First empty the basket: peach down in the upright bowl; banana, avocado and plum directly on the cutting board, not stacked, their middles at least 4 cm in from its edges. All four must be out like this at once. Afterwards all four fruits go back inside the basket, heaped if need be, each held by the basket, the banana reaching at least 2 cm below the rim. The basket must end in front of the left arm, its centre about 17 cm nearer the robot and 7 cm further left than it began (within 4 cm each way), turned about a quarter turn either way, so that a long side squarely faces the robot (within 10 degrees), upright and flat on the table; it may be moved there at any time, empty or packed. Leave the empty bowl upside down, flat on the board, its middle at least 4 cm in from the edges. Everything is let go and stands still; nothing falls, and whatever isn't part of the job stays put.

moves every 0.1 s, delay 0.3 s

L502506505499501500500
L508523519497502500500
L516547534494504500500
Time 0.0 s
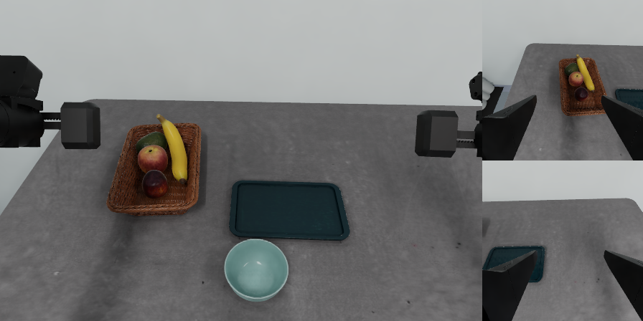C544 R585584348503566575600501495087 L430580350500566575600500500086

L523568541491507501500
L528582539489508501500
L530588531489508501500
L528583520490507501500
L523569509492506501500
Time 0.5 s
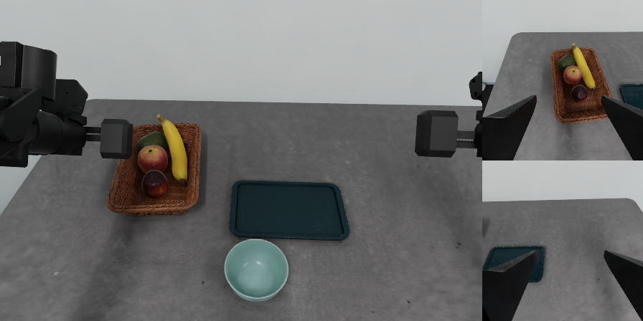C544 R585584348503566575600501495087 L437601363504573568600500493086

L514543503495504501500
L506518501
L502503501
hold
hold
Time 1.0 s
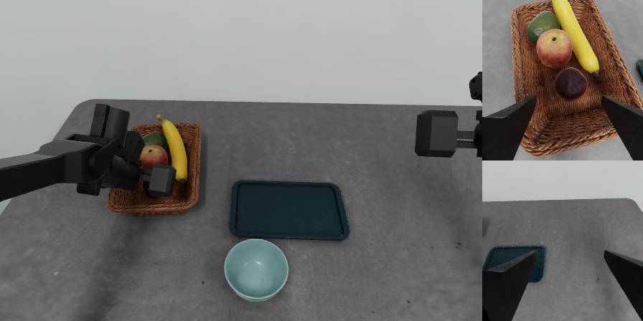C544 R585584348503566575600501495087 L448634370509582557599500484086

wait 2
L502506506
L507520520
L510534529
L510531525
L504515512
L501503503
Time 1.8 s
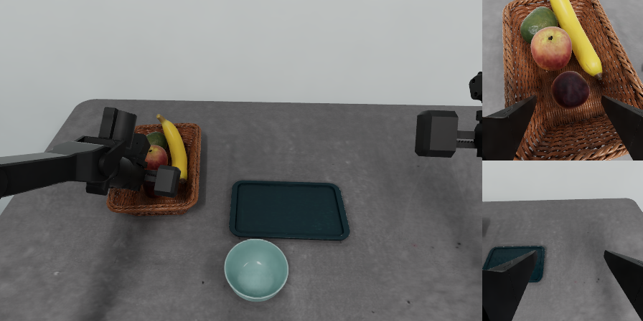C544 R585584348503566575600501495087 L449639375510582557599500483086

hold
hold
hold
L500499500501500499460
L500500500501500499460
L500500500500500500460
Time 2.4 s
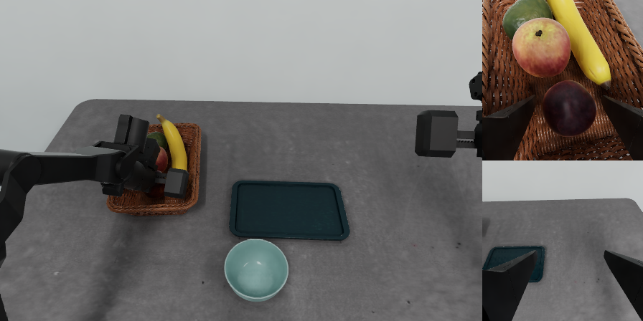C544 R585584348503566575600501495087 L451646379510582557599500483086

L501500500500500500460
L500500500500500500460
L500500500500500500460
L503478499500501500490
L507456498
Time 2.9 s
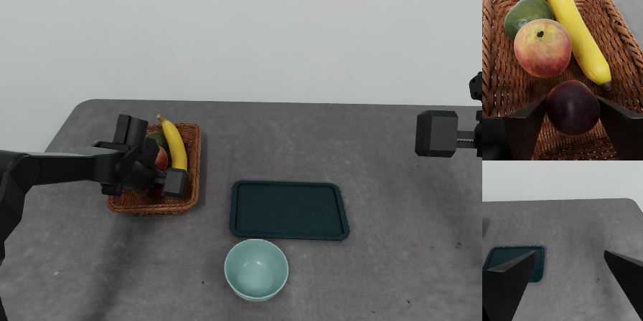C544 R585584348503566575600501495087 L451645379510581557599500483057

L515445497501503500490
L519448495500504500490
L513469497500503500490
L504489499
hold
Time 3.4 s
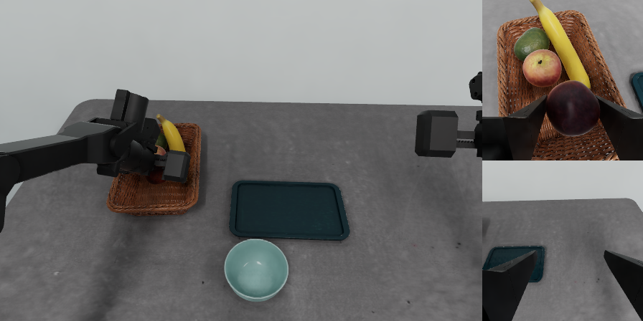C544 R585584348503566575600501495087 L455630379512581557598500480057

hold
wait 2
L509500502500502500490
L535502508501507500490
L571504512503514499490
L603507508504520498490
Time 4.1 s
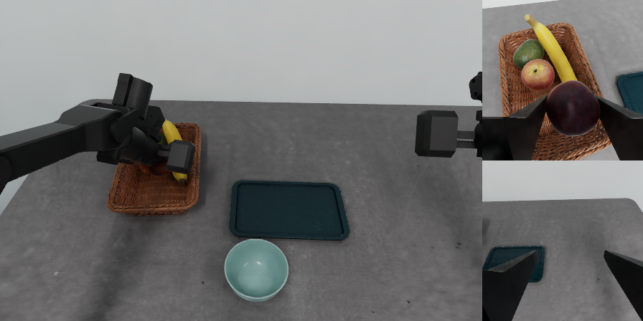C544 R585584348503566575600501495087 L458624378513581557598500478057

L625510498505524497490
L636515482505526497490
L634518467505525497490
L620519457504523497490
L593516457503518497490
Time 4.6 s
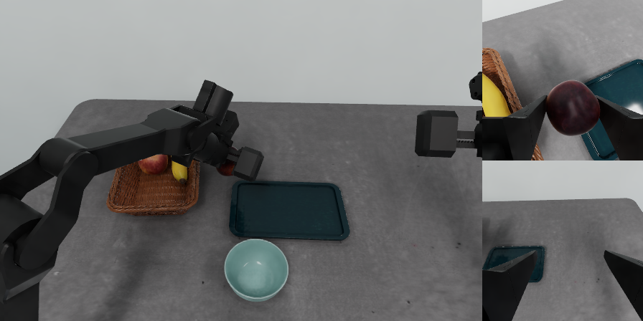C544 R585584348503566575600501495087 L502629380532578555587500450057

L555510471501511498490
L521504488500504499490
L503500500
L499500502
hold
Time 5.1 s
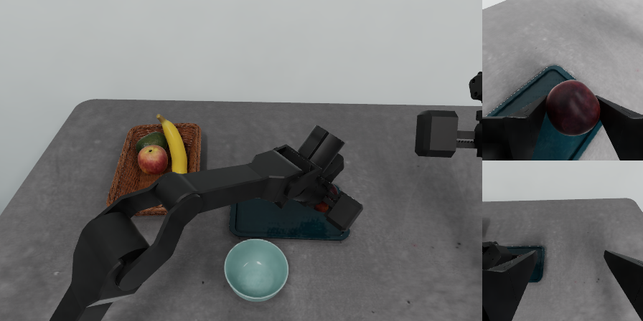C544 R585584348503566575600501495087 L548637362551574545567499426057

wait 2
L500509500
L500524500
L500529499
L500516499
L501503500
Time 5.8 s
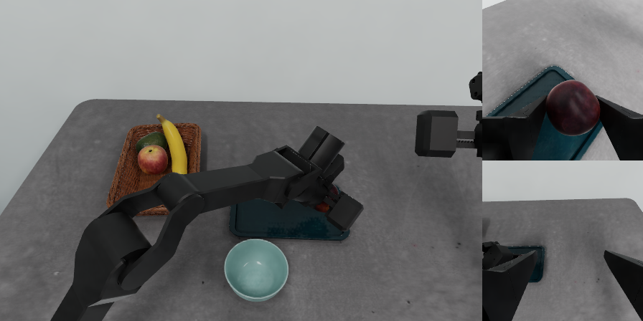C544 R585584348503566575600501495087 L548639363551573545567499426057

hold
hold
hold
hold
L500499500501500500530
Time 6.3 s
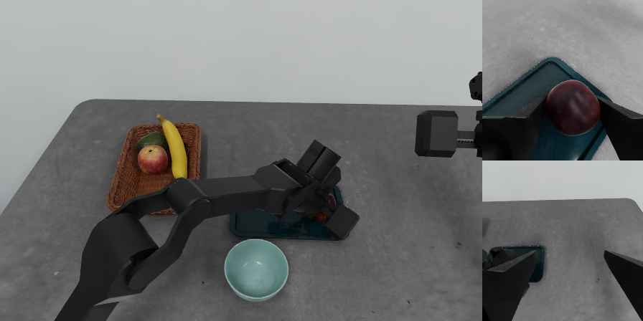C544 R585584348503566575600501495087 L548645362551574545567499426057

L500499500501500500530
L500500500500500500528
L500499500500500500508
hold
hold
hold
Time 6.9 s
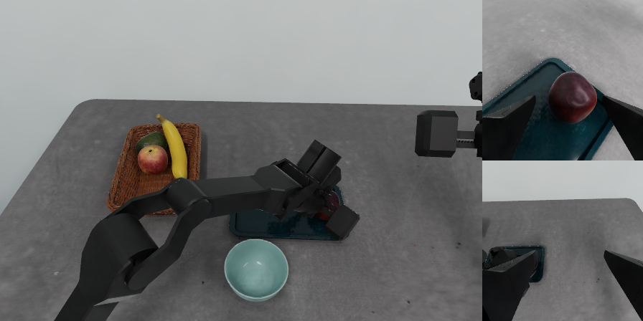C544 R585584348503566575600501495087 L548644363551573546567500426087

hold
L495484501499498500500
L491467502498496501500
L488466503495491501500
L485476505493486501500
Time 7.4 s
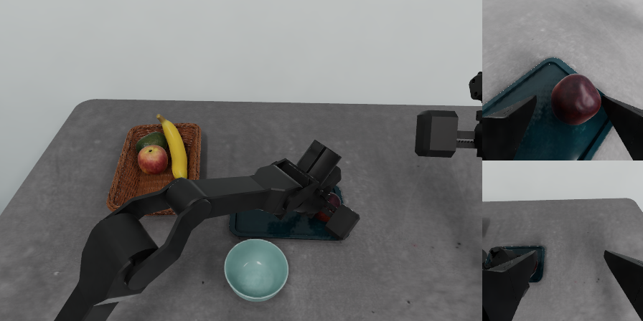C544 R585584348503566575600501495087 L548644362550574545567500426086

L483485505492484502500
L482486505492484502500
L489492503495490501500
L497497501498497500500
hold
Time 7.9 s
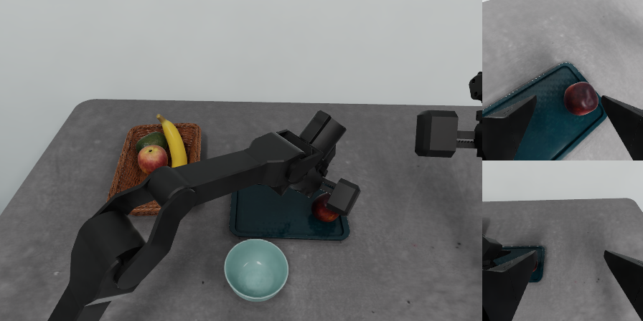C544 R585584348503566575600501495087 L542631364539579547580495441086

hold
hold
hold
L490501507499496500500
L464501525496487500500
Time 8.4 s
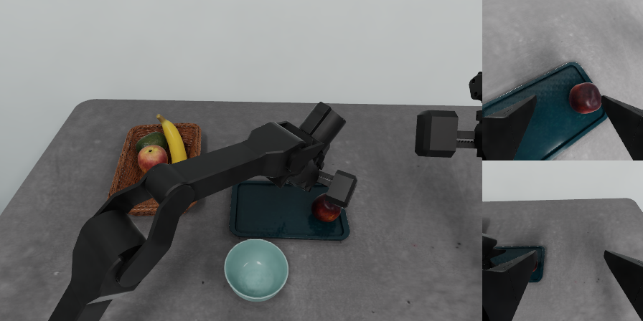C544 R585584348503566575600501495087 L539630365536581547584494446086

L428503545492475500500
L395503558490463500500
L373502555489457499500
L362501544488454499500
L363500528489454498500
L377499513491458498500
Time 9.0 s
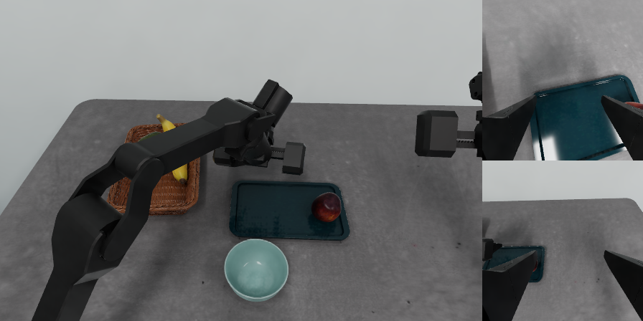C544 R585584348503566575600501495087 L508631383517586548598490482086

L405500502493467498500
L441499498496480499500
L478499499499492499500
L497499500
hold
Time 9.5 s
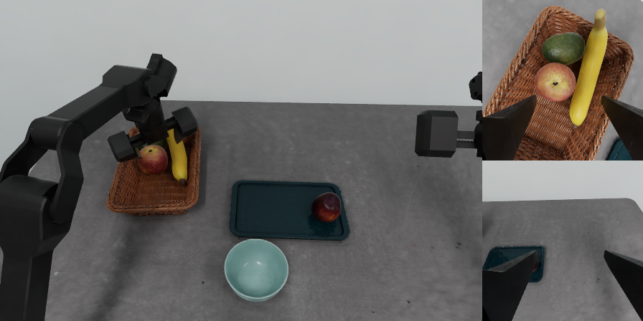C544 R585584348503566575600501495087 L450630393489593536586490551086

hold
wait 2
L499513505
L496538515
L494546516
L497528508
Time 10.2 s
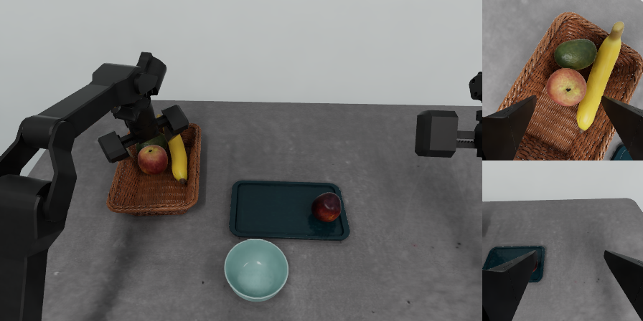C544 R585584348503566575600501495087 L447630393489593535584490554086

L500506502
L501498501
hold
hold
hold
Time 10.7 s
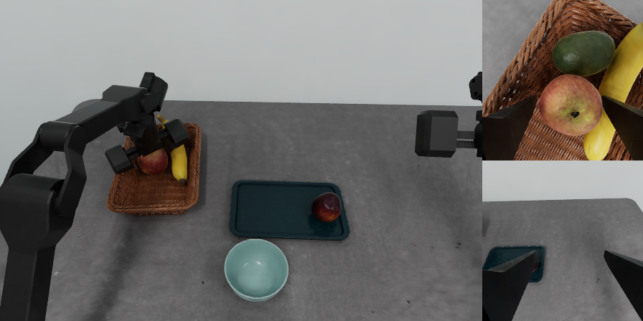C544 R585584348503566575600501495087 L445643397489593535583490554086

hold
L500500500500501500460
L500500500500501500460
L500500500499500500460
L500500500500500500460
L499500500500500500460
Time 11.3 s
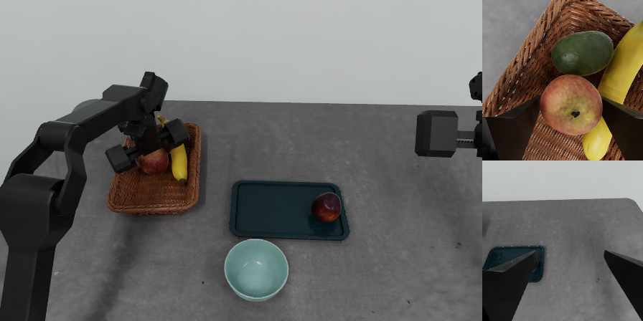C544 R585584348503566575600501495087 L445643397489593535584490554070

L499501500500500500460
L504484492
L508468483499501500490
L516461476498504501490
L521465474496506501490
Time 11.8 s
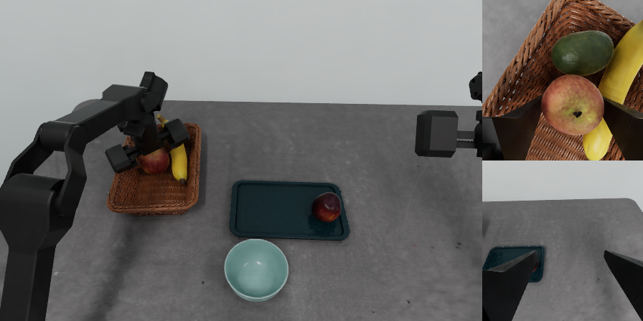C544 R585584348503566575600501495087 L445642397489593535584490554067

L523469472495507501490
L523469472495507501490
L514481483497504500490
L505493494
hold
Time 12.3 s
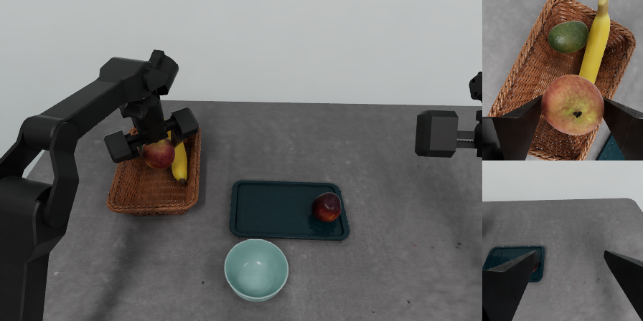C544 R585584348503566575600501495087 L454625385490595530588494547066

hold
hold
hold
hold
L507501497500502500490
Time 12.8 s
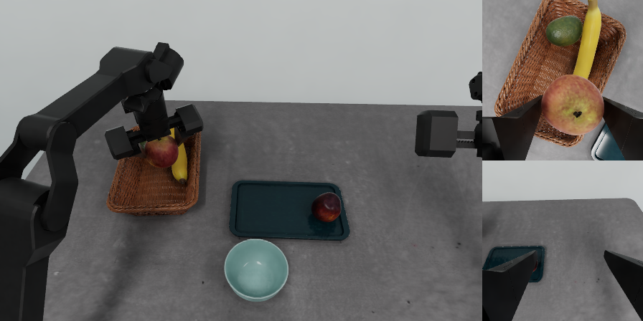C544 R585584348503566575600501495087 L456622382491595529589495546066

L523502488499507501490
L545503474497512501490
L563505459496517502490
L571507446495521502490
L573508434495524502490
L568509426495525503490
L559509422495524504490
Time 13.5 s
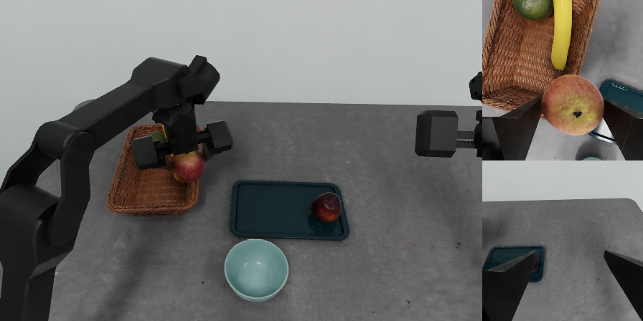C544 R585584348503566575600501495087 L476624370494596526596498528066

L546508424496522504490
L533507433497519503490
L521505448498515502490
L511503469499509501490
L504501488500504501490
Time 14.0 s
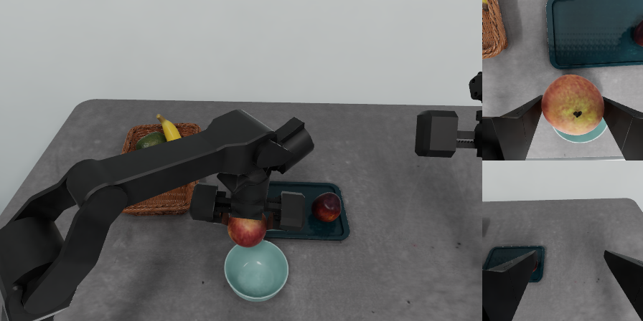C544 R585584348503566575600501495087 L505628334498598519599505487066

hold
hold
hold
hold
L500509502
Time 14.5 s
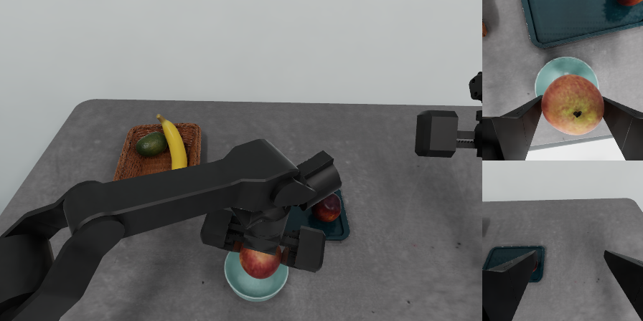C544 R585584348503566575600501495087 L510629323498598518597506476066

L499530505
L496546505
L495541503
L497519501
L500503501
hold
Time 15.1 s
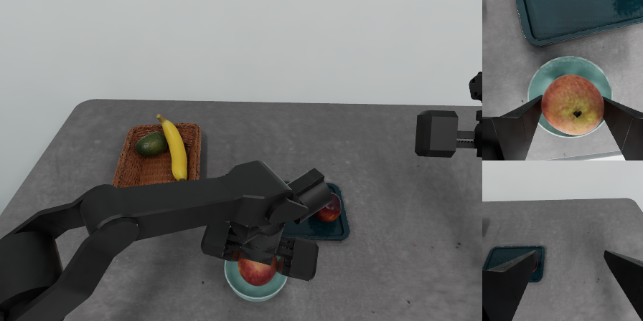C544 R585584348503566575600501495087 L509641324498598519597506476066

hold
hold
hold
L500500499500500500514
L500500500500500500512
L500501500500500500512
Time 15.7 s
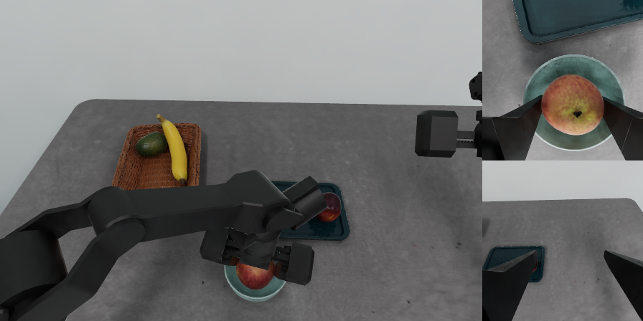C544 R585584348503566575600501495087 L508643324498598518597506476066

hold
hold
hold
hold
hold
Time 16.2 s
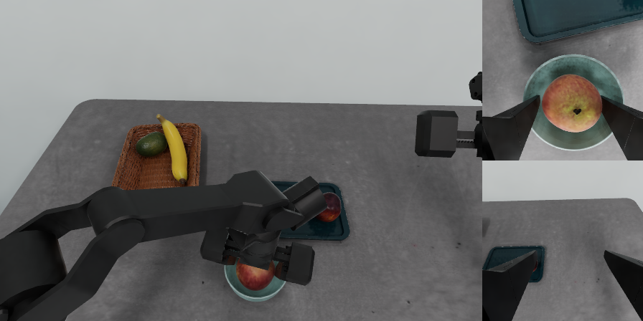C544 R585584348503566575600501495087 L508643324498598519597506476077

L496480502501499498500
L493461504503498496500
L489457515507496490500
L485467523510494486500
L483471528511493484500
L483471528512494484500
L490482516507497491500
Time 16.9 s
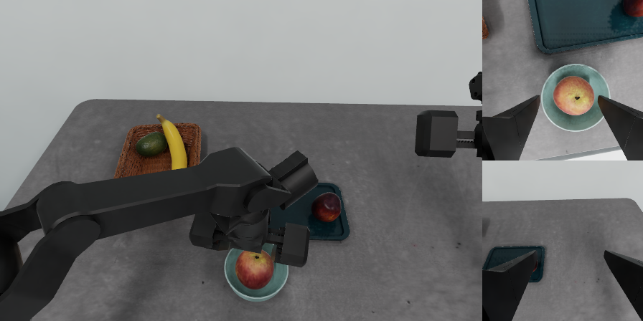C544 R585584348503566575600501495087 L505631328506597525598499480077

L496494505502499497500
hold
hold
hold
hold
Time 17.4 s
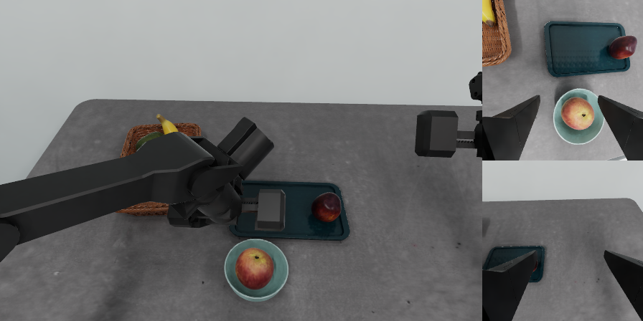C544 R585584348503566575600501495087 L500622336520591537598484486077

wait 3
L499502510501498499500
L494505536503492497500
L481510570506485494500
L464516596509479492500
L445520609511476491500
L427521607512476492500
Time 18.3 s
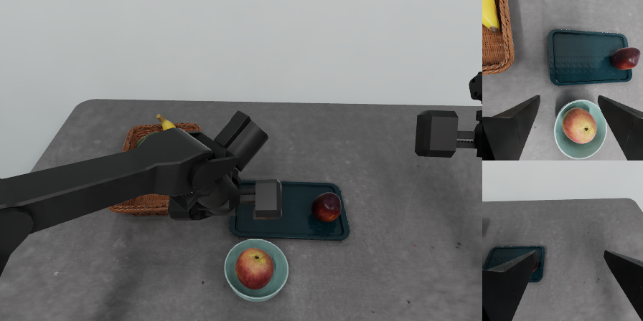C544 R585584348503566575600501495087 L498624346520589541598482493077

L418520593512478494500
L424517570510482496500
L450511540507489498500
L479504516503496499500
L497501503
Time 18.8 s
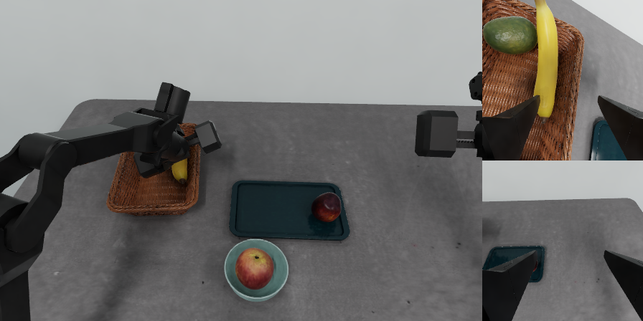C544 R585584348503566575600501495087 L469633391511578561592469523077

hold
hold
hold
hold
hold
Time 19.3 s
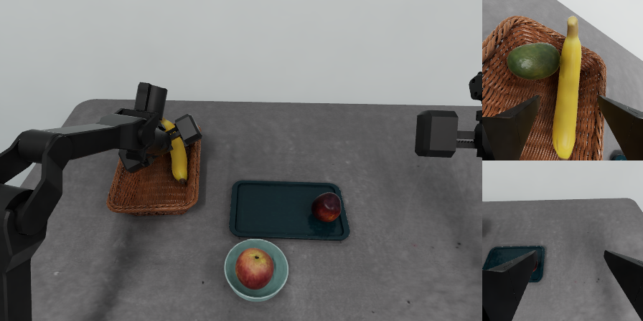C544 R585584348503566575600501495087 L457636401507575566589465530077

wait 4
L502508510
L503524530
L503530534
L501517519
L500504505
hold
hold
hold
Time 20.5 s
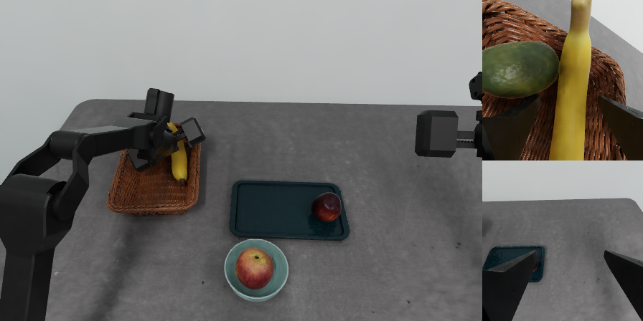C544 R585584348503566575600501495087 L457645410506575566589466530077

hold
L501500500500500500460
L500500500500500500460
L500500499500500500460
L500500499500500500460
L500500500500500500467
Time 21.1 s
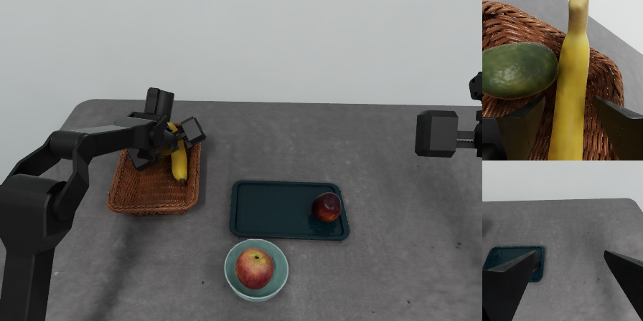C544 R585584348503566575600501495087 L458645411507575566589466530052

L500501500500500500468
L500500500500500500468
L500500500500500500468
L503478498501499499490
L506456496502499497490
L513445493504497492490
L518446491505496489490
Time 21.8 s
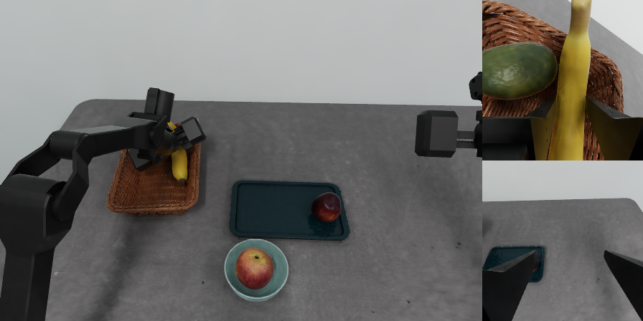C544 R585584348503566575600501495087 L458644410507575566589466530033

L512471493502497492490
L505490498
hold
hold
hold
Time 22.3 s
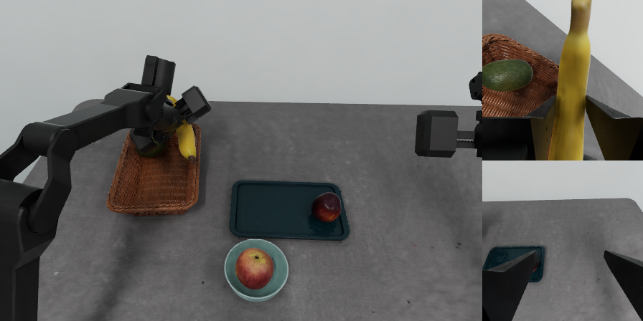C544 R585584348503566575600501495087 L464623408512570571583454532033

hold
L517503497500504500490
L562511487498513497490
L613522469495523494490
L644529446492530493490
L644530428491531493490
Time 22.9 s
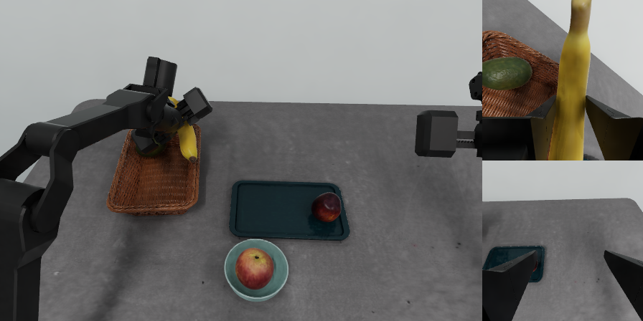C544 R585584348503566575600501495087 L468624407514570570584454529033

L620526426492527495490
L575518446494518497490
L530507477498507499490
L504502497
L498500501
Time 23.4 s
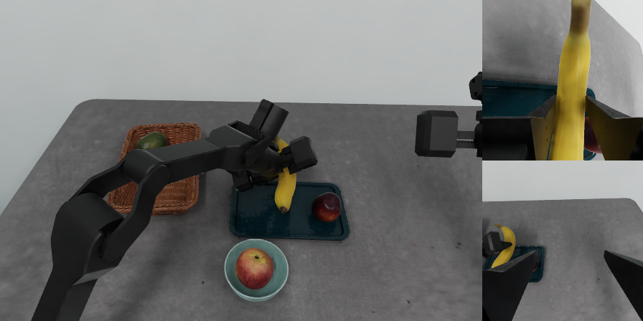C544 R585584348503566575600501495087 L527637381548574547585447497033

hold
hold
hold
hold
L500509501
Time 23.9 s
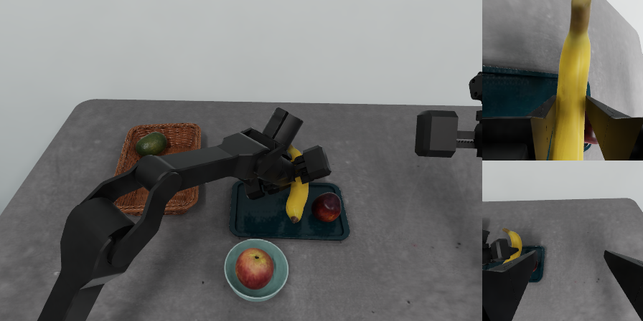C544 R585584348503566575600501495087 L534638375551575543584446493033

L501524501
L500530500
L500519499
L500503500
hold
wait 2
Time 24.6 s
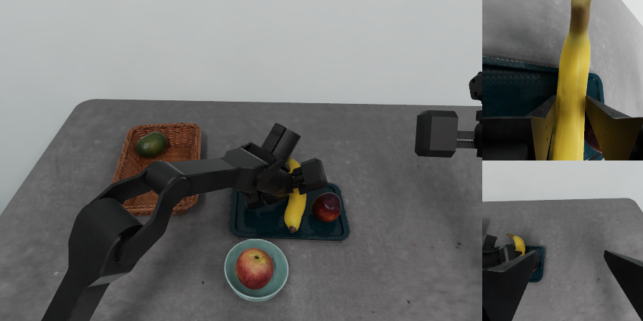C544 R585584348503566575600501495087 L534647375551575542584446494033

hold
L500500500500500500536
L500500500500501500536
L500500500500500500534
L501500500500500500513
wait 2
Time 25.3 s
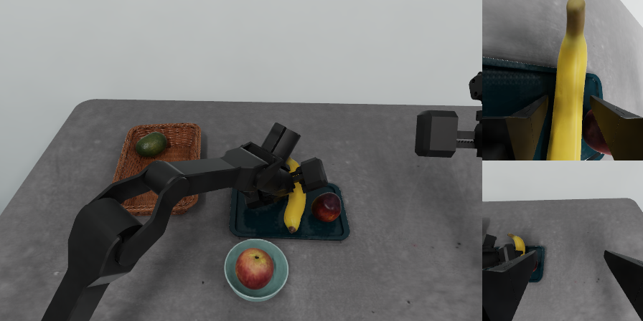C544 R585584348503566575600501495087 L534647375551575542584446493063

hold
hold
hold
L490487493
L480473486
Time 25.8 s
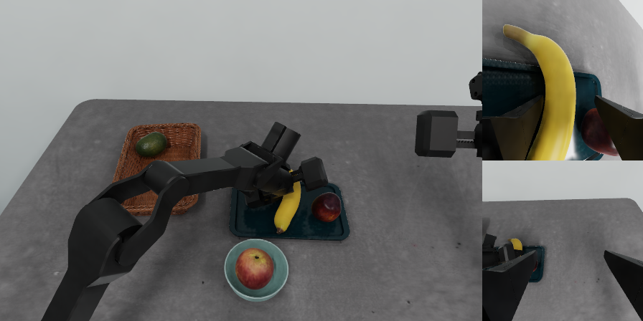C544 R585584348503566575600501495087 L534646375551575542584446493068

L479465490503504503500
L482465496506508507500
L483467501507510509500
L484465504508510509500
L484465505509510509500
L485465505509510510500
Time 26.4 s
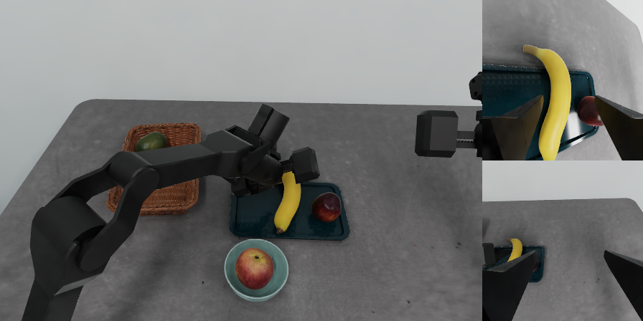C544 R585584348503566575600501495087 L526633372550576542586452485068

L491479503505506506500
L497492501502502502500
hold
hold
hold
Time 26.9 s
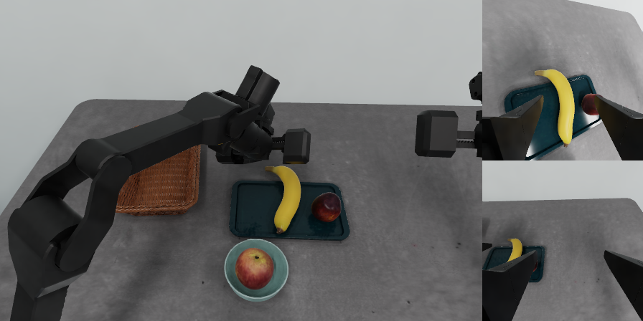C544 R585584348503566575600501495087 L520619374546577544588466467068

hold
L498501502
L491502508502501502500
L481504515504501505500
L470506523506502508500
L461509528507503510500
L453510531508504512500
L446511533509504514500
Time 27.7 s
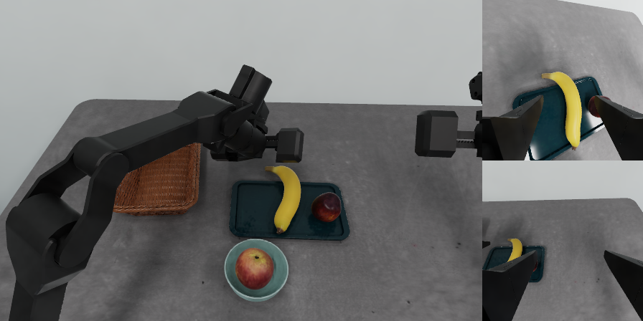C544 R585584348503566575600501495087 L515620378544577546589470465068

L441512533509505516500
L436512532508505517500
L433513528506505518500
L432513524505505518500
L433512521505505517500
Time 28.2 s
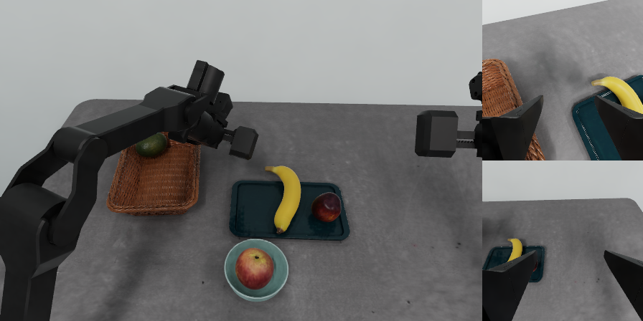C544 R585584348503566575600501495087 L490626393530579554590496456068

L437512516504505516500
L441510513502505515500
L448509509501504514500
L458507506501504511500
L469506503501503508500
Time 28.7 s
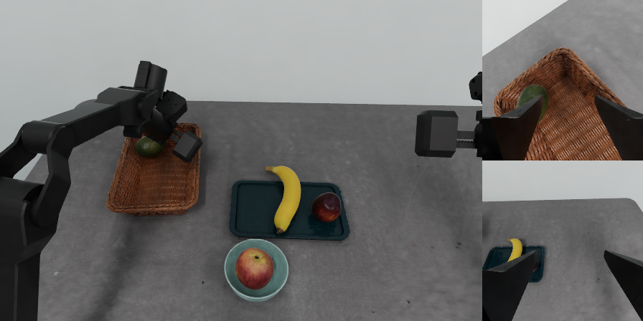C544 R585584348503566575600501495087 L457632404512580558582525448068

L482504501500502505500
L493501500
L498499501
hold
hold
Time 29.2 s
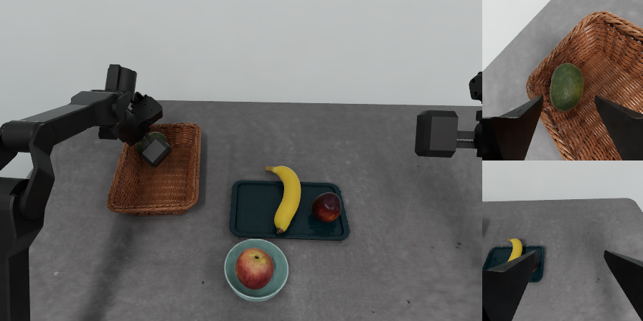C544 R585584348503566575600501495087 L441635406504581558575537444068

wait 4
L500504503
L500509506
L500511508
L500509508
L500508507
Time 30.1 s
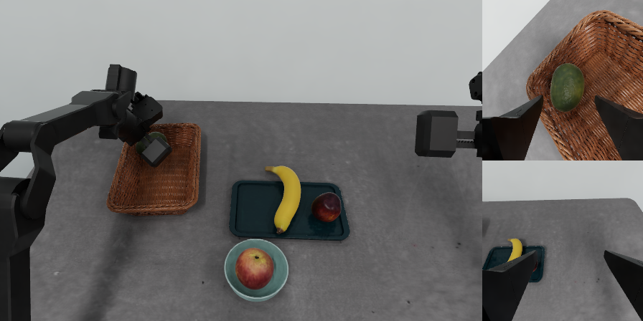C544 R585584348503566575600501495087 L441636406504581558574537444068

L501506506
L501504504
L500504504
L499506504
L500505504
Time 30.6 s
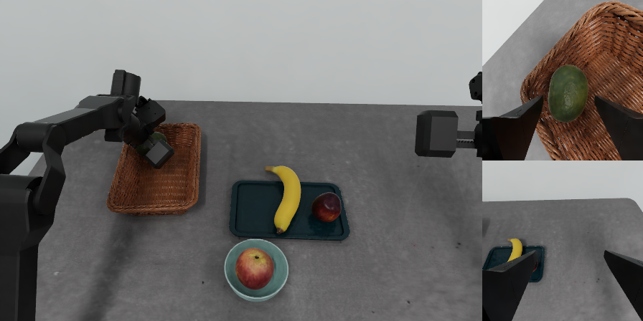C544 R585584348503566575600501495087 L441640410504581558574537444068

L500505504
L500504503
L500503503
L500503503
L500503503
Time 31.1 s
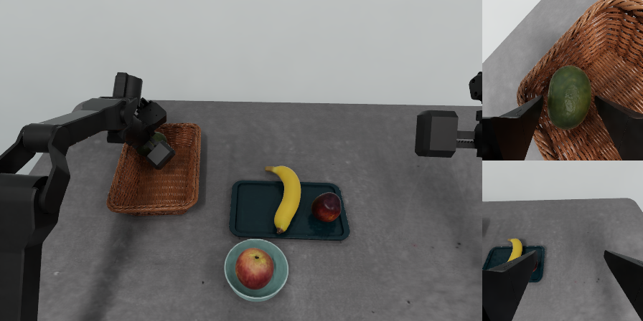C544 R585584348503566575600501495087 L441642411504581558574537444068

L500504503
L499503503
L499503503
L500503503
L500503504
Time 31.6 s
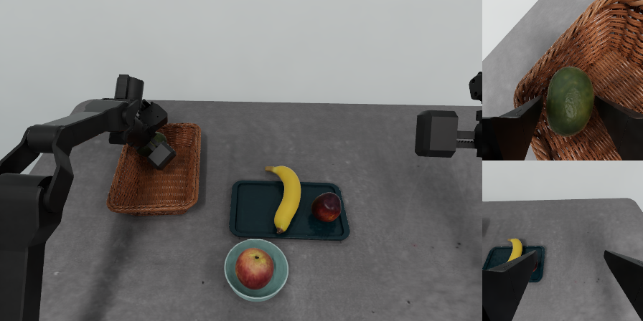C544 R585584348503566575600501495087 L441644412504581558574537444068

L500504503
L500502503
hold
hold
hold
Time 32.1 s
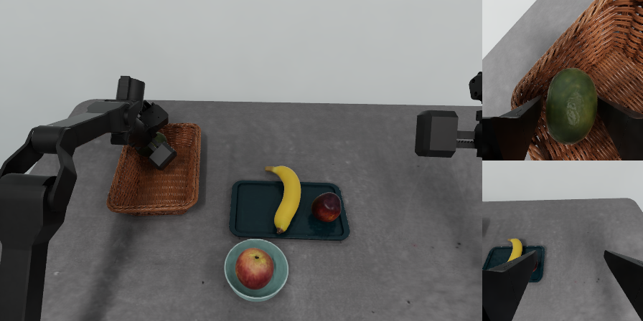C544 R585584348503566575600501495087 L441646414504581558575537444068

hold
L500500500500500500460
L500500500500500500460
L500500500500500500460
L500500500500500500460
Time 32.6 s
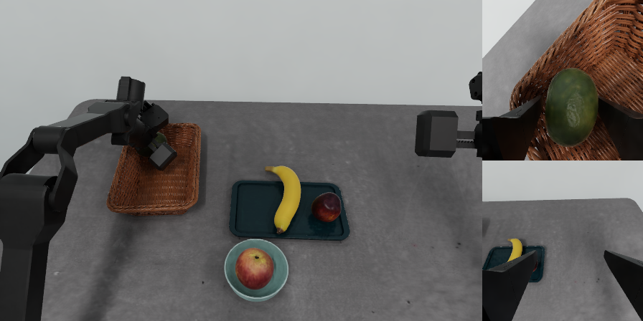C544 R585584348503566575600501495087 L441646414504581558575537444068

L500499500501500500460
L500500500500500500460
L502481498
L504461497501500500490
L510452493503502499490
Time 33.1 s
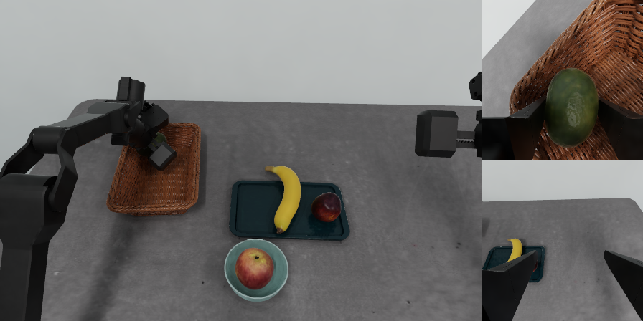C544 R585584348503566575600501495087 L441646414504581558575537444055

L515454490504504499490
L517456488504505500490
L518455489505505500490
L512473493503503500490
L505491498
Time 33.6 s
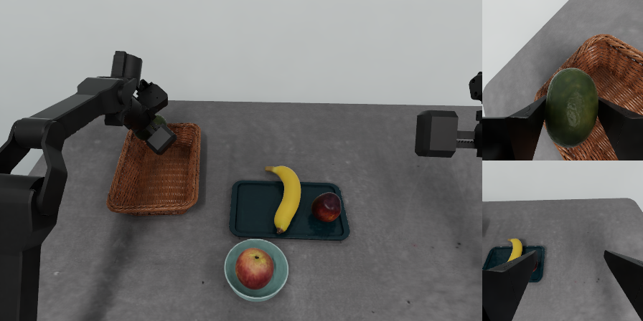C544 R585584348503566575600501495087 L444630412505580560574538444055

L500501500
hold
hold
hold
hold
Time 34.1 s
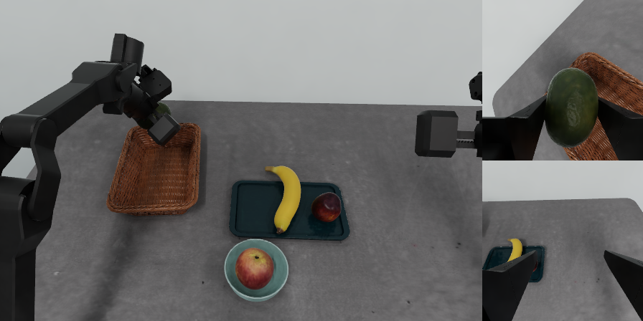C544 R585584348503566575600501495087 L449619409508577563571540442055

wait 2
L516505495499505500490
L557518480495518502490
L602533457492533504490
L627541433490543504490
L624543418490545504490
L598535419491539504490
L560522442494526502490
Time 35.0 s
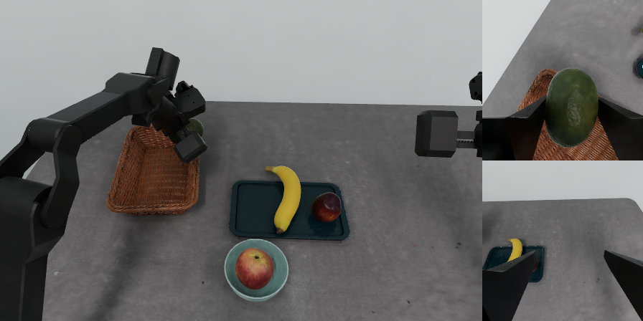C544 R585584348503566575600501495087 L476627398524582552549536421055

L523509475498511501490
L502502496
L498499502
hold
hold
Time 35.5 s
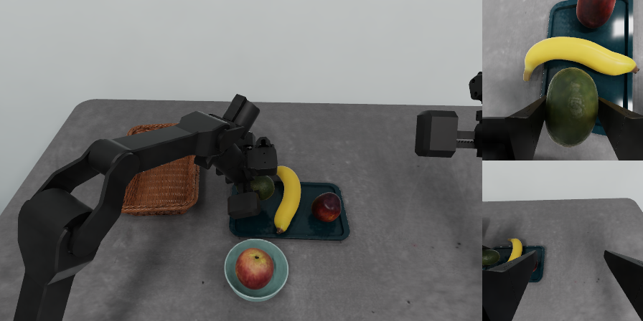C544 R585584348503566575600501495087 L510639370540588527505528404055

hold
L500508500
L500522500
L500527500
L500517500
L500503500
hold
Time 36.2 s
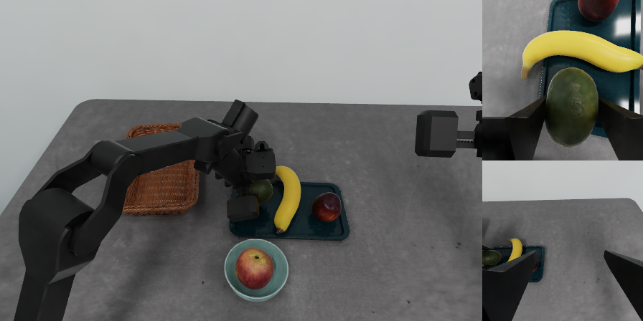C544 R585584348503566575600501495087 L510644370540588528505528404055

hold
hold
hold
L500500500500500500514
L500500500500500500512
L500500500500500500511
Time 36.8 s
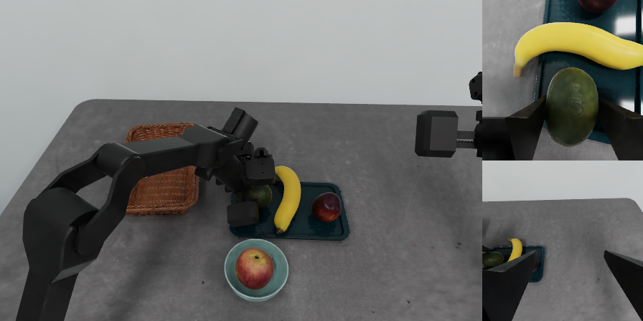C544 R585584348503566575600501495087 L509646370539588528505528404055

hold
hold
hold
hold
hold
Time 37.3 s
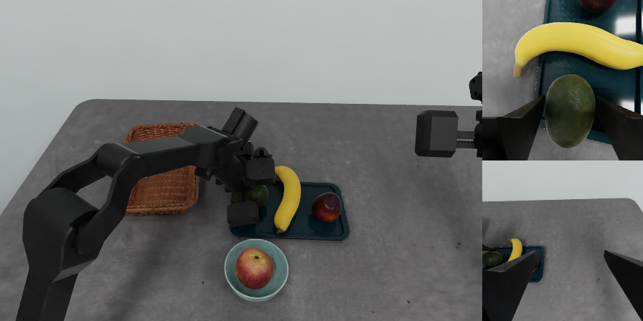C544 R585584348503566575600501495087 L509646370540588528505528404063

L492485495
L483471490
L480470490502501506500
L481478492504503512500
L481483493505504515500
L479483494505504514500
L487490496503503508500
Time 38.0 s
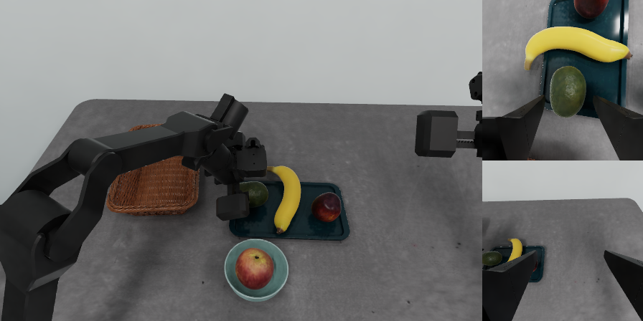C544 R585584348503566575600501495087 L503637368536589529503530405064

L496497499501501503500
hold
hold
hold
hold
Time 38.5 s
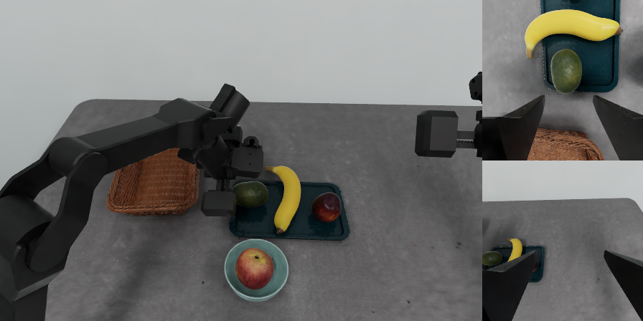C544 R585584348503566575600501495087 L498631366524592532493535406064

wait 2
L494499499500499501500
L475499498501497503500
L454499495501494505500
L436499491502491508500
L428500484502490509500
L428502478501490510500
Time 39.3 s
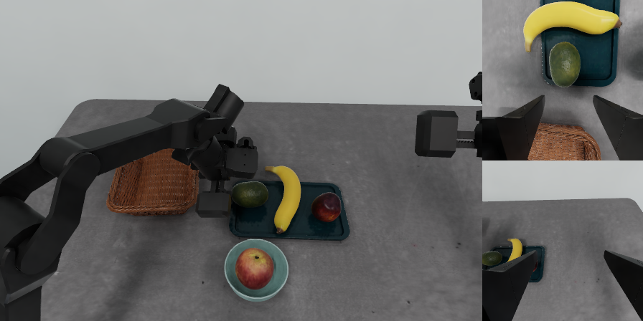C544 R585584348503566575600501495087 L492631365521592533495535406064

L435505475500491509500
L449505477500493508500
L468504484500495505500
L487501493
L498500498
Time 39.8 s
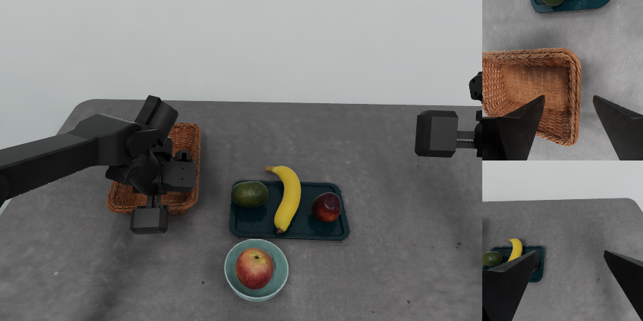C544 R585584348503566575600501495087 L459631356501593537505537407064

hold
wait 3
L500508504
L500526513
L499541518
L499536514
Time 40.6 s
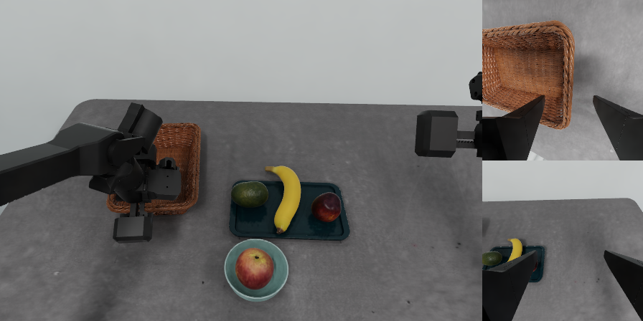C544 R585584348503566575600501495087 L453632353497593537506537407064

L499517506
L500504502
hold
hold
hold
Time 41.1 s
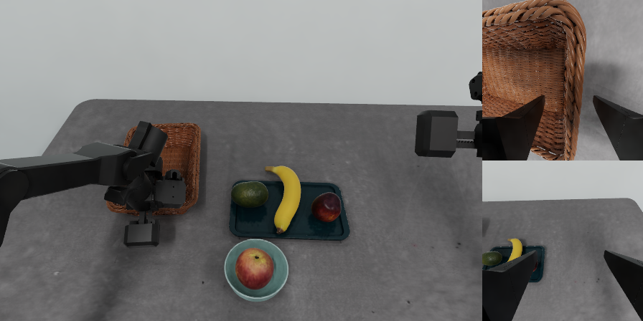C544 R585584348503566575600501495087 L453645358497593537506537407064

hold
L499499500501500500460
L500500500500500500460
L500501500500500500460
L500500500500500500472
L499500500500500500489
L500499500500500500490
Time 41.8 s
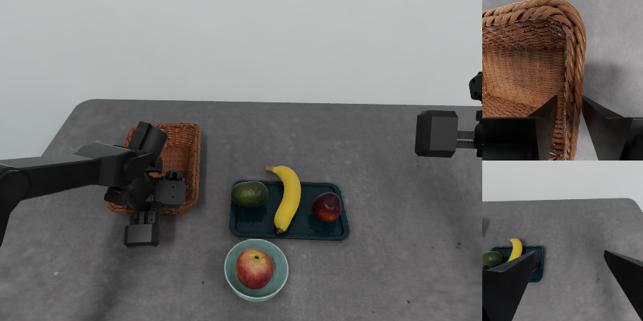C544 R585584348503566575600501495087 L453645358497593537506537407020

L500500500500500500490
L500500500500500500490
L502484498500498500490
L504467496500496500490
L505471497500489499490
L504486498500482499490
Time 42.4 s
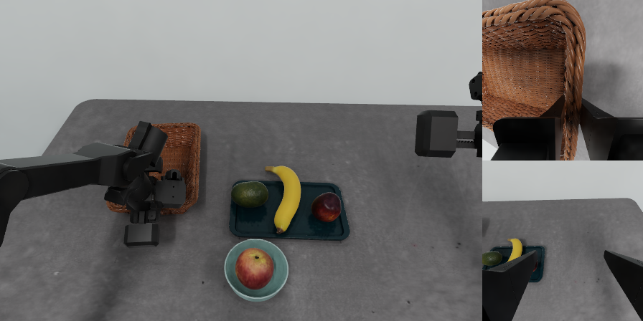C544 R585584348503566575600501495087 L453644359497593537506538408011

L504496498501480500490
L505497497501480500490
L506497497500480500490
L505498497500480500490
L505499497500480499490
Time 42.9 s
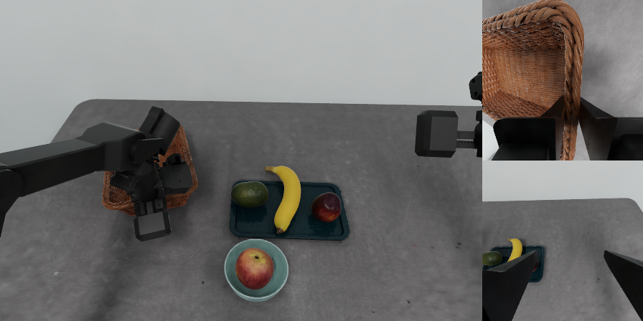C544 R585584348503566575600501495087 L455636357489593535526537411011

L505499497501480499490
L506499497501480500490
L506499497501480500490
L506500497500480500490
L505500496500480500490
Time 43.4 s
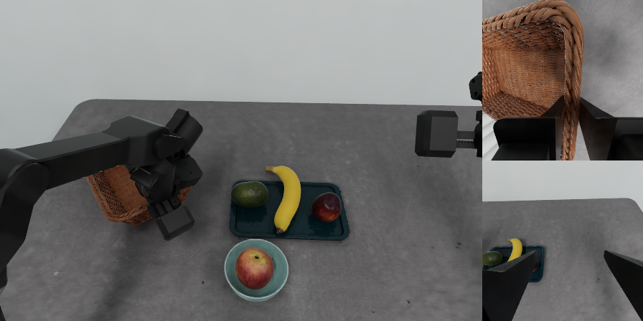C544 R585584348503566575600501495087 L458636355478593529554537424011

L505499496500480500490
L504500496500480500490
L505500497501480499490
L505501497501480499490
L506501497500481500490
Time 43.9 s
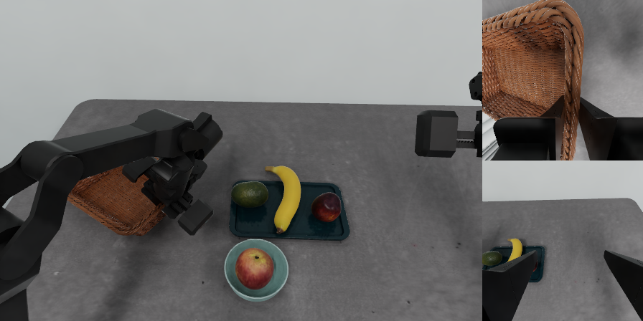C544 R585584348503566575600501495087 L461636353468593519578537449011

L506501496500481500490
L506501496500480500490
L505502496500481500490
L503501498500488500490
L501503499501495500490
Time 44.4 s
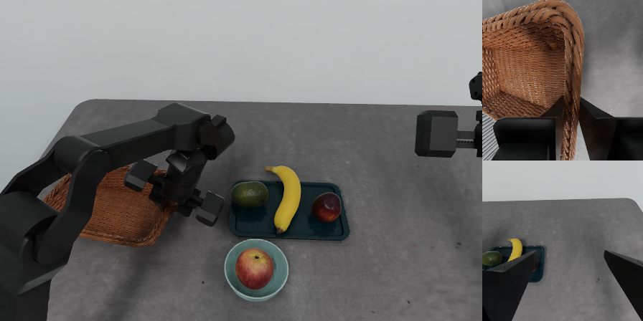C544 R585584348503566575600501495087 L464637351463593507590538478011

L501504500501498500490
L501505500
L502504501500498500490
L502504500
L501504499500498500490
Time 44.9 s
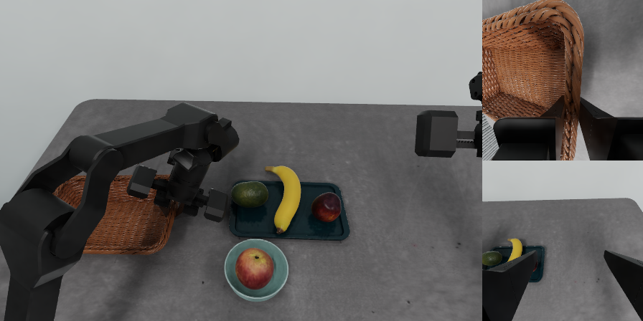C544 R585584348503566575600501495087 L465639350462592502592538493011

L502504499
L501504500500498500490
L501504500500498500490
L502504500
L502505500500498499490
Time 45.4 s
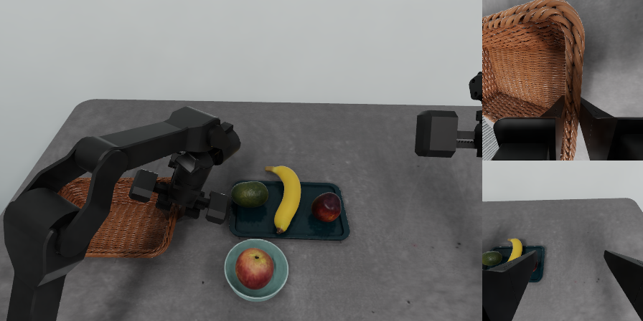C544 R585584348503566575600501495087 L465641350461592501592539495011

L501505500
L501503499500498500490
hold
hold
hold
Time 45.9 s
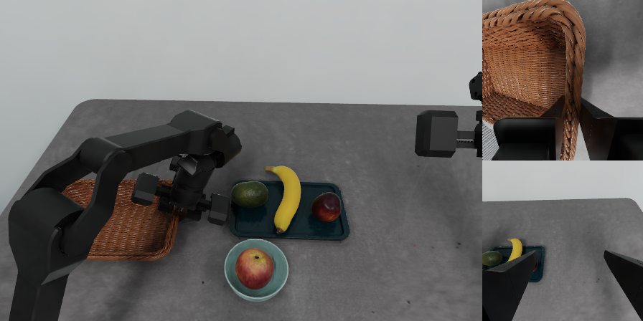C544 R585584348503566575600501495087 L466643350462592500592538497011

hold
L500500501500500500538
L500500501500500500538
L500500500500500500533
L500500500500500500511
hold
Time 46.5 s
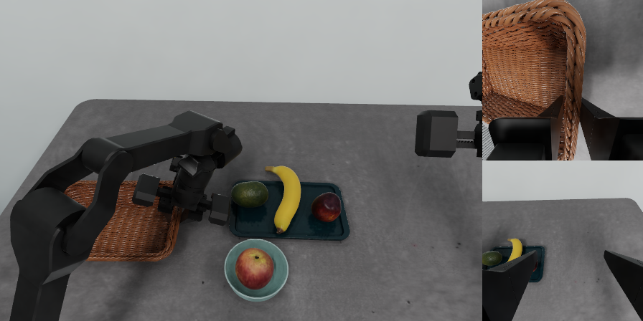C544 R585584348503566575600501495087 L466643350462592500592538498026

hold
hold
hold
hold
L504484500501500499500
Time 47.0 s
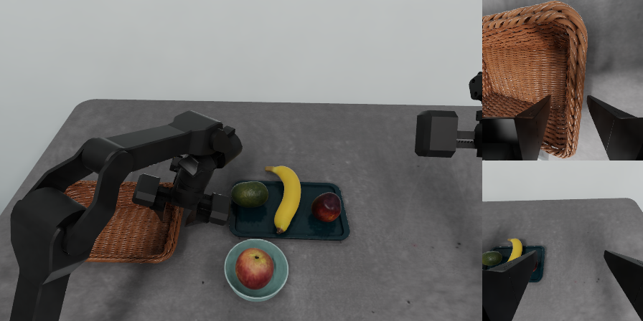C544 R585584348503566575600501495087 L466643350462592500592538498047

L507467500502500498500
L508467502505502492500
L508478502508503488500
L508485503509503486500
L509484503509503486500
L506489502505502492500
L502497500502501497500
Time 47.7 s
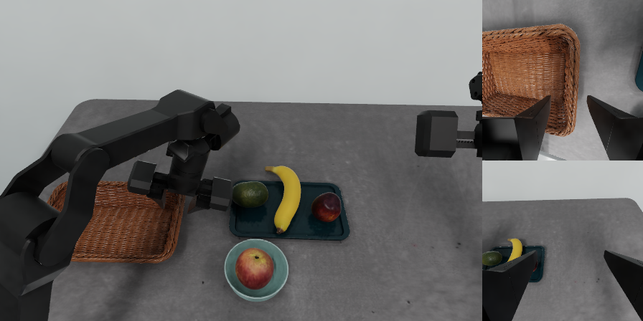C544 R585584348503566575600501495087 L469631350473596508596527499047

hold
hold
hold
hold
L516502507501503497500
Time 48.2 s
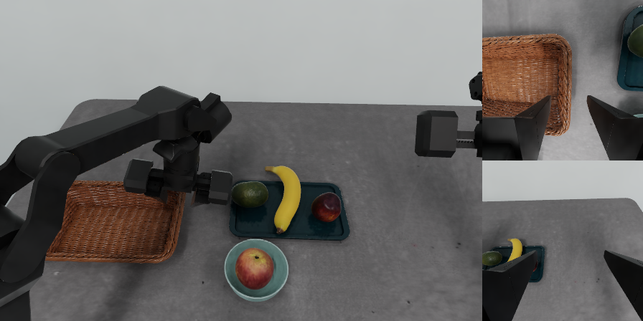C544 R585584348503566575600501495087 L471628351482597514598518498047

L556507523506509489500
L602512534510517479500
L630514532512523474500
L625511519510522475500
L587507506507516483500
L536502501503507492500
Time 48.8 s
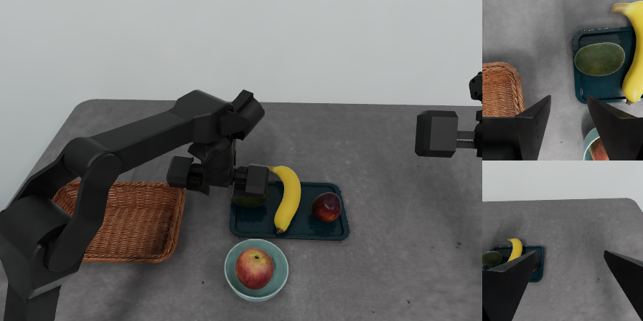C544 R585584348503566575600501495087 L498632360504597524599500484047

L507501501
hold
hold
hold
hold
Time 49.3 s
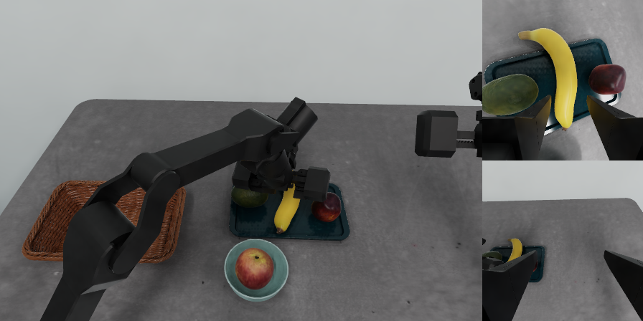C544 R585584348503566575600501495087 L526635363528592529592482466047

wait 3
L504513505
L514538512
L515546513
L509526507
L502506502
L501497500
hold
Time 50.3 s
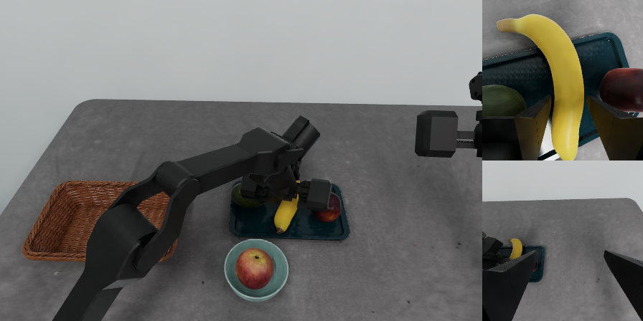C544 R585584348503566575600501495087 L530648366528592528592483465047

hold
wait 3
L500499500500500500460
L500500500500500500460
L500500500500500500465
L500501500500500500467
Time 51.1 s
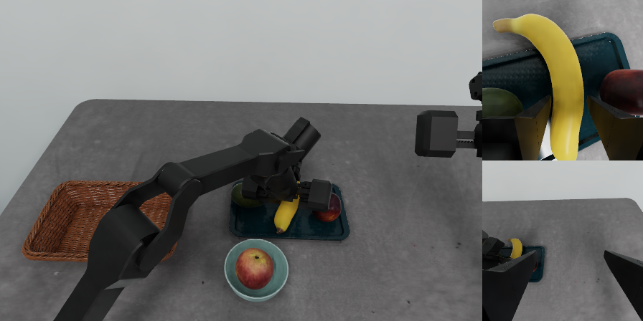C544 R585584348503566575600501495087 L530648366528592528592482465042

L500500500500500500468
L500500501500500500468
L493481496500498500490
L486464490500496499490
L484460492501489497490
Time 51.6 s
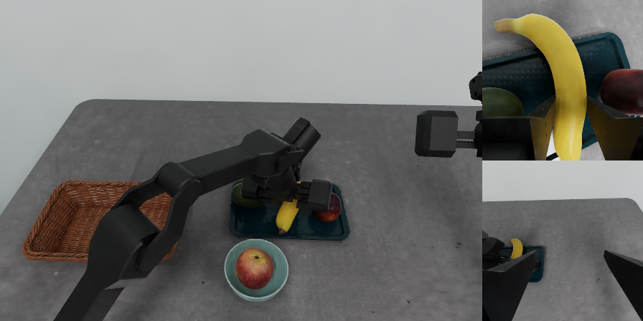C544 R585584348503566575600501495087 L530648366528592528592482465033

L486467496501484495490
L486472498501481495490
L486471499501481494490
L485470500501481494490
L485470499501481494490
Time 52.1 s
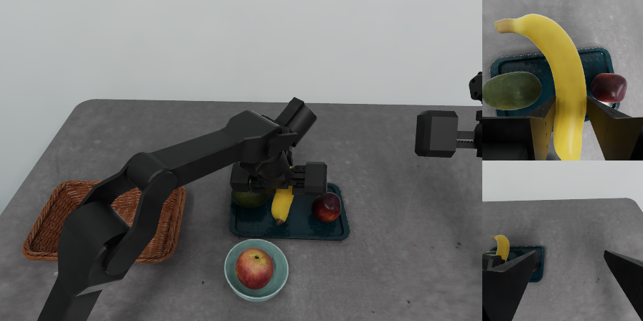C544 R585584348503566575600501495087 L524633364527590534596479480033

L491483499501489497490
L497495500500497499490
hold
hold
hold
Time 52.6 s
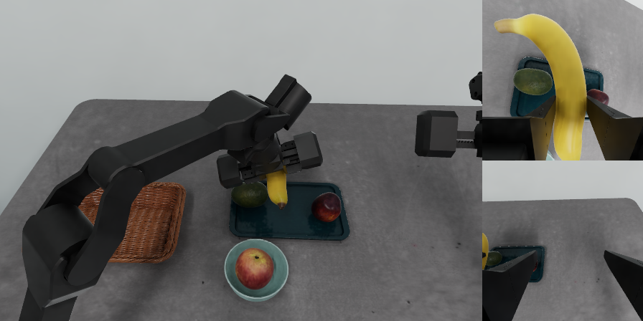C544 R585584348503566575600501495087 L518620364523587543596471506033

hold
L490501503499496500490
L462505512496485500490
L425509520493470500490
L394513519490458500490
L376515509489451499490
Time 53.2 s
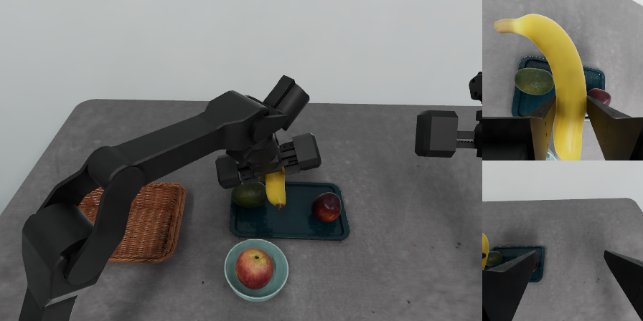C544 R585584348503566575600501495087 L516621364522588542595472509033

L371517494490447498490
L377517479492447499490
L396515470493453500490
L422512468494463500490
L454507477497478499490
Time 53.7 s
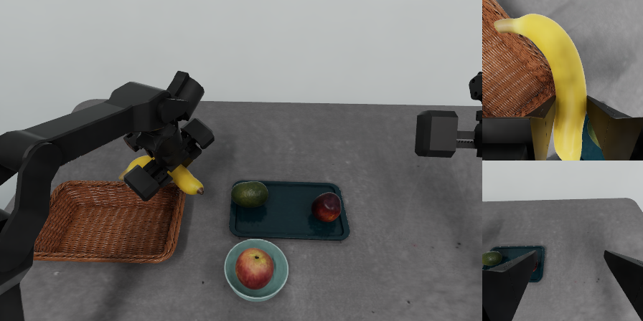C544 R585584348503566575600501495087 L466626369495593535566477571033

L482503490499491500490
L497501498
hold
hold
hold
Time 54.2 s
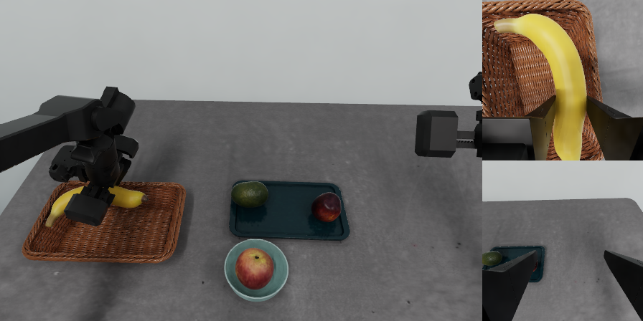C544 R585584348503566575600501495087 L433631358479596521519483597033

L500510501
L500532502
L500549501
L500542500
L500520499
L500504500
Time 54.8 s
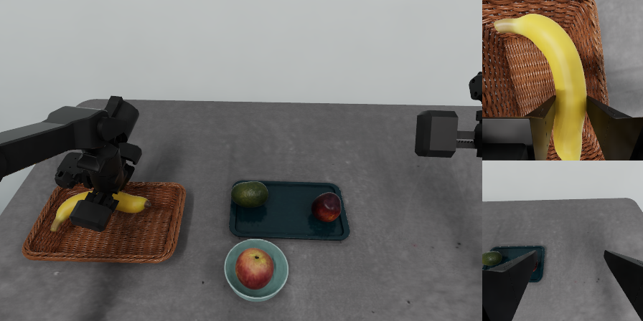C544 R585584348503566575600501495087 L433638358479595521520483597033

hold
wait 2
L500500499500500499539
L500500500500500499539
L500500500500500500537
L500499501501500500516
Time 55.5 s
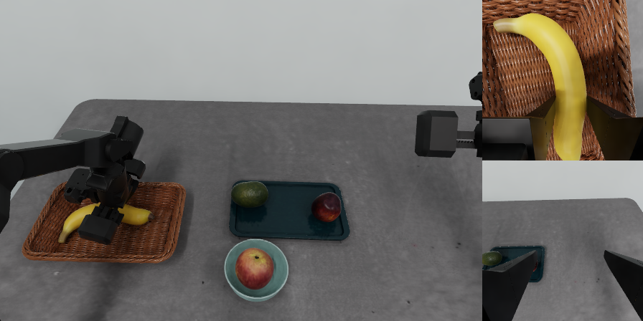C544 R585584348503566575600501495087 L433646358479595521520483597034

hold
hold
hold
hold
hold
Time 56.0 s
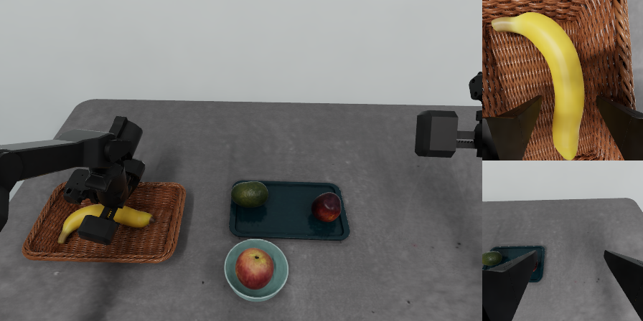C544 R585584348503566575600501495087 L433646358479595521519483597072

L507484495499502500500
L513467490499504500500
L516468489498511500500
L515478491497517500500
L515484493496519500500
L517484492496519499500
L510490495498511499500
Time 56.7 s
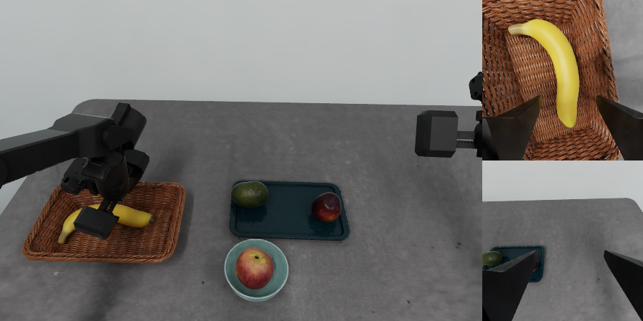C544 R585584348503566575600501495087 L437636355481596521529485595072

L504497498499504500500
hold
hold
hold
hold
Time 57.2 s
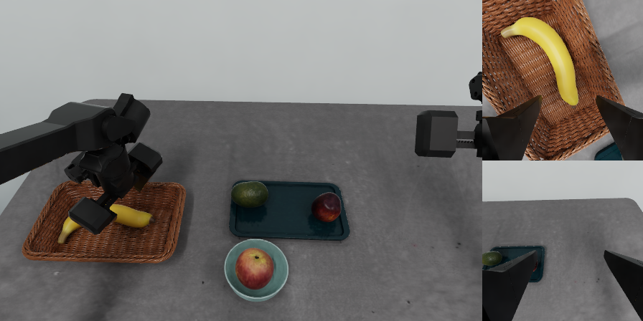C544 R585584348503566575600501495087 L442631353487597520548488587072

L508500500500504500500
L530499498498515500500
L558498492496530501500
L582496484494543501500
L595497471493550501500
L598497458494553502500
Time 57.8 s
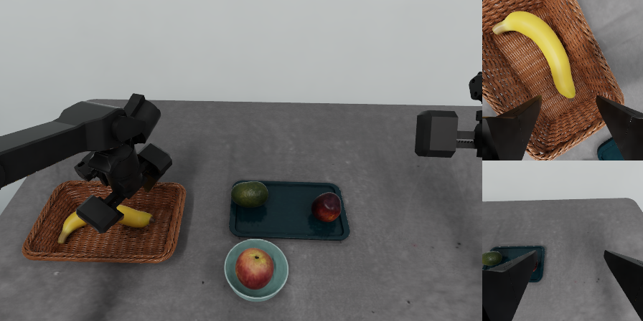C544 R585584348503566575600501495087 L450631352489597520559490580072

L591497448494552502500
L577497445495547502500
L557498451496537501500
L534499467498523501500
L513500487499509501500
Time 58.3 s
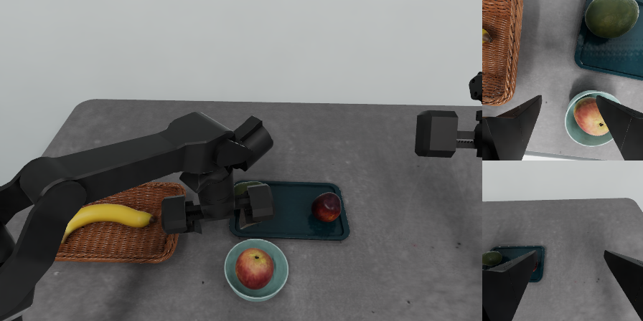C544 R585584348503566575600501495087 L492630337501599514599497516072

L502500498
hold
hold
hold
hold
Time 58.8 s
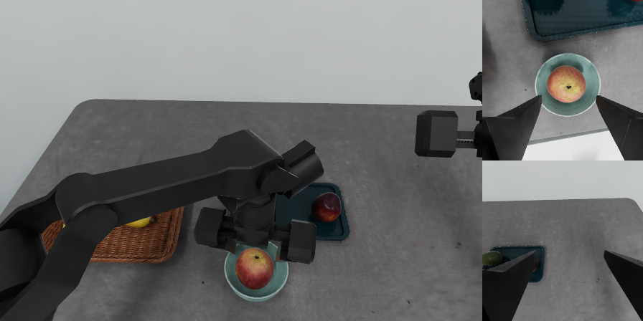C544 R585584348503566575600501495087 L508630323504600508598498480072

L500501500500500500507
L500503501500500500507
L501504501500500500505
L500505500
L500505500
L500505500
L500504501
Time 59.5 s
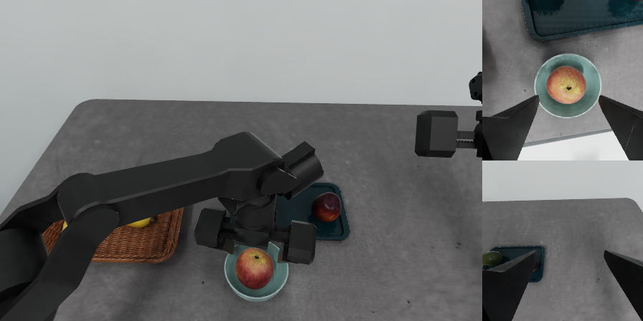C544 R585584348503566575600501495087 L508631323504600508598498480079

L500505501
L500505500
L500505500
L500505500
L500504501
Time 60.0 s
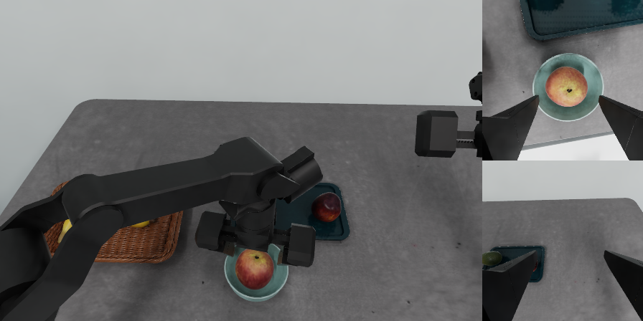C544 R585584348503566575600501495087 L508633323504600508598498480079

L500504501
L500504501
L500505500
L500505500
L500503500
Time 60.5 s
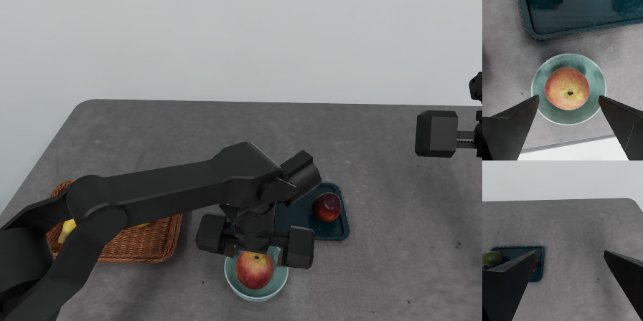C544 R585584348503566575600501495087 L508635323504600508598498480079

L500503501
L500504501
L500505500
L500505500
L500505500
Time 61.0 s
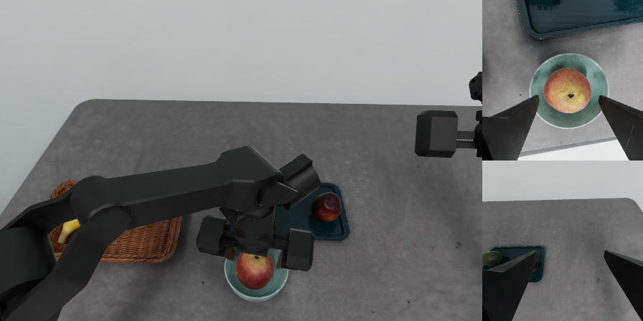C544 R585584348503566575600501495087 L508637323503600508598498480079

L500504501
L500505501
L501504500
L500505500
L500504500
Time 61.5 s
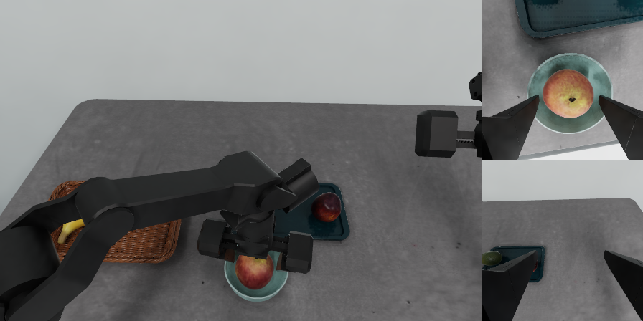C544 R585584348503566575600501495087 L508639324503600508598498480079

L500504500
L500505501
L500505501
L500505500
L500504500
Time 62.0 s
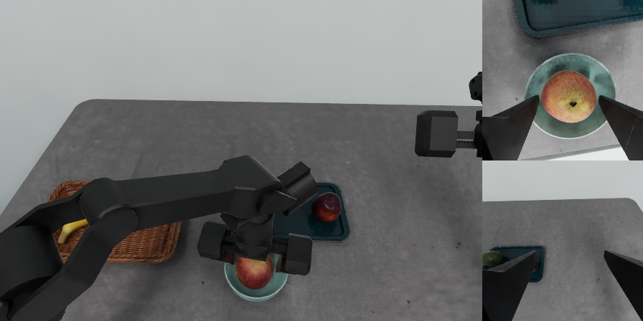C544 R585584348503566575600501495087 L508641324503600508598498480079

L500505500
L500503500
L500501501
L500500500
hold
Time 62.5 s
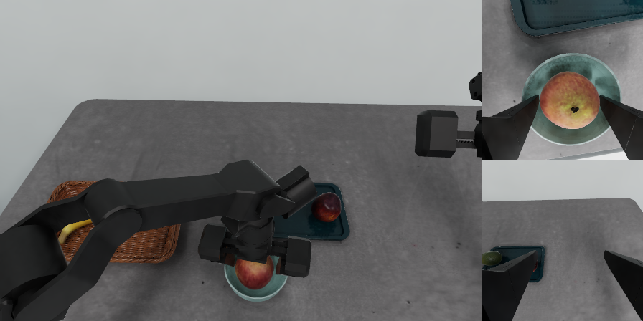C544 R585584348503566575600501495087 L508643324503600508598498480079

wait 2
L500500500500500499460
L500500500500500499460
L500500500500500500460
L500500500500500500460
L501499501500500500460
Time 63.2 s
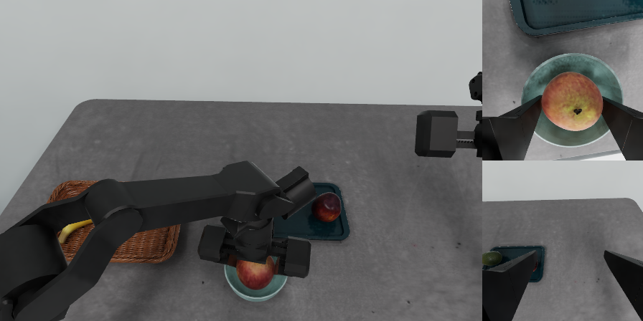C544 R585584348503566575600501495087 L508644324504600508598498480069

L500500500500500500460
L498480501500498500490
L494460501500496499490
L489450504500490497490
L483455505499485497490
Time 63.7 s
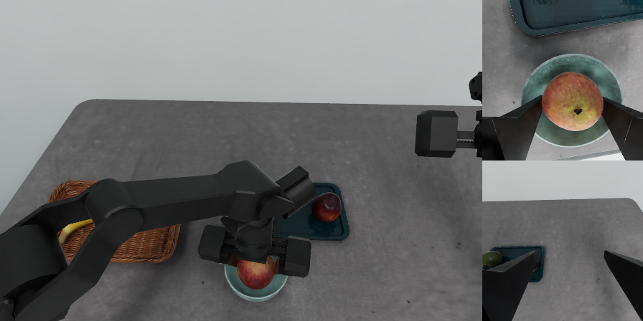C544 R585584348503566575600501495087 L508643324504600508598498480066

L481457506498482497490
L481457505498482496490
L489474503499489497490
L497492501500497499490
hold
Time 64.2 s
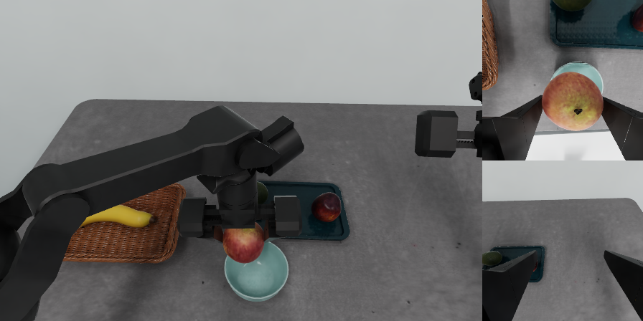C544 R585584348503566575600501495087 L501621327506599508600494502066

hold
hold
hold
L494501504500497500490
L478505515500490500490
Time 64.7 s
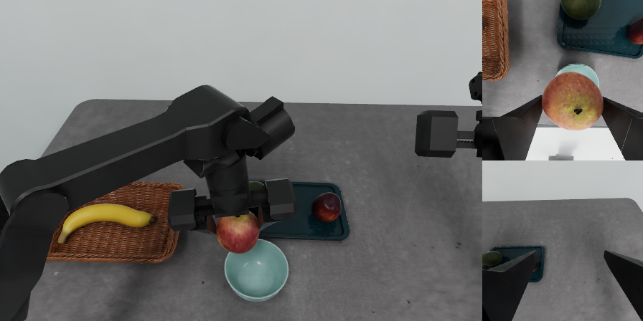C544 R585584348503566575600501495087 L500616327507599508599492508066

L456509526500481499490
L438513532500474498490
L426516530499470498490
L424517522499469498490
L430517513500471498490
L443514506500477499490
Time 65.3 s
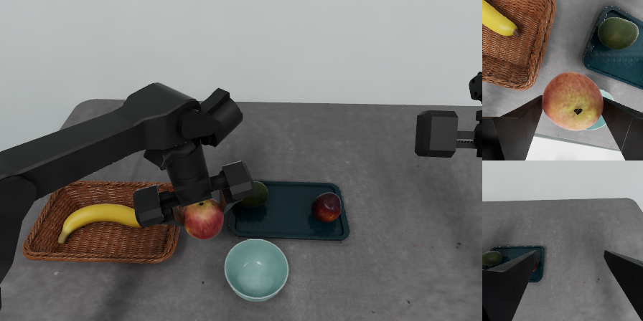C544 R585584348503566575600501495087 L480620337506599510593491535066

L464509502501485499490
L486504500500494499490
L497501500
hold
hold
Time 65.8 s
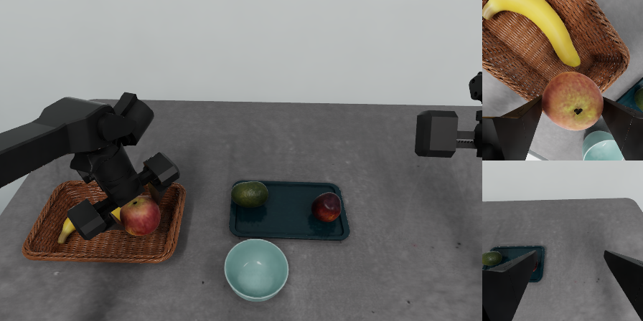C544 R585584348503566575600501495087 L452627342503599512573489568066

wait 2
L501509501
L501529502
L500545501
L500540499
L500519499
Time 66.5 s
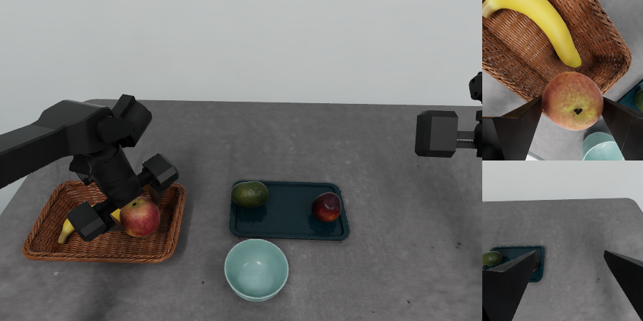C544 R585584348503566575600501495087 L452630342504599512572489568066

L500504500
hold
hold
hold
hold
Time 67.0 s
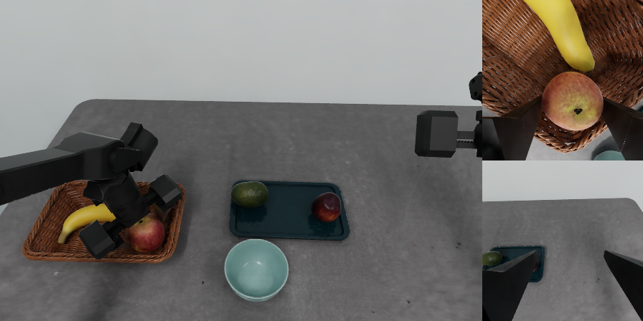C544 R585584348503566575600501495087 L452642342504599512572489568066

L500500500500500500515
L500500500500500500515
L500500500500500500514
hold
hold
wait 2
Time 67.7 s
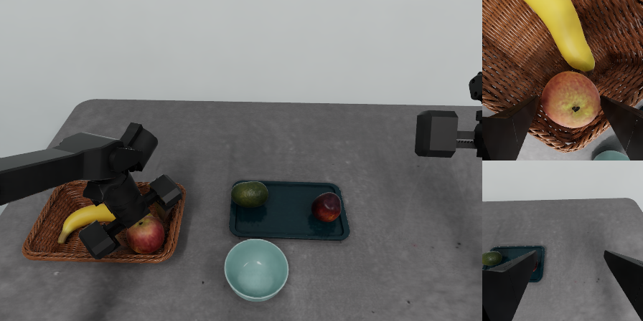C544 R585584348503566575600501495087 L452642342504599512572489568079

hold
L504481501501498499500
L508462501501496498500
L518459505503491495500
L524467510504486493500
L517483509503490495500
L506494503501497498500
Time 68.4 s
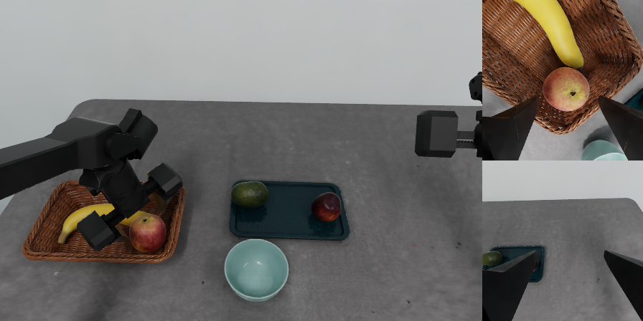C544 R585584348503566575600501495087 L454632342505599513569487571078

hold
hold
hold
hold
L504501504500499500500
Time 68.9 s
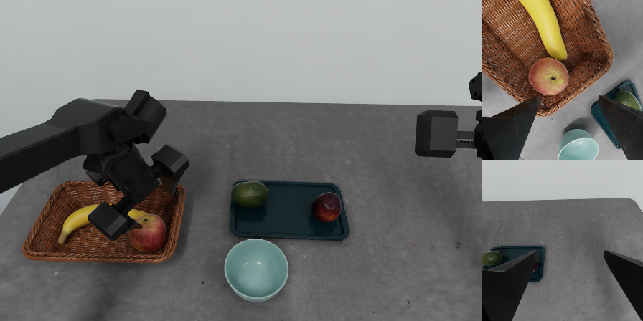C544 R585584348503566575600501495087 L460626345509598517560481577078

L515501513501496498500
L531501525503493496500
L546503534504489494500
L558506537504487492500
L564509535503486490500
L566511530503487489500
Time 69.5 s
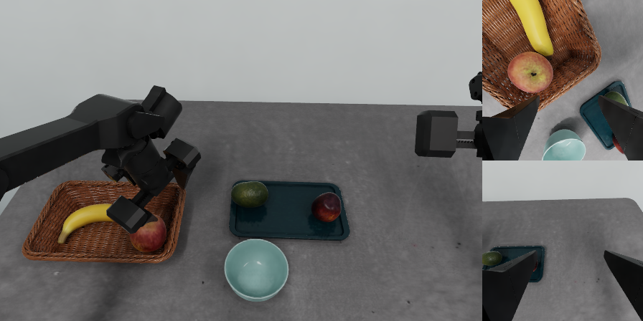C544 R585584348503566575600501495087 L466627349511598519556478580078

L561512523502489490500
L549511516501491492500
L531507509501495495500
L513503504501498498500
L502501501
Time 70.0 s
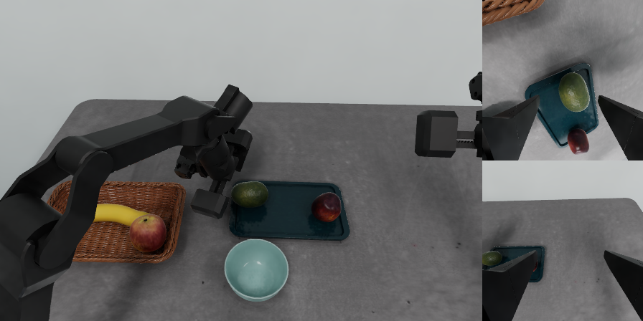C544 R585584348503566575600501495087 L498633366521594528531466589078

hold
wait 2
L501506502
L502510504
L502512505
L502511504
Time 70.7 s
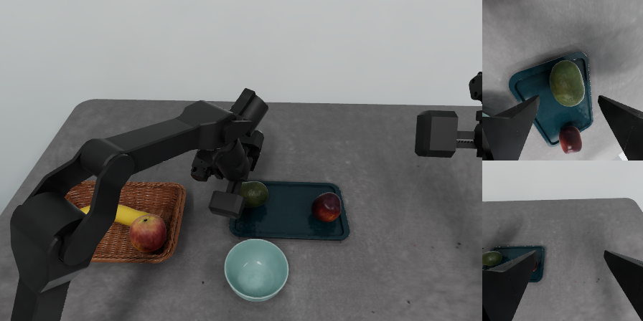C544 R585584348503566575600501495087 L504634367523593530528465589078

L502509504
L502508503
L501506503
L501507502
L501506503
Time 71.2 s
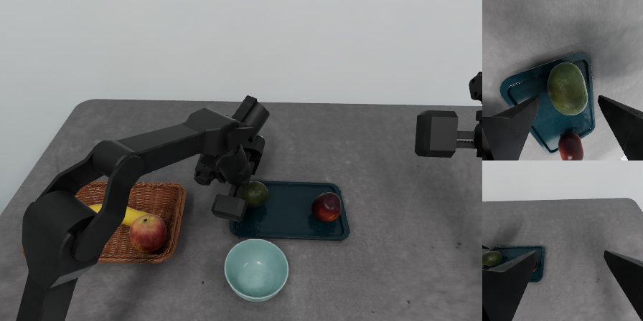C544 R585584348503566575600501495087 L505640369522593530527465590078

L501506503
L501506502
L501505502
L500505501
L501504502
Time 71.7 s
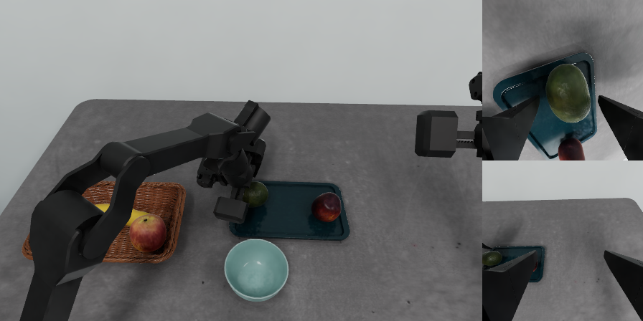C544 R585584348503566575600501495087 L505643370522593530527465590078

L501504502
L501504502
L500504502
L500504502
L501504501
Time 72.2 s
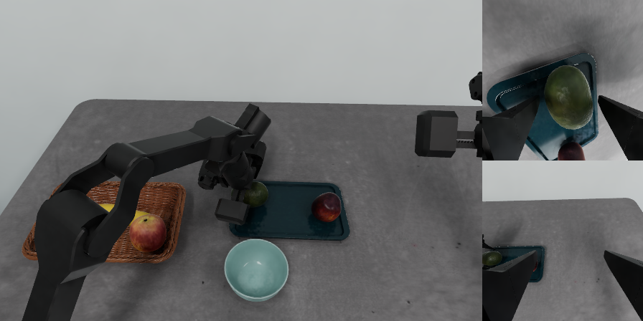C544 R585584348503566575600501495087 L506645371522593530527465590078

L501505501
L501504502
L500503502
hold
hold
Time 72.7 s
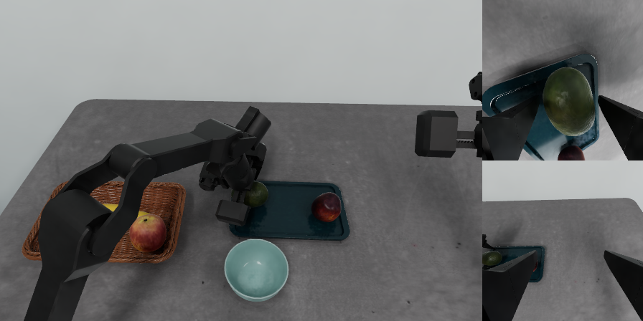C544 R585584348503566575600501495087 L506647372522593530527465590078

hold
hold
L500500501500500500460
L500500501500500500460
L501500500500500500460
L500500500500500500460
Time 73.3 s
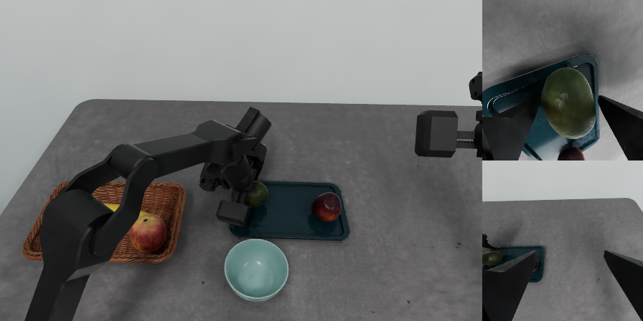C544 R585584348503566575600501495087 L506647372522593530527465589071

L500500500500500500460
L500501500500500500460
L493482493500502501490
L484465488500503502490
L475460486500509504490
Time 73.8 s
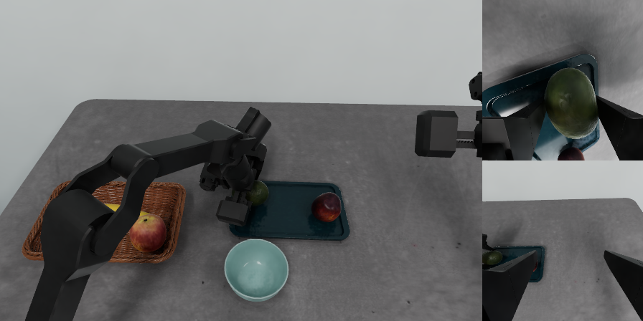C544 R585584348503566575600501495087 L506648372522593530527465589057

L469467488500514507490
L467472488499517508490
L466471489500516508490
L480482494500509505490
L494494498500503501490
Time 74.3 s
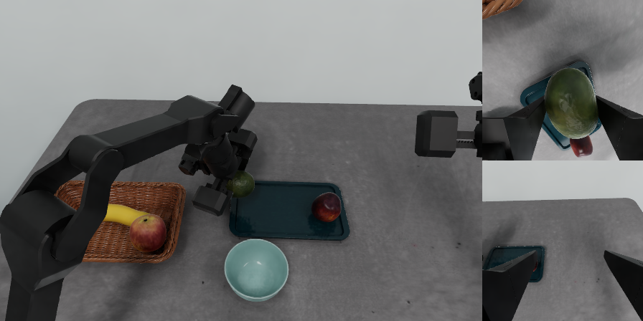C544 R585584348503566575600501495087 L496633367520595526542468585057

hold
hold
hold
hold
L495499499500501501490
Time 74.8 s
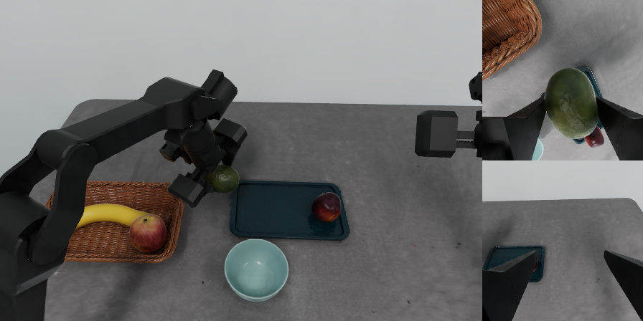C544 R585584348503566575600501495087 L489627365518596523553471579057

L481499498500502503490
L462498496500504505490
L445498493499505507490
L435498487499507508490
L430499479498508509490
L430501473497508509490
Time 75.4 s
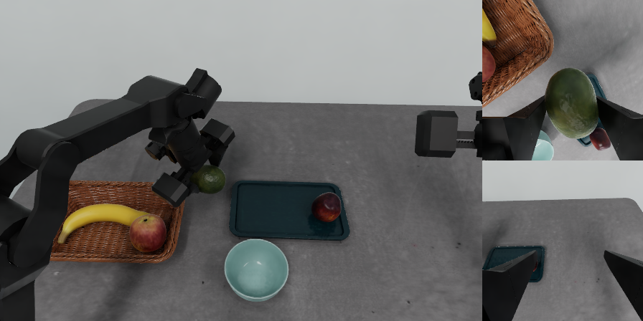C544 R585584348503566575600501495087 L479626364515596522557473577057

L435503469496508508490
L443504467496508507490
L454504468496507506490
L466505474497506504490
L480503483498503502490
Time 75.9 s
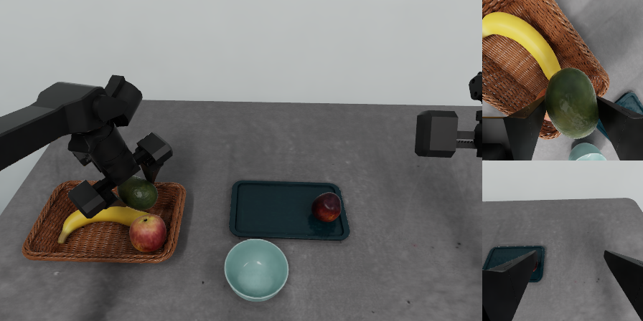C544 R585584348503566575600501495087 L446625352505599516570485570057

L493501493
hold
hold
hold
hold
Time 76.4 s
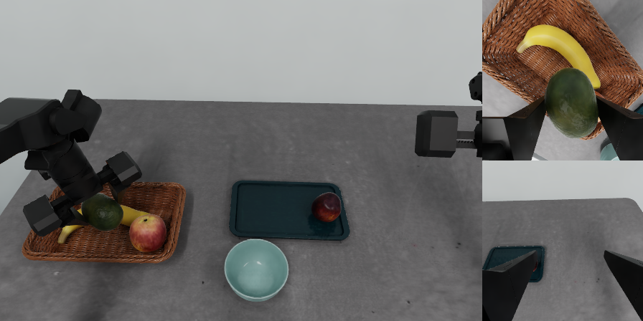C544 R585584348503566575600501495087 L435626343501599512575491565057

L500508501
L499526502
L500541500
L500536499
L500517498
L500504500
hold
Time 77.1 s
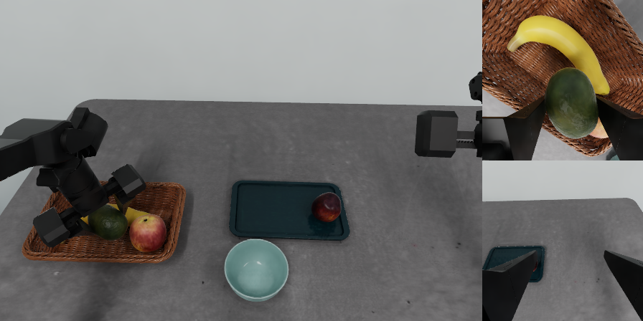C544 R585584348503566575600501495087 L435637343501599512575491565057

hold
hold
L500501500500500500528
L500500500500500500528
L500500500500500500527
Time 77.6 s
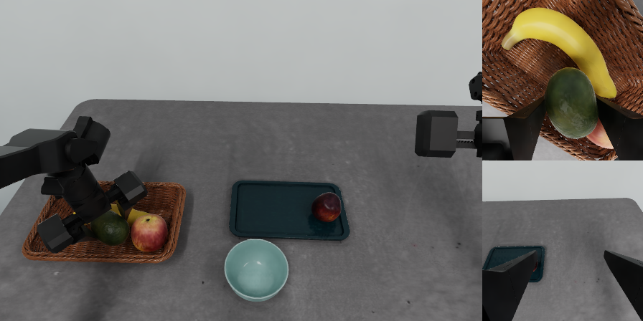C544 R585584348503566575600501495087 L435639343501599512575491565056

L500500500500500500506
hold
hold
hold
hold
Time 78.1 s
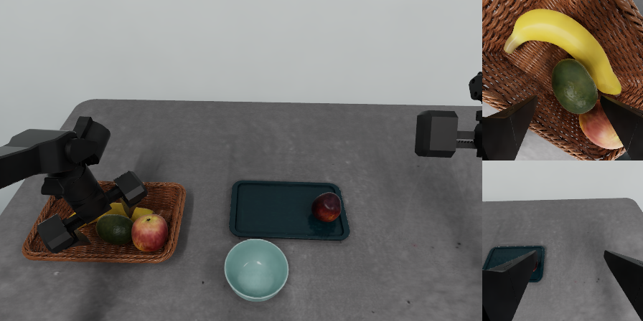C544 R585584348503566575600501495087 L435639343501599513575491565083

L504483500501502500500
L508466501502504501500
L512467502504510502500
L515477502506515503500
L517483503507517504500
L517483503508517504500
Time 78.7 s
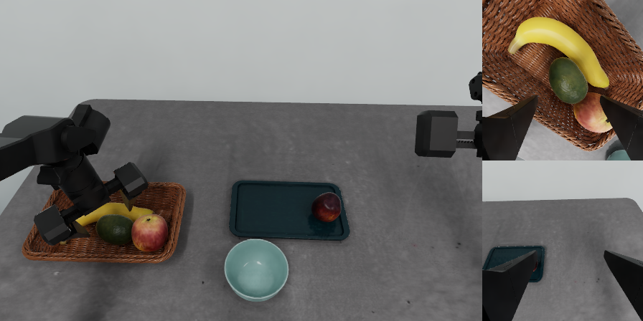C544 R585584348503566575600501495087 L437631343501599514578490562082

L510491502505510502500
L504497501501503500500
hold
hold
hold
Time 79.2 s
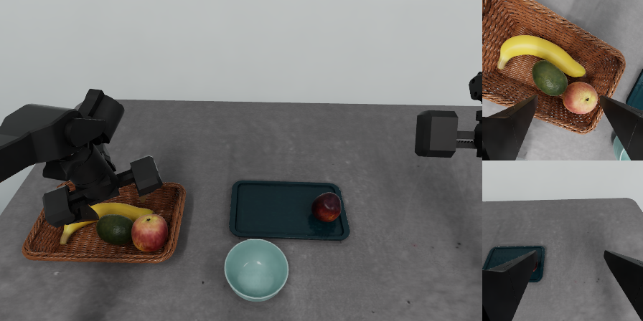C544 R585584348503566575600501495087 L444624344501597524591489540082

hold
L506500504501503500500
L522499517504511501500
L546499532507522501500
L572500542510532501500
L595502543513538501500
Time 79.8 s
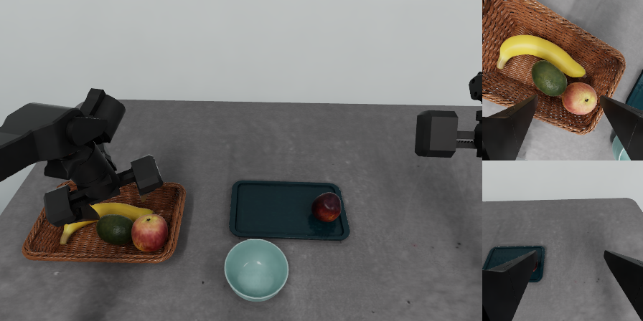C544 R585584348503566575600501495087 L445624346501597524591489539082

L614506536515542501500
L627510523516544501500
L630513506516543500500
L624515490516540499500
L608515480514534499500
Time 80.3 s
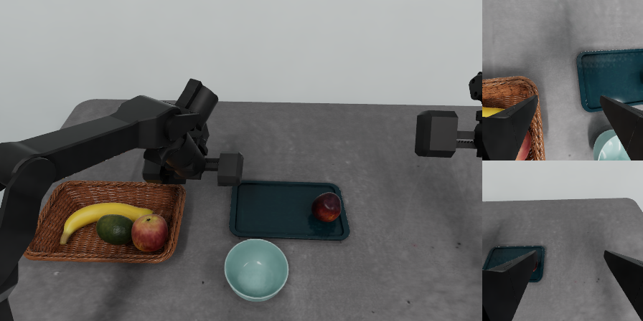C544 R585584348503566575600501495087 L489627364519591537597489478082

L582513478511526499500
L549507484507516499500
L519503494503506499500
L503501500
hold
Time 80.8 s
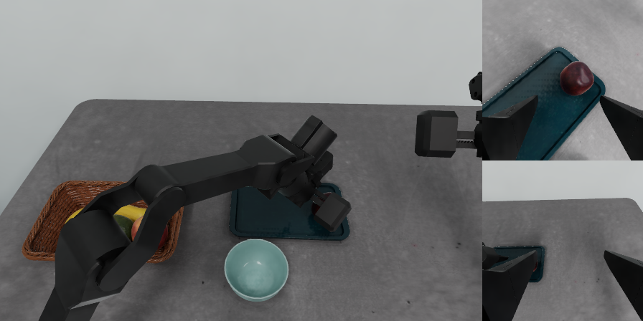C544 R585584348503566575600501495087 L541635357543582538567499425082

hold
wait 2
L505506504
L516520513
L524533519
L520530515
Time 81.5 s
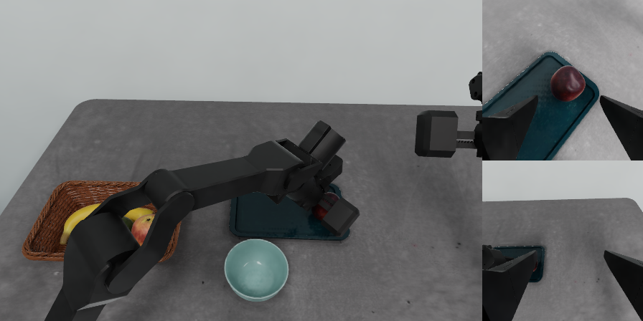C544 R585584348503566575600501495087 L544636357545581537564500424082

L508515507
L502503502
hold
hold
hold
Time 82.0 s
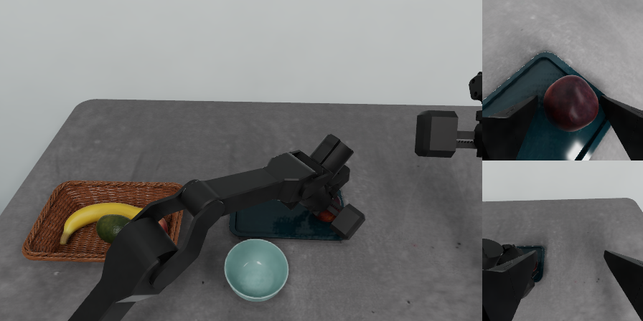C544 R585584348503566575600501495087 L551647362545581537564500424082

hold
L500500500500500500460
L500499500500500500460
L500500500500500500460
L500500500500500500460
L500501500500500500460
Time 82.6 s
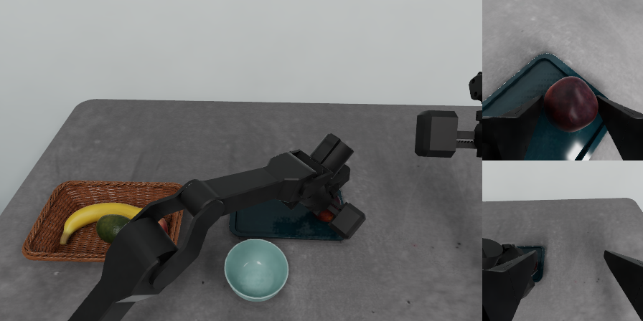C544 R585584348503566575600501495087 L551647362545581537564500424064

L500500500500500500460
L488483493500501501490
L476466486501503502490
L468463486503509505490
L466467490505514508490
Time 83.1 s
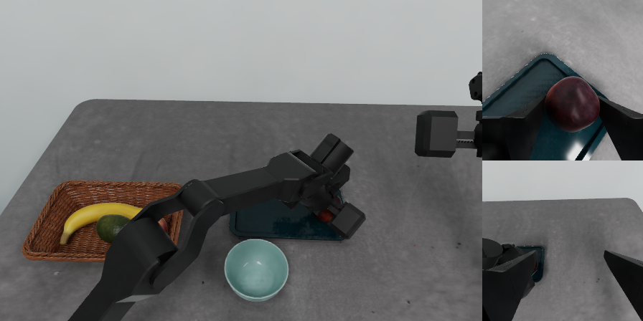C544 R585584348503566575600501495087 L550646362545581537565500424060

L479484495503510506490
L494495498501504502490
hold
hold
hold
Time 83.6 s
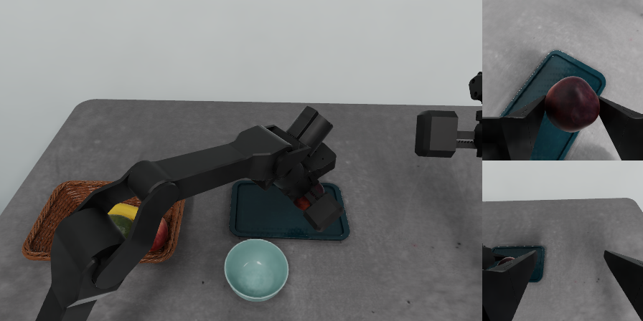C544 R585584348503566575600501495087 L538631358543583535553508416060

hold
L493500503499499501490
L473499513499496503490
L445497524498492505490
L418494531497488508490
L396495530495484510490
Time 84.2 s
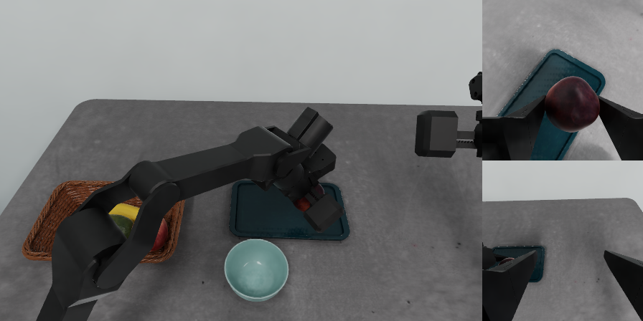C544 R585584348503566575600501495087 L536632358542584535554508416060

L380494522494482510490
L370495508492481510490
L368495493490481510490
L374496477489481509490
L386497463489481507490
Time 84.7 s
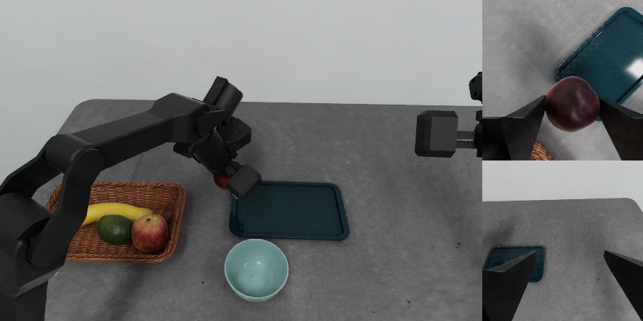C544 R585584348503566575600501495087 L489629371521591535571510431060

L402498454489483505490
L420499450489485503490
L440499453491488502490
L459500463494490501490
L477500477496494500490
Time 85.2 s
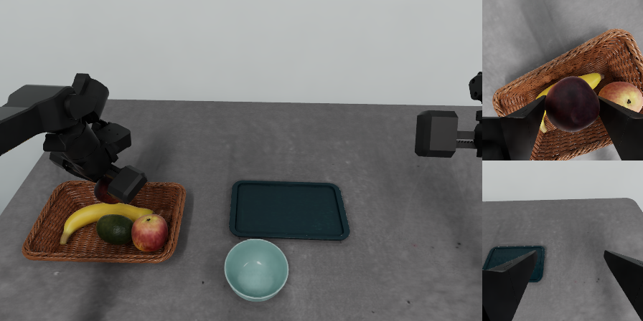C544 R585584348503566575600501495087 L432626356501598521589509455060

L491500491
L499499498
hold
hold
hold
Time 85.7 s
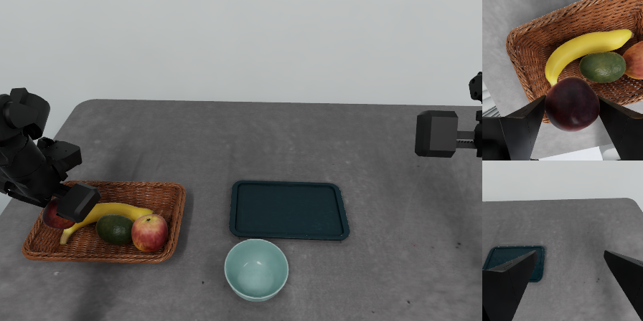C544 R585584348503566575600501495087 L417626343498599512593507465060

L500505501
L500519503
L500536503
L500545501
L500542498
L500529497
L500512499
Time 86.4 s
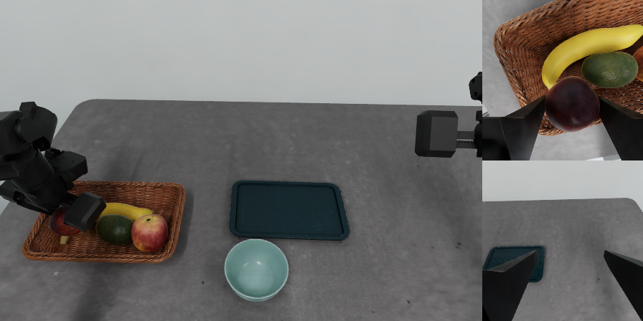C544 R585584348503566575600501495087 L417635344498599513593507465060

L500502500
hold
hold
hold
L500500500500500500528
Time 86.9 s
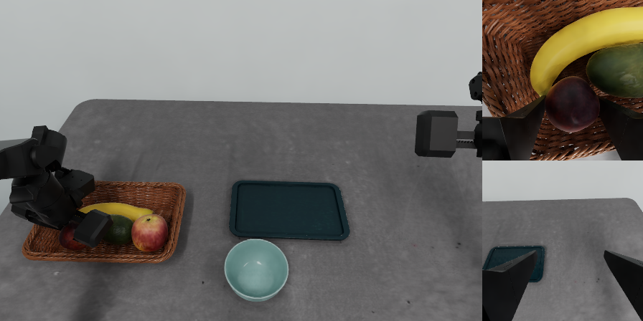C544 R585584348503566575600501495087 L417645343498599512593507465060

L500500500500500500528
L500500500500500500526
L500500500500500500506
hold
hold
hold
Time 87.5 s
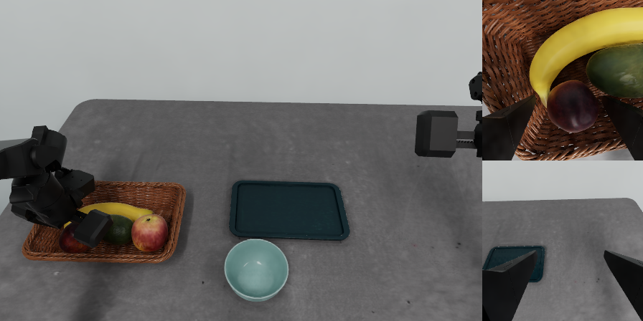C544 R585584348503566575600501495087 L417645343498599512593507465087

hold
L501478500
L501456500
L504449504505495499500
L507456507508490497500
L510460510511486496500
L511460511511485495500
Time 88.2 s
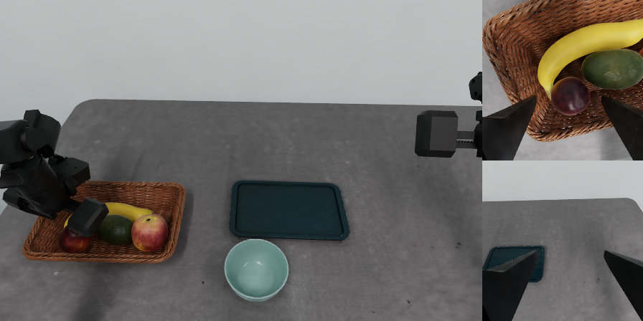C544 R585584348503566575600501495087 L417634343498599513594507465086

L511460511511485495500
L511460511511486495500
L510460510512485495500
L510460510512485495500
L506476506507491497500
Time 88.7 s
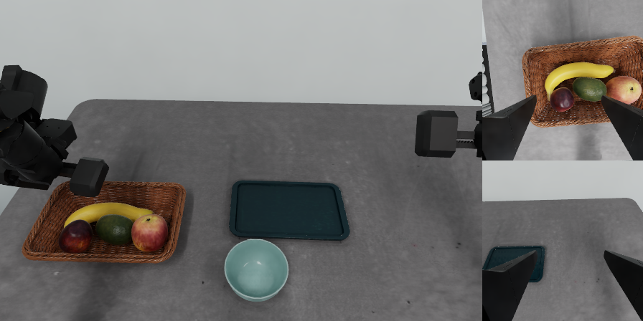C544 R585584348503566575600501495087 L422614349499595530599505490086

L503492502502497499500
L500501500
hold
hold
hold
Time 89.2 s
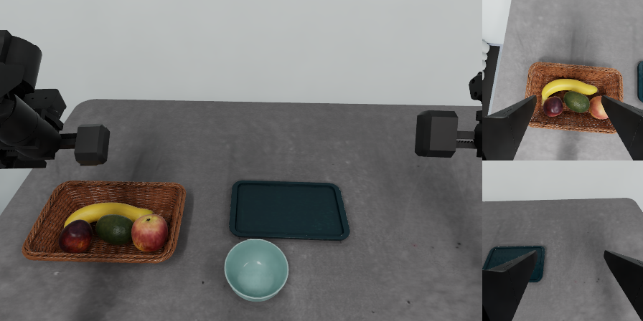C544 R585584348503566575600501495087 L425602352498591541600500506086

hold
R500500500499485482460
R500500500499470464460
R500500500499462454465
R500500500499463454487
R500499500499463455507
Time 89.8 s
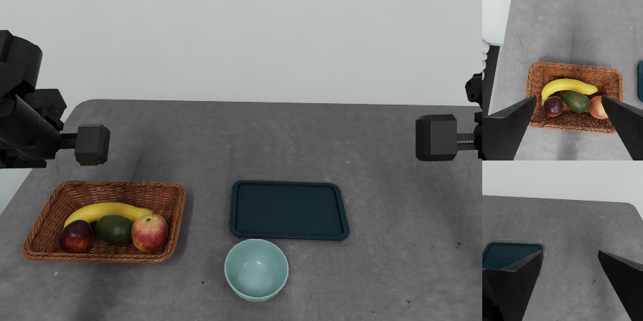C544 R585585348503566575599487507061 L425602352498591541600500506086

R500499500499463455500
R500499500499463455500
R500500500498463455500
R500500500498463455500
R500499500499463455500
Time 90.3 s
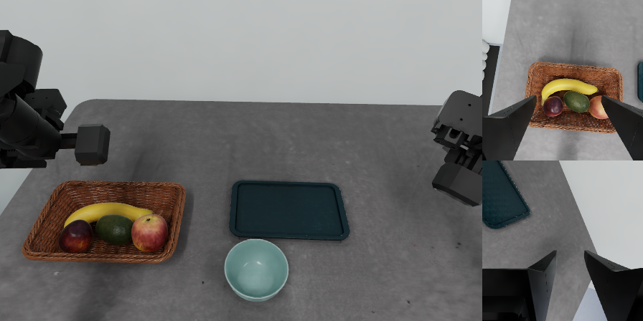C544 R585585348503566575538430560035 L425602352498591541600500506086

R500500500499463455500
R500500500499463455500
R500499500499463455500
R500499500499463455500
R500499500499477472500
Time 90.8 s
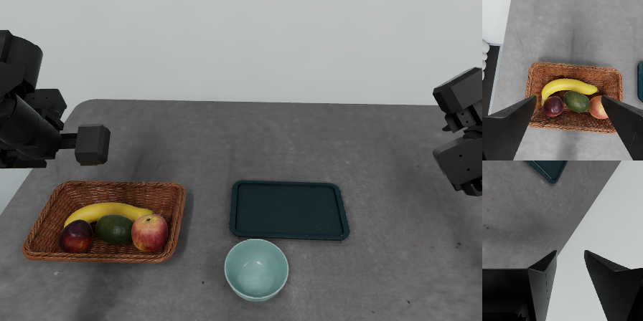C544 R586585348504566575441441555035 L425602352498591541600500506086

R500500500500492491500
hold
hold
hold
R496503502500498500500
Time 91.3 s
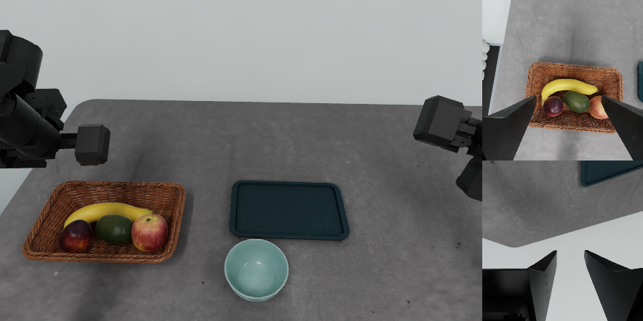C544 R586584349504566575405479523035 L425602352498591541600500506086

R483511505500494500500
R466525509500488499500
R448538509500482499500
R435547505501478499500
R427553495501476500500
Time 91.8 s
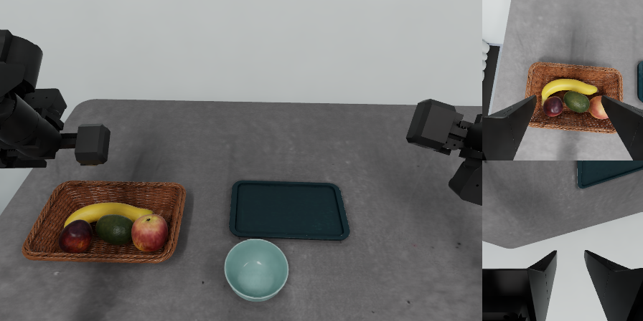C544 R584586349501566575405478521035 L425602352498591541600500506086

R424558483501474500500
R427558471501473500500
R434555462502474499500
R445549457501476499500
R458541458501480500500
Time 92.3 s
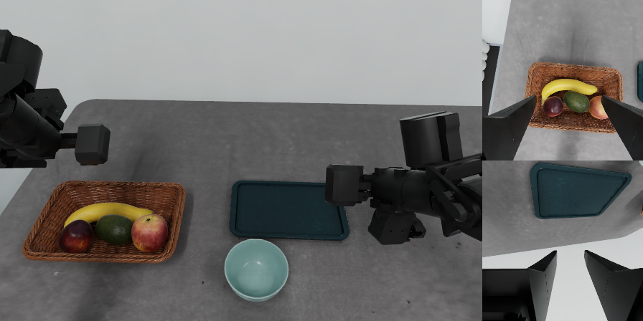C544 R548613348470565570404479479035 L425602352498591541600500506086

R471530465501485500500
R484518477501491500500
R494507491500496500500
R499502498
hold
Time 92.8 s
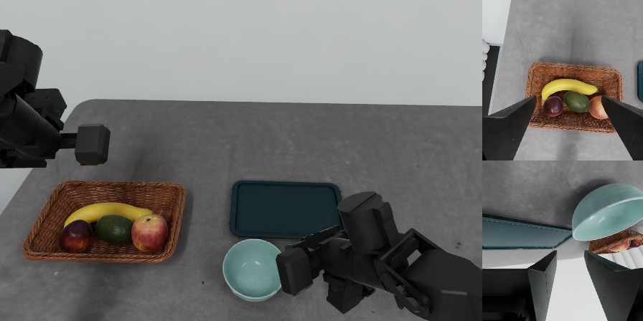C544 R525633329448564557418481447035 L425602352498591541600500506086

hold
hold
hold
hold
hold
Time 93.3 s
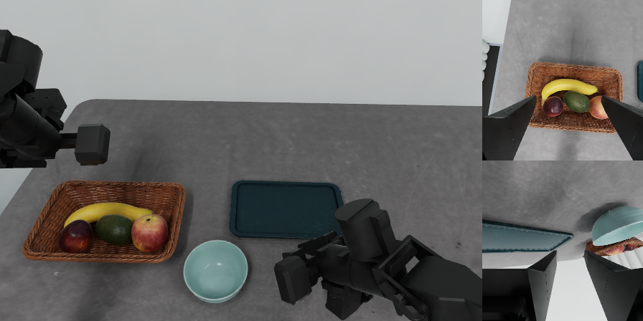C544 R524634328447564556419481445035 L425602352498591541600500506086

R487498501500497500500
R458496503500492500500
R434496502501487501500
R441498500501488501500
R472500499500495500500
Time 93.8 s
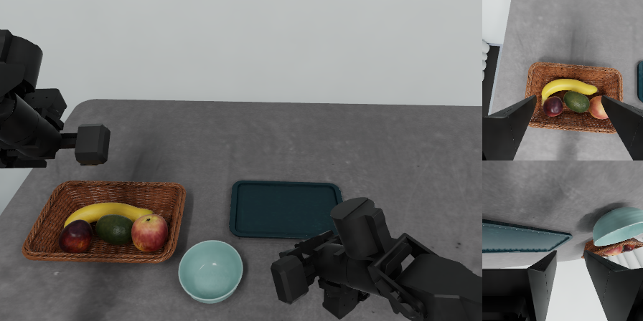C544 R520634328445564554420481443035 L425602352498591541600500506086

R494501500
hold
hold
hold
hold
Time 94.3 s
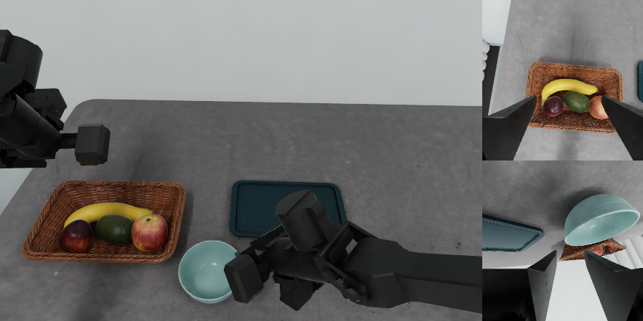C544 R502634328439564547428481433035 L425602352498591541600500506086

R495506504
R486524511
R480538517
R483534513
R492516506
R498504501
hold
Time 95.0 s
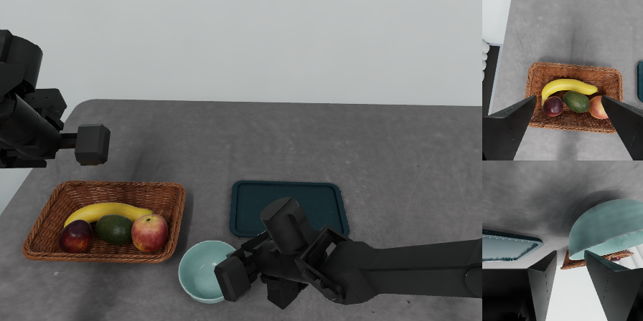C544 R497644332439564547428481433035 L425602352498591541600500506086

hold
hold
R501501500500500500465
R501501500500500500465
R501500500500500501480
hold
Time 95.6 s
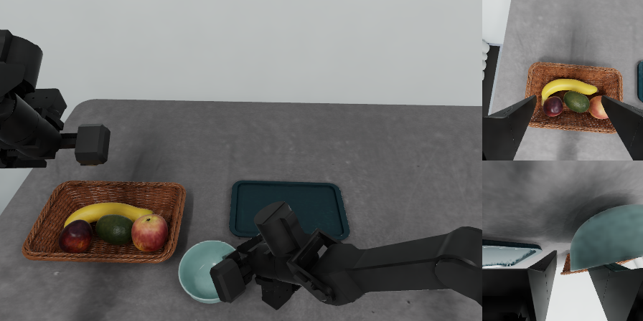C544 R496646333439564547428481433028 L425602352498591541600500506086

hold
hold
R501480502506500505497
R503461503511500510497
R508453510514500513497
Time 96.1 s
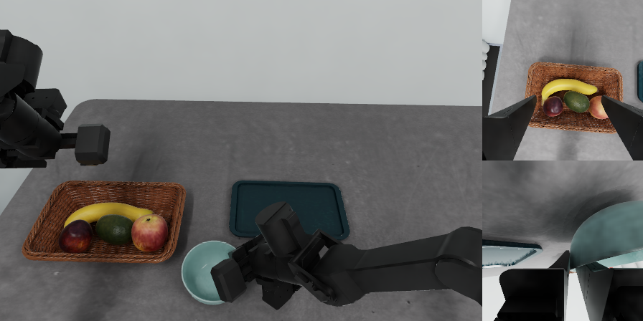C544 R496646333439563548428480433004 L425602352498591541600500506086

R514455517514500513497
R519459521514500512497
R520459522514499512497
R512475514491507521497
R503491504468513531497
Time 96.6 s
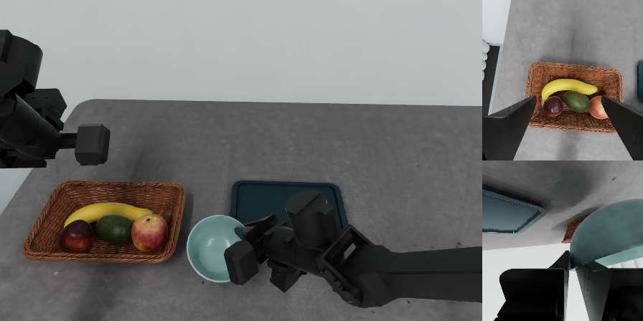C544 R500629339430542558431481430004 L425602352498591541600500506086

R498499499456516536497
R500500499456516536497
R500499500456516536497
R500498500456516536497
R500498500457515536497
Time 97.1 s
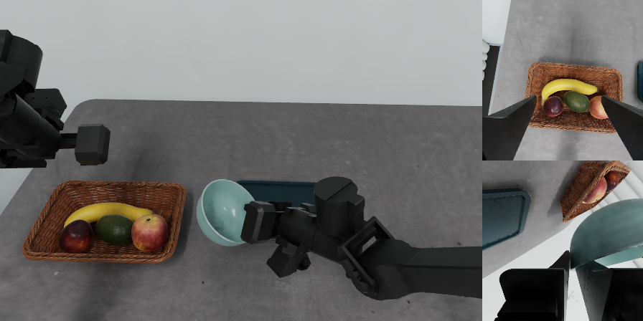C544 R504621343427531561439432461004 L425602352498591541600500506086

R500499501457516536497
R500498501475509521497
R500499500491503507497
hold
R500498500
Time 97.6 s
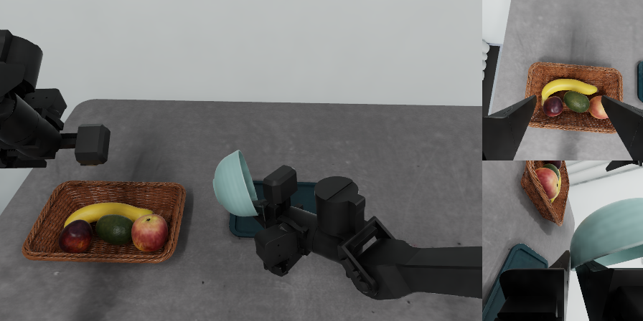C544 R504621343427531561491407536004 L425602352498591541600500506086

R500498500
R500498501
hold
hold
hold
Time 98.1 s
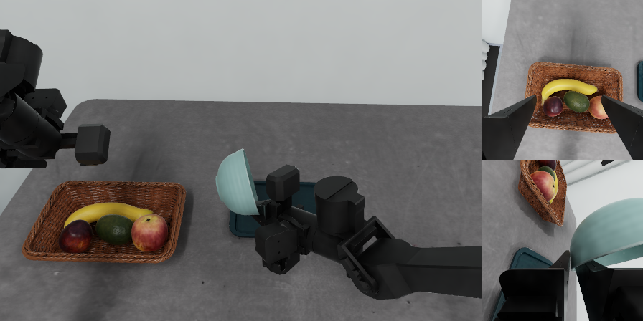C544 R504622343427531560493408539004 L425602352498591541600500506086

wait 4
R499501502498502503497
R499504505495504506497
R500505509493506508497
R500507510490507510497
R500508512488508513497
R501509514487509515497
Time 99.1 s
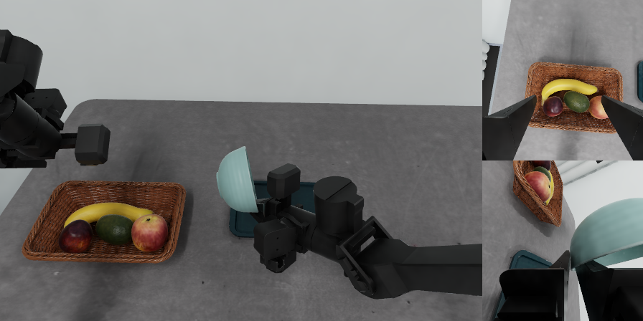C544 R504622344427529561500410543004 L425602352498591541600500506086

R502510515486510517497
R502511515485510519497
R502512515484511520497
R503513515484511521497
R504514515484510521497
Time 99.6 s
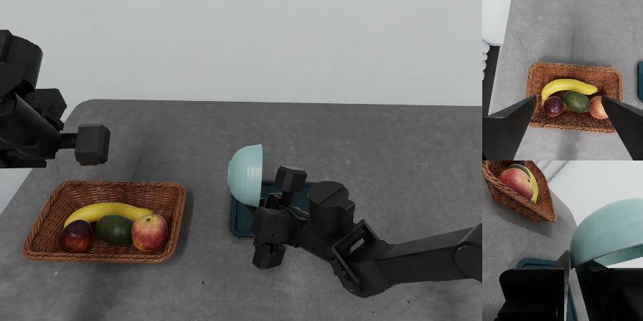C544 R504627350430525567528424559004 L425602352498591541600500506086

R504514513485510522497
R505514512486510522497
R505513511486509521497
R506512510487507520497
R506512509488507519497
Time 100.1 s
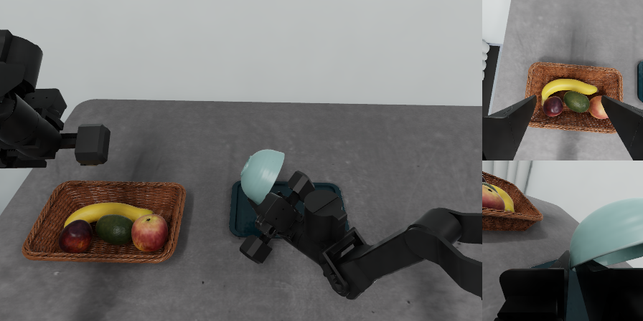C544 R505633357436519574563458565004 L425602352498591541600500506086

R506511507490507518497
R505509506492506515497
R505507505493504512497
R503506503495502509497
R502504502497502505497
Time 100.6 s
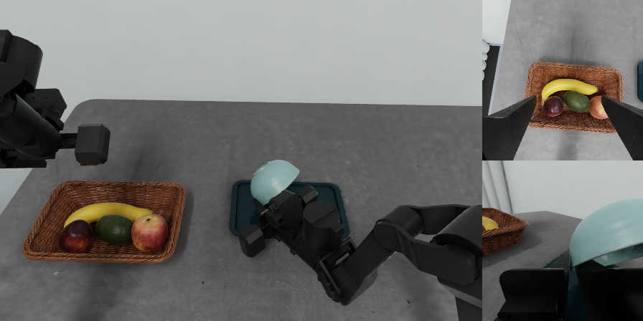C544 R508638361441515579579492561004 L425602352498591541600500506086

R501501501
hold
hold
hold
hold
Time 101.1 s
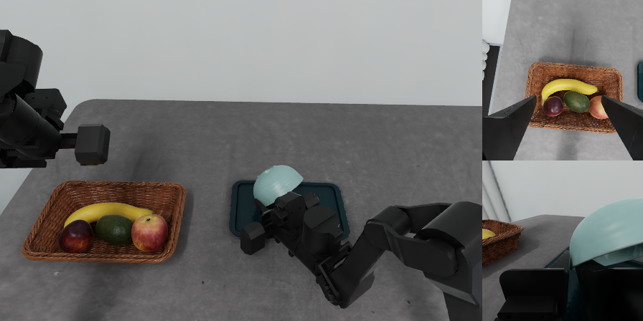C544 R509641362443513581582508557004 L425602352498591541600500506086

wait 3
R500502500
R501504500
R500504500
R500504500
R500504500
R500503501
R500503500
R500505500
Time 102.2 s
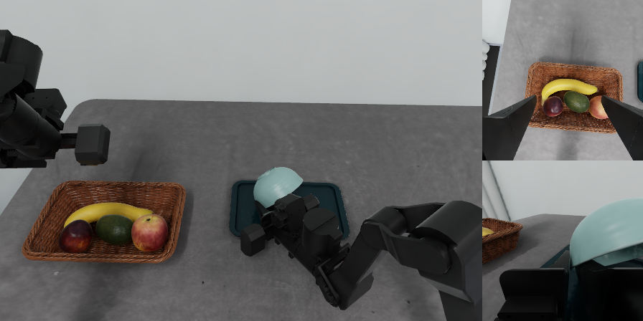C544 R509642362443513581582507557004 L425602352498591541600500506086

R500505500
R500500500
R500500500
hold
hold
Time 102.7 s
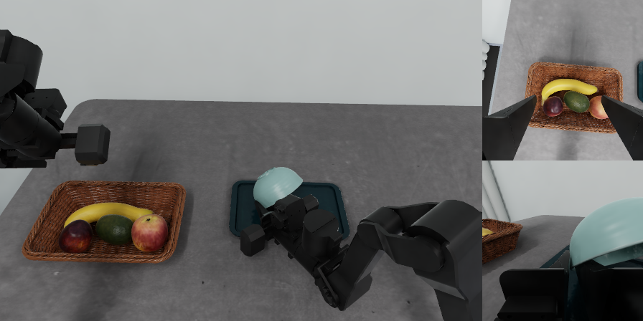C544 R509642362443511581582507557004 L425602352498591541600500506086

hold
R500501500500500500515
R500501500500500500515
R500501500500500500513
hold
hold
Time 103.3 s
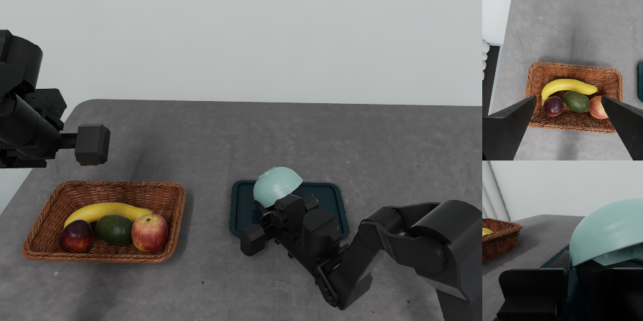C544 R509643362443512581582507557013 L425602352498591541600500506086

hold
hold
R502505497497500497500
R504510494493499493500
R504511493492499493500
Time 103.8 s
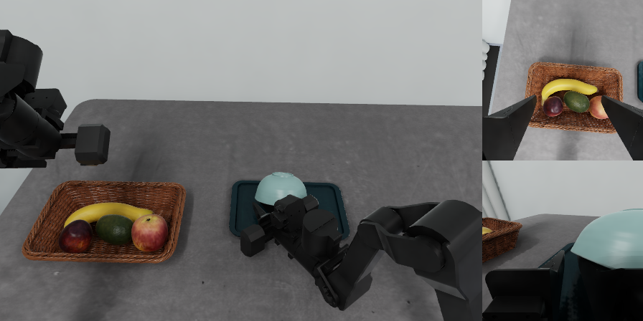C544 R509643362443512581582507557017 L425602352498591541600500506086

R505511493492500492500
R506511492492500492500
R506509493493500493500
R506508492492500494500
R508507490491500493500
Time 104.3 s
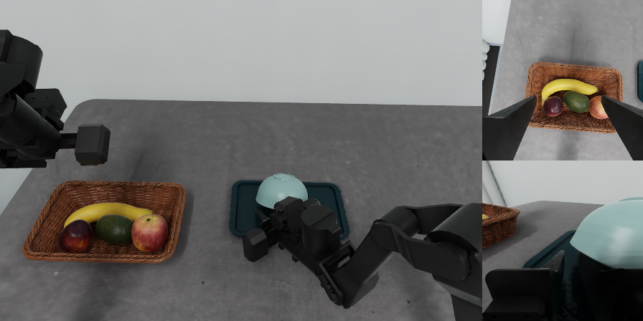C544 R511647359444527578582505557017 L425602352498591541600500506086

R508506489491500493500
R508504489495500496500
R508502489
R509502488499500499500
R508501488
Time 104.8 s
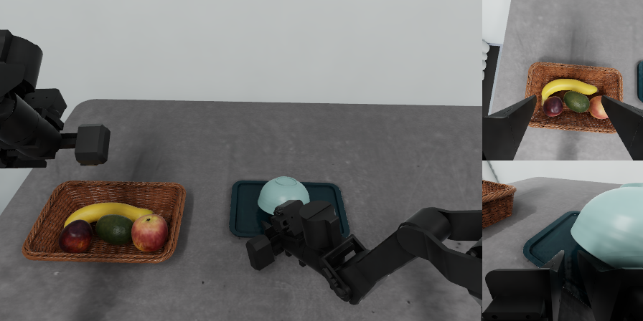C544 R514651355448543573583504556017 L425602352498591541600500506086

R508500490499500499500
R507501491
R505500494
R511490485499500500500
R517479475
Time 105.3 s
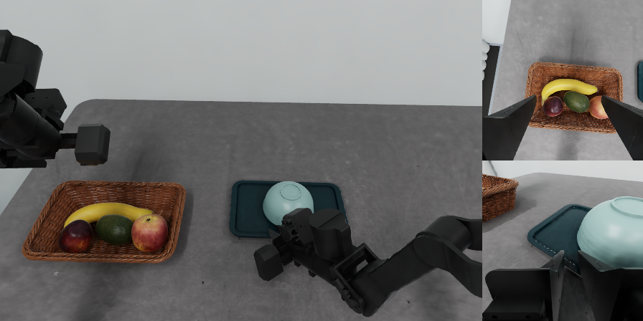C544 R518651349448546572583504556017 L425602352498591541600500506086

R513485481
R504495494
hold
hold
hold
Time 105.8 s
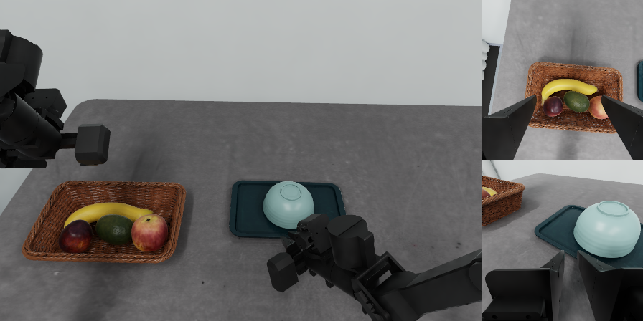C544 R523646342449547572583504556017 L425602352498591541600500506086

hold
R504482495495500495540
R508465489490500491540
R511457485487499489540
R511456485487499489534
R510455486487499489521
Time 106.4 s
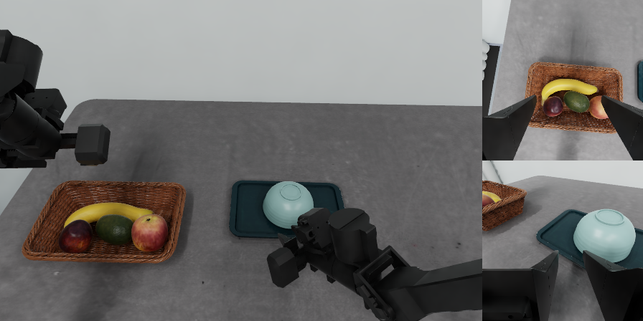C544 R524640341450551570583504556042 L425602352498591541600500506086

R511456486487499489500
R506473491492499494500
R502491496
hold
hold
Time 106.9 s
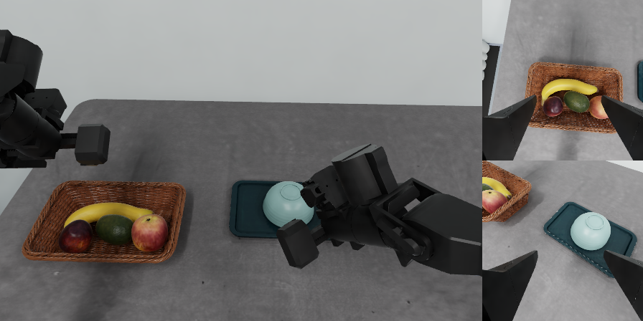C544 R528621335460572556582502557086 L425602352498591541600500506086

hold
hold
hold
hold
hold
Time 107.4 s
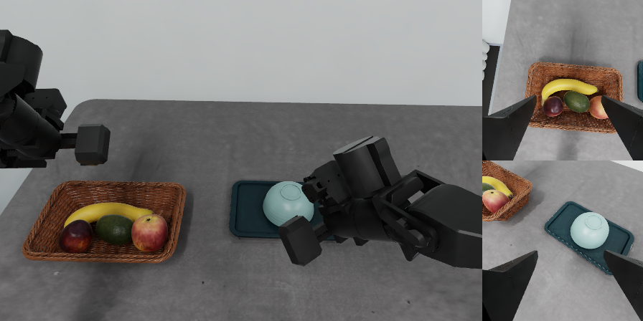C544 R529618334461574555582501557086 L425602352498591541600500506086

hold
hold
hold
hold
hold
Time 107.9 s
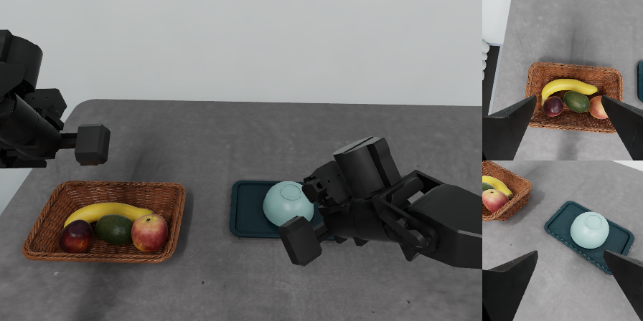C544 R529618334461574554582501557086 L425602352498591541600500506086

hold
hold
hold
hold
hold
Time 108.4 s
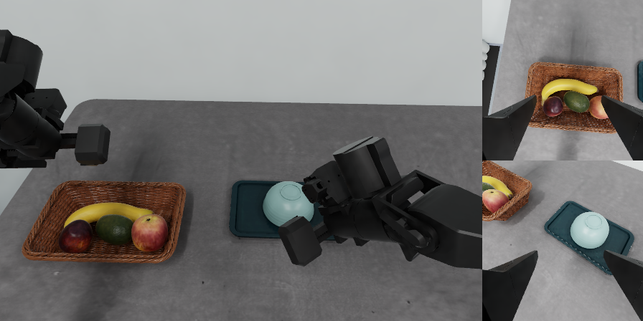C544 R529618334461574554582501557086 L425602352498591541600500506086

done
